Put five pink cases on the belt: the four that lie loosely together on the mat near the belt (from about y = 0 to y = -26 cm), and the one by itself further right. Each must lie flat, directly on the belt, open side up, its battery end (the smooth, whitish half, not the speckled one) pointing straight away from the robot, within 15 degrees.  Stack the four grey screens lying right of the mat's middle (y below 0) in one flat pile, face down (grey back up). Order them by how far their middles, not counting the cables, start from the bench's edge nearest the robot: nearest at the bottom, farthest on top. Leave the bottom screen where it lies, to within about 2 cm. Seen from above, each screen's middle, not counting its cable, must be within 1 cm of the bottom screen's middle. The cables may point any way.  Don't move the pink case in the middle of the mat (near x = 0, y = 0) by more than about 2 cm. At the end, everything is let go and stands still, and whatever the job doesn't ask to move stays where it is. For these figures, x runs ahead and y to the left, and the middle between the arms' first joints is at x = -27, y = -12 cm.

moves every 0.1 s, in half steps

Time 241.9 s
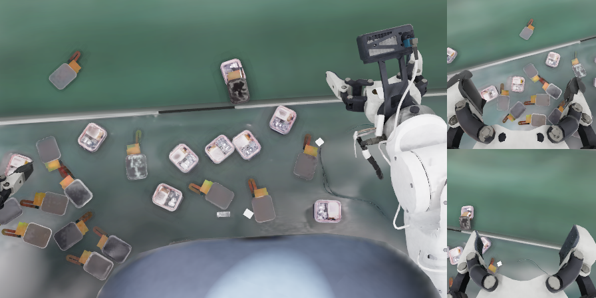C579 R555706321481557580597499524121e583702201 L414705286517559579598497481120e429690165

R491496503501498501500e503500506
R469482510501494507500e509498522
R436464516501488513500e515496546
R409448520501482516500e525492567
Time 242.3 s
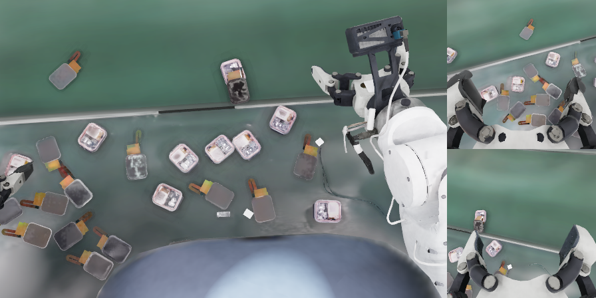C579 R549703323475555579596505527121e584701205 L414705286517559579598497481120e429690165

R389440513498476518500e533484585
R381440505494470517500e539474598
R383446492488470511500e543462605
R396458477483472505500e546448608
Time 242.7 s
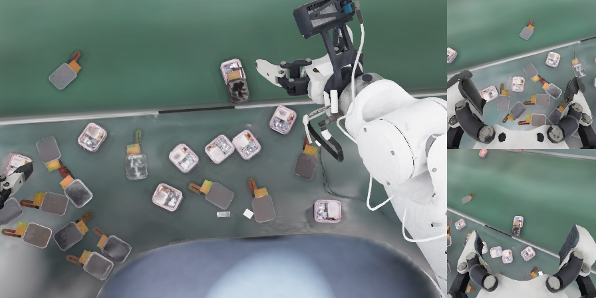C579 R522691322451557566586521546121e593695225 L414705286517559579598497481120e429690165

R412474462476472501500e549434602
R444492454469476493500e551422595
R475506452465484486500e551414584
R506514453464494482500e550408571
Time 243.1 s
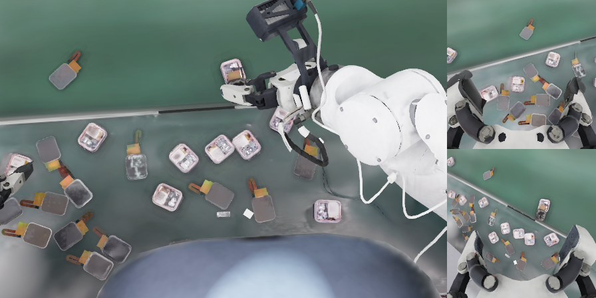C579 R511691310445572542580531551121e603680243 L414705286517559579598497481120e429690165

R530518456461500479500e549406555
R548518461461506479500e544410541
R558512468465512480500e540418525
R559508472469514482500e536428515
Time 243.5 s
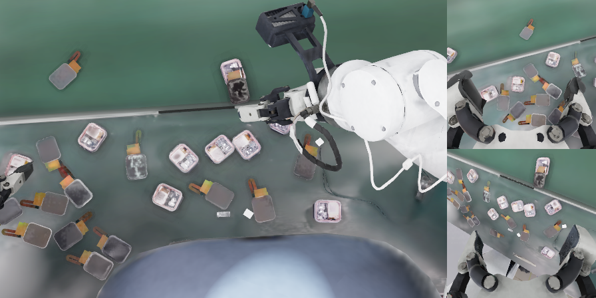C579 R520695301457588521587533538121e611663250 L414705286517559579598497481120e429690165

R553502478475514485500e529440508
R543500484482514489500e521456502
R526498492489508494500e513474499
R511498498e506490500
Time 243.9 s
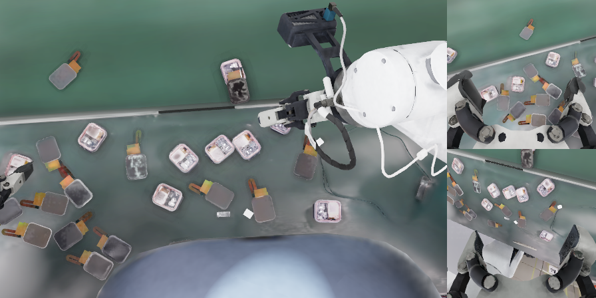C579 R526695297464592513591532528121e615656251 L414705286517559579598497481120e429690165

R504500502
hold
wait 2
R500502503501500499500e500500500
R496506498504494496500e500496503
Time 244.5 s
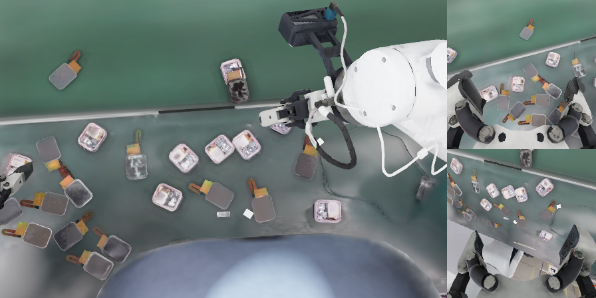C579 R527695298465593513591531528121e615655251 L414705286517559579598497481120e429690165

R489514494507486493500e497490508
R483520491512476492500e495486513
R481528485513470488500e492482515
R481532480516464485500e491476520
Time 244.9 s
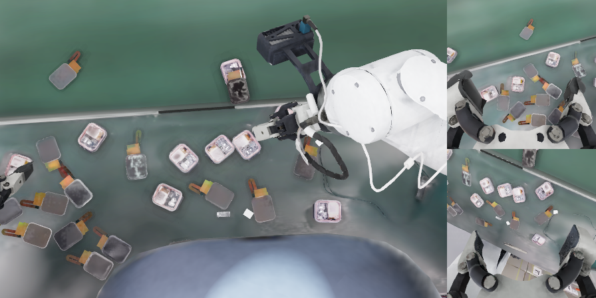C579 R524701296469594515586521546121e614652254 L414705286517559579598497481120e429690165

R480538475518458484500e489470521
R484542471516454482500e488466522
R490548466515452481500e486462524
R498550463512450481500e488458522
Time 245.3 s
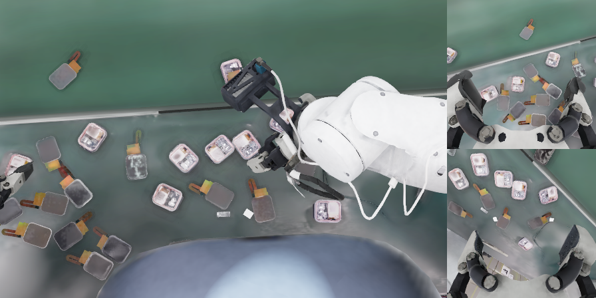C579 R521710290475596516568505573121e612645258 L414705286517559579598497481120e429690165

R507554458511450479500e487456521
R517554457508450479500e487454518
R529554451503450480500e490452515
R541552453501454480500e491450511
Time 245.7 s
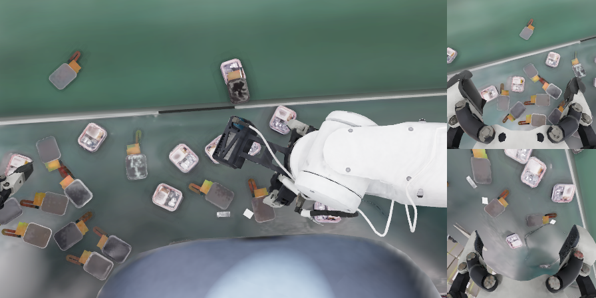C579 R525721280483598512538495592121e609636261 L414705286517559579598497481120e429690165

R551550449498458480500e491450508
R557544452496462481500e493452507
R561538454493466484500e494456503
R562530458492472486500e496460501
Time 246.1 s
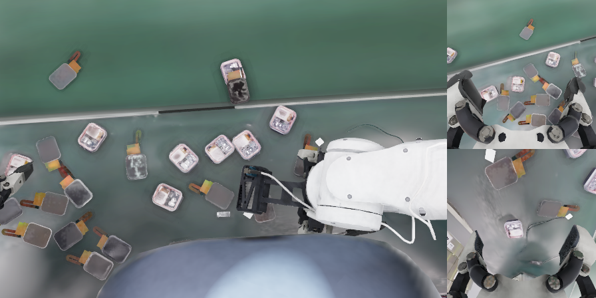C579 R536730270492600505512496599121e608628262 L414705286517559579598497481120e429690165

R559524464492478486500e494466500
R549518471493482487500e494472500
R536512477495486491500e496480501
R522506485496492496500e497486500
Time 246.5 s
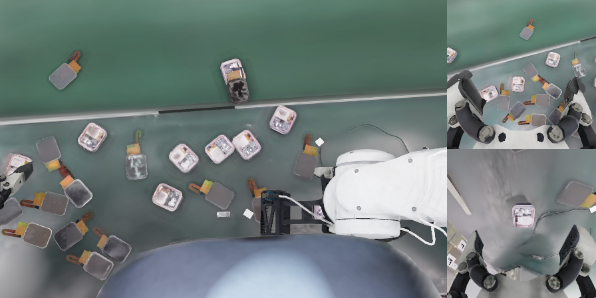C579 R545734265499600500501500600121e608623262 L414705286517559579598497481120e429690165

R509500495e499492499
hold
hold
hold
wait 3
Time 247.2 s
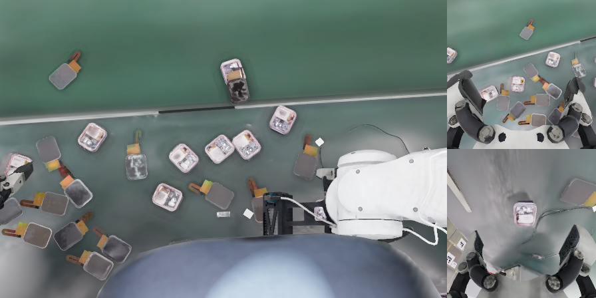C579 R546734264500600499500501600121e607622262 L414705286517559579598497481120e429690165

R501506501500500500460
R501512501500502500460
R501516501500502500460
R501518501500502500467
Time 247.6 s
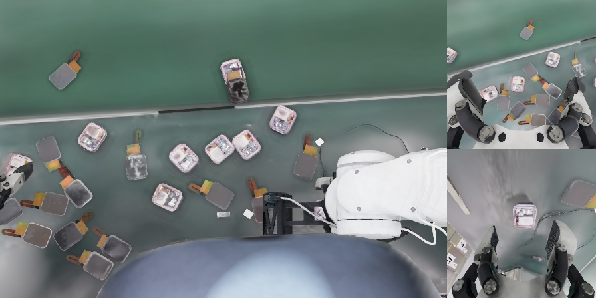C579 R546736265499600499501501600072e607623263 L414705286517559579598497481120e429690165

R501518504501502499479
R501516504501502499491
R501516501
R503516503500502500500
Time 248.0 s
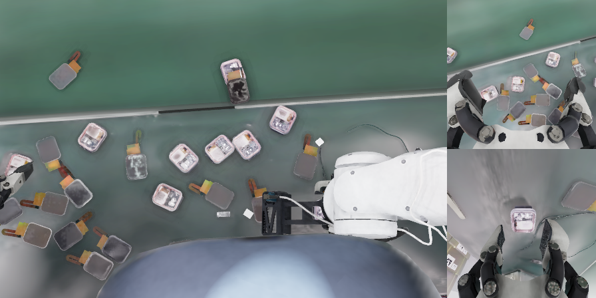C579 R546738265500600500502500600057e606625264 L414705286517559579598497481120e429690165

R503518503
R501518504500504500500
R501518501
R501512501
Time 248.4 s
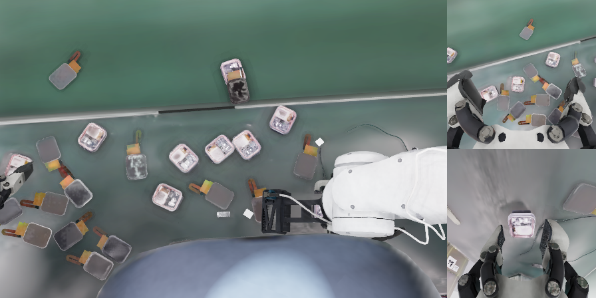C579 R546741266500600500503500600057e605626264 L414705286517559579598497481120e429690165

R500508500
R500506500
R501506501
R501508501
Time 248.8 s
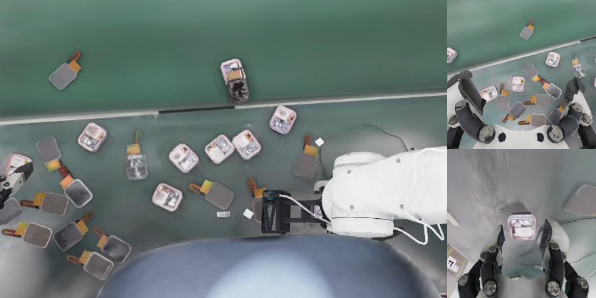C579 R546742266500600500503500600057e605627265 L414705286517559579598497481120e429690165

R501508501
R500500500
hold
R500498500
R500496500
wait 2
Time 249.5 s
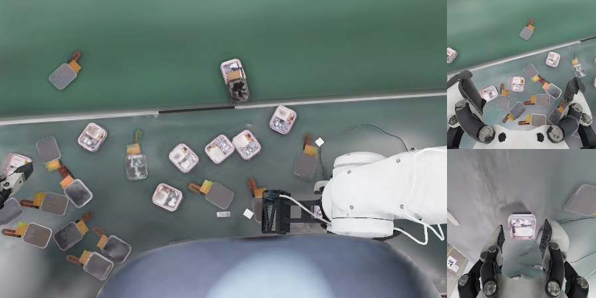C579 R546742265500600500503500600057e605627265 L414705286517559579598497481120e429690165

R501500501500500500460
R501500501500500500460
R501500501500500500460
R500500503500500500464
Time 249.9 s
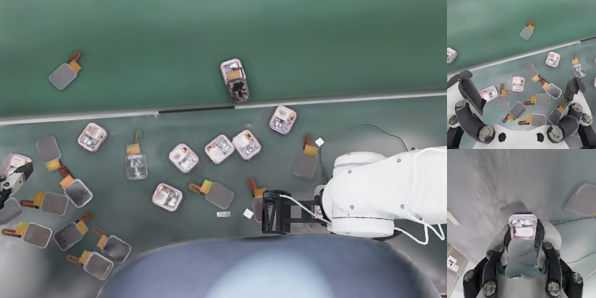C579 R546742265500600499503501600037e605626264 L414705286517559579598497481120e429690165

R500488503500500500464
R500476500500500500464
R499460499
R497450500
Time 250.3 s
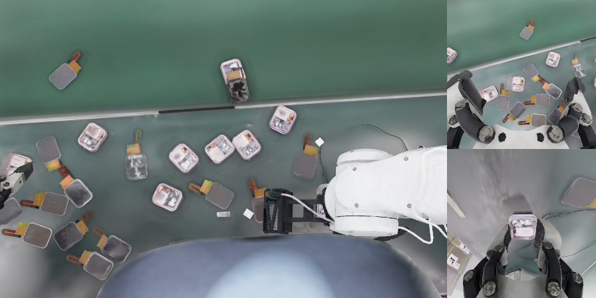C579 R546736265500600499503501600037e607624263 L414705286517559579598497481120e429690165

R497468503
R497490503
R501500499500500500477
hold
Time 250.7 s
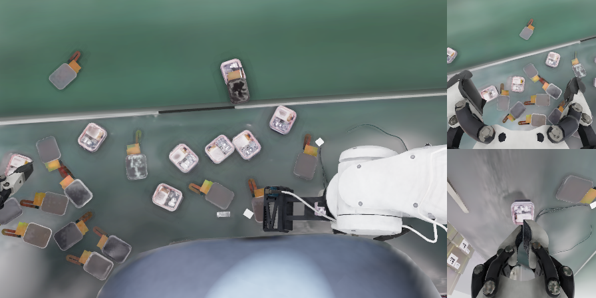C579 R546733266500600500503500600000e608622262 L414705286517559579598497481120e429690165

hold
R500500500
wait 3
R499496501500500500540
R500494503500502500540
R499500501500502500540
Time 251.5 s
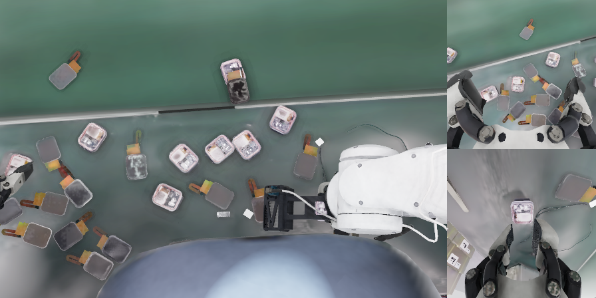C579 R546733266500600500504500600029e608622262 L414705286517559579598497481120e429690165

R499508501500502500527
R500508500500500500514
R500504500500500500505
hold
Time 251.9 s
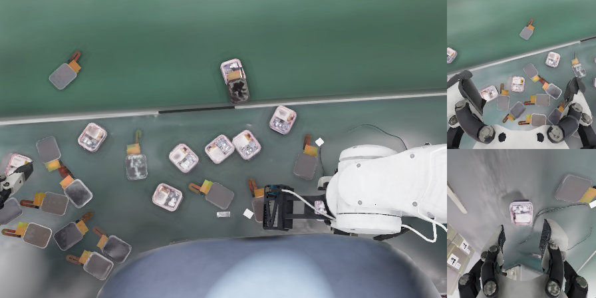C579 R546734266500600500504500600055e608622262 L414705286517559579598497481120e429690165

hold
R499514499
R499522499
R500524497
R500520497
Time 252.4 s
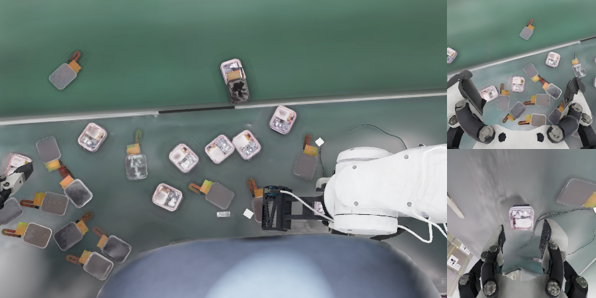C579 R546737266500600500504500600055e606624263 L414705286517559579598497481120e429690165

R500518497
R500516497
R500516497500498500500
R501516499
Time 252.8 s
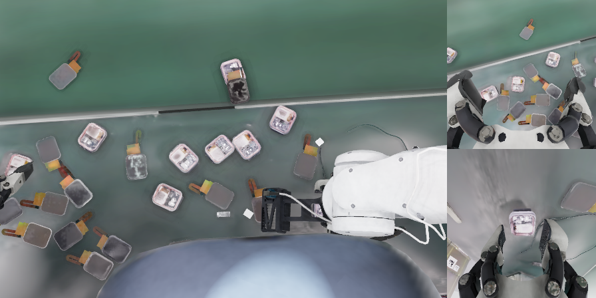C579 R546740266500600500504500600055e605626264 L414705286517559579598497481120e429690165

R501512499
R501506499
hold
hold
hold
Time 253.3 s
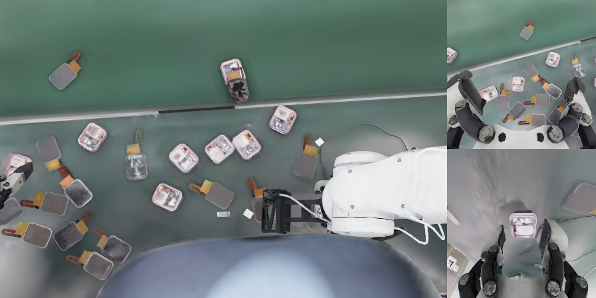C579 R546741266500600500503500600055e605626264 L414705286517559579598497481120e429690165

R500502500500500500460
R500502500500500500460
R500500500500500500460
R500500500500500500465
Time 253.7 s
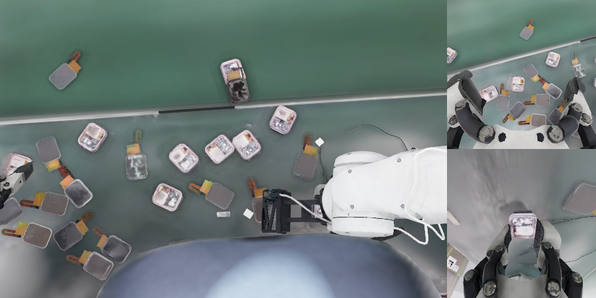C579 R546741266500600500503500600036e605626264 L414705286517559579598497481120e429690165

R500490500500500500465
R500478500500500500465
R499462501
R497450503
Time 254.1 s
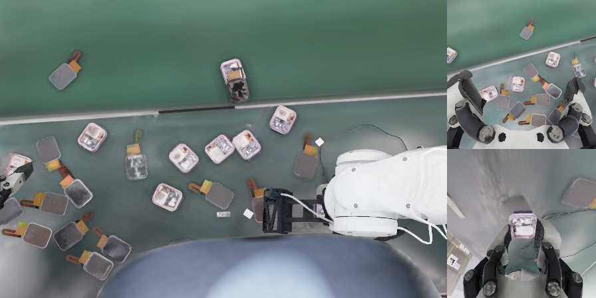C579 R546737265500600499504501600036e606624263 L414705286517559579598497481120e429690165

R497466503
R497488503
hold
hold
R500494511500490500490
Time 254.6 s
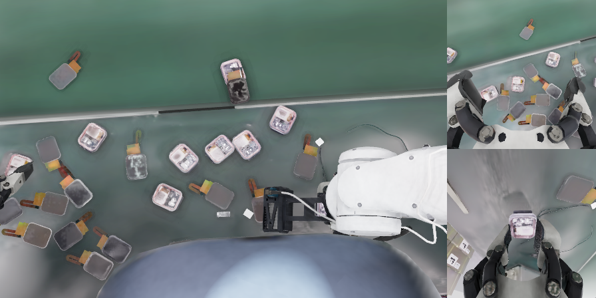C579 R546734266500600499502501600036e607622262 L414705286517559579598497481120e429690165

R502492523500480500490
R506492547501472501490
R508492561501466501490
R509494571503464500490
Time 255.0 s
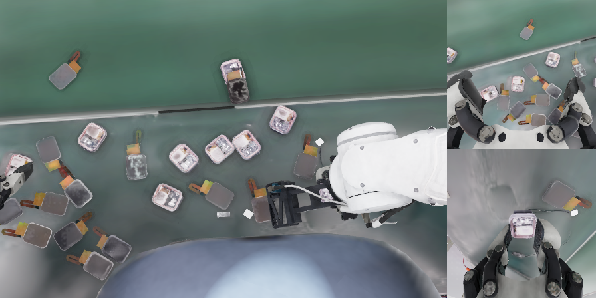C579 R547733273499600499483501598036e607620262 L414705286517559579598497481120e429690165

R509494571501464499490
R510496570501464499490
R509496571503464500490
R509498568503464500490
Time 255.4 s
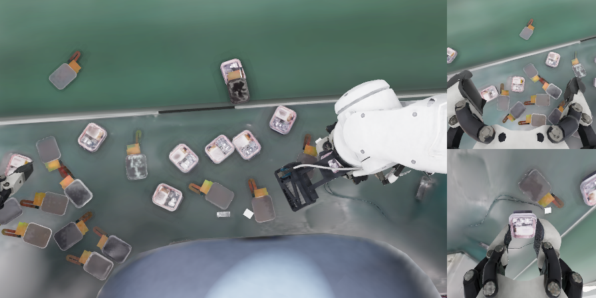C579 R549732286500600499456501590036e604618264 L414705286517559579598497481120e429690165

R509498568501464499490
R506500565501464499490
R505500567500464500490
R506502565500464500490e467490517
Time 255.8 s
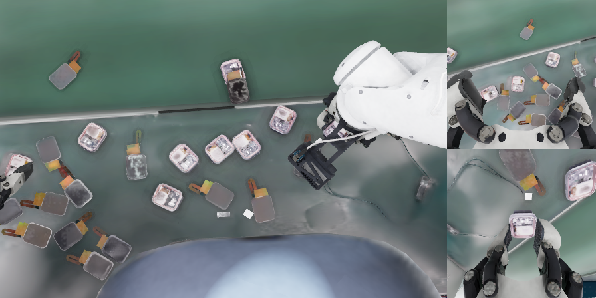C579 R550732300500600499430500572036e601619266 L414705286517559579598497481120e429690165

R508502567501464501490e458482520
R513502567501462499490
R515502568503464497490
R512508563500464497490e443488521
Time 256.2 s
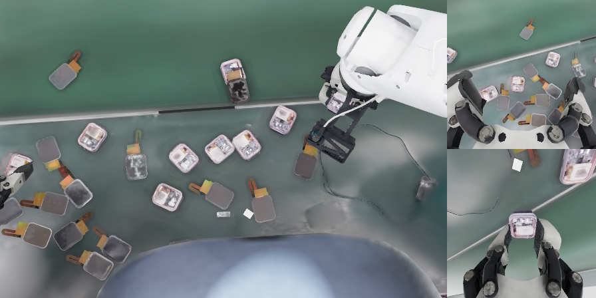C579 R551733313499600499413499549036e593617270 L414705286517559579598497481120e429690165

R509510560499464499490e436490522
R515508560502462496490
R514512553503464497490
R508510526501480499490
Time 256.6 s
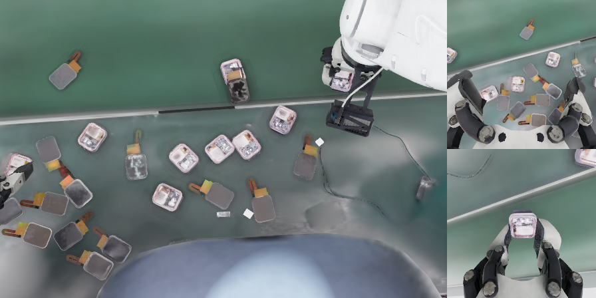C579 R553735324500600500403500526036e583618273 L414705286517559579598497481120e429690165

R506512521500480497490
R502516523500472500490
R505514520500478500490
R507516510499480499490
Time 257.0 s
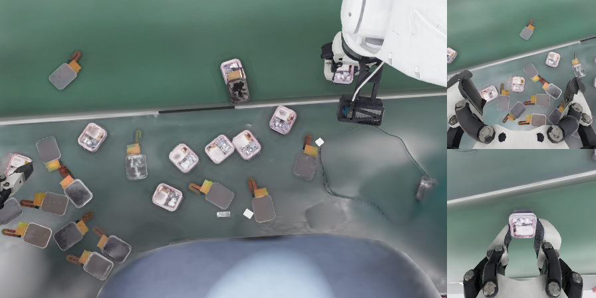C579 R553737327500600500401500511036e580620275 L414705286517559579598497481120e429690165

R503516509500476497490
R501516507501478499490
R501510504500488500490
R504512502499492499490
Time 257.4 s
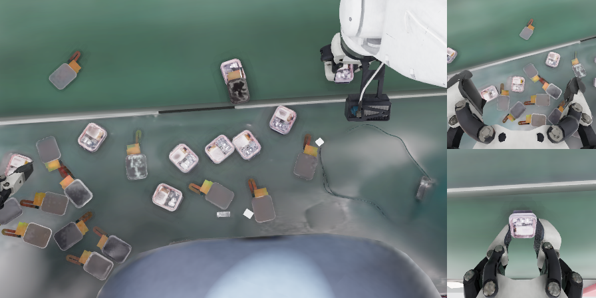C579 R554740329500600500400500496036e577622275 L414705286517559579598497481120e429690165

R501514501500492500490
R500514500500494500490
R500510500
R500508500
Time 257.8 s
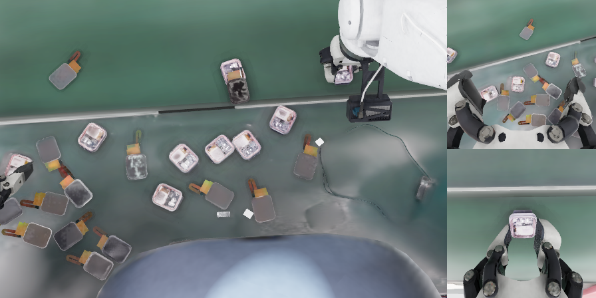C579 R554742329500600500400500493036e577624276 L414705286517559579598497481120e429690165

R500506500
hold
hold
hold
R500500503500500500516
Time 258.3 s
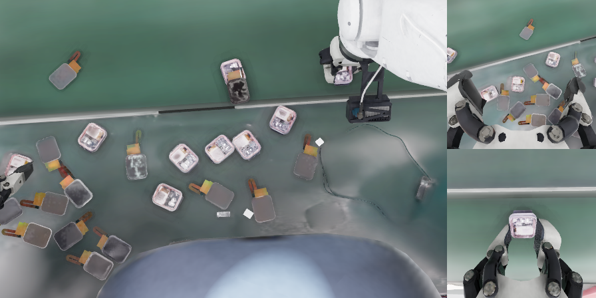C579 R554742329500600500400500493036e577624276 L414705286517559579598497481120e429690165

R501500501500500500516
R500500500500500500514
hold
R499486499
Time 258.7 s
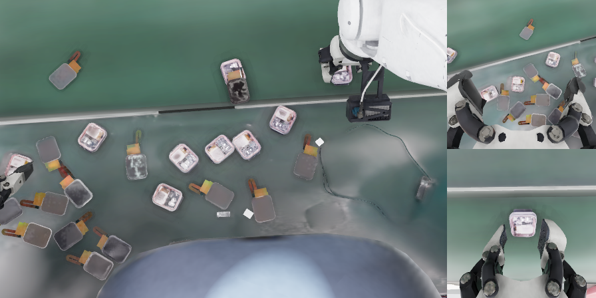C579 R554742329500600500400500493050e577624276 L414705286517559579598497481120e429690165

R497472497
R483458491500510500500
R469452482500522500500
R451462471501524501500
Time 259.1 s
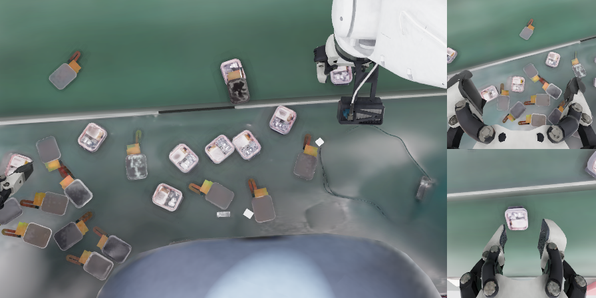C579 R550735326501600500400501503050e577618275 L414705286517559579598497481120e429690165

R446472468501524501500
R442482461500524503500
R439484464500524503500
R439488461499524501500
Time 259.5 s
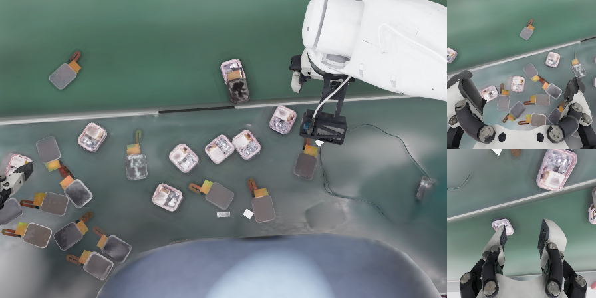C579 R539732319501600500402501522050e577615274 L414705286517559579598497481120e429690165

R439490461499522501500
R438496460500522503500e472488502
R439498458500524503500e463486502
R446496463500522497500
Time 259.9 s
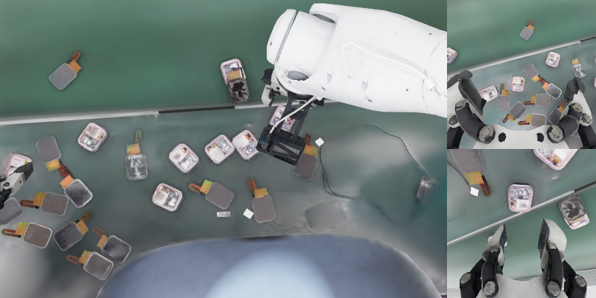C579 R527731311500600500408500540050e572614274 L414705286517559579598497481120e429690165

R443496463499522499500
R438500460499524501500
R441502457500524500500e445482497
R442502458500522500500e435478495
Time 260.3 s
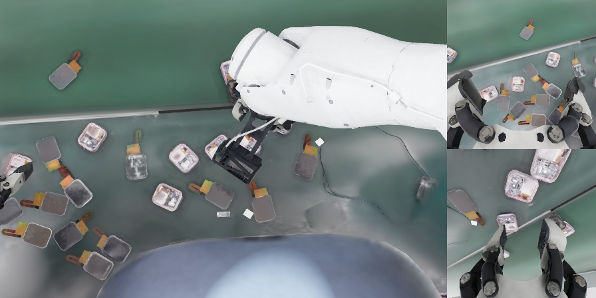C579 R516731304499600499416500554050e566613275 L414705286517559579598497481120e429690165

R449500466501520499500
R471500481500512500500
R470500479500512500500
R465502478500516500500e462494494
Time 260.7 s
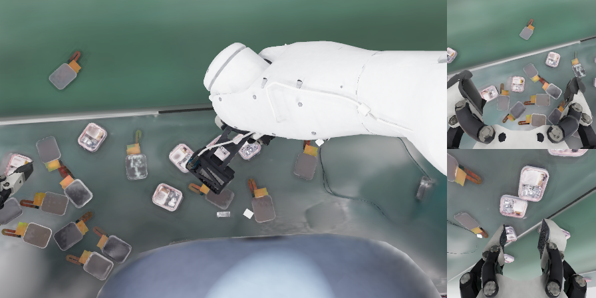C579 R508732298500600500425500566050e558612274 L414705286517559579598497481120e429690165

R461502473500512500500e461494493
R482500489501506499500
R485502492500508500500
R482502489500512500500
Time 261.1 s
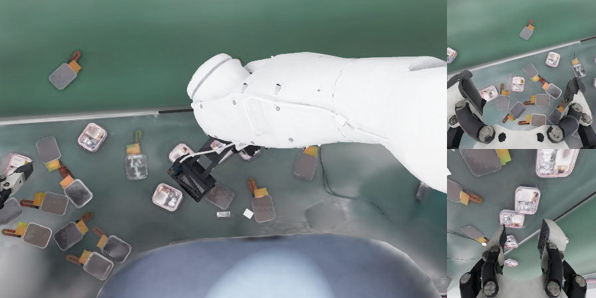C579 R504732295500600500429500570050e553611273 L414705286517559579598497481120e429690165

R481502488500510500500
R483502491500508500500
R485502492501508501500
R487502495
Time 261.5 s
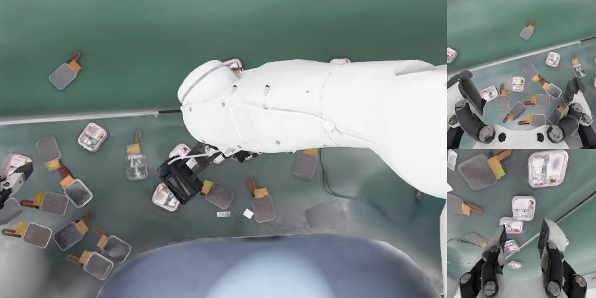C579 R501733294500600501434500575050e551612273 L414705286517559579598497481120e429690165

R490504493499506501500
R489508491499510501500
R489506494500510500500
R494504497
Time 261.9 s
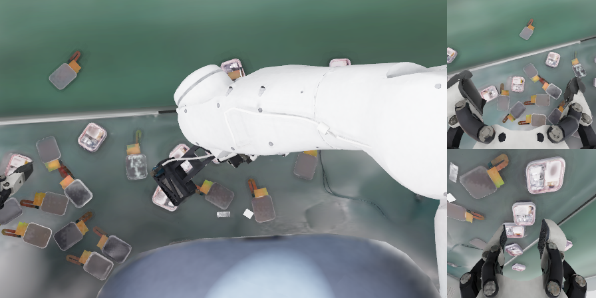C579 R499734292500600500438500579050e550613273 L414705286517559579598497481120e429690165

R497500500
hold
hold
R499510501499498501500
R497520503
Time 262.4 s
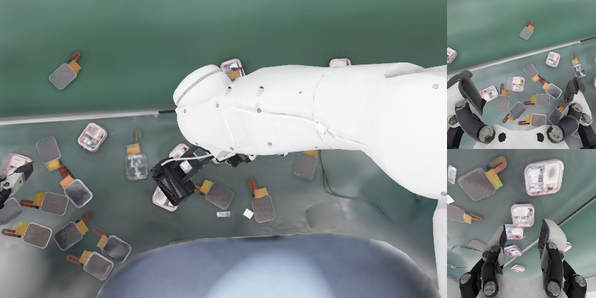C579 R499735292500600500438500578050e549614273 L414705286517559579598497481120e429690165

R501524501500498500500
R500520500
R500516500500498500500
R501516501
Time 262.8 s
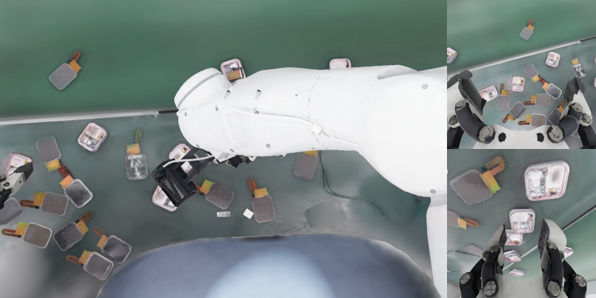C579 R499739293500600500437500578050e549617274 L414705286517559579598497481120e429690165

R501516501500498500500e508522506
R500516500e508524506
R499510499
hold
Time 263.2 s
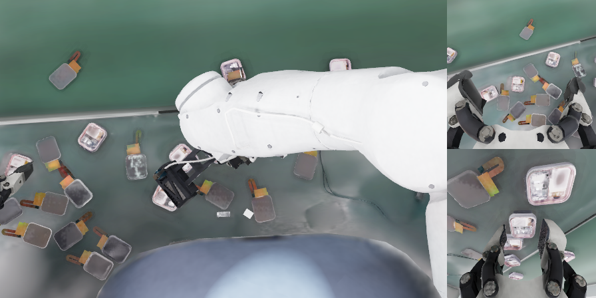C579 R499741293500600500436500577050e550620275 L414705286517559579598497481120e429690165

hold
hold
hold
R500500500500498500460
R500500500499498499460
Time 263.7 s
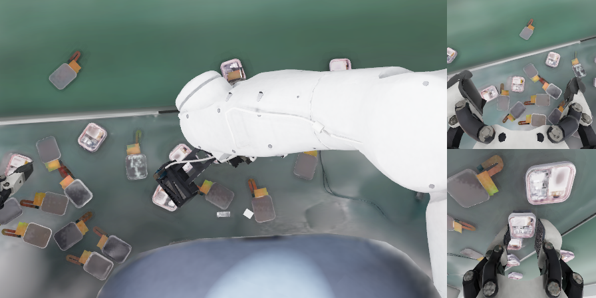C579 R499741293500600500436500577037e550620275 L414705286517559579598497481120e429690165

R500500500499500499462
R497500500500500500465
R499490499500500500465
R500480497500500500465
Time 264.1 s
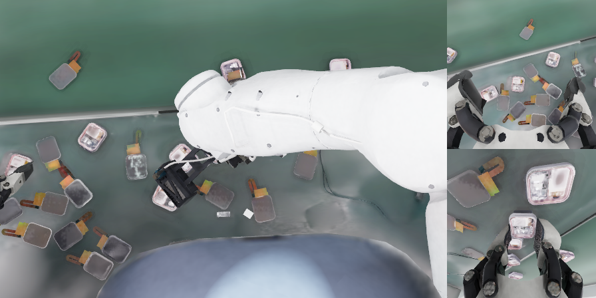C579 R499740292500600500436500577036e550619274 L414705286517559579598497481120e429690165

R501462501
R501452504
R501468504
R500488503
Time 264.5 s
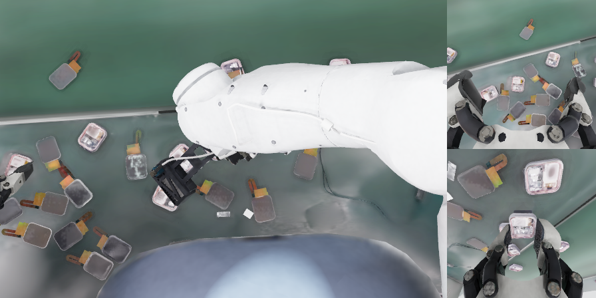C579 R499734293500600500436500577036e551614274 L414705286517559579598497481120e429690165

hold
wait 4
R511496506500508500490
R522492512500518500490
R542492524500530500490
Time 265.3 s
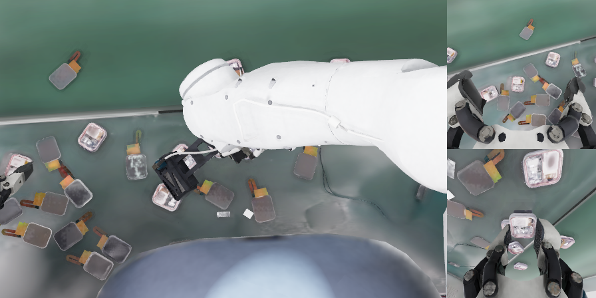C579 R502733294500600499443500582036e554613274 L414705286517559579598497481120e429690165

R553494530500536500490
R560496535501536499490
R560498532500536500490
R558498530500538500490
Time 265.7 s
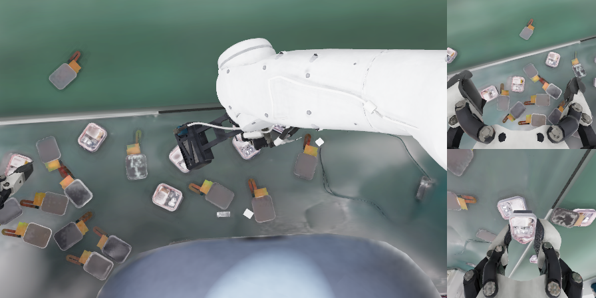C579 R513732300499600500467500594036e561612274 L414705286517559579598497481120e429690165

R560498532500538500490
R560498532500538500490
R561500533501538499490
R560500535501538499490
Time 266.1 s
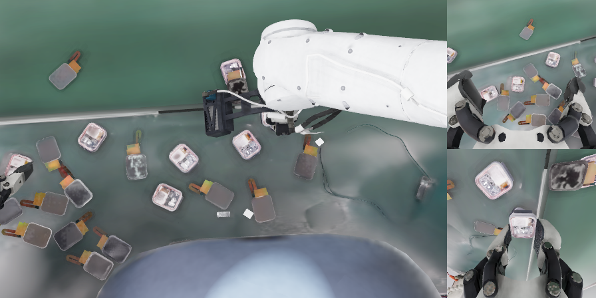C579 R524732306500600500494500600036e569612274 L414705286517559579598497481120e429690165

R558500533500538500490
R560500535500538500490
R561500533500538500490
R561502533500538500490
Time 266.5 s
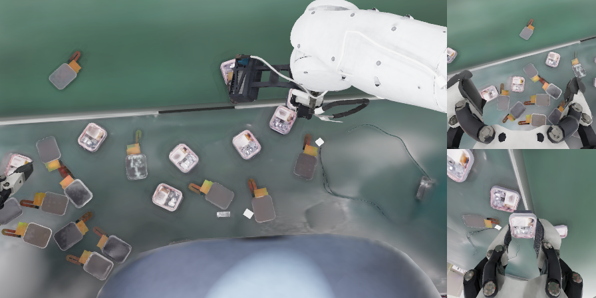C579 R536732313499600500521501598036e575613274 L414705286517559579598497481120e429690165

R560504532500538500490
R558504530500538500490
R557506529500538500490
R554506529501538499490
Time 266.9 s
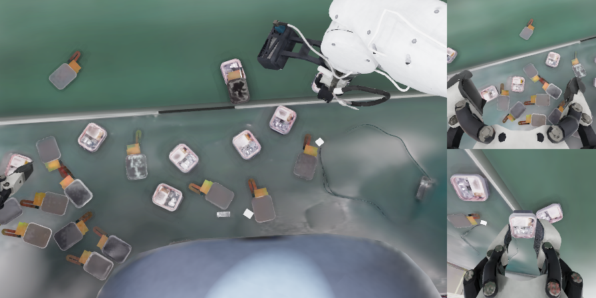C579 R546732318499600500543501590036e581614273 L414705286517559579598497481120e429690165

R551508526500538500490
R547508524500538500490e528522498
R549508523499538499490
R539508518499538501490
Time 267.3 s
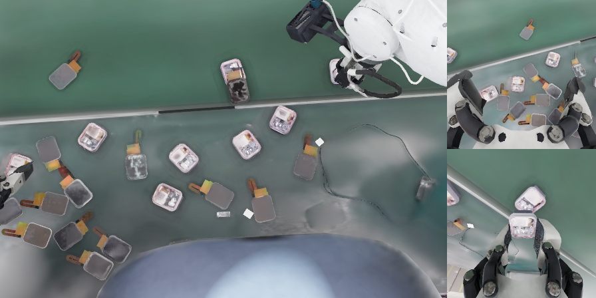C579 R555733323500600500566500575036e586618273 L414705286517559579598497481120e429690165

R539510521500538500490
R536512518500538500490
R533512518500538500490
R531512515500538500490
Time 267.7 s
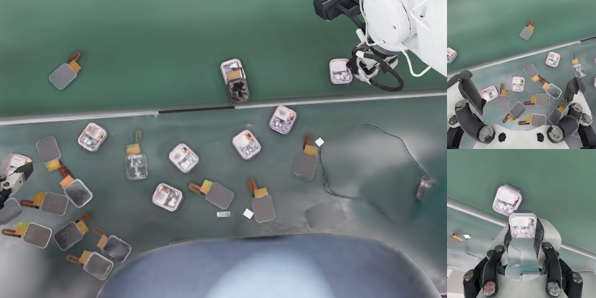C579 R563735328500600500586500551036e588622272 L414705286517559579598497481120e429690165

R529512514500538500490
R524516511500536500490
R522518509500536500490
R513512505500522500490
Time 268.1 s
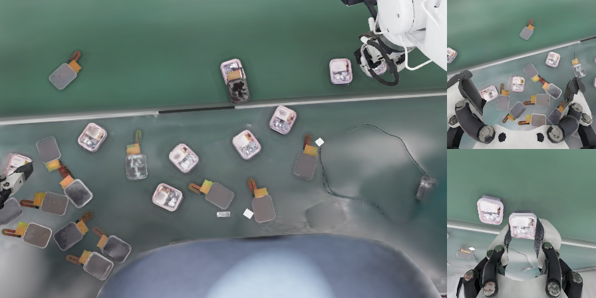C579 R568737330500600500596500528036e590625272 L414705286517559579598497481120e429690165

R510512505500522500490
R507514504500528500490
R508514503500522500490
R506514500500514500490
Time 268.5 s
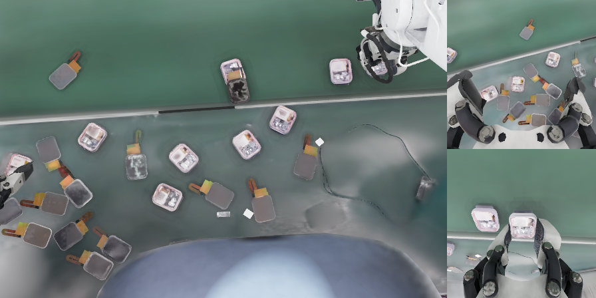C579 R569739331500600500599500513036e590628273 L414705286517559579598497481120e429690165

R504516502500514500490
R503512500500510500490
R503510500
R500510500
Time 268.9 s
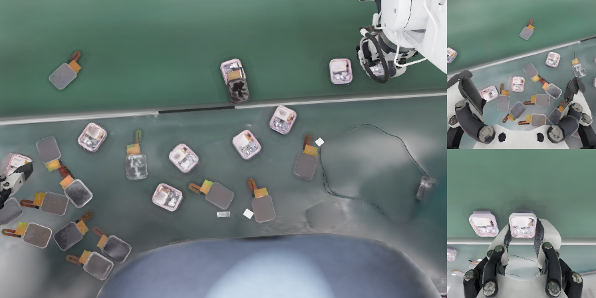C579 R569741331500600501600500508036e590629273 L414705286517559579598497481120e429690165

R501512499
R499510499
R497506500
R499502501
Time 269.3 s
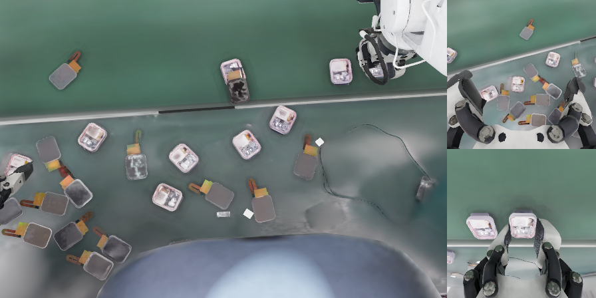C579 R570742331500600500600500507036e590630273 L414705286517559579598497481120e429690165

hold
hold
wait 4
R500500500500500500516
R500500500500500500516
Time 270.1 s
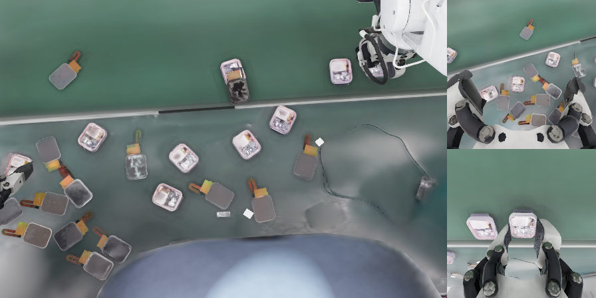C579 R570742331500600501600500507037e589630273 L414705286517559579598497481120e429690165

R500500500500500500514
hold
R499488499
R499476499
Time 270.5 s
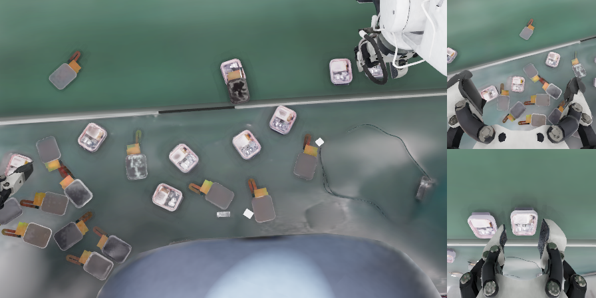C579 R569742331500600500600500508050e589630273 L414705286517559579598497481120e429690165

R488460493500508500500
R476450486500516500500
R457458477501518501500
R449470474501516501500
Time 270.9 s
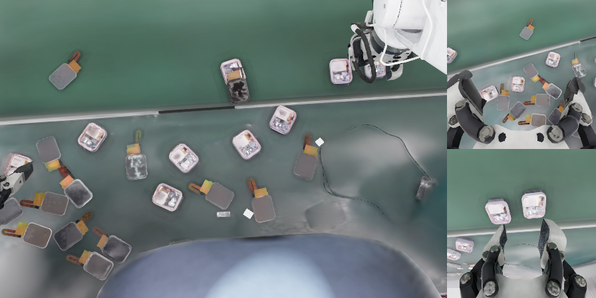C579 R563734327500600500600500496050e592623271 L414705286517559579598497481120e429690165

R444482467500516503500
R444486467501516501500
R443490466500516500500
R440492465500516500500
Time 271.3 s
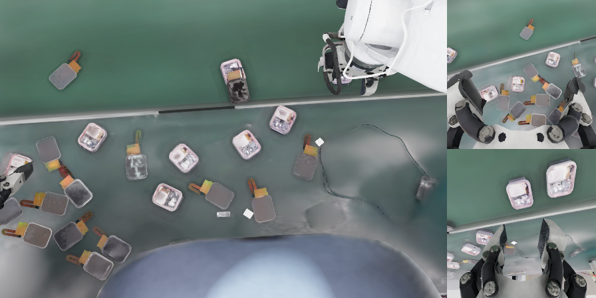C579 R554731321500600500599500485050e592622271 L414705286517559579598497481120e429690165

R442496467500516500500
R440500463499516501500
R440502463499516501500
R442504461499514501500e480498508
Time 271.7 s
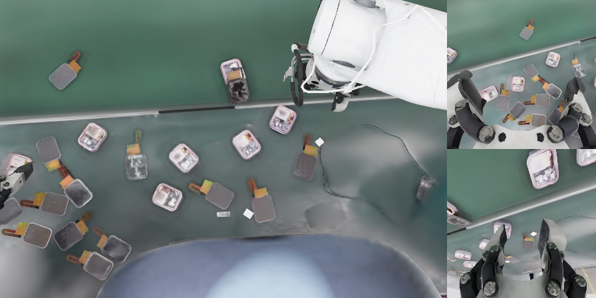C579 R542731315500600501596500472050e591624272 L414705286517559579598497481120e429690165

R465504475499508501500e476482506
R475502482501506499500
R474500486503510497500
R464504476500508500500
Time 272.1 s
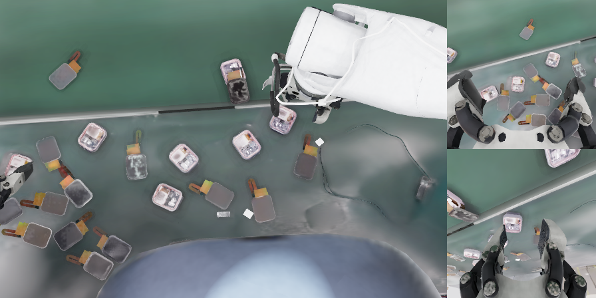C579 R534731310500600501593500464050e587623273 L414705286517559579598497481120e429690165

R479504484e473480506
R485504487499506501500e467470506
R493500496502508496500
R489502494500506497500
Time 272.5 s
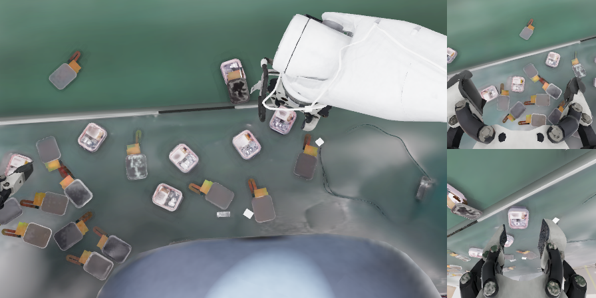C579 R530732308500600501591500459050e583620274 L414705286517559579598497481120e429690165

R488504490500504500500
R489504491500504500500e469474502
R493502493e460464502
R503502500502504496500
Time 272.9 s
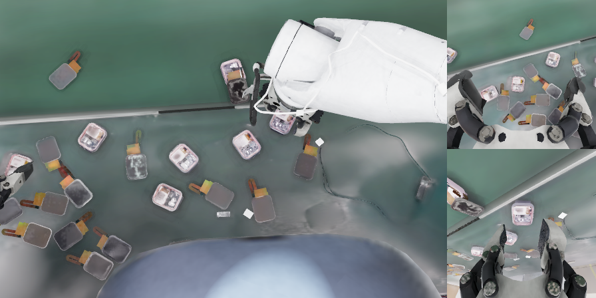C579 R528733306499600500590501456050e578617274 L414705286517559579598497481120e429690165

R499506499501508499500
R497508497501506499500e474486502
R499504496e476484501
R507498502
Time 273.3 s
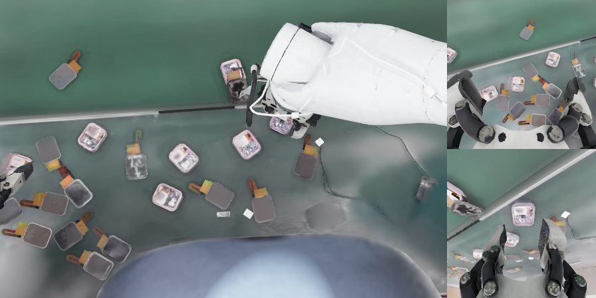C579 R527734305500600501588501453050e575616275 L414705286517559579598497481120e429690165

R504498502
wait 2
R501512499
R501520499
R500524497497498500500
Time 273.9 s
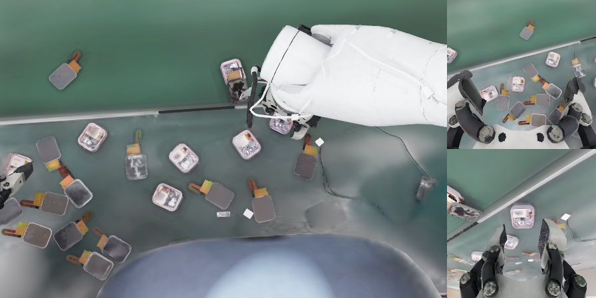C579 R527736305500600501588501453050e574616275 L414705286517559579598497481120e429690165

R500520500e473498503
R500518500e469494502
R504514502
R503514503
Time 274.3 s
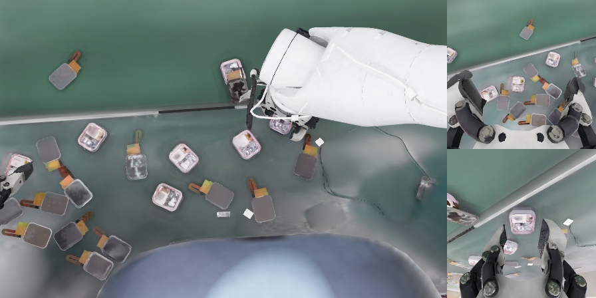C579 R527739305500600500589500454050e570617275 L414705286517559579598497481120e429690165

R499516499500498500500
R500512497
R500504500e492496500
Re492494500
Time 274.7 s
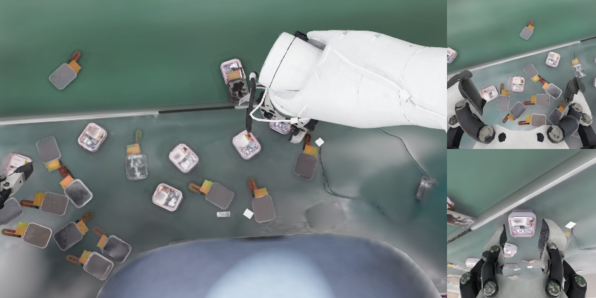C579 R527741305500600500589500455051e569618276 L414705286517559579598497481120e429690165

hold
hold
hold
R500500500501500501460
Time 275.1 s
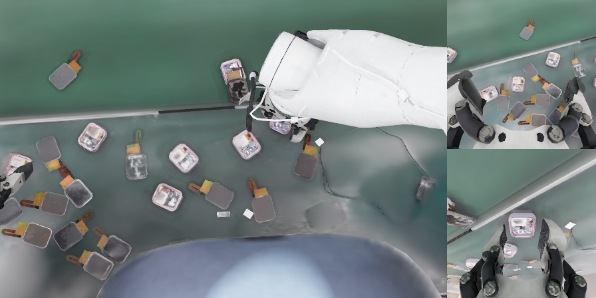C579 R527741305500600500589500455044e568617276 L414705286517559579598497481120e429690165

R500500500501500501460
R501500499500500500462
R500500500500500500465
R500490500500500500465
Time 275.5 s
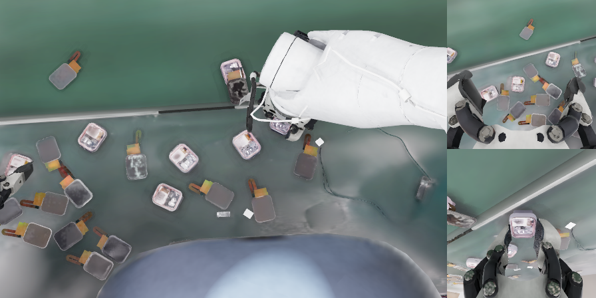C579 R527741305500600500589501455036e568617275 L414705286517559579598497481120e429690165

R500480500500500500465
R500464500e495464491
R499454499e492456488
R500468503
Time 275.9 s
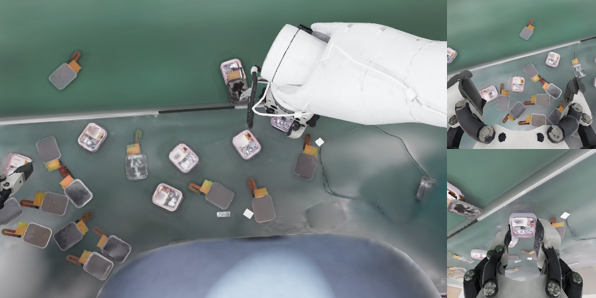C579 R527734305499600500589501455036e568611274 L414705286517559579598497481120e429690165

R501490501
hold
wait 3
R504496507500494500490
R507492516500486500490
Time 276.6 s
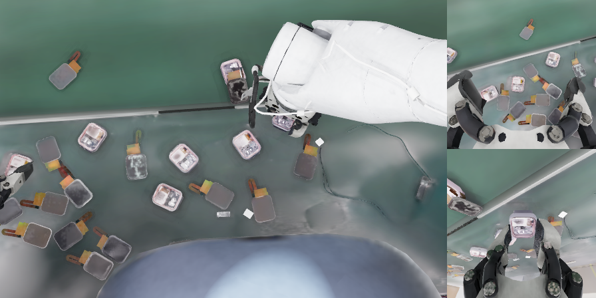C579 R527734305499600500590500457036e568610274 L414705286517559579598497481120e429690165

R516490537501480499490
R524492552501476499490
R529496560503476500490
R528500559503476500490
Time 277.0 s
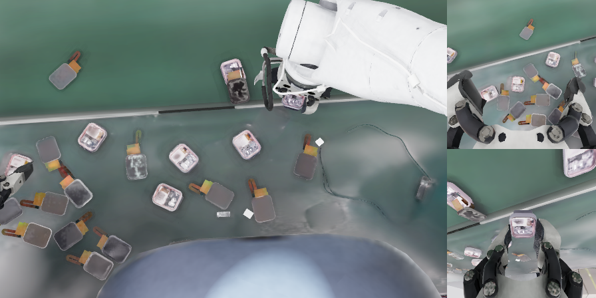C579 R532732315499600500597501475036e567611274 L414705286517559579598497481120e429690165

R529506558501476499490
R526512555500476500490
R519510535500486500490
R515518525501488499490
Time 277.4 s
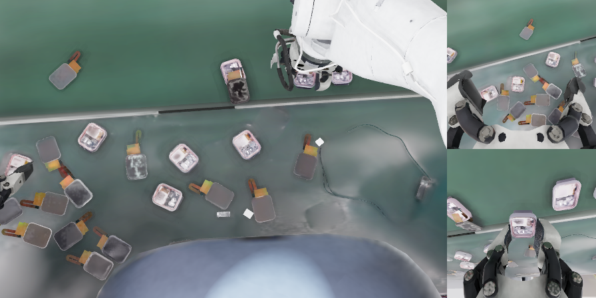C579 R536733324499600500599501489036e565615275 L414705286517559579598497481120e429690165

R511524523500484500490
R513526523499486499490
R509516516501492499490
R504516507501490499490
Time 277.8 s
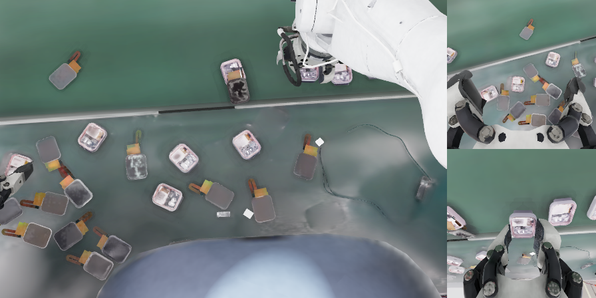C579 R538737328500600501600500498036e563620276 L414705286517559579598497481120e429690165

R500518503500488500490
R501520501500490500490
R503518503500490500490
R503514503500490500490
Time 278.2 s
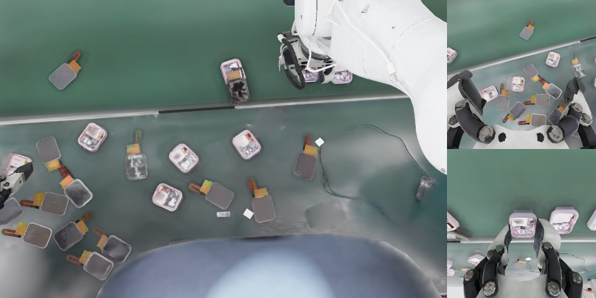C579 R538740328499600501600500506036e562623277 L414705286517559579598497481120e429690165

R501514501
R500516500
R500512500
R499504501
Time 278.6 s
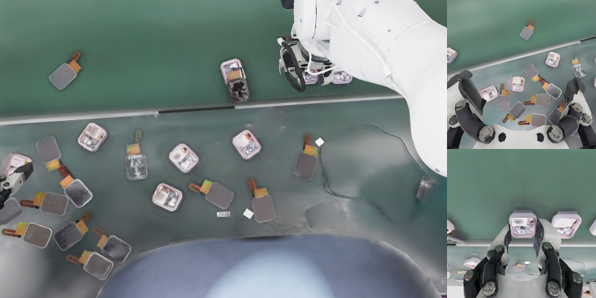C579 R539742328500600500600500507036e562624277 L414705286517559579598497481120e429690165

hold
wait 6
R500502500500500500516
R500500500500500500516
R500500500500500500514
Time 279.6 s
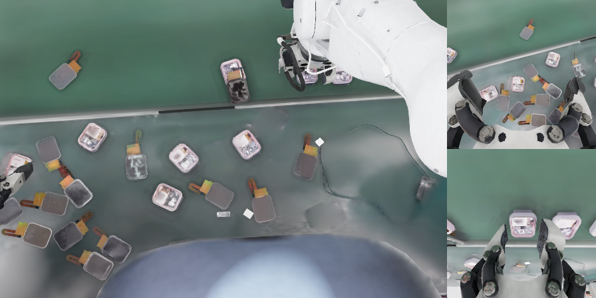C579 R538743328500600501600500507049e562624277 L414705286517559579598497481120e429690165

hold
R499488499
R499476499
R486462491500494500500
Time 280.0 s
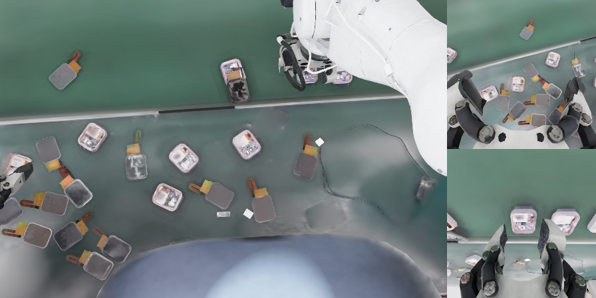C579 R538740328500600500600500508050e561622276 L414705286517559579598497481120e429690165

R475454482500488500500
R458462473500482500500
R452472469500482500500
R447482464500482500500
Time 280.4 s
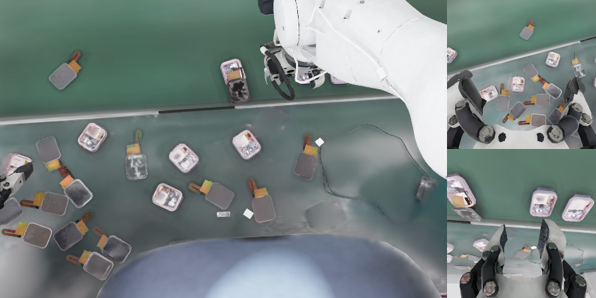C579 R530733322500600500598500520050e559615275 L414705286517559579598497481120e429690165

R449484463500482500500
R448488461500482500500
R449492463500482500500
R449494463500482500500e485492495
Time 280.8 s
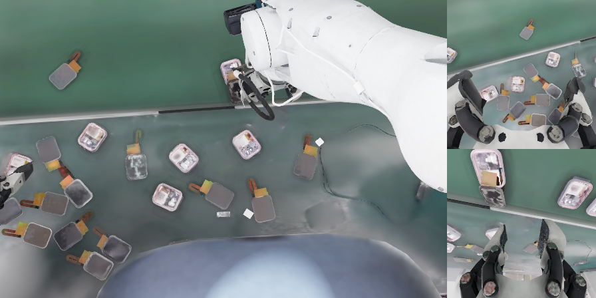C579 R521732316500600500595500531050e554611273 L414705286517559579598497481120e429690165

R446494463500482500500e485494495
R445496461499484501500
R446496463500484500500
R449498463500482500500
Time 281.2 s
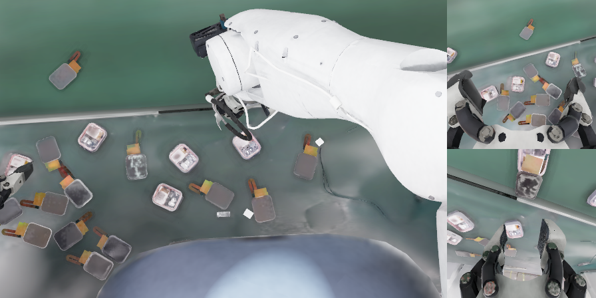C579 R510731308500600500591500542050e550610272 L414705286517559579598497481120e429690165

R446498463501482501500
R448500461501482501500
R448500461500482500500e486510500
R449500463500482500500e489516502
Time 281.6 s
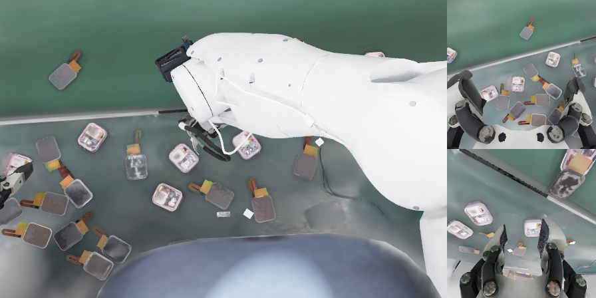C579 R500731301500600501584499554050e545611271 L414705286517559579598497481120e429690165

R446504460499484501500
R468504475500490500500
R471504478500492500500
R472504479500490500500e498518504
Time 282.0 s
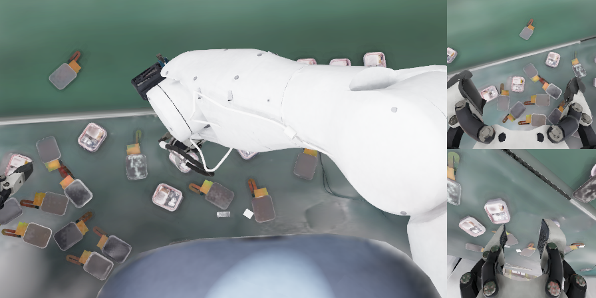C579 R492732295500600501580500561050e542612270 L414705286517559579598497481120e429690165

R467504476500490500500e500522506
R479502484
R483502488499494501500
R485504490499492499500
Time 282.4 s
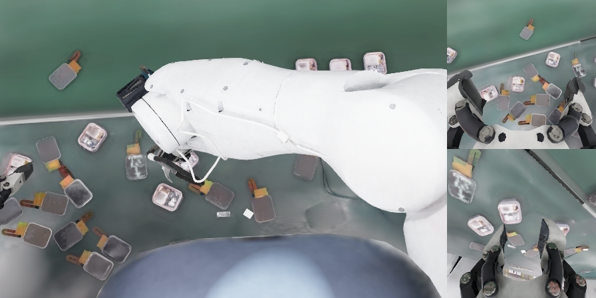C579 R487732292500600500575500566050e541615271 L414705286517559579598497481120e429690165

R483504488499492499500e503518506
R485502490500494500500e510520507
R486504488497496503500
R489506491499494501500
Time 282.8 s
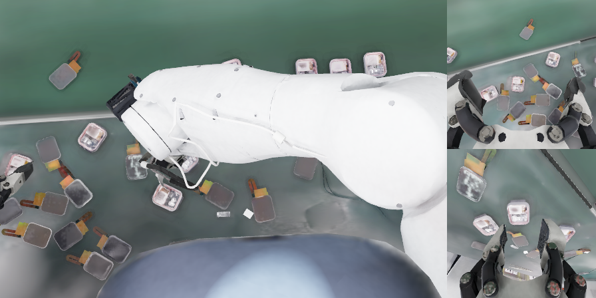C579 R484733290500600500572500570050e541618272 L414705286517559579598497481120e429690165

R492508494500492500500
R495508494
R500504497e511514506
Re512512507
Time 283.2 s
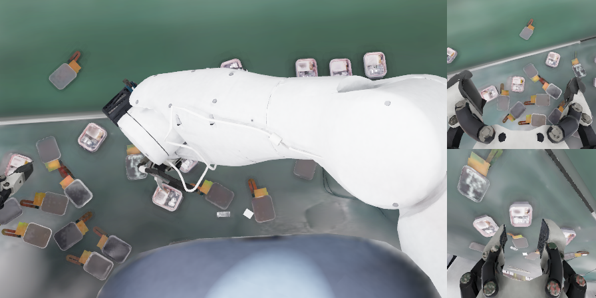C579 R484734289500600501569500572050e541620272 L414705286517559579598497481120e429690165

hold
hold
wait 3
R501512499
R500522497
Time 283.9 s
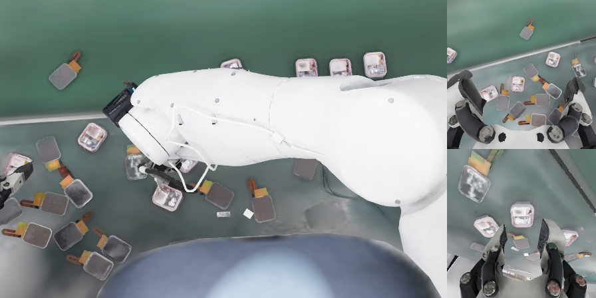C579 R484735289500600500570500572050e541621272 L414705286517559579598497481120e429690165

R501524499
R500518500
R500516500e511526506
R499516499e514528509
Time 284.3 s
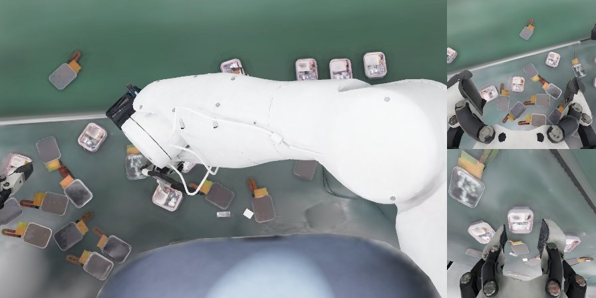C579 R484739289500600501569499572050e541625273 L414705286517559579598497481120e429690165

R497516494
R497514497
R499508501
hold
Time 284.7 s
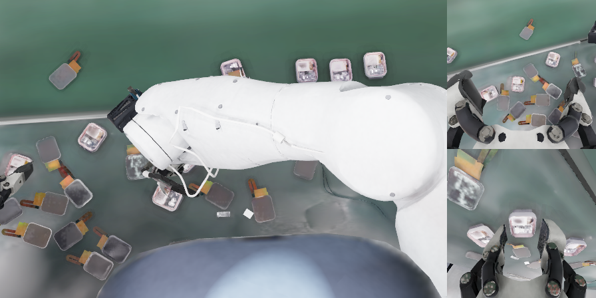C579 R484741288500600500570500572050e542628273 L414705286517559579598497481120e429690165

Re506506503
Re506506503
hold
hold
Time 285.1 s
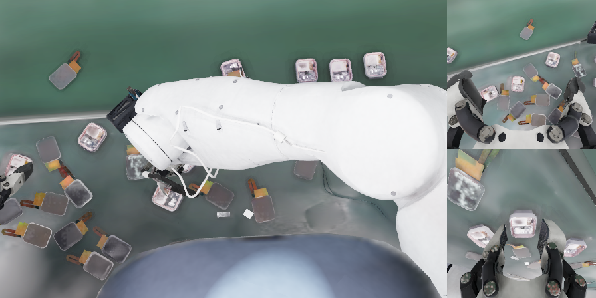C579 R484741288500600500569500572050e543628274 L414705286517559579598497481120e429690165

hold
R500500500500500500460
R500500500500500500460
R500500500500500500463
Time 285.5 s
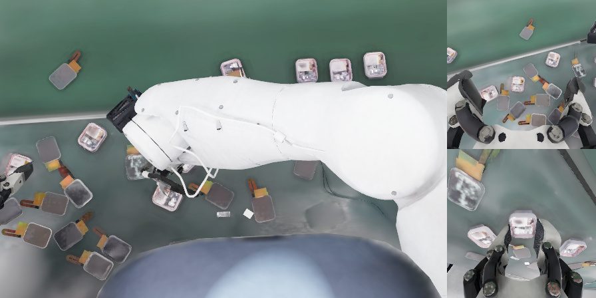C579 R484741288500600500570500572036e543628274 L414705286517559579598497481120e429690165

R501500501500500500465
R500490500500500500465
R500478500500500500465
R500462500
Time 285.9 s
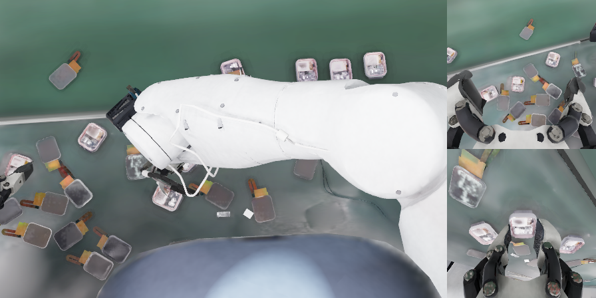C579 R484739288500600500570500572036e544627274 L414705286517559579598497481120e429690165

R500452500e521478505
R499468501e517490503
R497488500
hold
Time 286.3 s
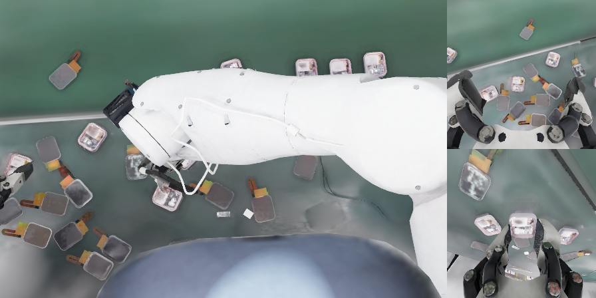C579 R484734288500600500570500572036e546625274 L414705286517559579598497481120e429690165

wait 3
R507496507500504500490
R515492516500510500490
R529492531500516500490
R540494540500520500490
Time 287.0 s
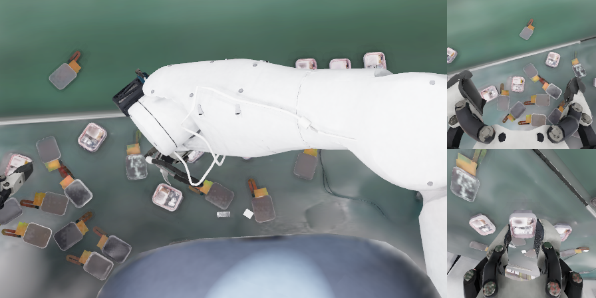C579 R488732292500600500575500566036e549624275 L414705286517559579598497481120e429690165

R547496547500522500490
R546496550500522500490
R546498550501522499490
R547500547501522499490
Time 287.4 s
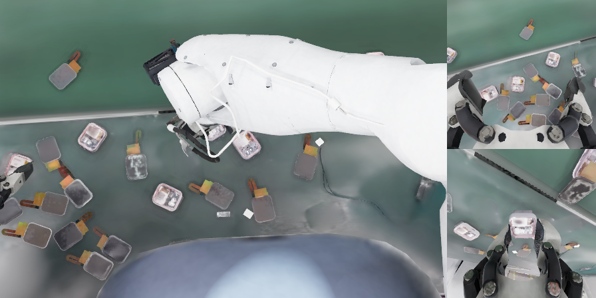C579 R497732301500600500584500554036e556624276 L414705286517559579598497481120e429690165

R547500547500522500490
R547500547500522500490
R548504545500522500490
R548506545500522500490
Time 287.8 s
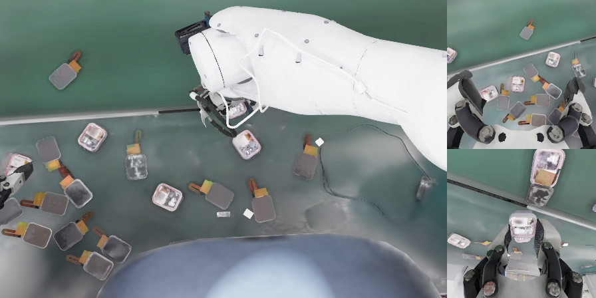C579 R505731310500600500591500543036e561624277 L414705286517559579598497481120e429690165

R548508545500524500490
R548510545500524500490
R547512544500522500490
R545514543500522500490
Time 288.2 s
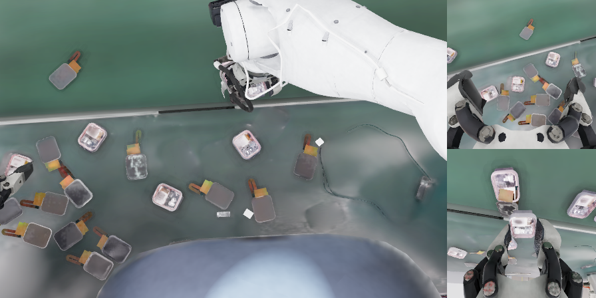C579 R514733319500600501596500528036e565627277 L414705286517559579598497481120e429690165

R529510525499514499490
R525516521499512499490
R522520521499512501490
R525522521500512500490
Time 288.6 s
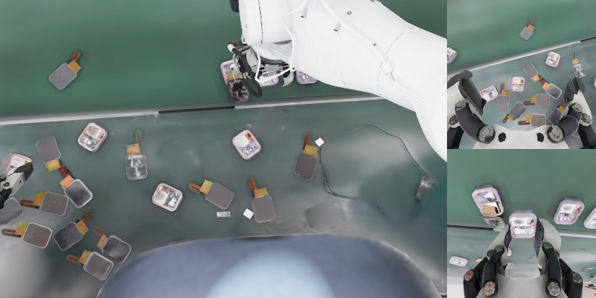C579 R520735325500600501598500518036e566630277 L414705286517559579598497481120e429690165

R517514512500508500490
R510516507500508500490
R507518507500510500490
R506520503500510500490
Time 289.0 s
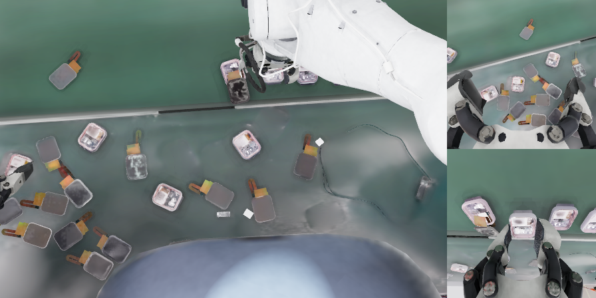C579 R523738327500600501599500511036e566633277 L414705286517559579598497481120e429690165

R501518501499508501490
R501516501499506501490
R501516501
R497516500
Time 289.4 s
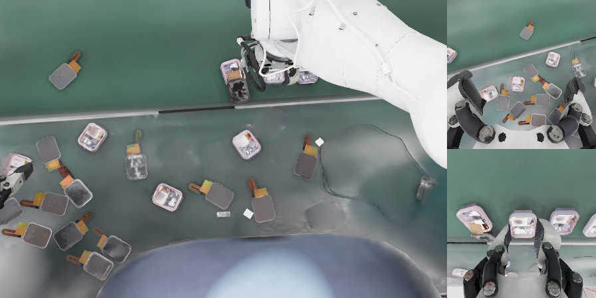C579 R523741328500600501600500507036e566635277 L414705286517559579598497481120e429690165

R497514500
R499508499
hold
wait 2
R499502499500500500516
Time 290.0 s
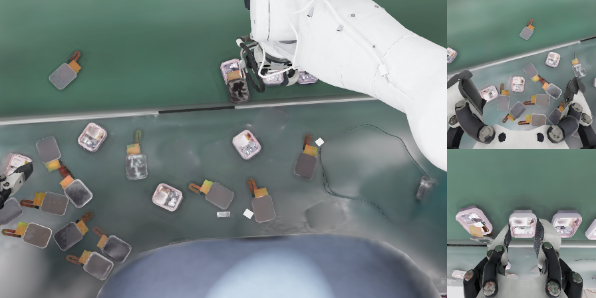C579 R523742328499600501600501507036e566636277 L414705286517559579598497481120e429690165

R499502499499500499516
R500502497499500499514
hold
R500488500
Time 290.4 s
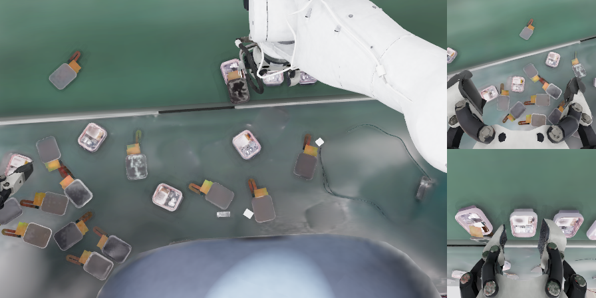C579 R523742327500600500600500507050e565636277 L414705286517559579598497481120e429690165

R500474500
R496456490501492501500
R491446478501482501500
R483454461500476500500
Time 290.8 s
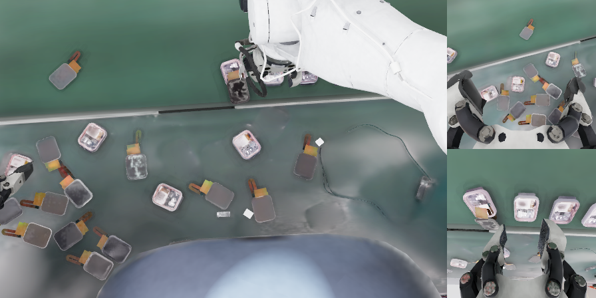C579 R522735324500600500599500515050e568630277 L414705286517559579598497481120e429690165

R479466448500476500500
R478480441500476500500
R478484441500476500500
R477490440500476500500
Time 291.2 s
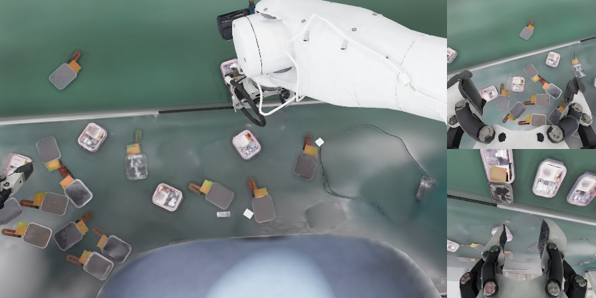C579 R517732312500600500595500532050e571623276 L414705286517559579598497481120e429690165

R479494440500478500500
R487498463500486500500
R488500470500488500500
R487500468501486499500
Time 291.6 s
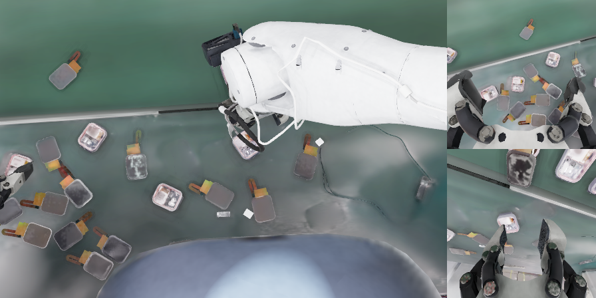C579 R515732303500600500591500542050e571621276 L414705286517559579598497481120e429690165

R486500464500486500500
R489498480500490500500
R492500486500492500500
R492502483501490499500
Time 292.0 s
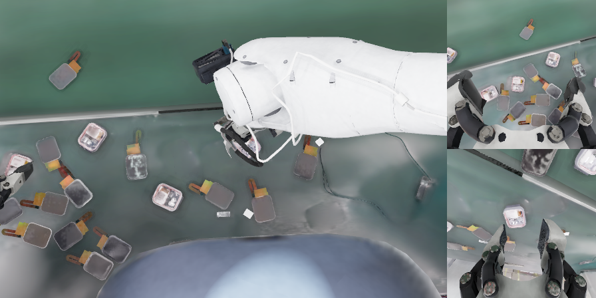C579 R513732299500600500588500547050e571621276 L414705286517559579598497481120e429690165

R492502483500488500500
R495502486500490500500
R498502489501492499500
R497502491
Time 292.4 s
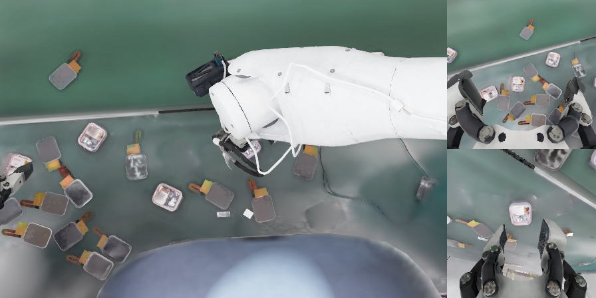C579 R511733295500600500584500554050e570620276 L414705286517559579598497481120e429690165

R497504494500494500500
R497508497500490500500
R497508494500490500500
R500504497
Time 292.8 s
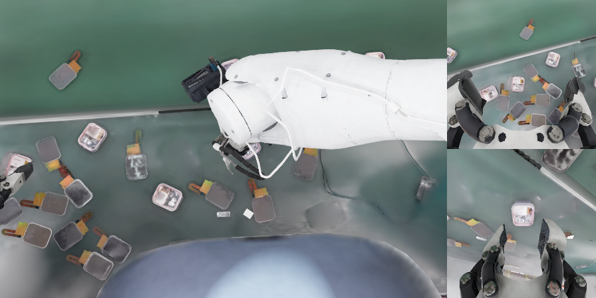C579 R511734294499600500582501558050e569621276 L414705286517559579598497481120e429690165

hold
hold
hold
R500512500
R501522499
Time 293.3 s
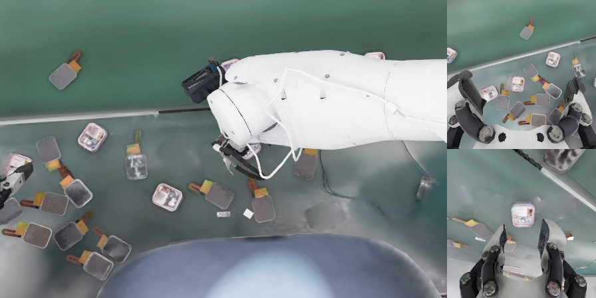C579 R511735294499600500581501558050e569621276 L414705286517559579598497481120e429690165

R501524499
R500518500
R500516500
R500516500
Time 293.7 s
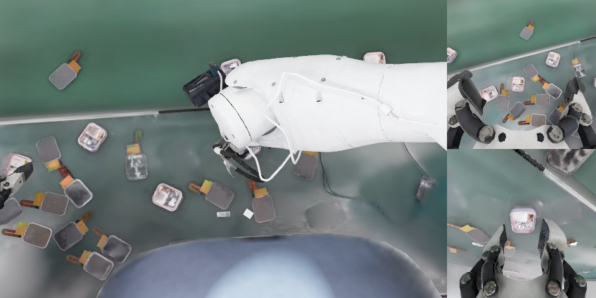C579 R511738294499600500581501558050e568624277 L414705286517559579598497481120e429690165

R500516500
R500514500
R500510500
hold
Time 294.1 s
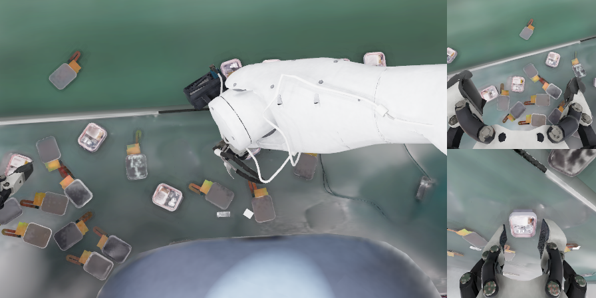C579 R511741294499600500581501558050e567625277 L414705286517559579598497481120e429690165

hold
hold
hold
R500500500500498500460
R500500500500498500460
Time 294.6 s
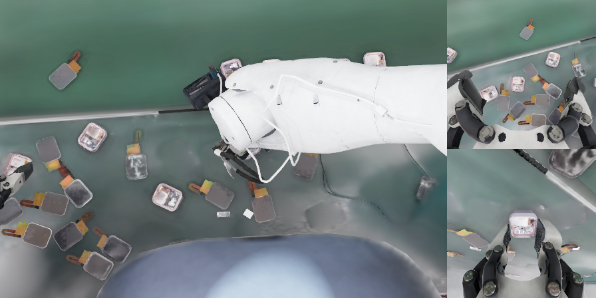C579 R511741294499600500581501559037e567625277 L414705286517559579598497481120e429690165

R500500500500500500462
R500500500500500500465
R500488500500500500465
R500478500500500500465
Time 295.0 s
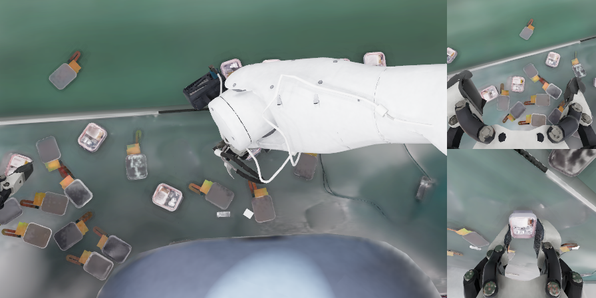C579 R511741294500600500581500559036e567625277 L414705286517559579598497481120e429690165

R499462501
R500452503
R500466503
R500486503
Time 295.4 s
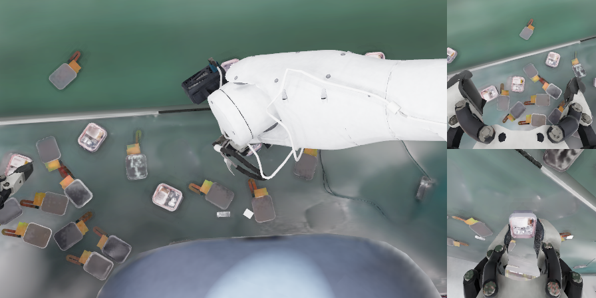C579 R511734294499600500581500559036e569620276 L414705286517559579598497481120e429690165

hold
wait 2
R510496505500504500490
R521494511
R539494521500508500490
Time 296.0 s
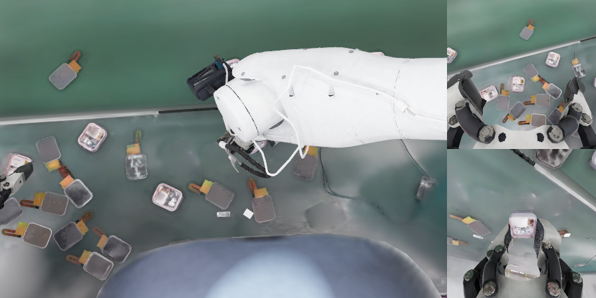C579 R514733295499600500582501557036e572619276 L414705286517559579598497481120e429690165

R553494527501512499490
R558496530501512499490
R558496530500512500490
R558498530500512500490
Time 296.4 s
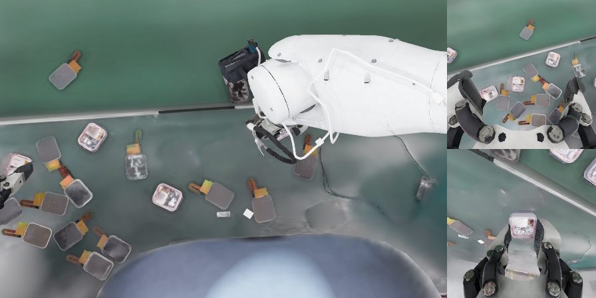C579 R524732300499600500586501551036e578618275 L414705286517559579598497481120e429690165

R558498533500512500490
R558498533500512500490
R560498535501512499490
R561500533501512499490
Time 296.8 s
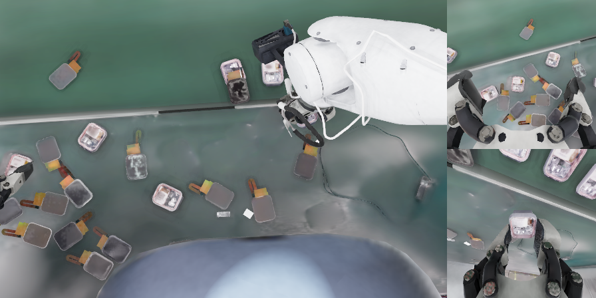C579 R537732307499600500591501543036e585618273 L414705286517559579598497481120e429690165

R561500533501512499490
R561500533500512500490
R560500532500512500490
R561500533501512499490
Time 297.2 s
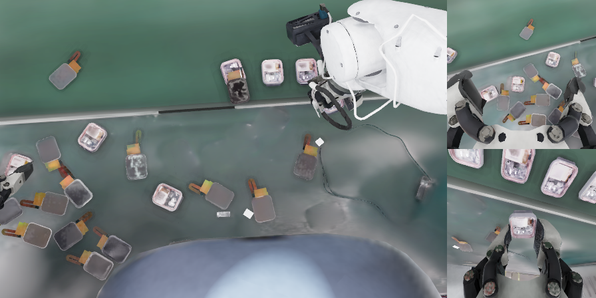C579 R548732313500600500594501535036e591618271 L414705286517559579598497481120e429690165

R560500532501512499490
R561502533503512500490
R561502533501512501490
R561504530500512500490
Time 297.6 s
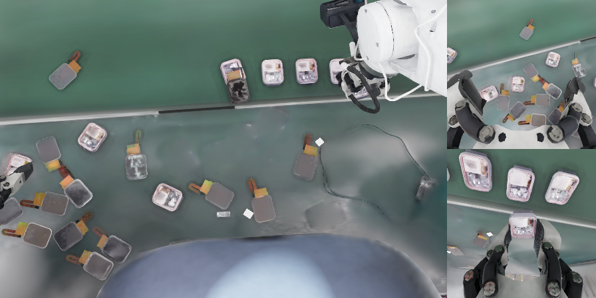C579 R560732319499600500596501527036e595619269 L414705286517559579598497481120e429690165

R561506530499512499490
R560510529499512499490
R561510530501512499490
R560512529501512499490e516526496
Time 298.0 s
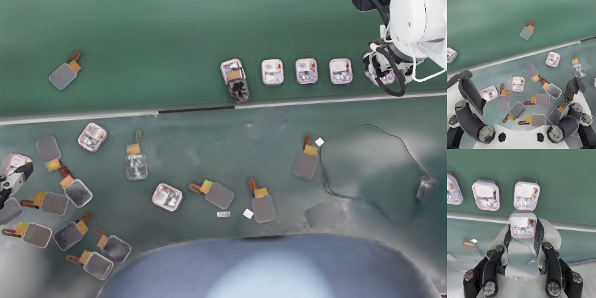C579 R571733325500600501598500519036e597622269 L414705286517559579598497481120e429690165

R559514527500512500490
R533510515499508501490
R529512514500506500490
R529516517500506500490
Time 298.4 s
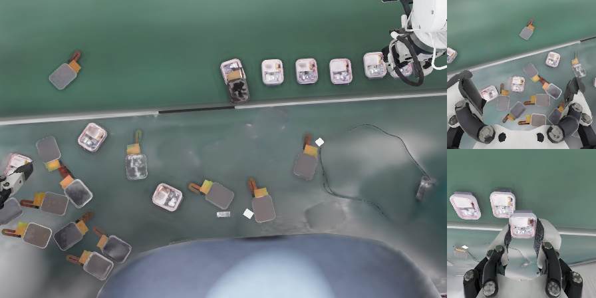C579 R579735329499600500599501514036e599625268 L414705286517559579598497481120e429690165

R533518515500508500490
R518512508
R510514505500504500490
R510518505500504500490
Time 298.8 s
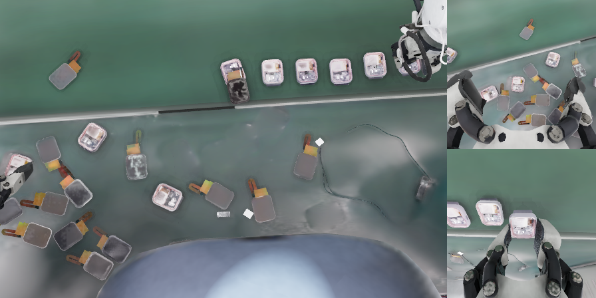C579 R583737331499600501599501510036e598628269 L414705286517559579598497481120e429690165

R510518505500504500490
R507516504500504500490
R504514504
R501514501
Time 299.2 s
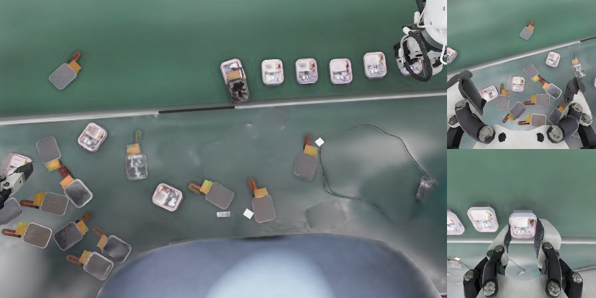C579 R585740332499600500600500508036e598631269 L414705286517559579598497481120e429690165

R499516501
R499514501
R497508500
hold
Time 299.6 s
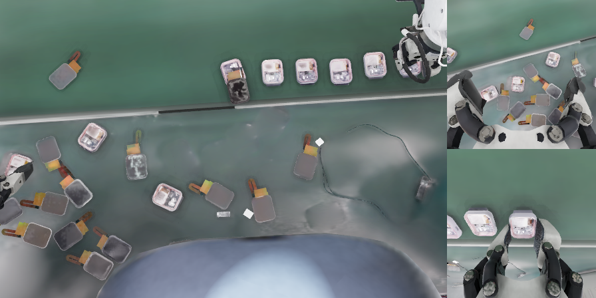C579 R585742332499600501600500508036e597632270 L414705286517559579598497481120e429690165

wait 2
R499502501500502500514
R500502500500502500512
R500500500500500500511
hold
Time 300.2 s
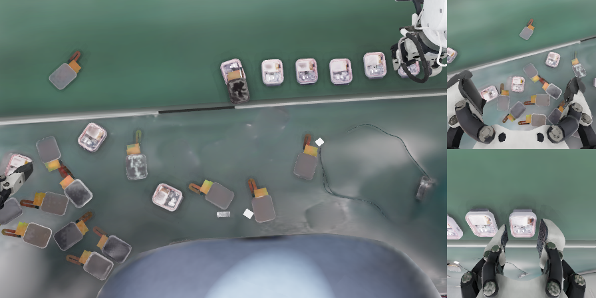C579 R585743332499600501600501507047e597632270 L414705286517559579598497481120e429690165

R499486499
R499474499
R488462487
R475458474
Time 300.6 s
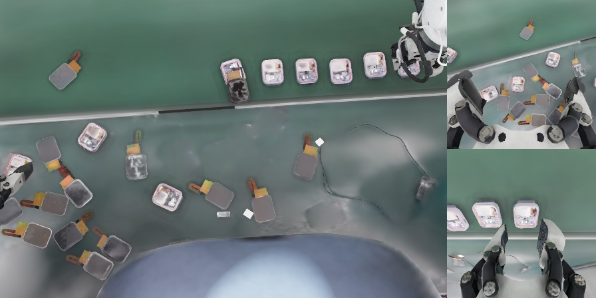C579 R583738330500600500600500507047e599628268 L414705286517559579598497481120e429690165

R460466463500496500500
R455474460
R452484455
R453486456500496500500
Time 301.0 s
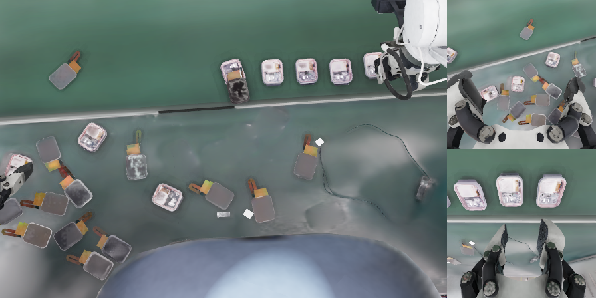C579 R574733321500600500600500509047e602622266 L414705286517559579598497481120e429690165

R451488456
R449490457
R449492454500498503500
R449494454
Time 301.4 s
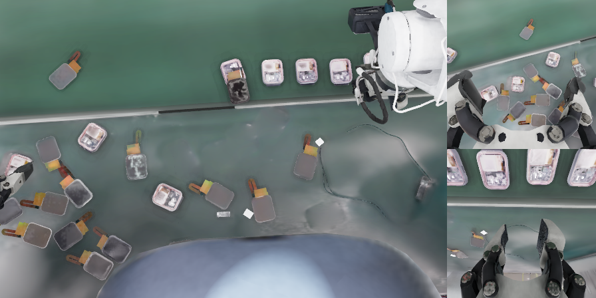C579 R564732312500600501599500510047e603619265 L414705286517559579598497481120e429690165

R451494456500496500500
R451494456
R449496454
R449496454499496501500
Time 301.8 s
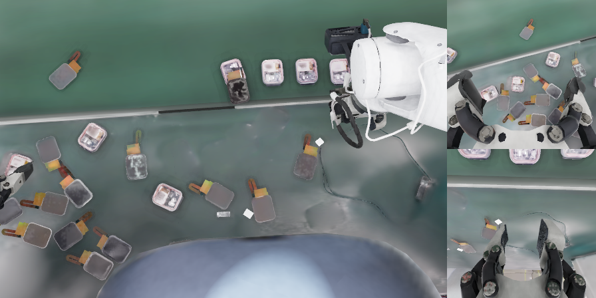C579 R554731304500600501599500512047e602619265 L414705286517559579598497481120e429690165

R448498453
R449500452
R449502452499496501500
R449502452
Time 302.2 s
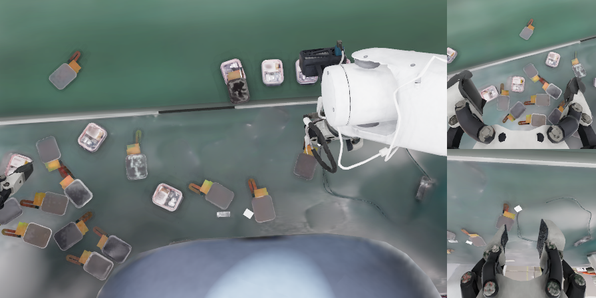C579 R546731296500600501599500513047e601619266 L414705286517559579598497481120e429690165

R449502452500496500500
R448502450e470496515
R448502450499496501500e464490517
R455502455
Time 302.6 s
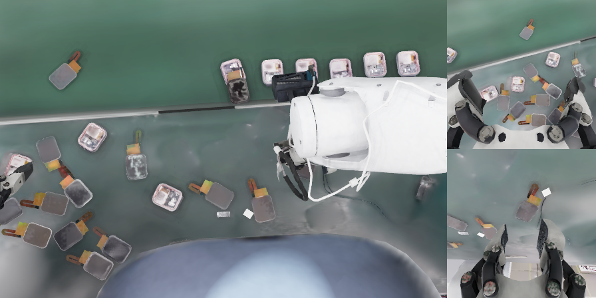C579 R534731285500600501599500515047e595620270 L414705286517559579598497481120e429690165

R455502455500496500500
R451504450e458500517
R469502466e460484513
R478502477
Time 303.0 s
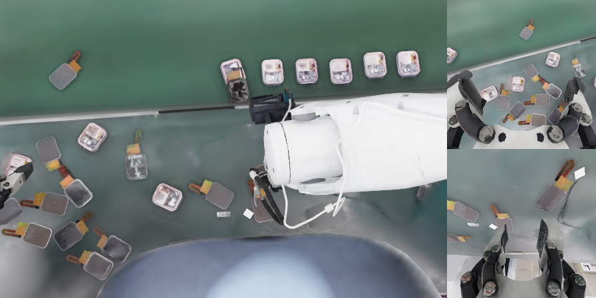C579 R526732278499600500599501516047e588620272 L414705286517559579598497481120e429690165

R475502479501498499500
R468504469e460492510
R481502480e460476507
R492502488
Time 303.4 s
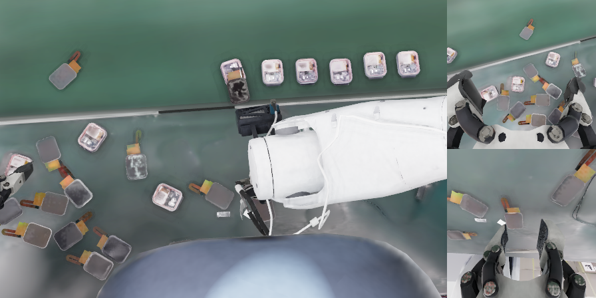C579 R521732273499600500599501517047e582618274 L414705286517559579598497481120e429690165

R490502490500498497500
R486502485e465480503
R486502488e459472503
R494502497
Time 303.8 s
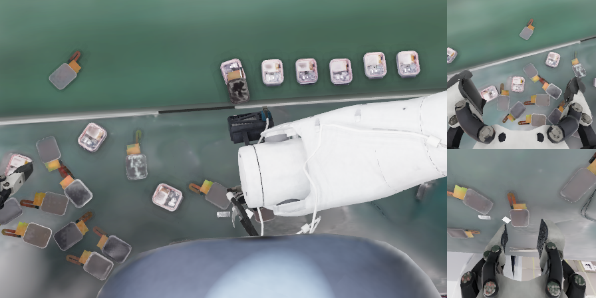C579 R519733271500600500598500518047e576615274 L414705286517559579598497481120e429690165

hold
R496504496e468476498
R493508493500498500500e456472497
R499504501
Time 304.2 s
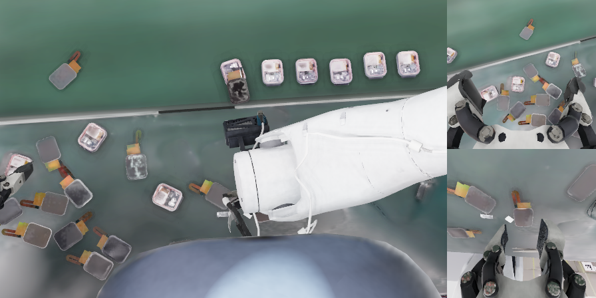C579 R517734269499600500598501519047e571612274 L414705286517559579598497481120e429690165

hold
hold
hold
hold
hold
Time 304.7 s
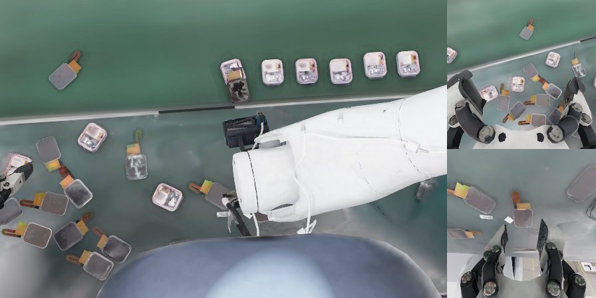C579 R517734269500600500598500519047e570612274 L414705286517559579598497481120e429690165

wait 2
R500506500
R500512500
R500516497
R500518497e475494499
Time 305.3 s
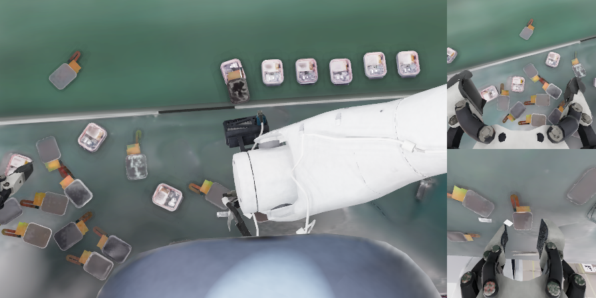C579 R518735270500600500598500519047e569613274 L414705286517559579598497481120e429690165

R500518497e472492499
R504514502
R501514501
R500516497
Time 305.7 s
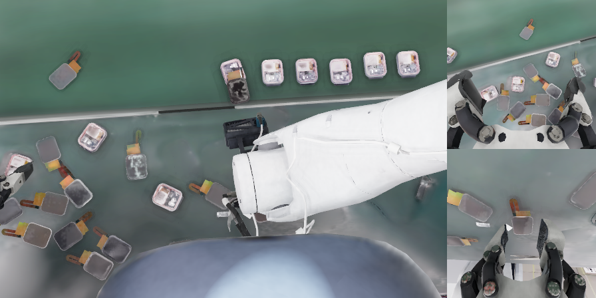C579 R518739270500600500598500519047e565613275 L414705286517559579598497481120e429690165

R500518497
R500516497500502500500e484504501
R500512497e486500500
R501506499
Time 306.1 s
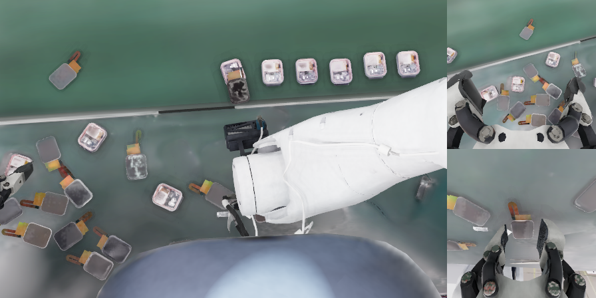C579 R518741270500600501598500518047e563614275 L414705286517559579598497481120e429690165

R500506500
R500506497
R500506497
R499506499
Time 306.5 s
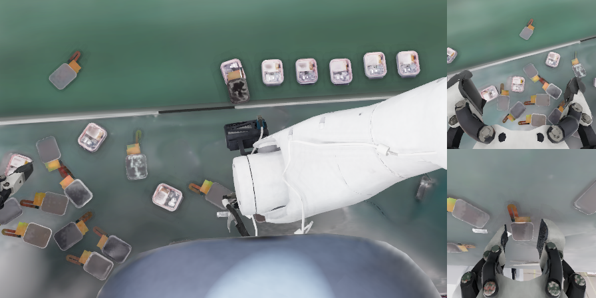C579 R518742270500600501598500518047e563614275 L414705286517559579598497481120e429690165

R500508497
R500500500
hold
R500498500
hold
R500500500500500500460
R501502499500500500460
R501502499500500500466
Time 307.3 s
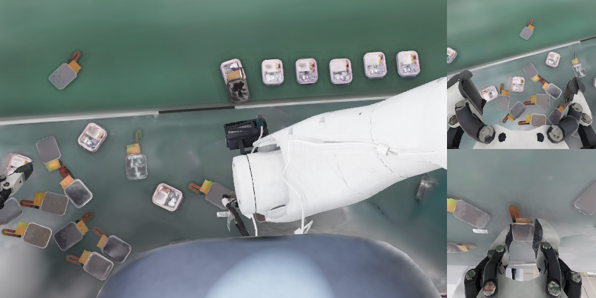C579 R518742270500600501598500518032e563614275 L414705286517559579598497481120e429690165

R500502497500500500469
R500490497500500500469
R500476497499500501469
R499458501
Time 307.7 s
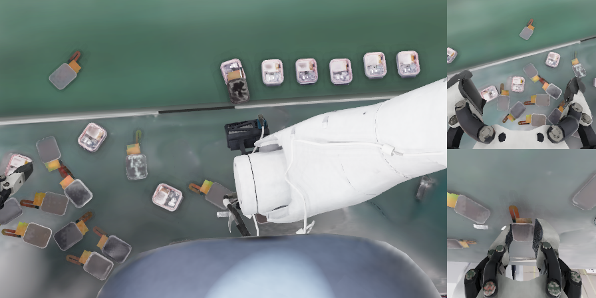C579 R518739269500600500598500518032e564612274 L414705286517559579598497481120e429690165

R498448504
R497466503
R499486501e495484494
Re492492497
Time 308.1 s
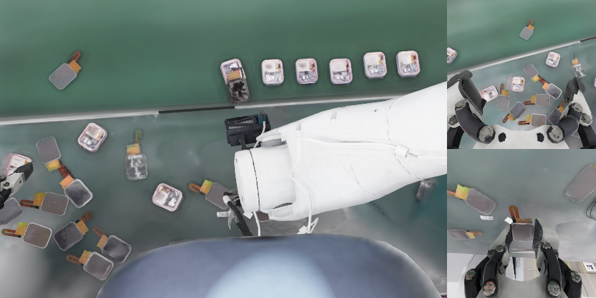C579 R518734270499600500598501518032e565607273 L414705286517559579598497481120e429690165

hold
hold
hold
R489498497499510499490
R478494494500518500490
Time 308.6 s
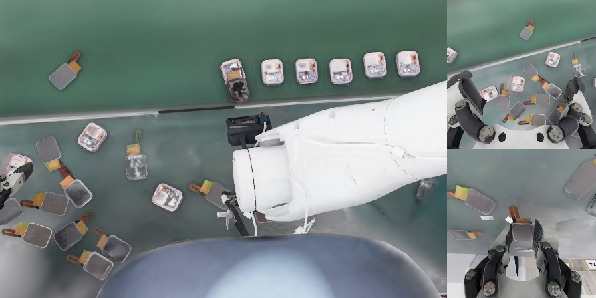C579 R517733269500600500599500513032e564607273 L414705286517559579598497481120e429690165

R456494491501526501490
R444496484500532500490
R437498482500534500490e450508500
R438498484500534500490e445502497
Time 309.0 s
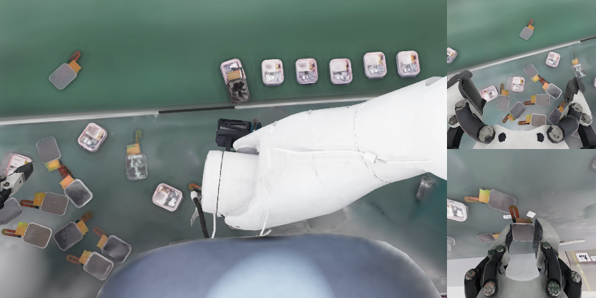C579 R506732266500600500599499488032e558609273 L414705286517559579598497481120e429690165

R445498488501534501490
R445498488501534501490
R448498486500534500490
R448498488501534501490
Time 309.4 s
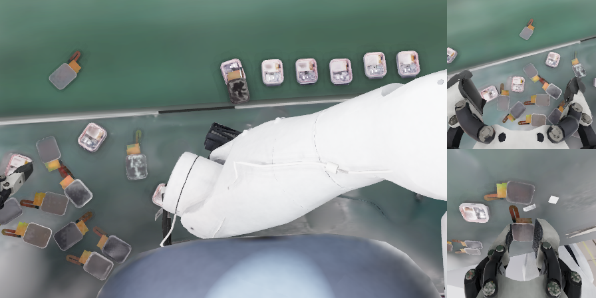C579 R496732264500600500593500463032e550611272 L414705286517559579598497481120e429690165

R454500489501534501490
R457500489500536500490
R459500489500536500490
R461498490501534501490e498542510
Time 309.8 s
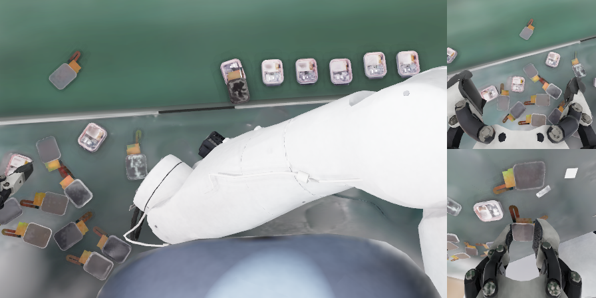C579 R488731262501600501580500440032e544613272 L414705286517559579598497481120e429690165

R464498490500534500490e509552516
R464500485497536503490
R466500488499536501490
R472500491499536501490e505550509
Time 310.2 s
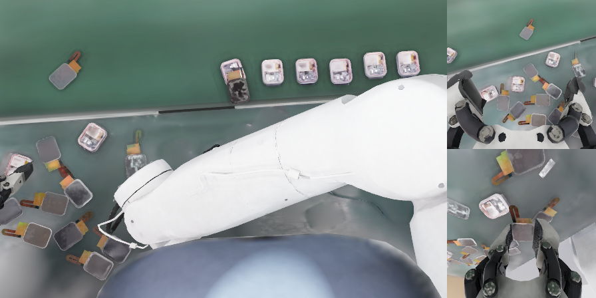C579 R482731260501600501561501421032e544621273 L414705286517559579598497481120e429690165

R482500495499520501490e519556512
R486502491496522501490
R483502494499528501490
R486500494500520500490
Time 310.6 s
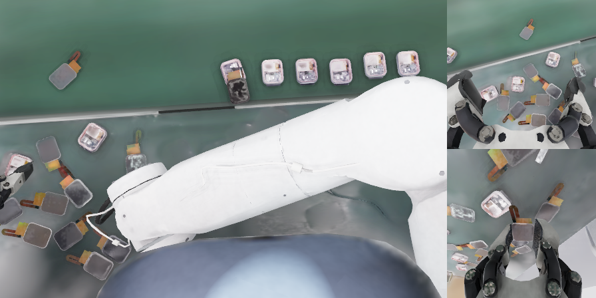C579 R479731259500600501549501413032e547629275 L414705286517559579598497481120e429690165

R488500493499524501490e513552502
R485500495499532501490e513556502
R490502493496522501490
R492502494499522501490
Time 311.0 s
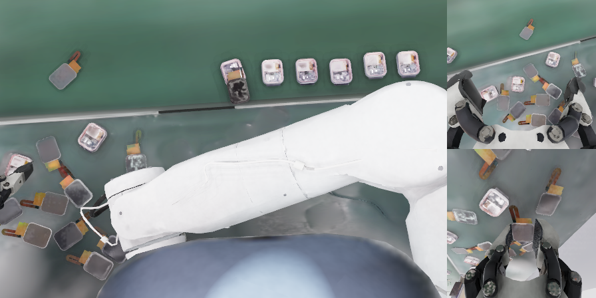C579 R477731258500600500534500406032e548637275 L414705286517559579598497481120e429690165

R492500500500532500490e509548497
R492500497499530499490e511558495
R492502491496526501490
R496502496499512501490
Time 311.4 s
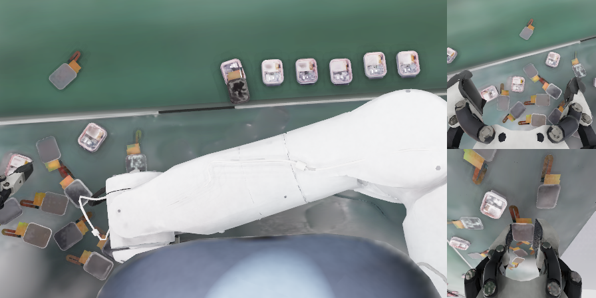C579 R475731258500600501513501401032e550645274 L414705286517559579598497481120e429690165

Re504514499
Re504512499
hold
hold
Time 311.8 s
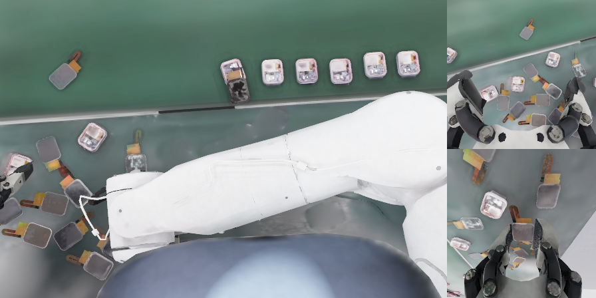C579 R475731258500600501513501401032e550646274 L414705286517559579598497481120e429690165

hold
R509502495
R516502488
R531508474e528528498
R541514467e535534497
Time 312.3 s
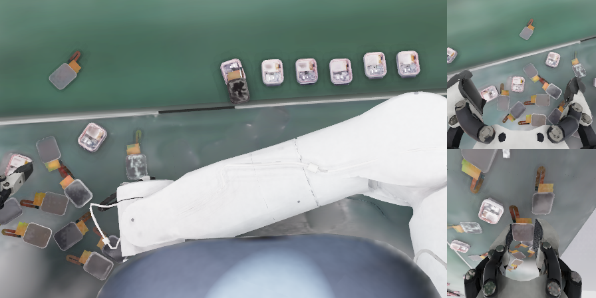C579 R480732255500600501513501401032e554649274 L414705286517559579598497481120e429690165

R525510471
R520512481
R522518482
R525520480
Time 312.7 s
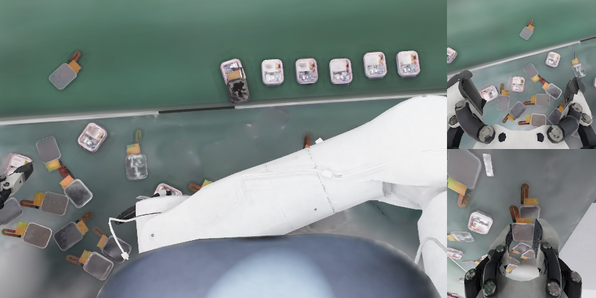C579 R484735251500600501513501401032e557652274 L414705286517559579598497481120e429690165

R516514485
R509514492
R506516495
R506516497
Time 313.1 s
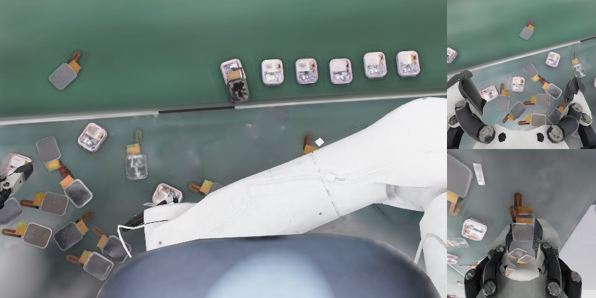C579 R486738249500600500513500401032e559653274 L414705286517559579598497481120e429690165

R504516499
R504514499
R501514499
R500514500
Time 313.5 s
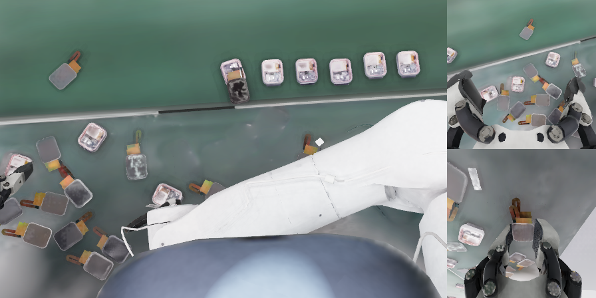C579 R487740249500600500513500401032e559654273 L414705286517559579598497481120e429690165

R500510500
R501504499e503510497
hold
hold
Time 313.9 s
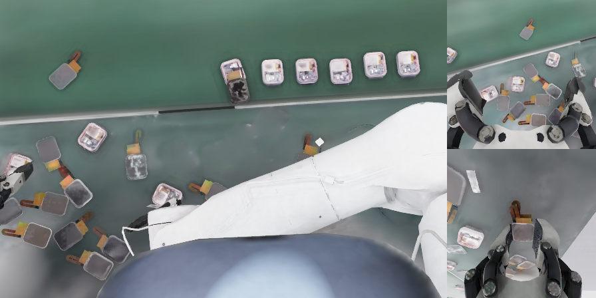C579 R487741249500600501513501401032e559655273 L414705286517559579598497481120e429690165

hold
hold
R500500500500500500517
R500500500500500500517
R500500500500500500514
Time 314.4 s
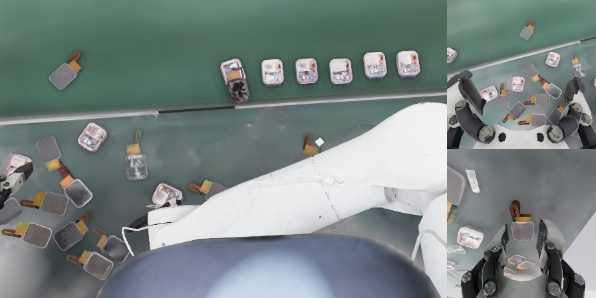C579 R487741249500600501513500401046e559655273 L414705286517559579598497481120e429690165

hold
R500488500
R500476500
R504460513500514500500
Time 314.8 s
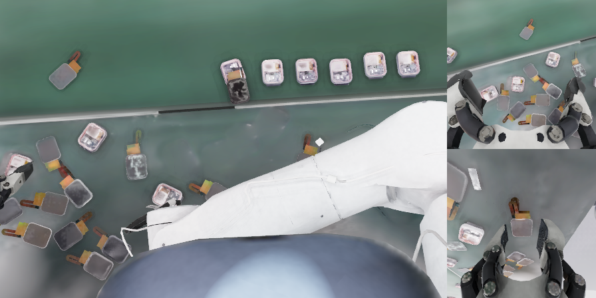C579 R487738249501600500511500401047e560654273 L414705286517559579598497481120e429690165

R509448524500528500500
R517456539501534501500
R524470549501534501500
R532486558500534500500
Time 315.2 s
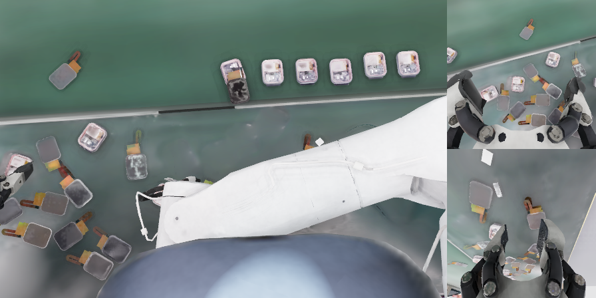C579 R490731255500600500491500400047e566652274 L414705286517559579598497481120e429690165

R531494559500532500500
R519498537500520500500
R514502533500518500500
R516504534500520500500
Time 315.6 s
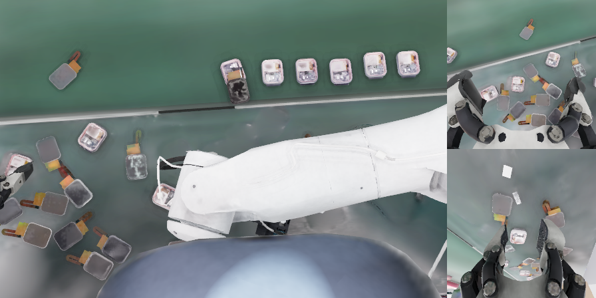C579 R495731264500600500472500404047e572652274 L414705286517559579598497481120e429690165

R519506537501520499500
R511504520500514500500e516516493
R509504516500514500500e514518492
R508506514499516501500
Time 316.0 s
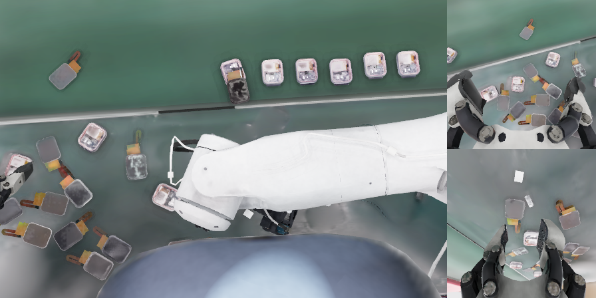C579 R498731268501600500463500407047e575653273 L414705286517559579598497481120e429690165

R508506517500514500500
R508506514500512500500
R507506513500512500500
R505510511500516500500
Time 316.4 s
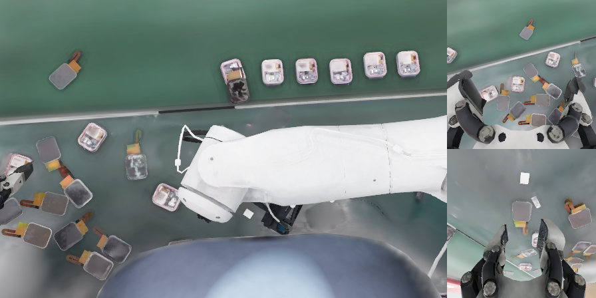C579 R499733271501600500454501411047e577654272 L414705286517559579598497481120e429690165

R503512509500518500500
R503508503500512500500
R501504501
hold
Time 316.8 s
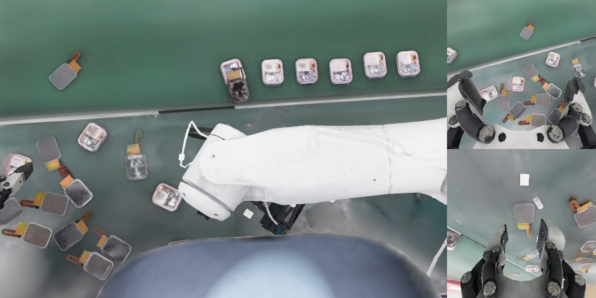C579 R500734272501600500448501415047e578656272 L414705286517559579598497481120e429690165

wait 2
R499506501
R499512501
R499516501
R497516500
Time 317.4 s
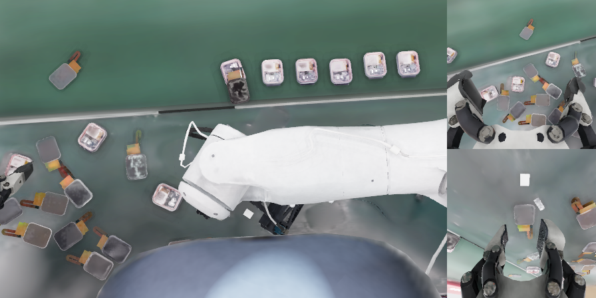C579 R499736272500600500448501415047e577657272 L414705286517559579598497481120e429690165

R497516500
R499516499e499518493
R499516499e499520493
R497516497
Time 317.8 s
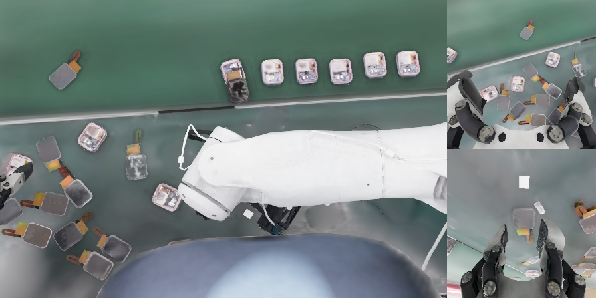C579 R499739272501600500448501415047e577659271 L414705286517559579598497481120e429690165

R499516501500502500500
R497514500
R499512499
R499508499
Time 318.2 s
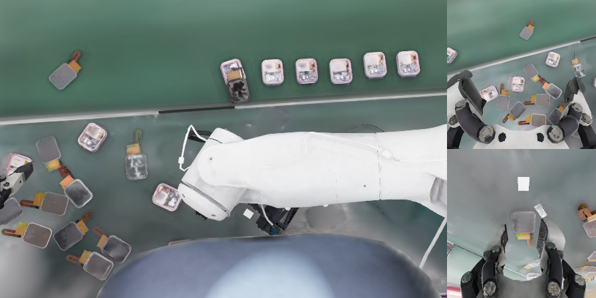C579 R499741273500600500447501415047e576661270 L414705286517559579598497481120e429690165

R500506500
R500506500
R500506500
R500506500
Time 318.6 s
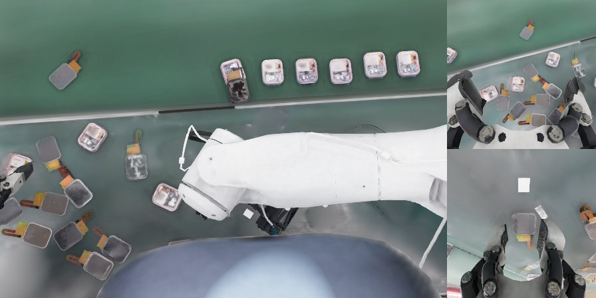C579 R499742273500600500447501415047e576661270 L414705286517559579598497481120e429690165

R500506500
R500500500
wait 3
R500502500500500500460
R500502500500500500460
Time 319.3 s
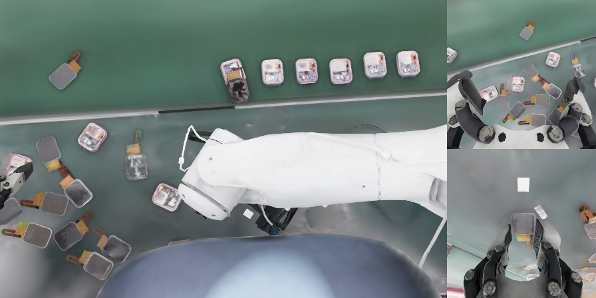C579 R499742273500600500447500415034e576661270 L414705286517559579598497481120e429690165

R501502501500500500466
R501502501500500500469
R500490500500500500469
R500478500500500500469
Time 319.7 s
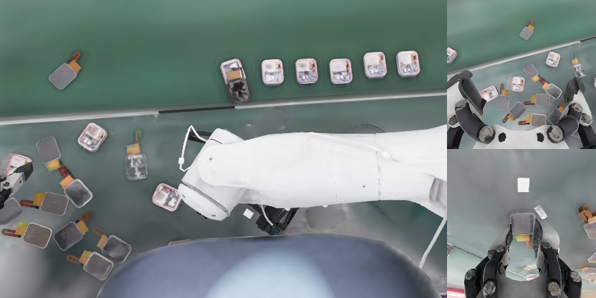C579 R499742272500600500447501415032e576661270 L414705286517559579598497481120e429690165

R500458500
R500446503
R498464504
R498486504
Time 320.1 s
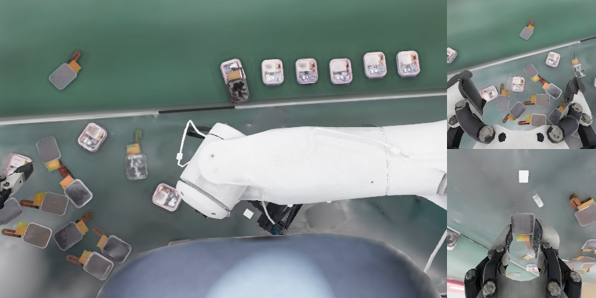C579 R499734273500600500447501415032e577657271 L414705286517559579598497481120e429690165

hold
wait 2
R493494493500492500490
R488488484500484500490
R473488465500474500490
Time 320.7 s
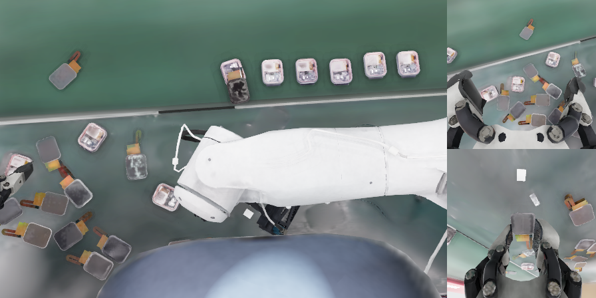C579 R497733270500600500454500411032e575657272 L414705286517559579598497481120e429690165

R466490452500468500490
R462492445500464500490
R462494445500466500490
R459498445500466500490
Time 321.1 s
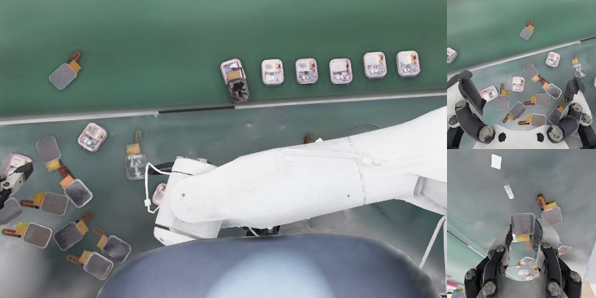C579 R490731260500600500476500403032e568656273 L414705286517559579598497481120e429690165

R461502446500466500490e446488504
R478504468500480500490e466486505
R484512477501482499490
R481518474501478499490
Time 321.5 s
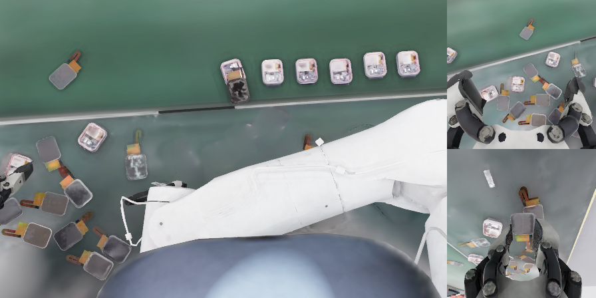C579 R485732253501600500493500400032e561654273 L414705286517559579598497481120e429690165

R478518471500480500490
R486512483500488500490
R493516490500488500490
R496520493500486500490
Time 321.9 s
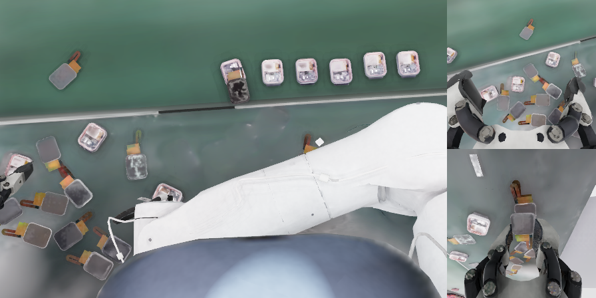C579 R483735249500600500504500400032e557655273 L414705286517559579598497481120e429690165

R497522494500486500490
R496518496500488500490
R497516494500488500490
R499516496500492500490
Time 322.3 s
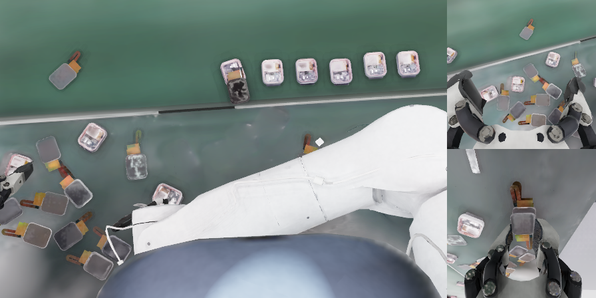C579 R482738249500600500511500401032e556656272 L414705286517559579598497481120e429690165

R499518499
R499514499
R499508499
R499504499
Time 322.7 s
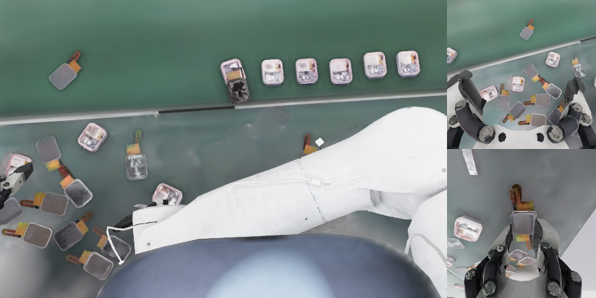C579 R482740249500600500513500401032e555657272 L414705286517559579598497481120e429690165

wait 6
R499500499500500500514
R499498499500500500513
R500498500500502500511
hold
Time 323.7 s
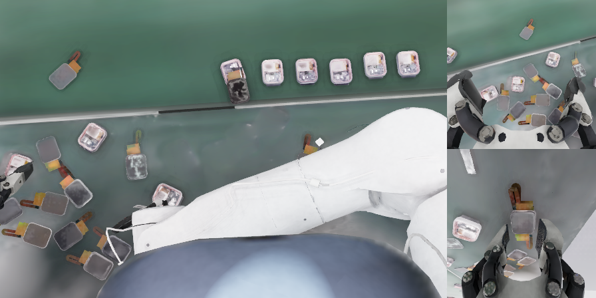C579 R482740249500600500512500401043e555657272 L414705286517559579598497481120e429690165

R503486500
R503474500
R515462513500488500500
R530454524500476500500
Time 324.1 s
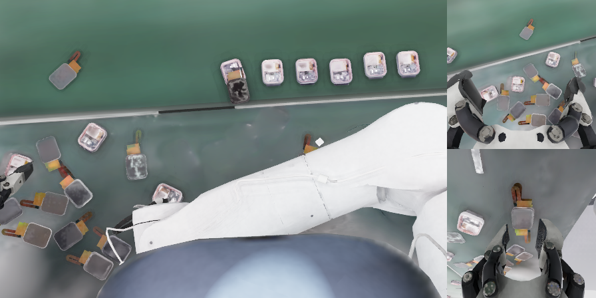C579 R484735249501600500519499402043e558654273 L414705286517559579598497481120e429690165

R547464536501472501500
R552476539501472501500
R557486540503474500500e556454510
R557488540503474500500e554452507
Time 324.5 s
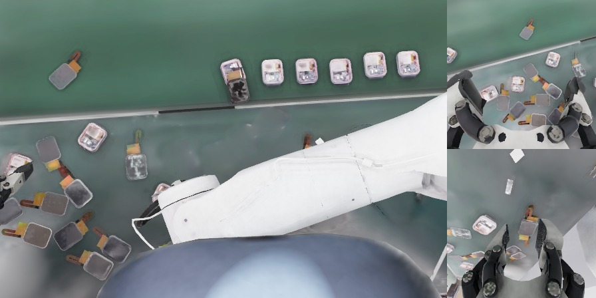C579 R493731255500600500537500407043e567647275 L414705286517559579598497481120e429690165

R560492540501472499500
R558494542500472500500
R558496542500474500500
R558498542501474499500
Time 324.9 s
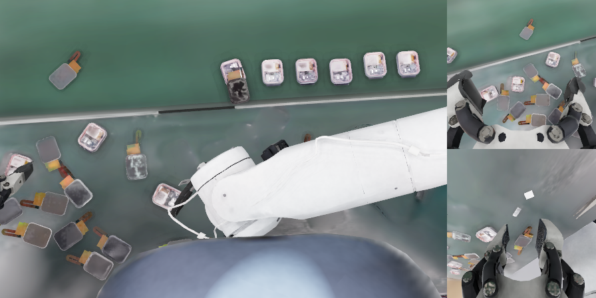C579 R504730263500600499556500417043e579641275 L414705286517559579598497481120e429690165

R560500540501474499500
R558500539501474501500e551470488
R558502539501474501500e550470486
R560502540501472499500
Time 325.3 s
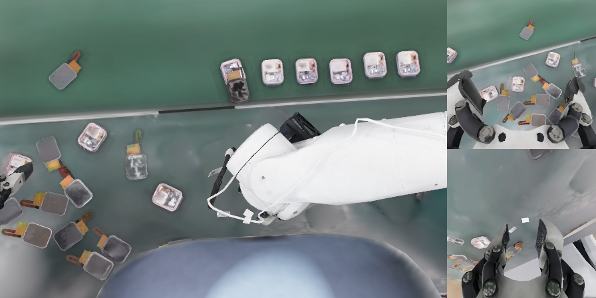C579 R517731271500600500574500433043e590636272 L414705286517559579598497481120e429690165

R561502539501472499500
R558502539501474499500
R536502524500488500500e517472492
R529504522500490500500e510466496
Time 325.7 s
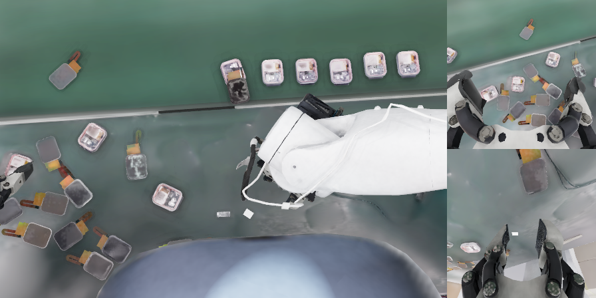C579 R526731276500600499584500446043e597633269 L414705286517559579598497481120e429690165

R534502528501482499500
R536502527501486499500
R522502515500494500500e503472497
R515502510499492501500e494464503
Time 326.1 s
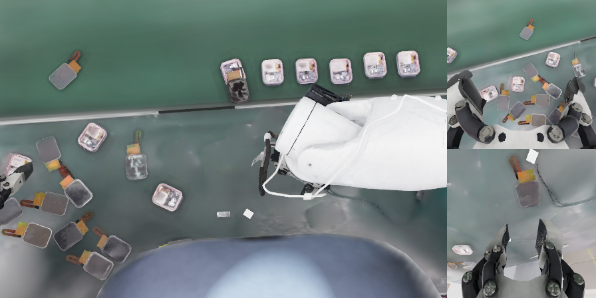C579 R531732280499600499589500454043e599630268 L414705286517559579598497481120e429690165

R519500518503486500500
R519502518503488500500
R515504510500492500500e491470503
R514504509500494500500e483460505
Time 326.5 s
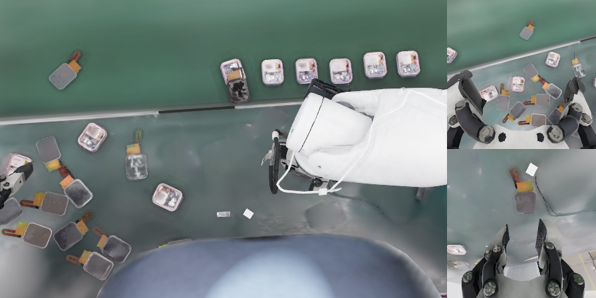C579 R534733282499600499592501461043e599625268 L414705286517559579598497481120e429690165

R514498512503494497500
R510502510501492499500
R507506507500488500500e479472506
R508506506500490500500e471462508
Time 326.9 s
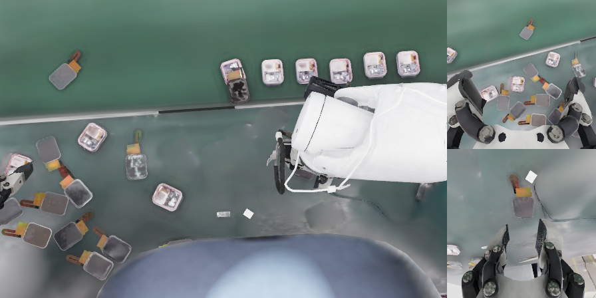C579 R536734283499600499595501468043e596621269 L414705286517559579598497481120e429690165

R508500509503494497500
R504498507
hold
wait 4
R500506500
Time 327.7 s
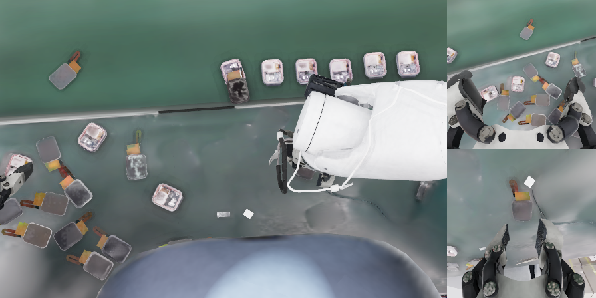C579 R537734284500600500595500469043e593618270 L414705286517559579598497481120e429690165

R499512501
R499516499e470484509
R499518499e463478510
R506514503
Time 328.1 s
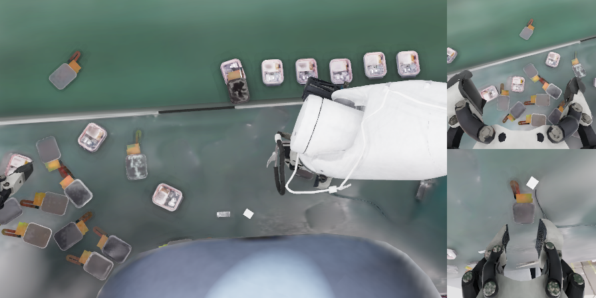C579 R536737284500600500595500469043e589616271 L414705286517559579598497481120e429690165

R503514503
R500516500
R500518497e474492508
R501516499e471490508
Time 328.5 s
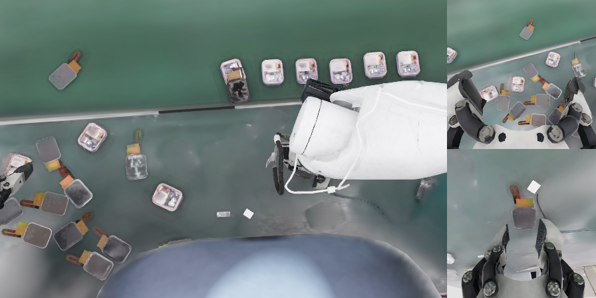C579 R536740284499600500595501469043e586616272 L414705286517559579598497481120e429690165

R504514502499496499500
R500510503
R500508500
R500506497
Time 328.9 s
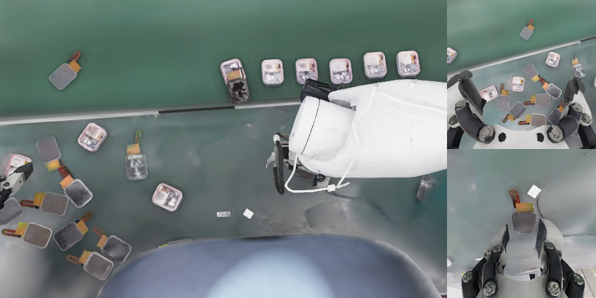C579 R536741284500600500595500470043e584616273 L414705286517559579598497481120e429690165

R500506497e486496502
R500508497e484494504
R503506500
R500500500
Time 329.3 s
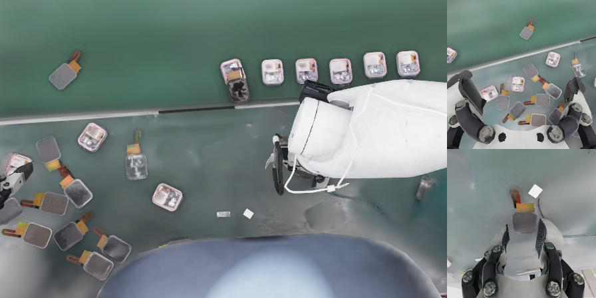C579 R536742284500600500596500470043e582616273 L414705286517559579598497481120e429690165

hold
R500498500
hold
R500500500500500500460
R501502499500500500460
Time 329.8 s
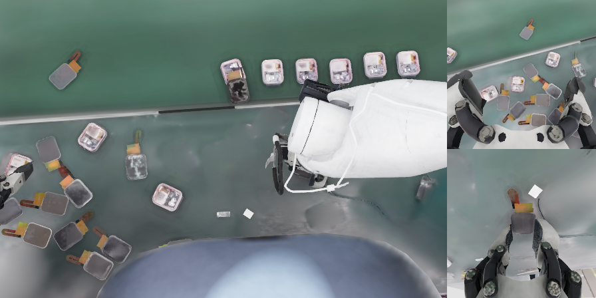C579 R536742284500600500595500470032e582615273 L414705286517559579598497481120e429690165

R501502499500500500469
R501502499500500500469
R499490499500500500469
R499478499
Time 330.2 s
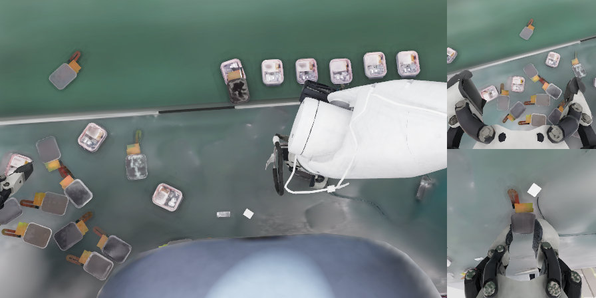C579 R536741284500600500596500470032e582614273 L414705286517559579598497481120e429690165

R499460501
R500448503
R498466504e498466489
R498486504e492482497
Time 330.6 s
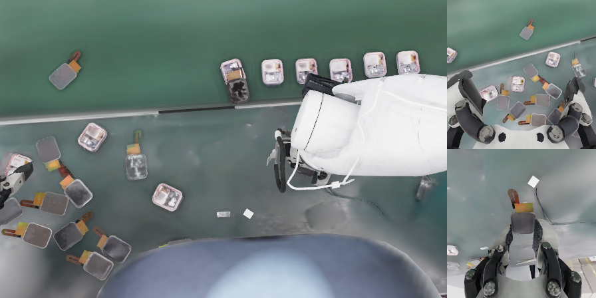C579 R536734284499600500595501470032e583609271 L414705286517559579598497481120e429690165

hold
hold
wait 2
R490496493500506500490
R479492487500514500490
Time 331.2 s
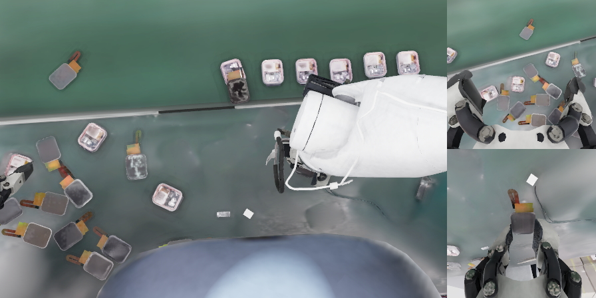C579 R536734284500600500595500468032e583608271 L414705286517559579598497481120e429690165

R461490476500522500490
R449492469500526500490
R442494461500526500490
R443494460500526500490
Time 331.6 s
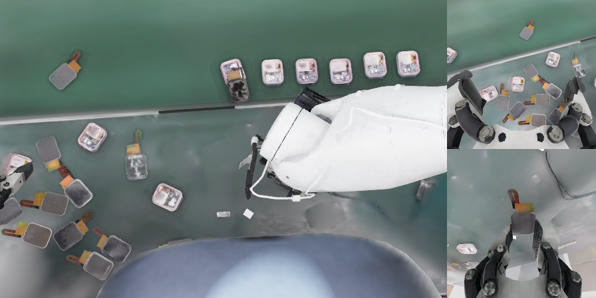C579 R525732277500600500585500448032e577609272 L414705286517559579598497481120e429690165

R443496460500526500490
R442496461500526500490
R442496461499526501490
R443496460499528501490
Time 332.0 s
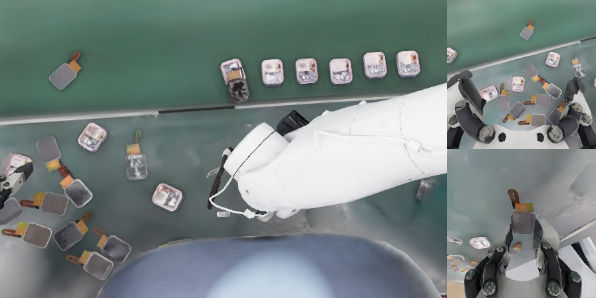C579 R516731271500600500575500433032e570609273 L414705286517559579598497481120e429690165

R445498461500528500490
R442498461500526500490
R442500461500526500490
R442500461499528501490e483554514
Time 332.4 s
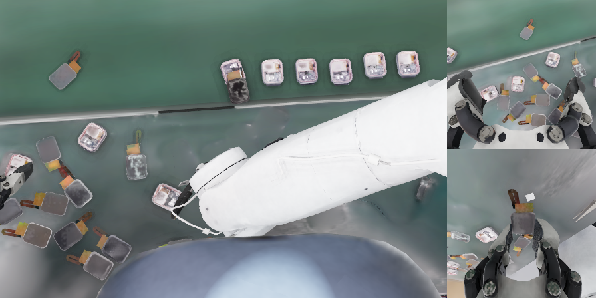C579 R505730263501600501558500419032e561612274 L414705286517559579598497481120e429690165

R442502461499528501490e490568515
R439504458497530503490
R439506458499528501490
R441508457499528501490e480588505
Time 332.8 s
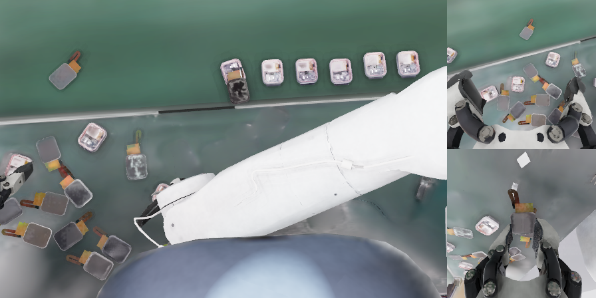C579 R492731256501600502537501407032e557627277 L414705286517559579598497481120e429690165

R463506469497516503490
R468510472497512503490
R468514481500518500490e486558494
R467514476497516500490e488570493
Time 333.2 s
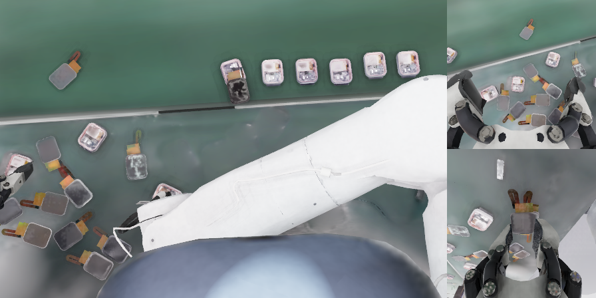C579 R486733251501600502526501404032e554638276 L414705286517559579598497481120e429690165

R477510481496512501490
R486512488499512501490
R489516494500514500490e506552492
R492518494500512500490e509560489
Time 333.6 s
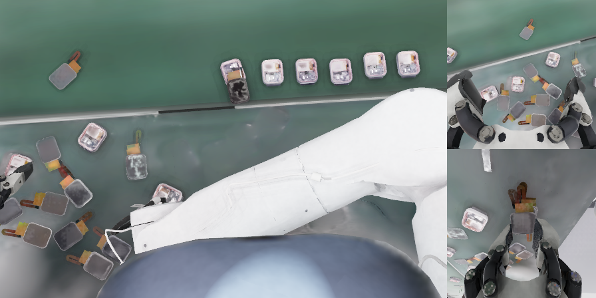C579 R483735249501600502518501402032e553646275 L414705286517559579598497481120e429690165

R492516488496512501490
R493514493497510500490
R496514498500506500490
R499516499e506530492
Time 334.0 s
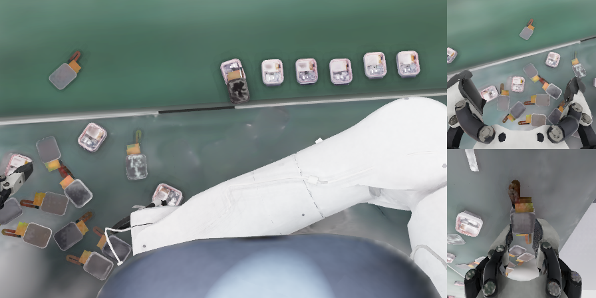C579 R482738248500600501513501401032e554651274 L414705286517559579598497481120e429690165

R500514500e509530492
R500508497
hold
hold
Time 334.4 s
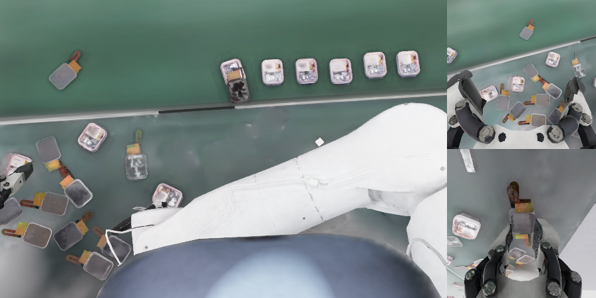C579 R482739248500600500513500401032e554655273 L414705286517559579598497481120e429690165

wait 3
R500500500500500500516
R500500500500500500516
R500500500500500500513
hold
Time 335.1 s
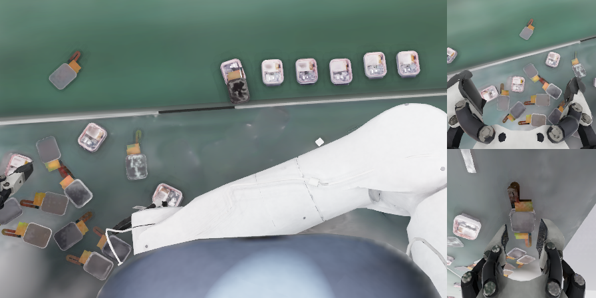C579 R482739248500600500513500401045e554655273 L414705286517559579598497481120e429690165

R500486500
R500474500
R498456507
R497444514
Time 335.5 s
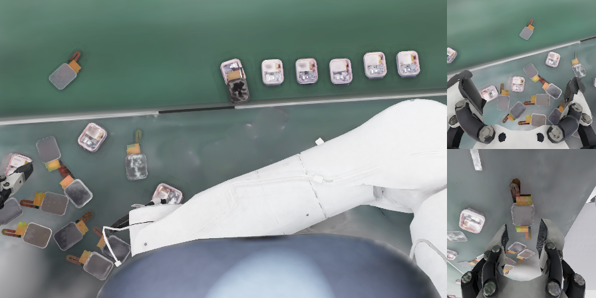C579 R482733249501600500512500401045e555652274 L414705286517559579598497481120e429690165

R496434523
R496432528
R495442527
R496452523
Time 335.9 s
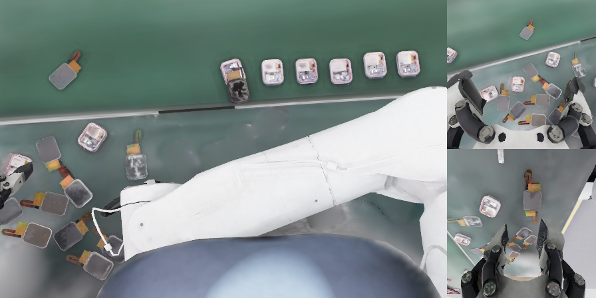C579 R481722253501600500512500401045e557646275 L414705286517559579598497481120e429690165

R500474511
R498490504
hold
hold
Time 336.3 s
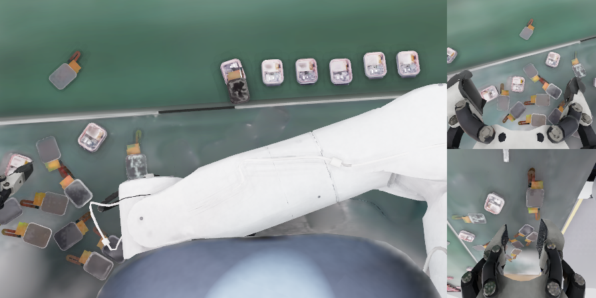C579 R481720255500600500512500401045e557645276 L414705286517559579598497481120e429690165

hold
hold
hold
hold
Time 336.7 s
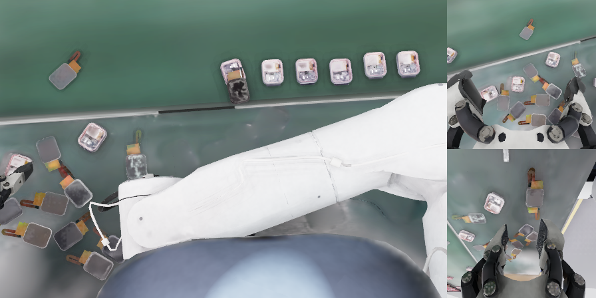C579 R481719254500600500512500401045e557645276 L414705286517559579598497481120e429690165

hold
hold
hold
hold
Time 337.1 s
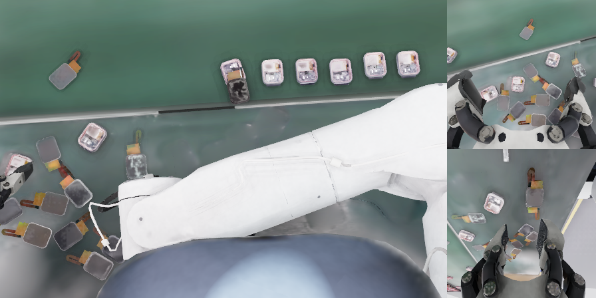C579 R481719254500600500513500401045e557645276 L414705286517559579598497481120e429690165

hold
hold
hold
hold
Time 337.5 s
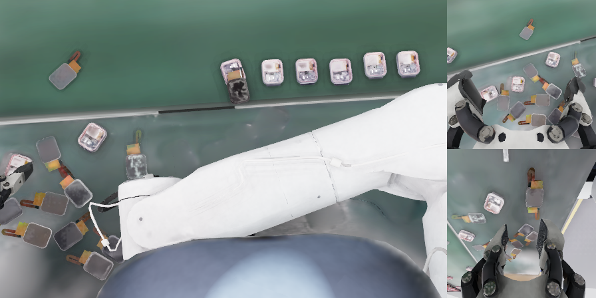C579 R481719254500600500513500401045e557645276 L414705286517559579598497481120e429690165

done
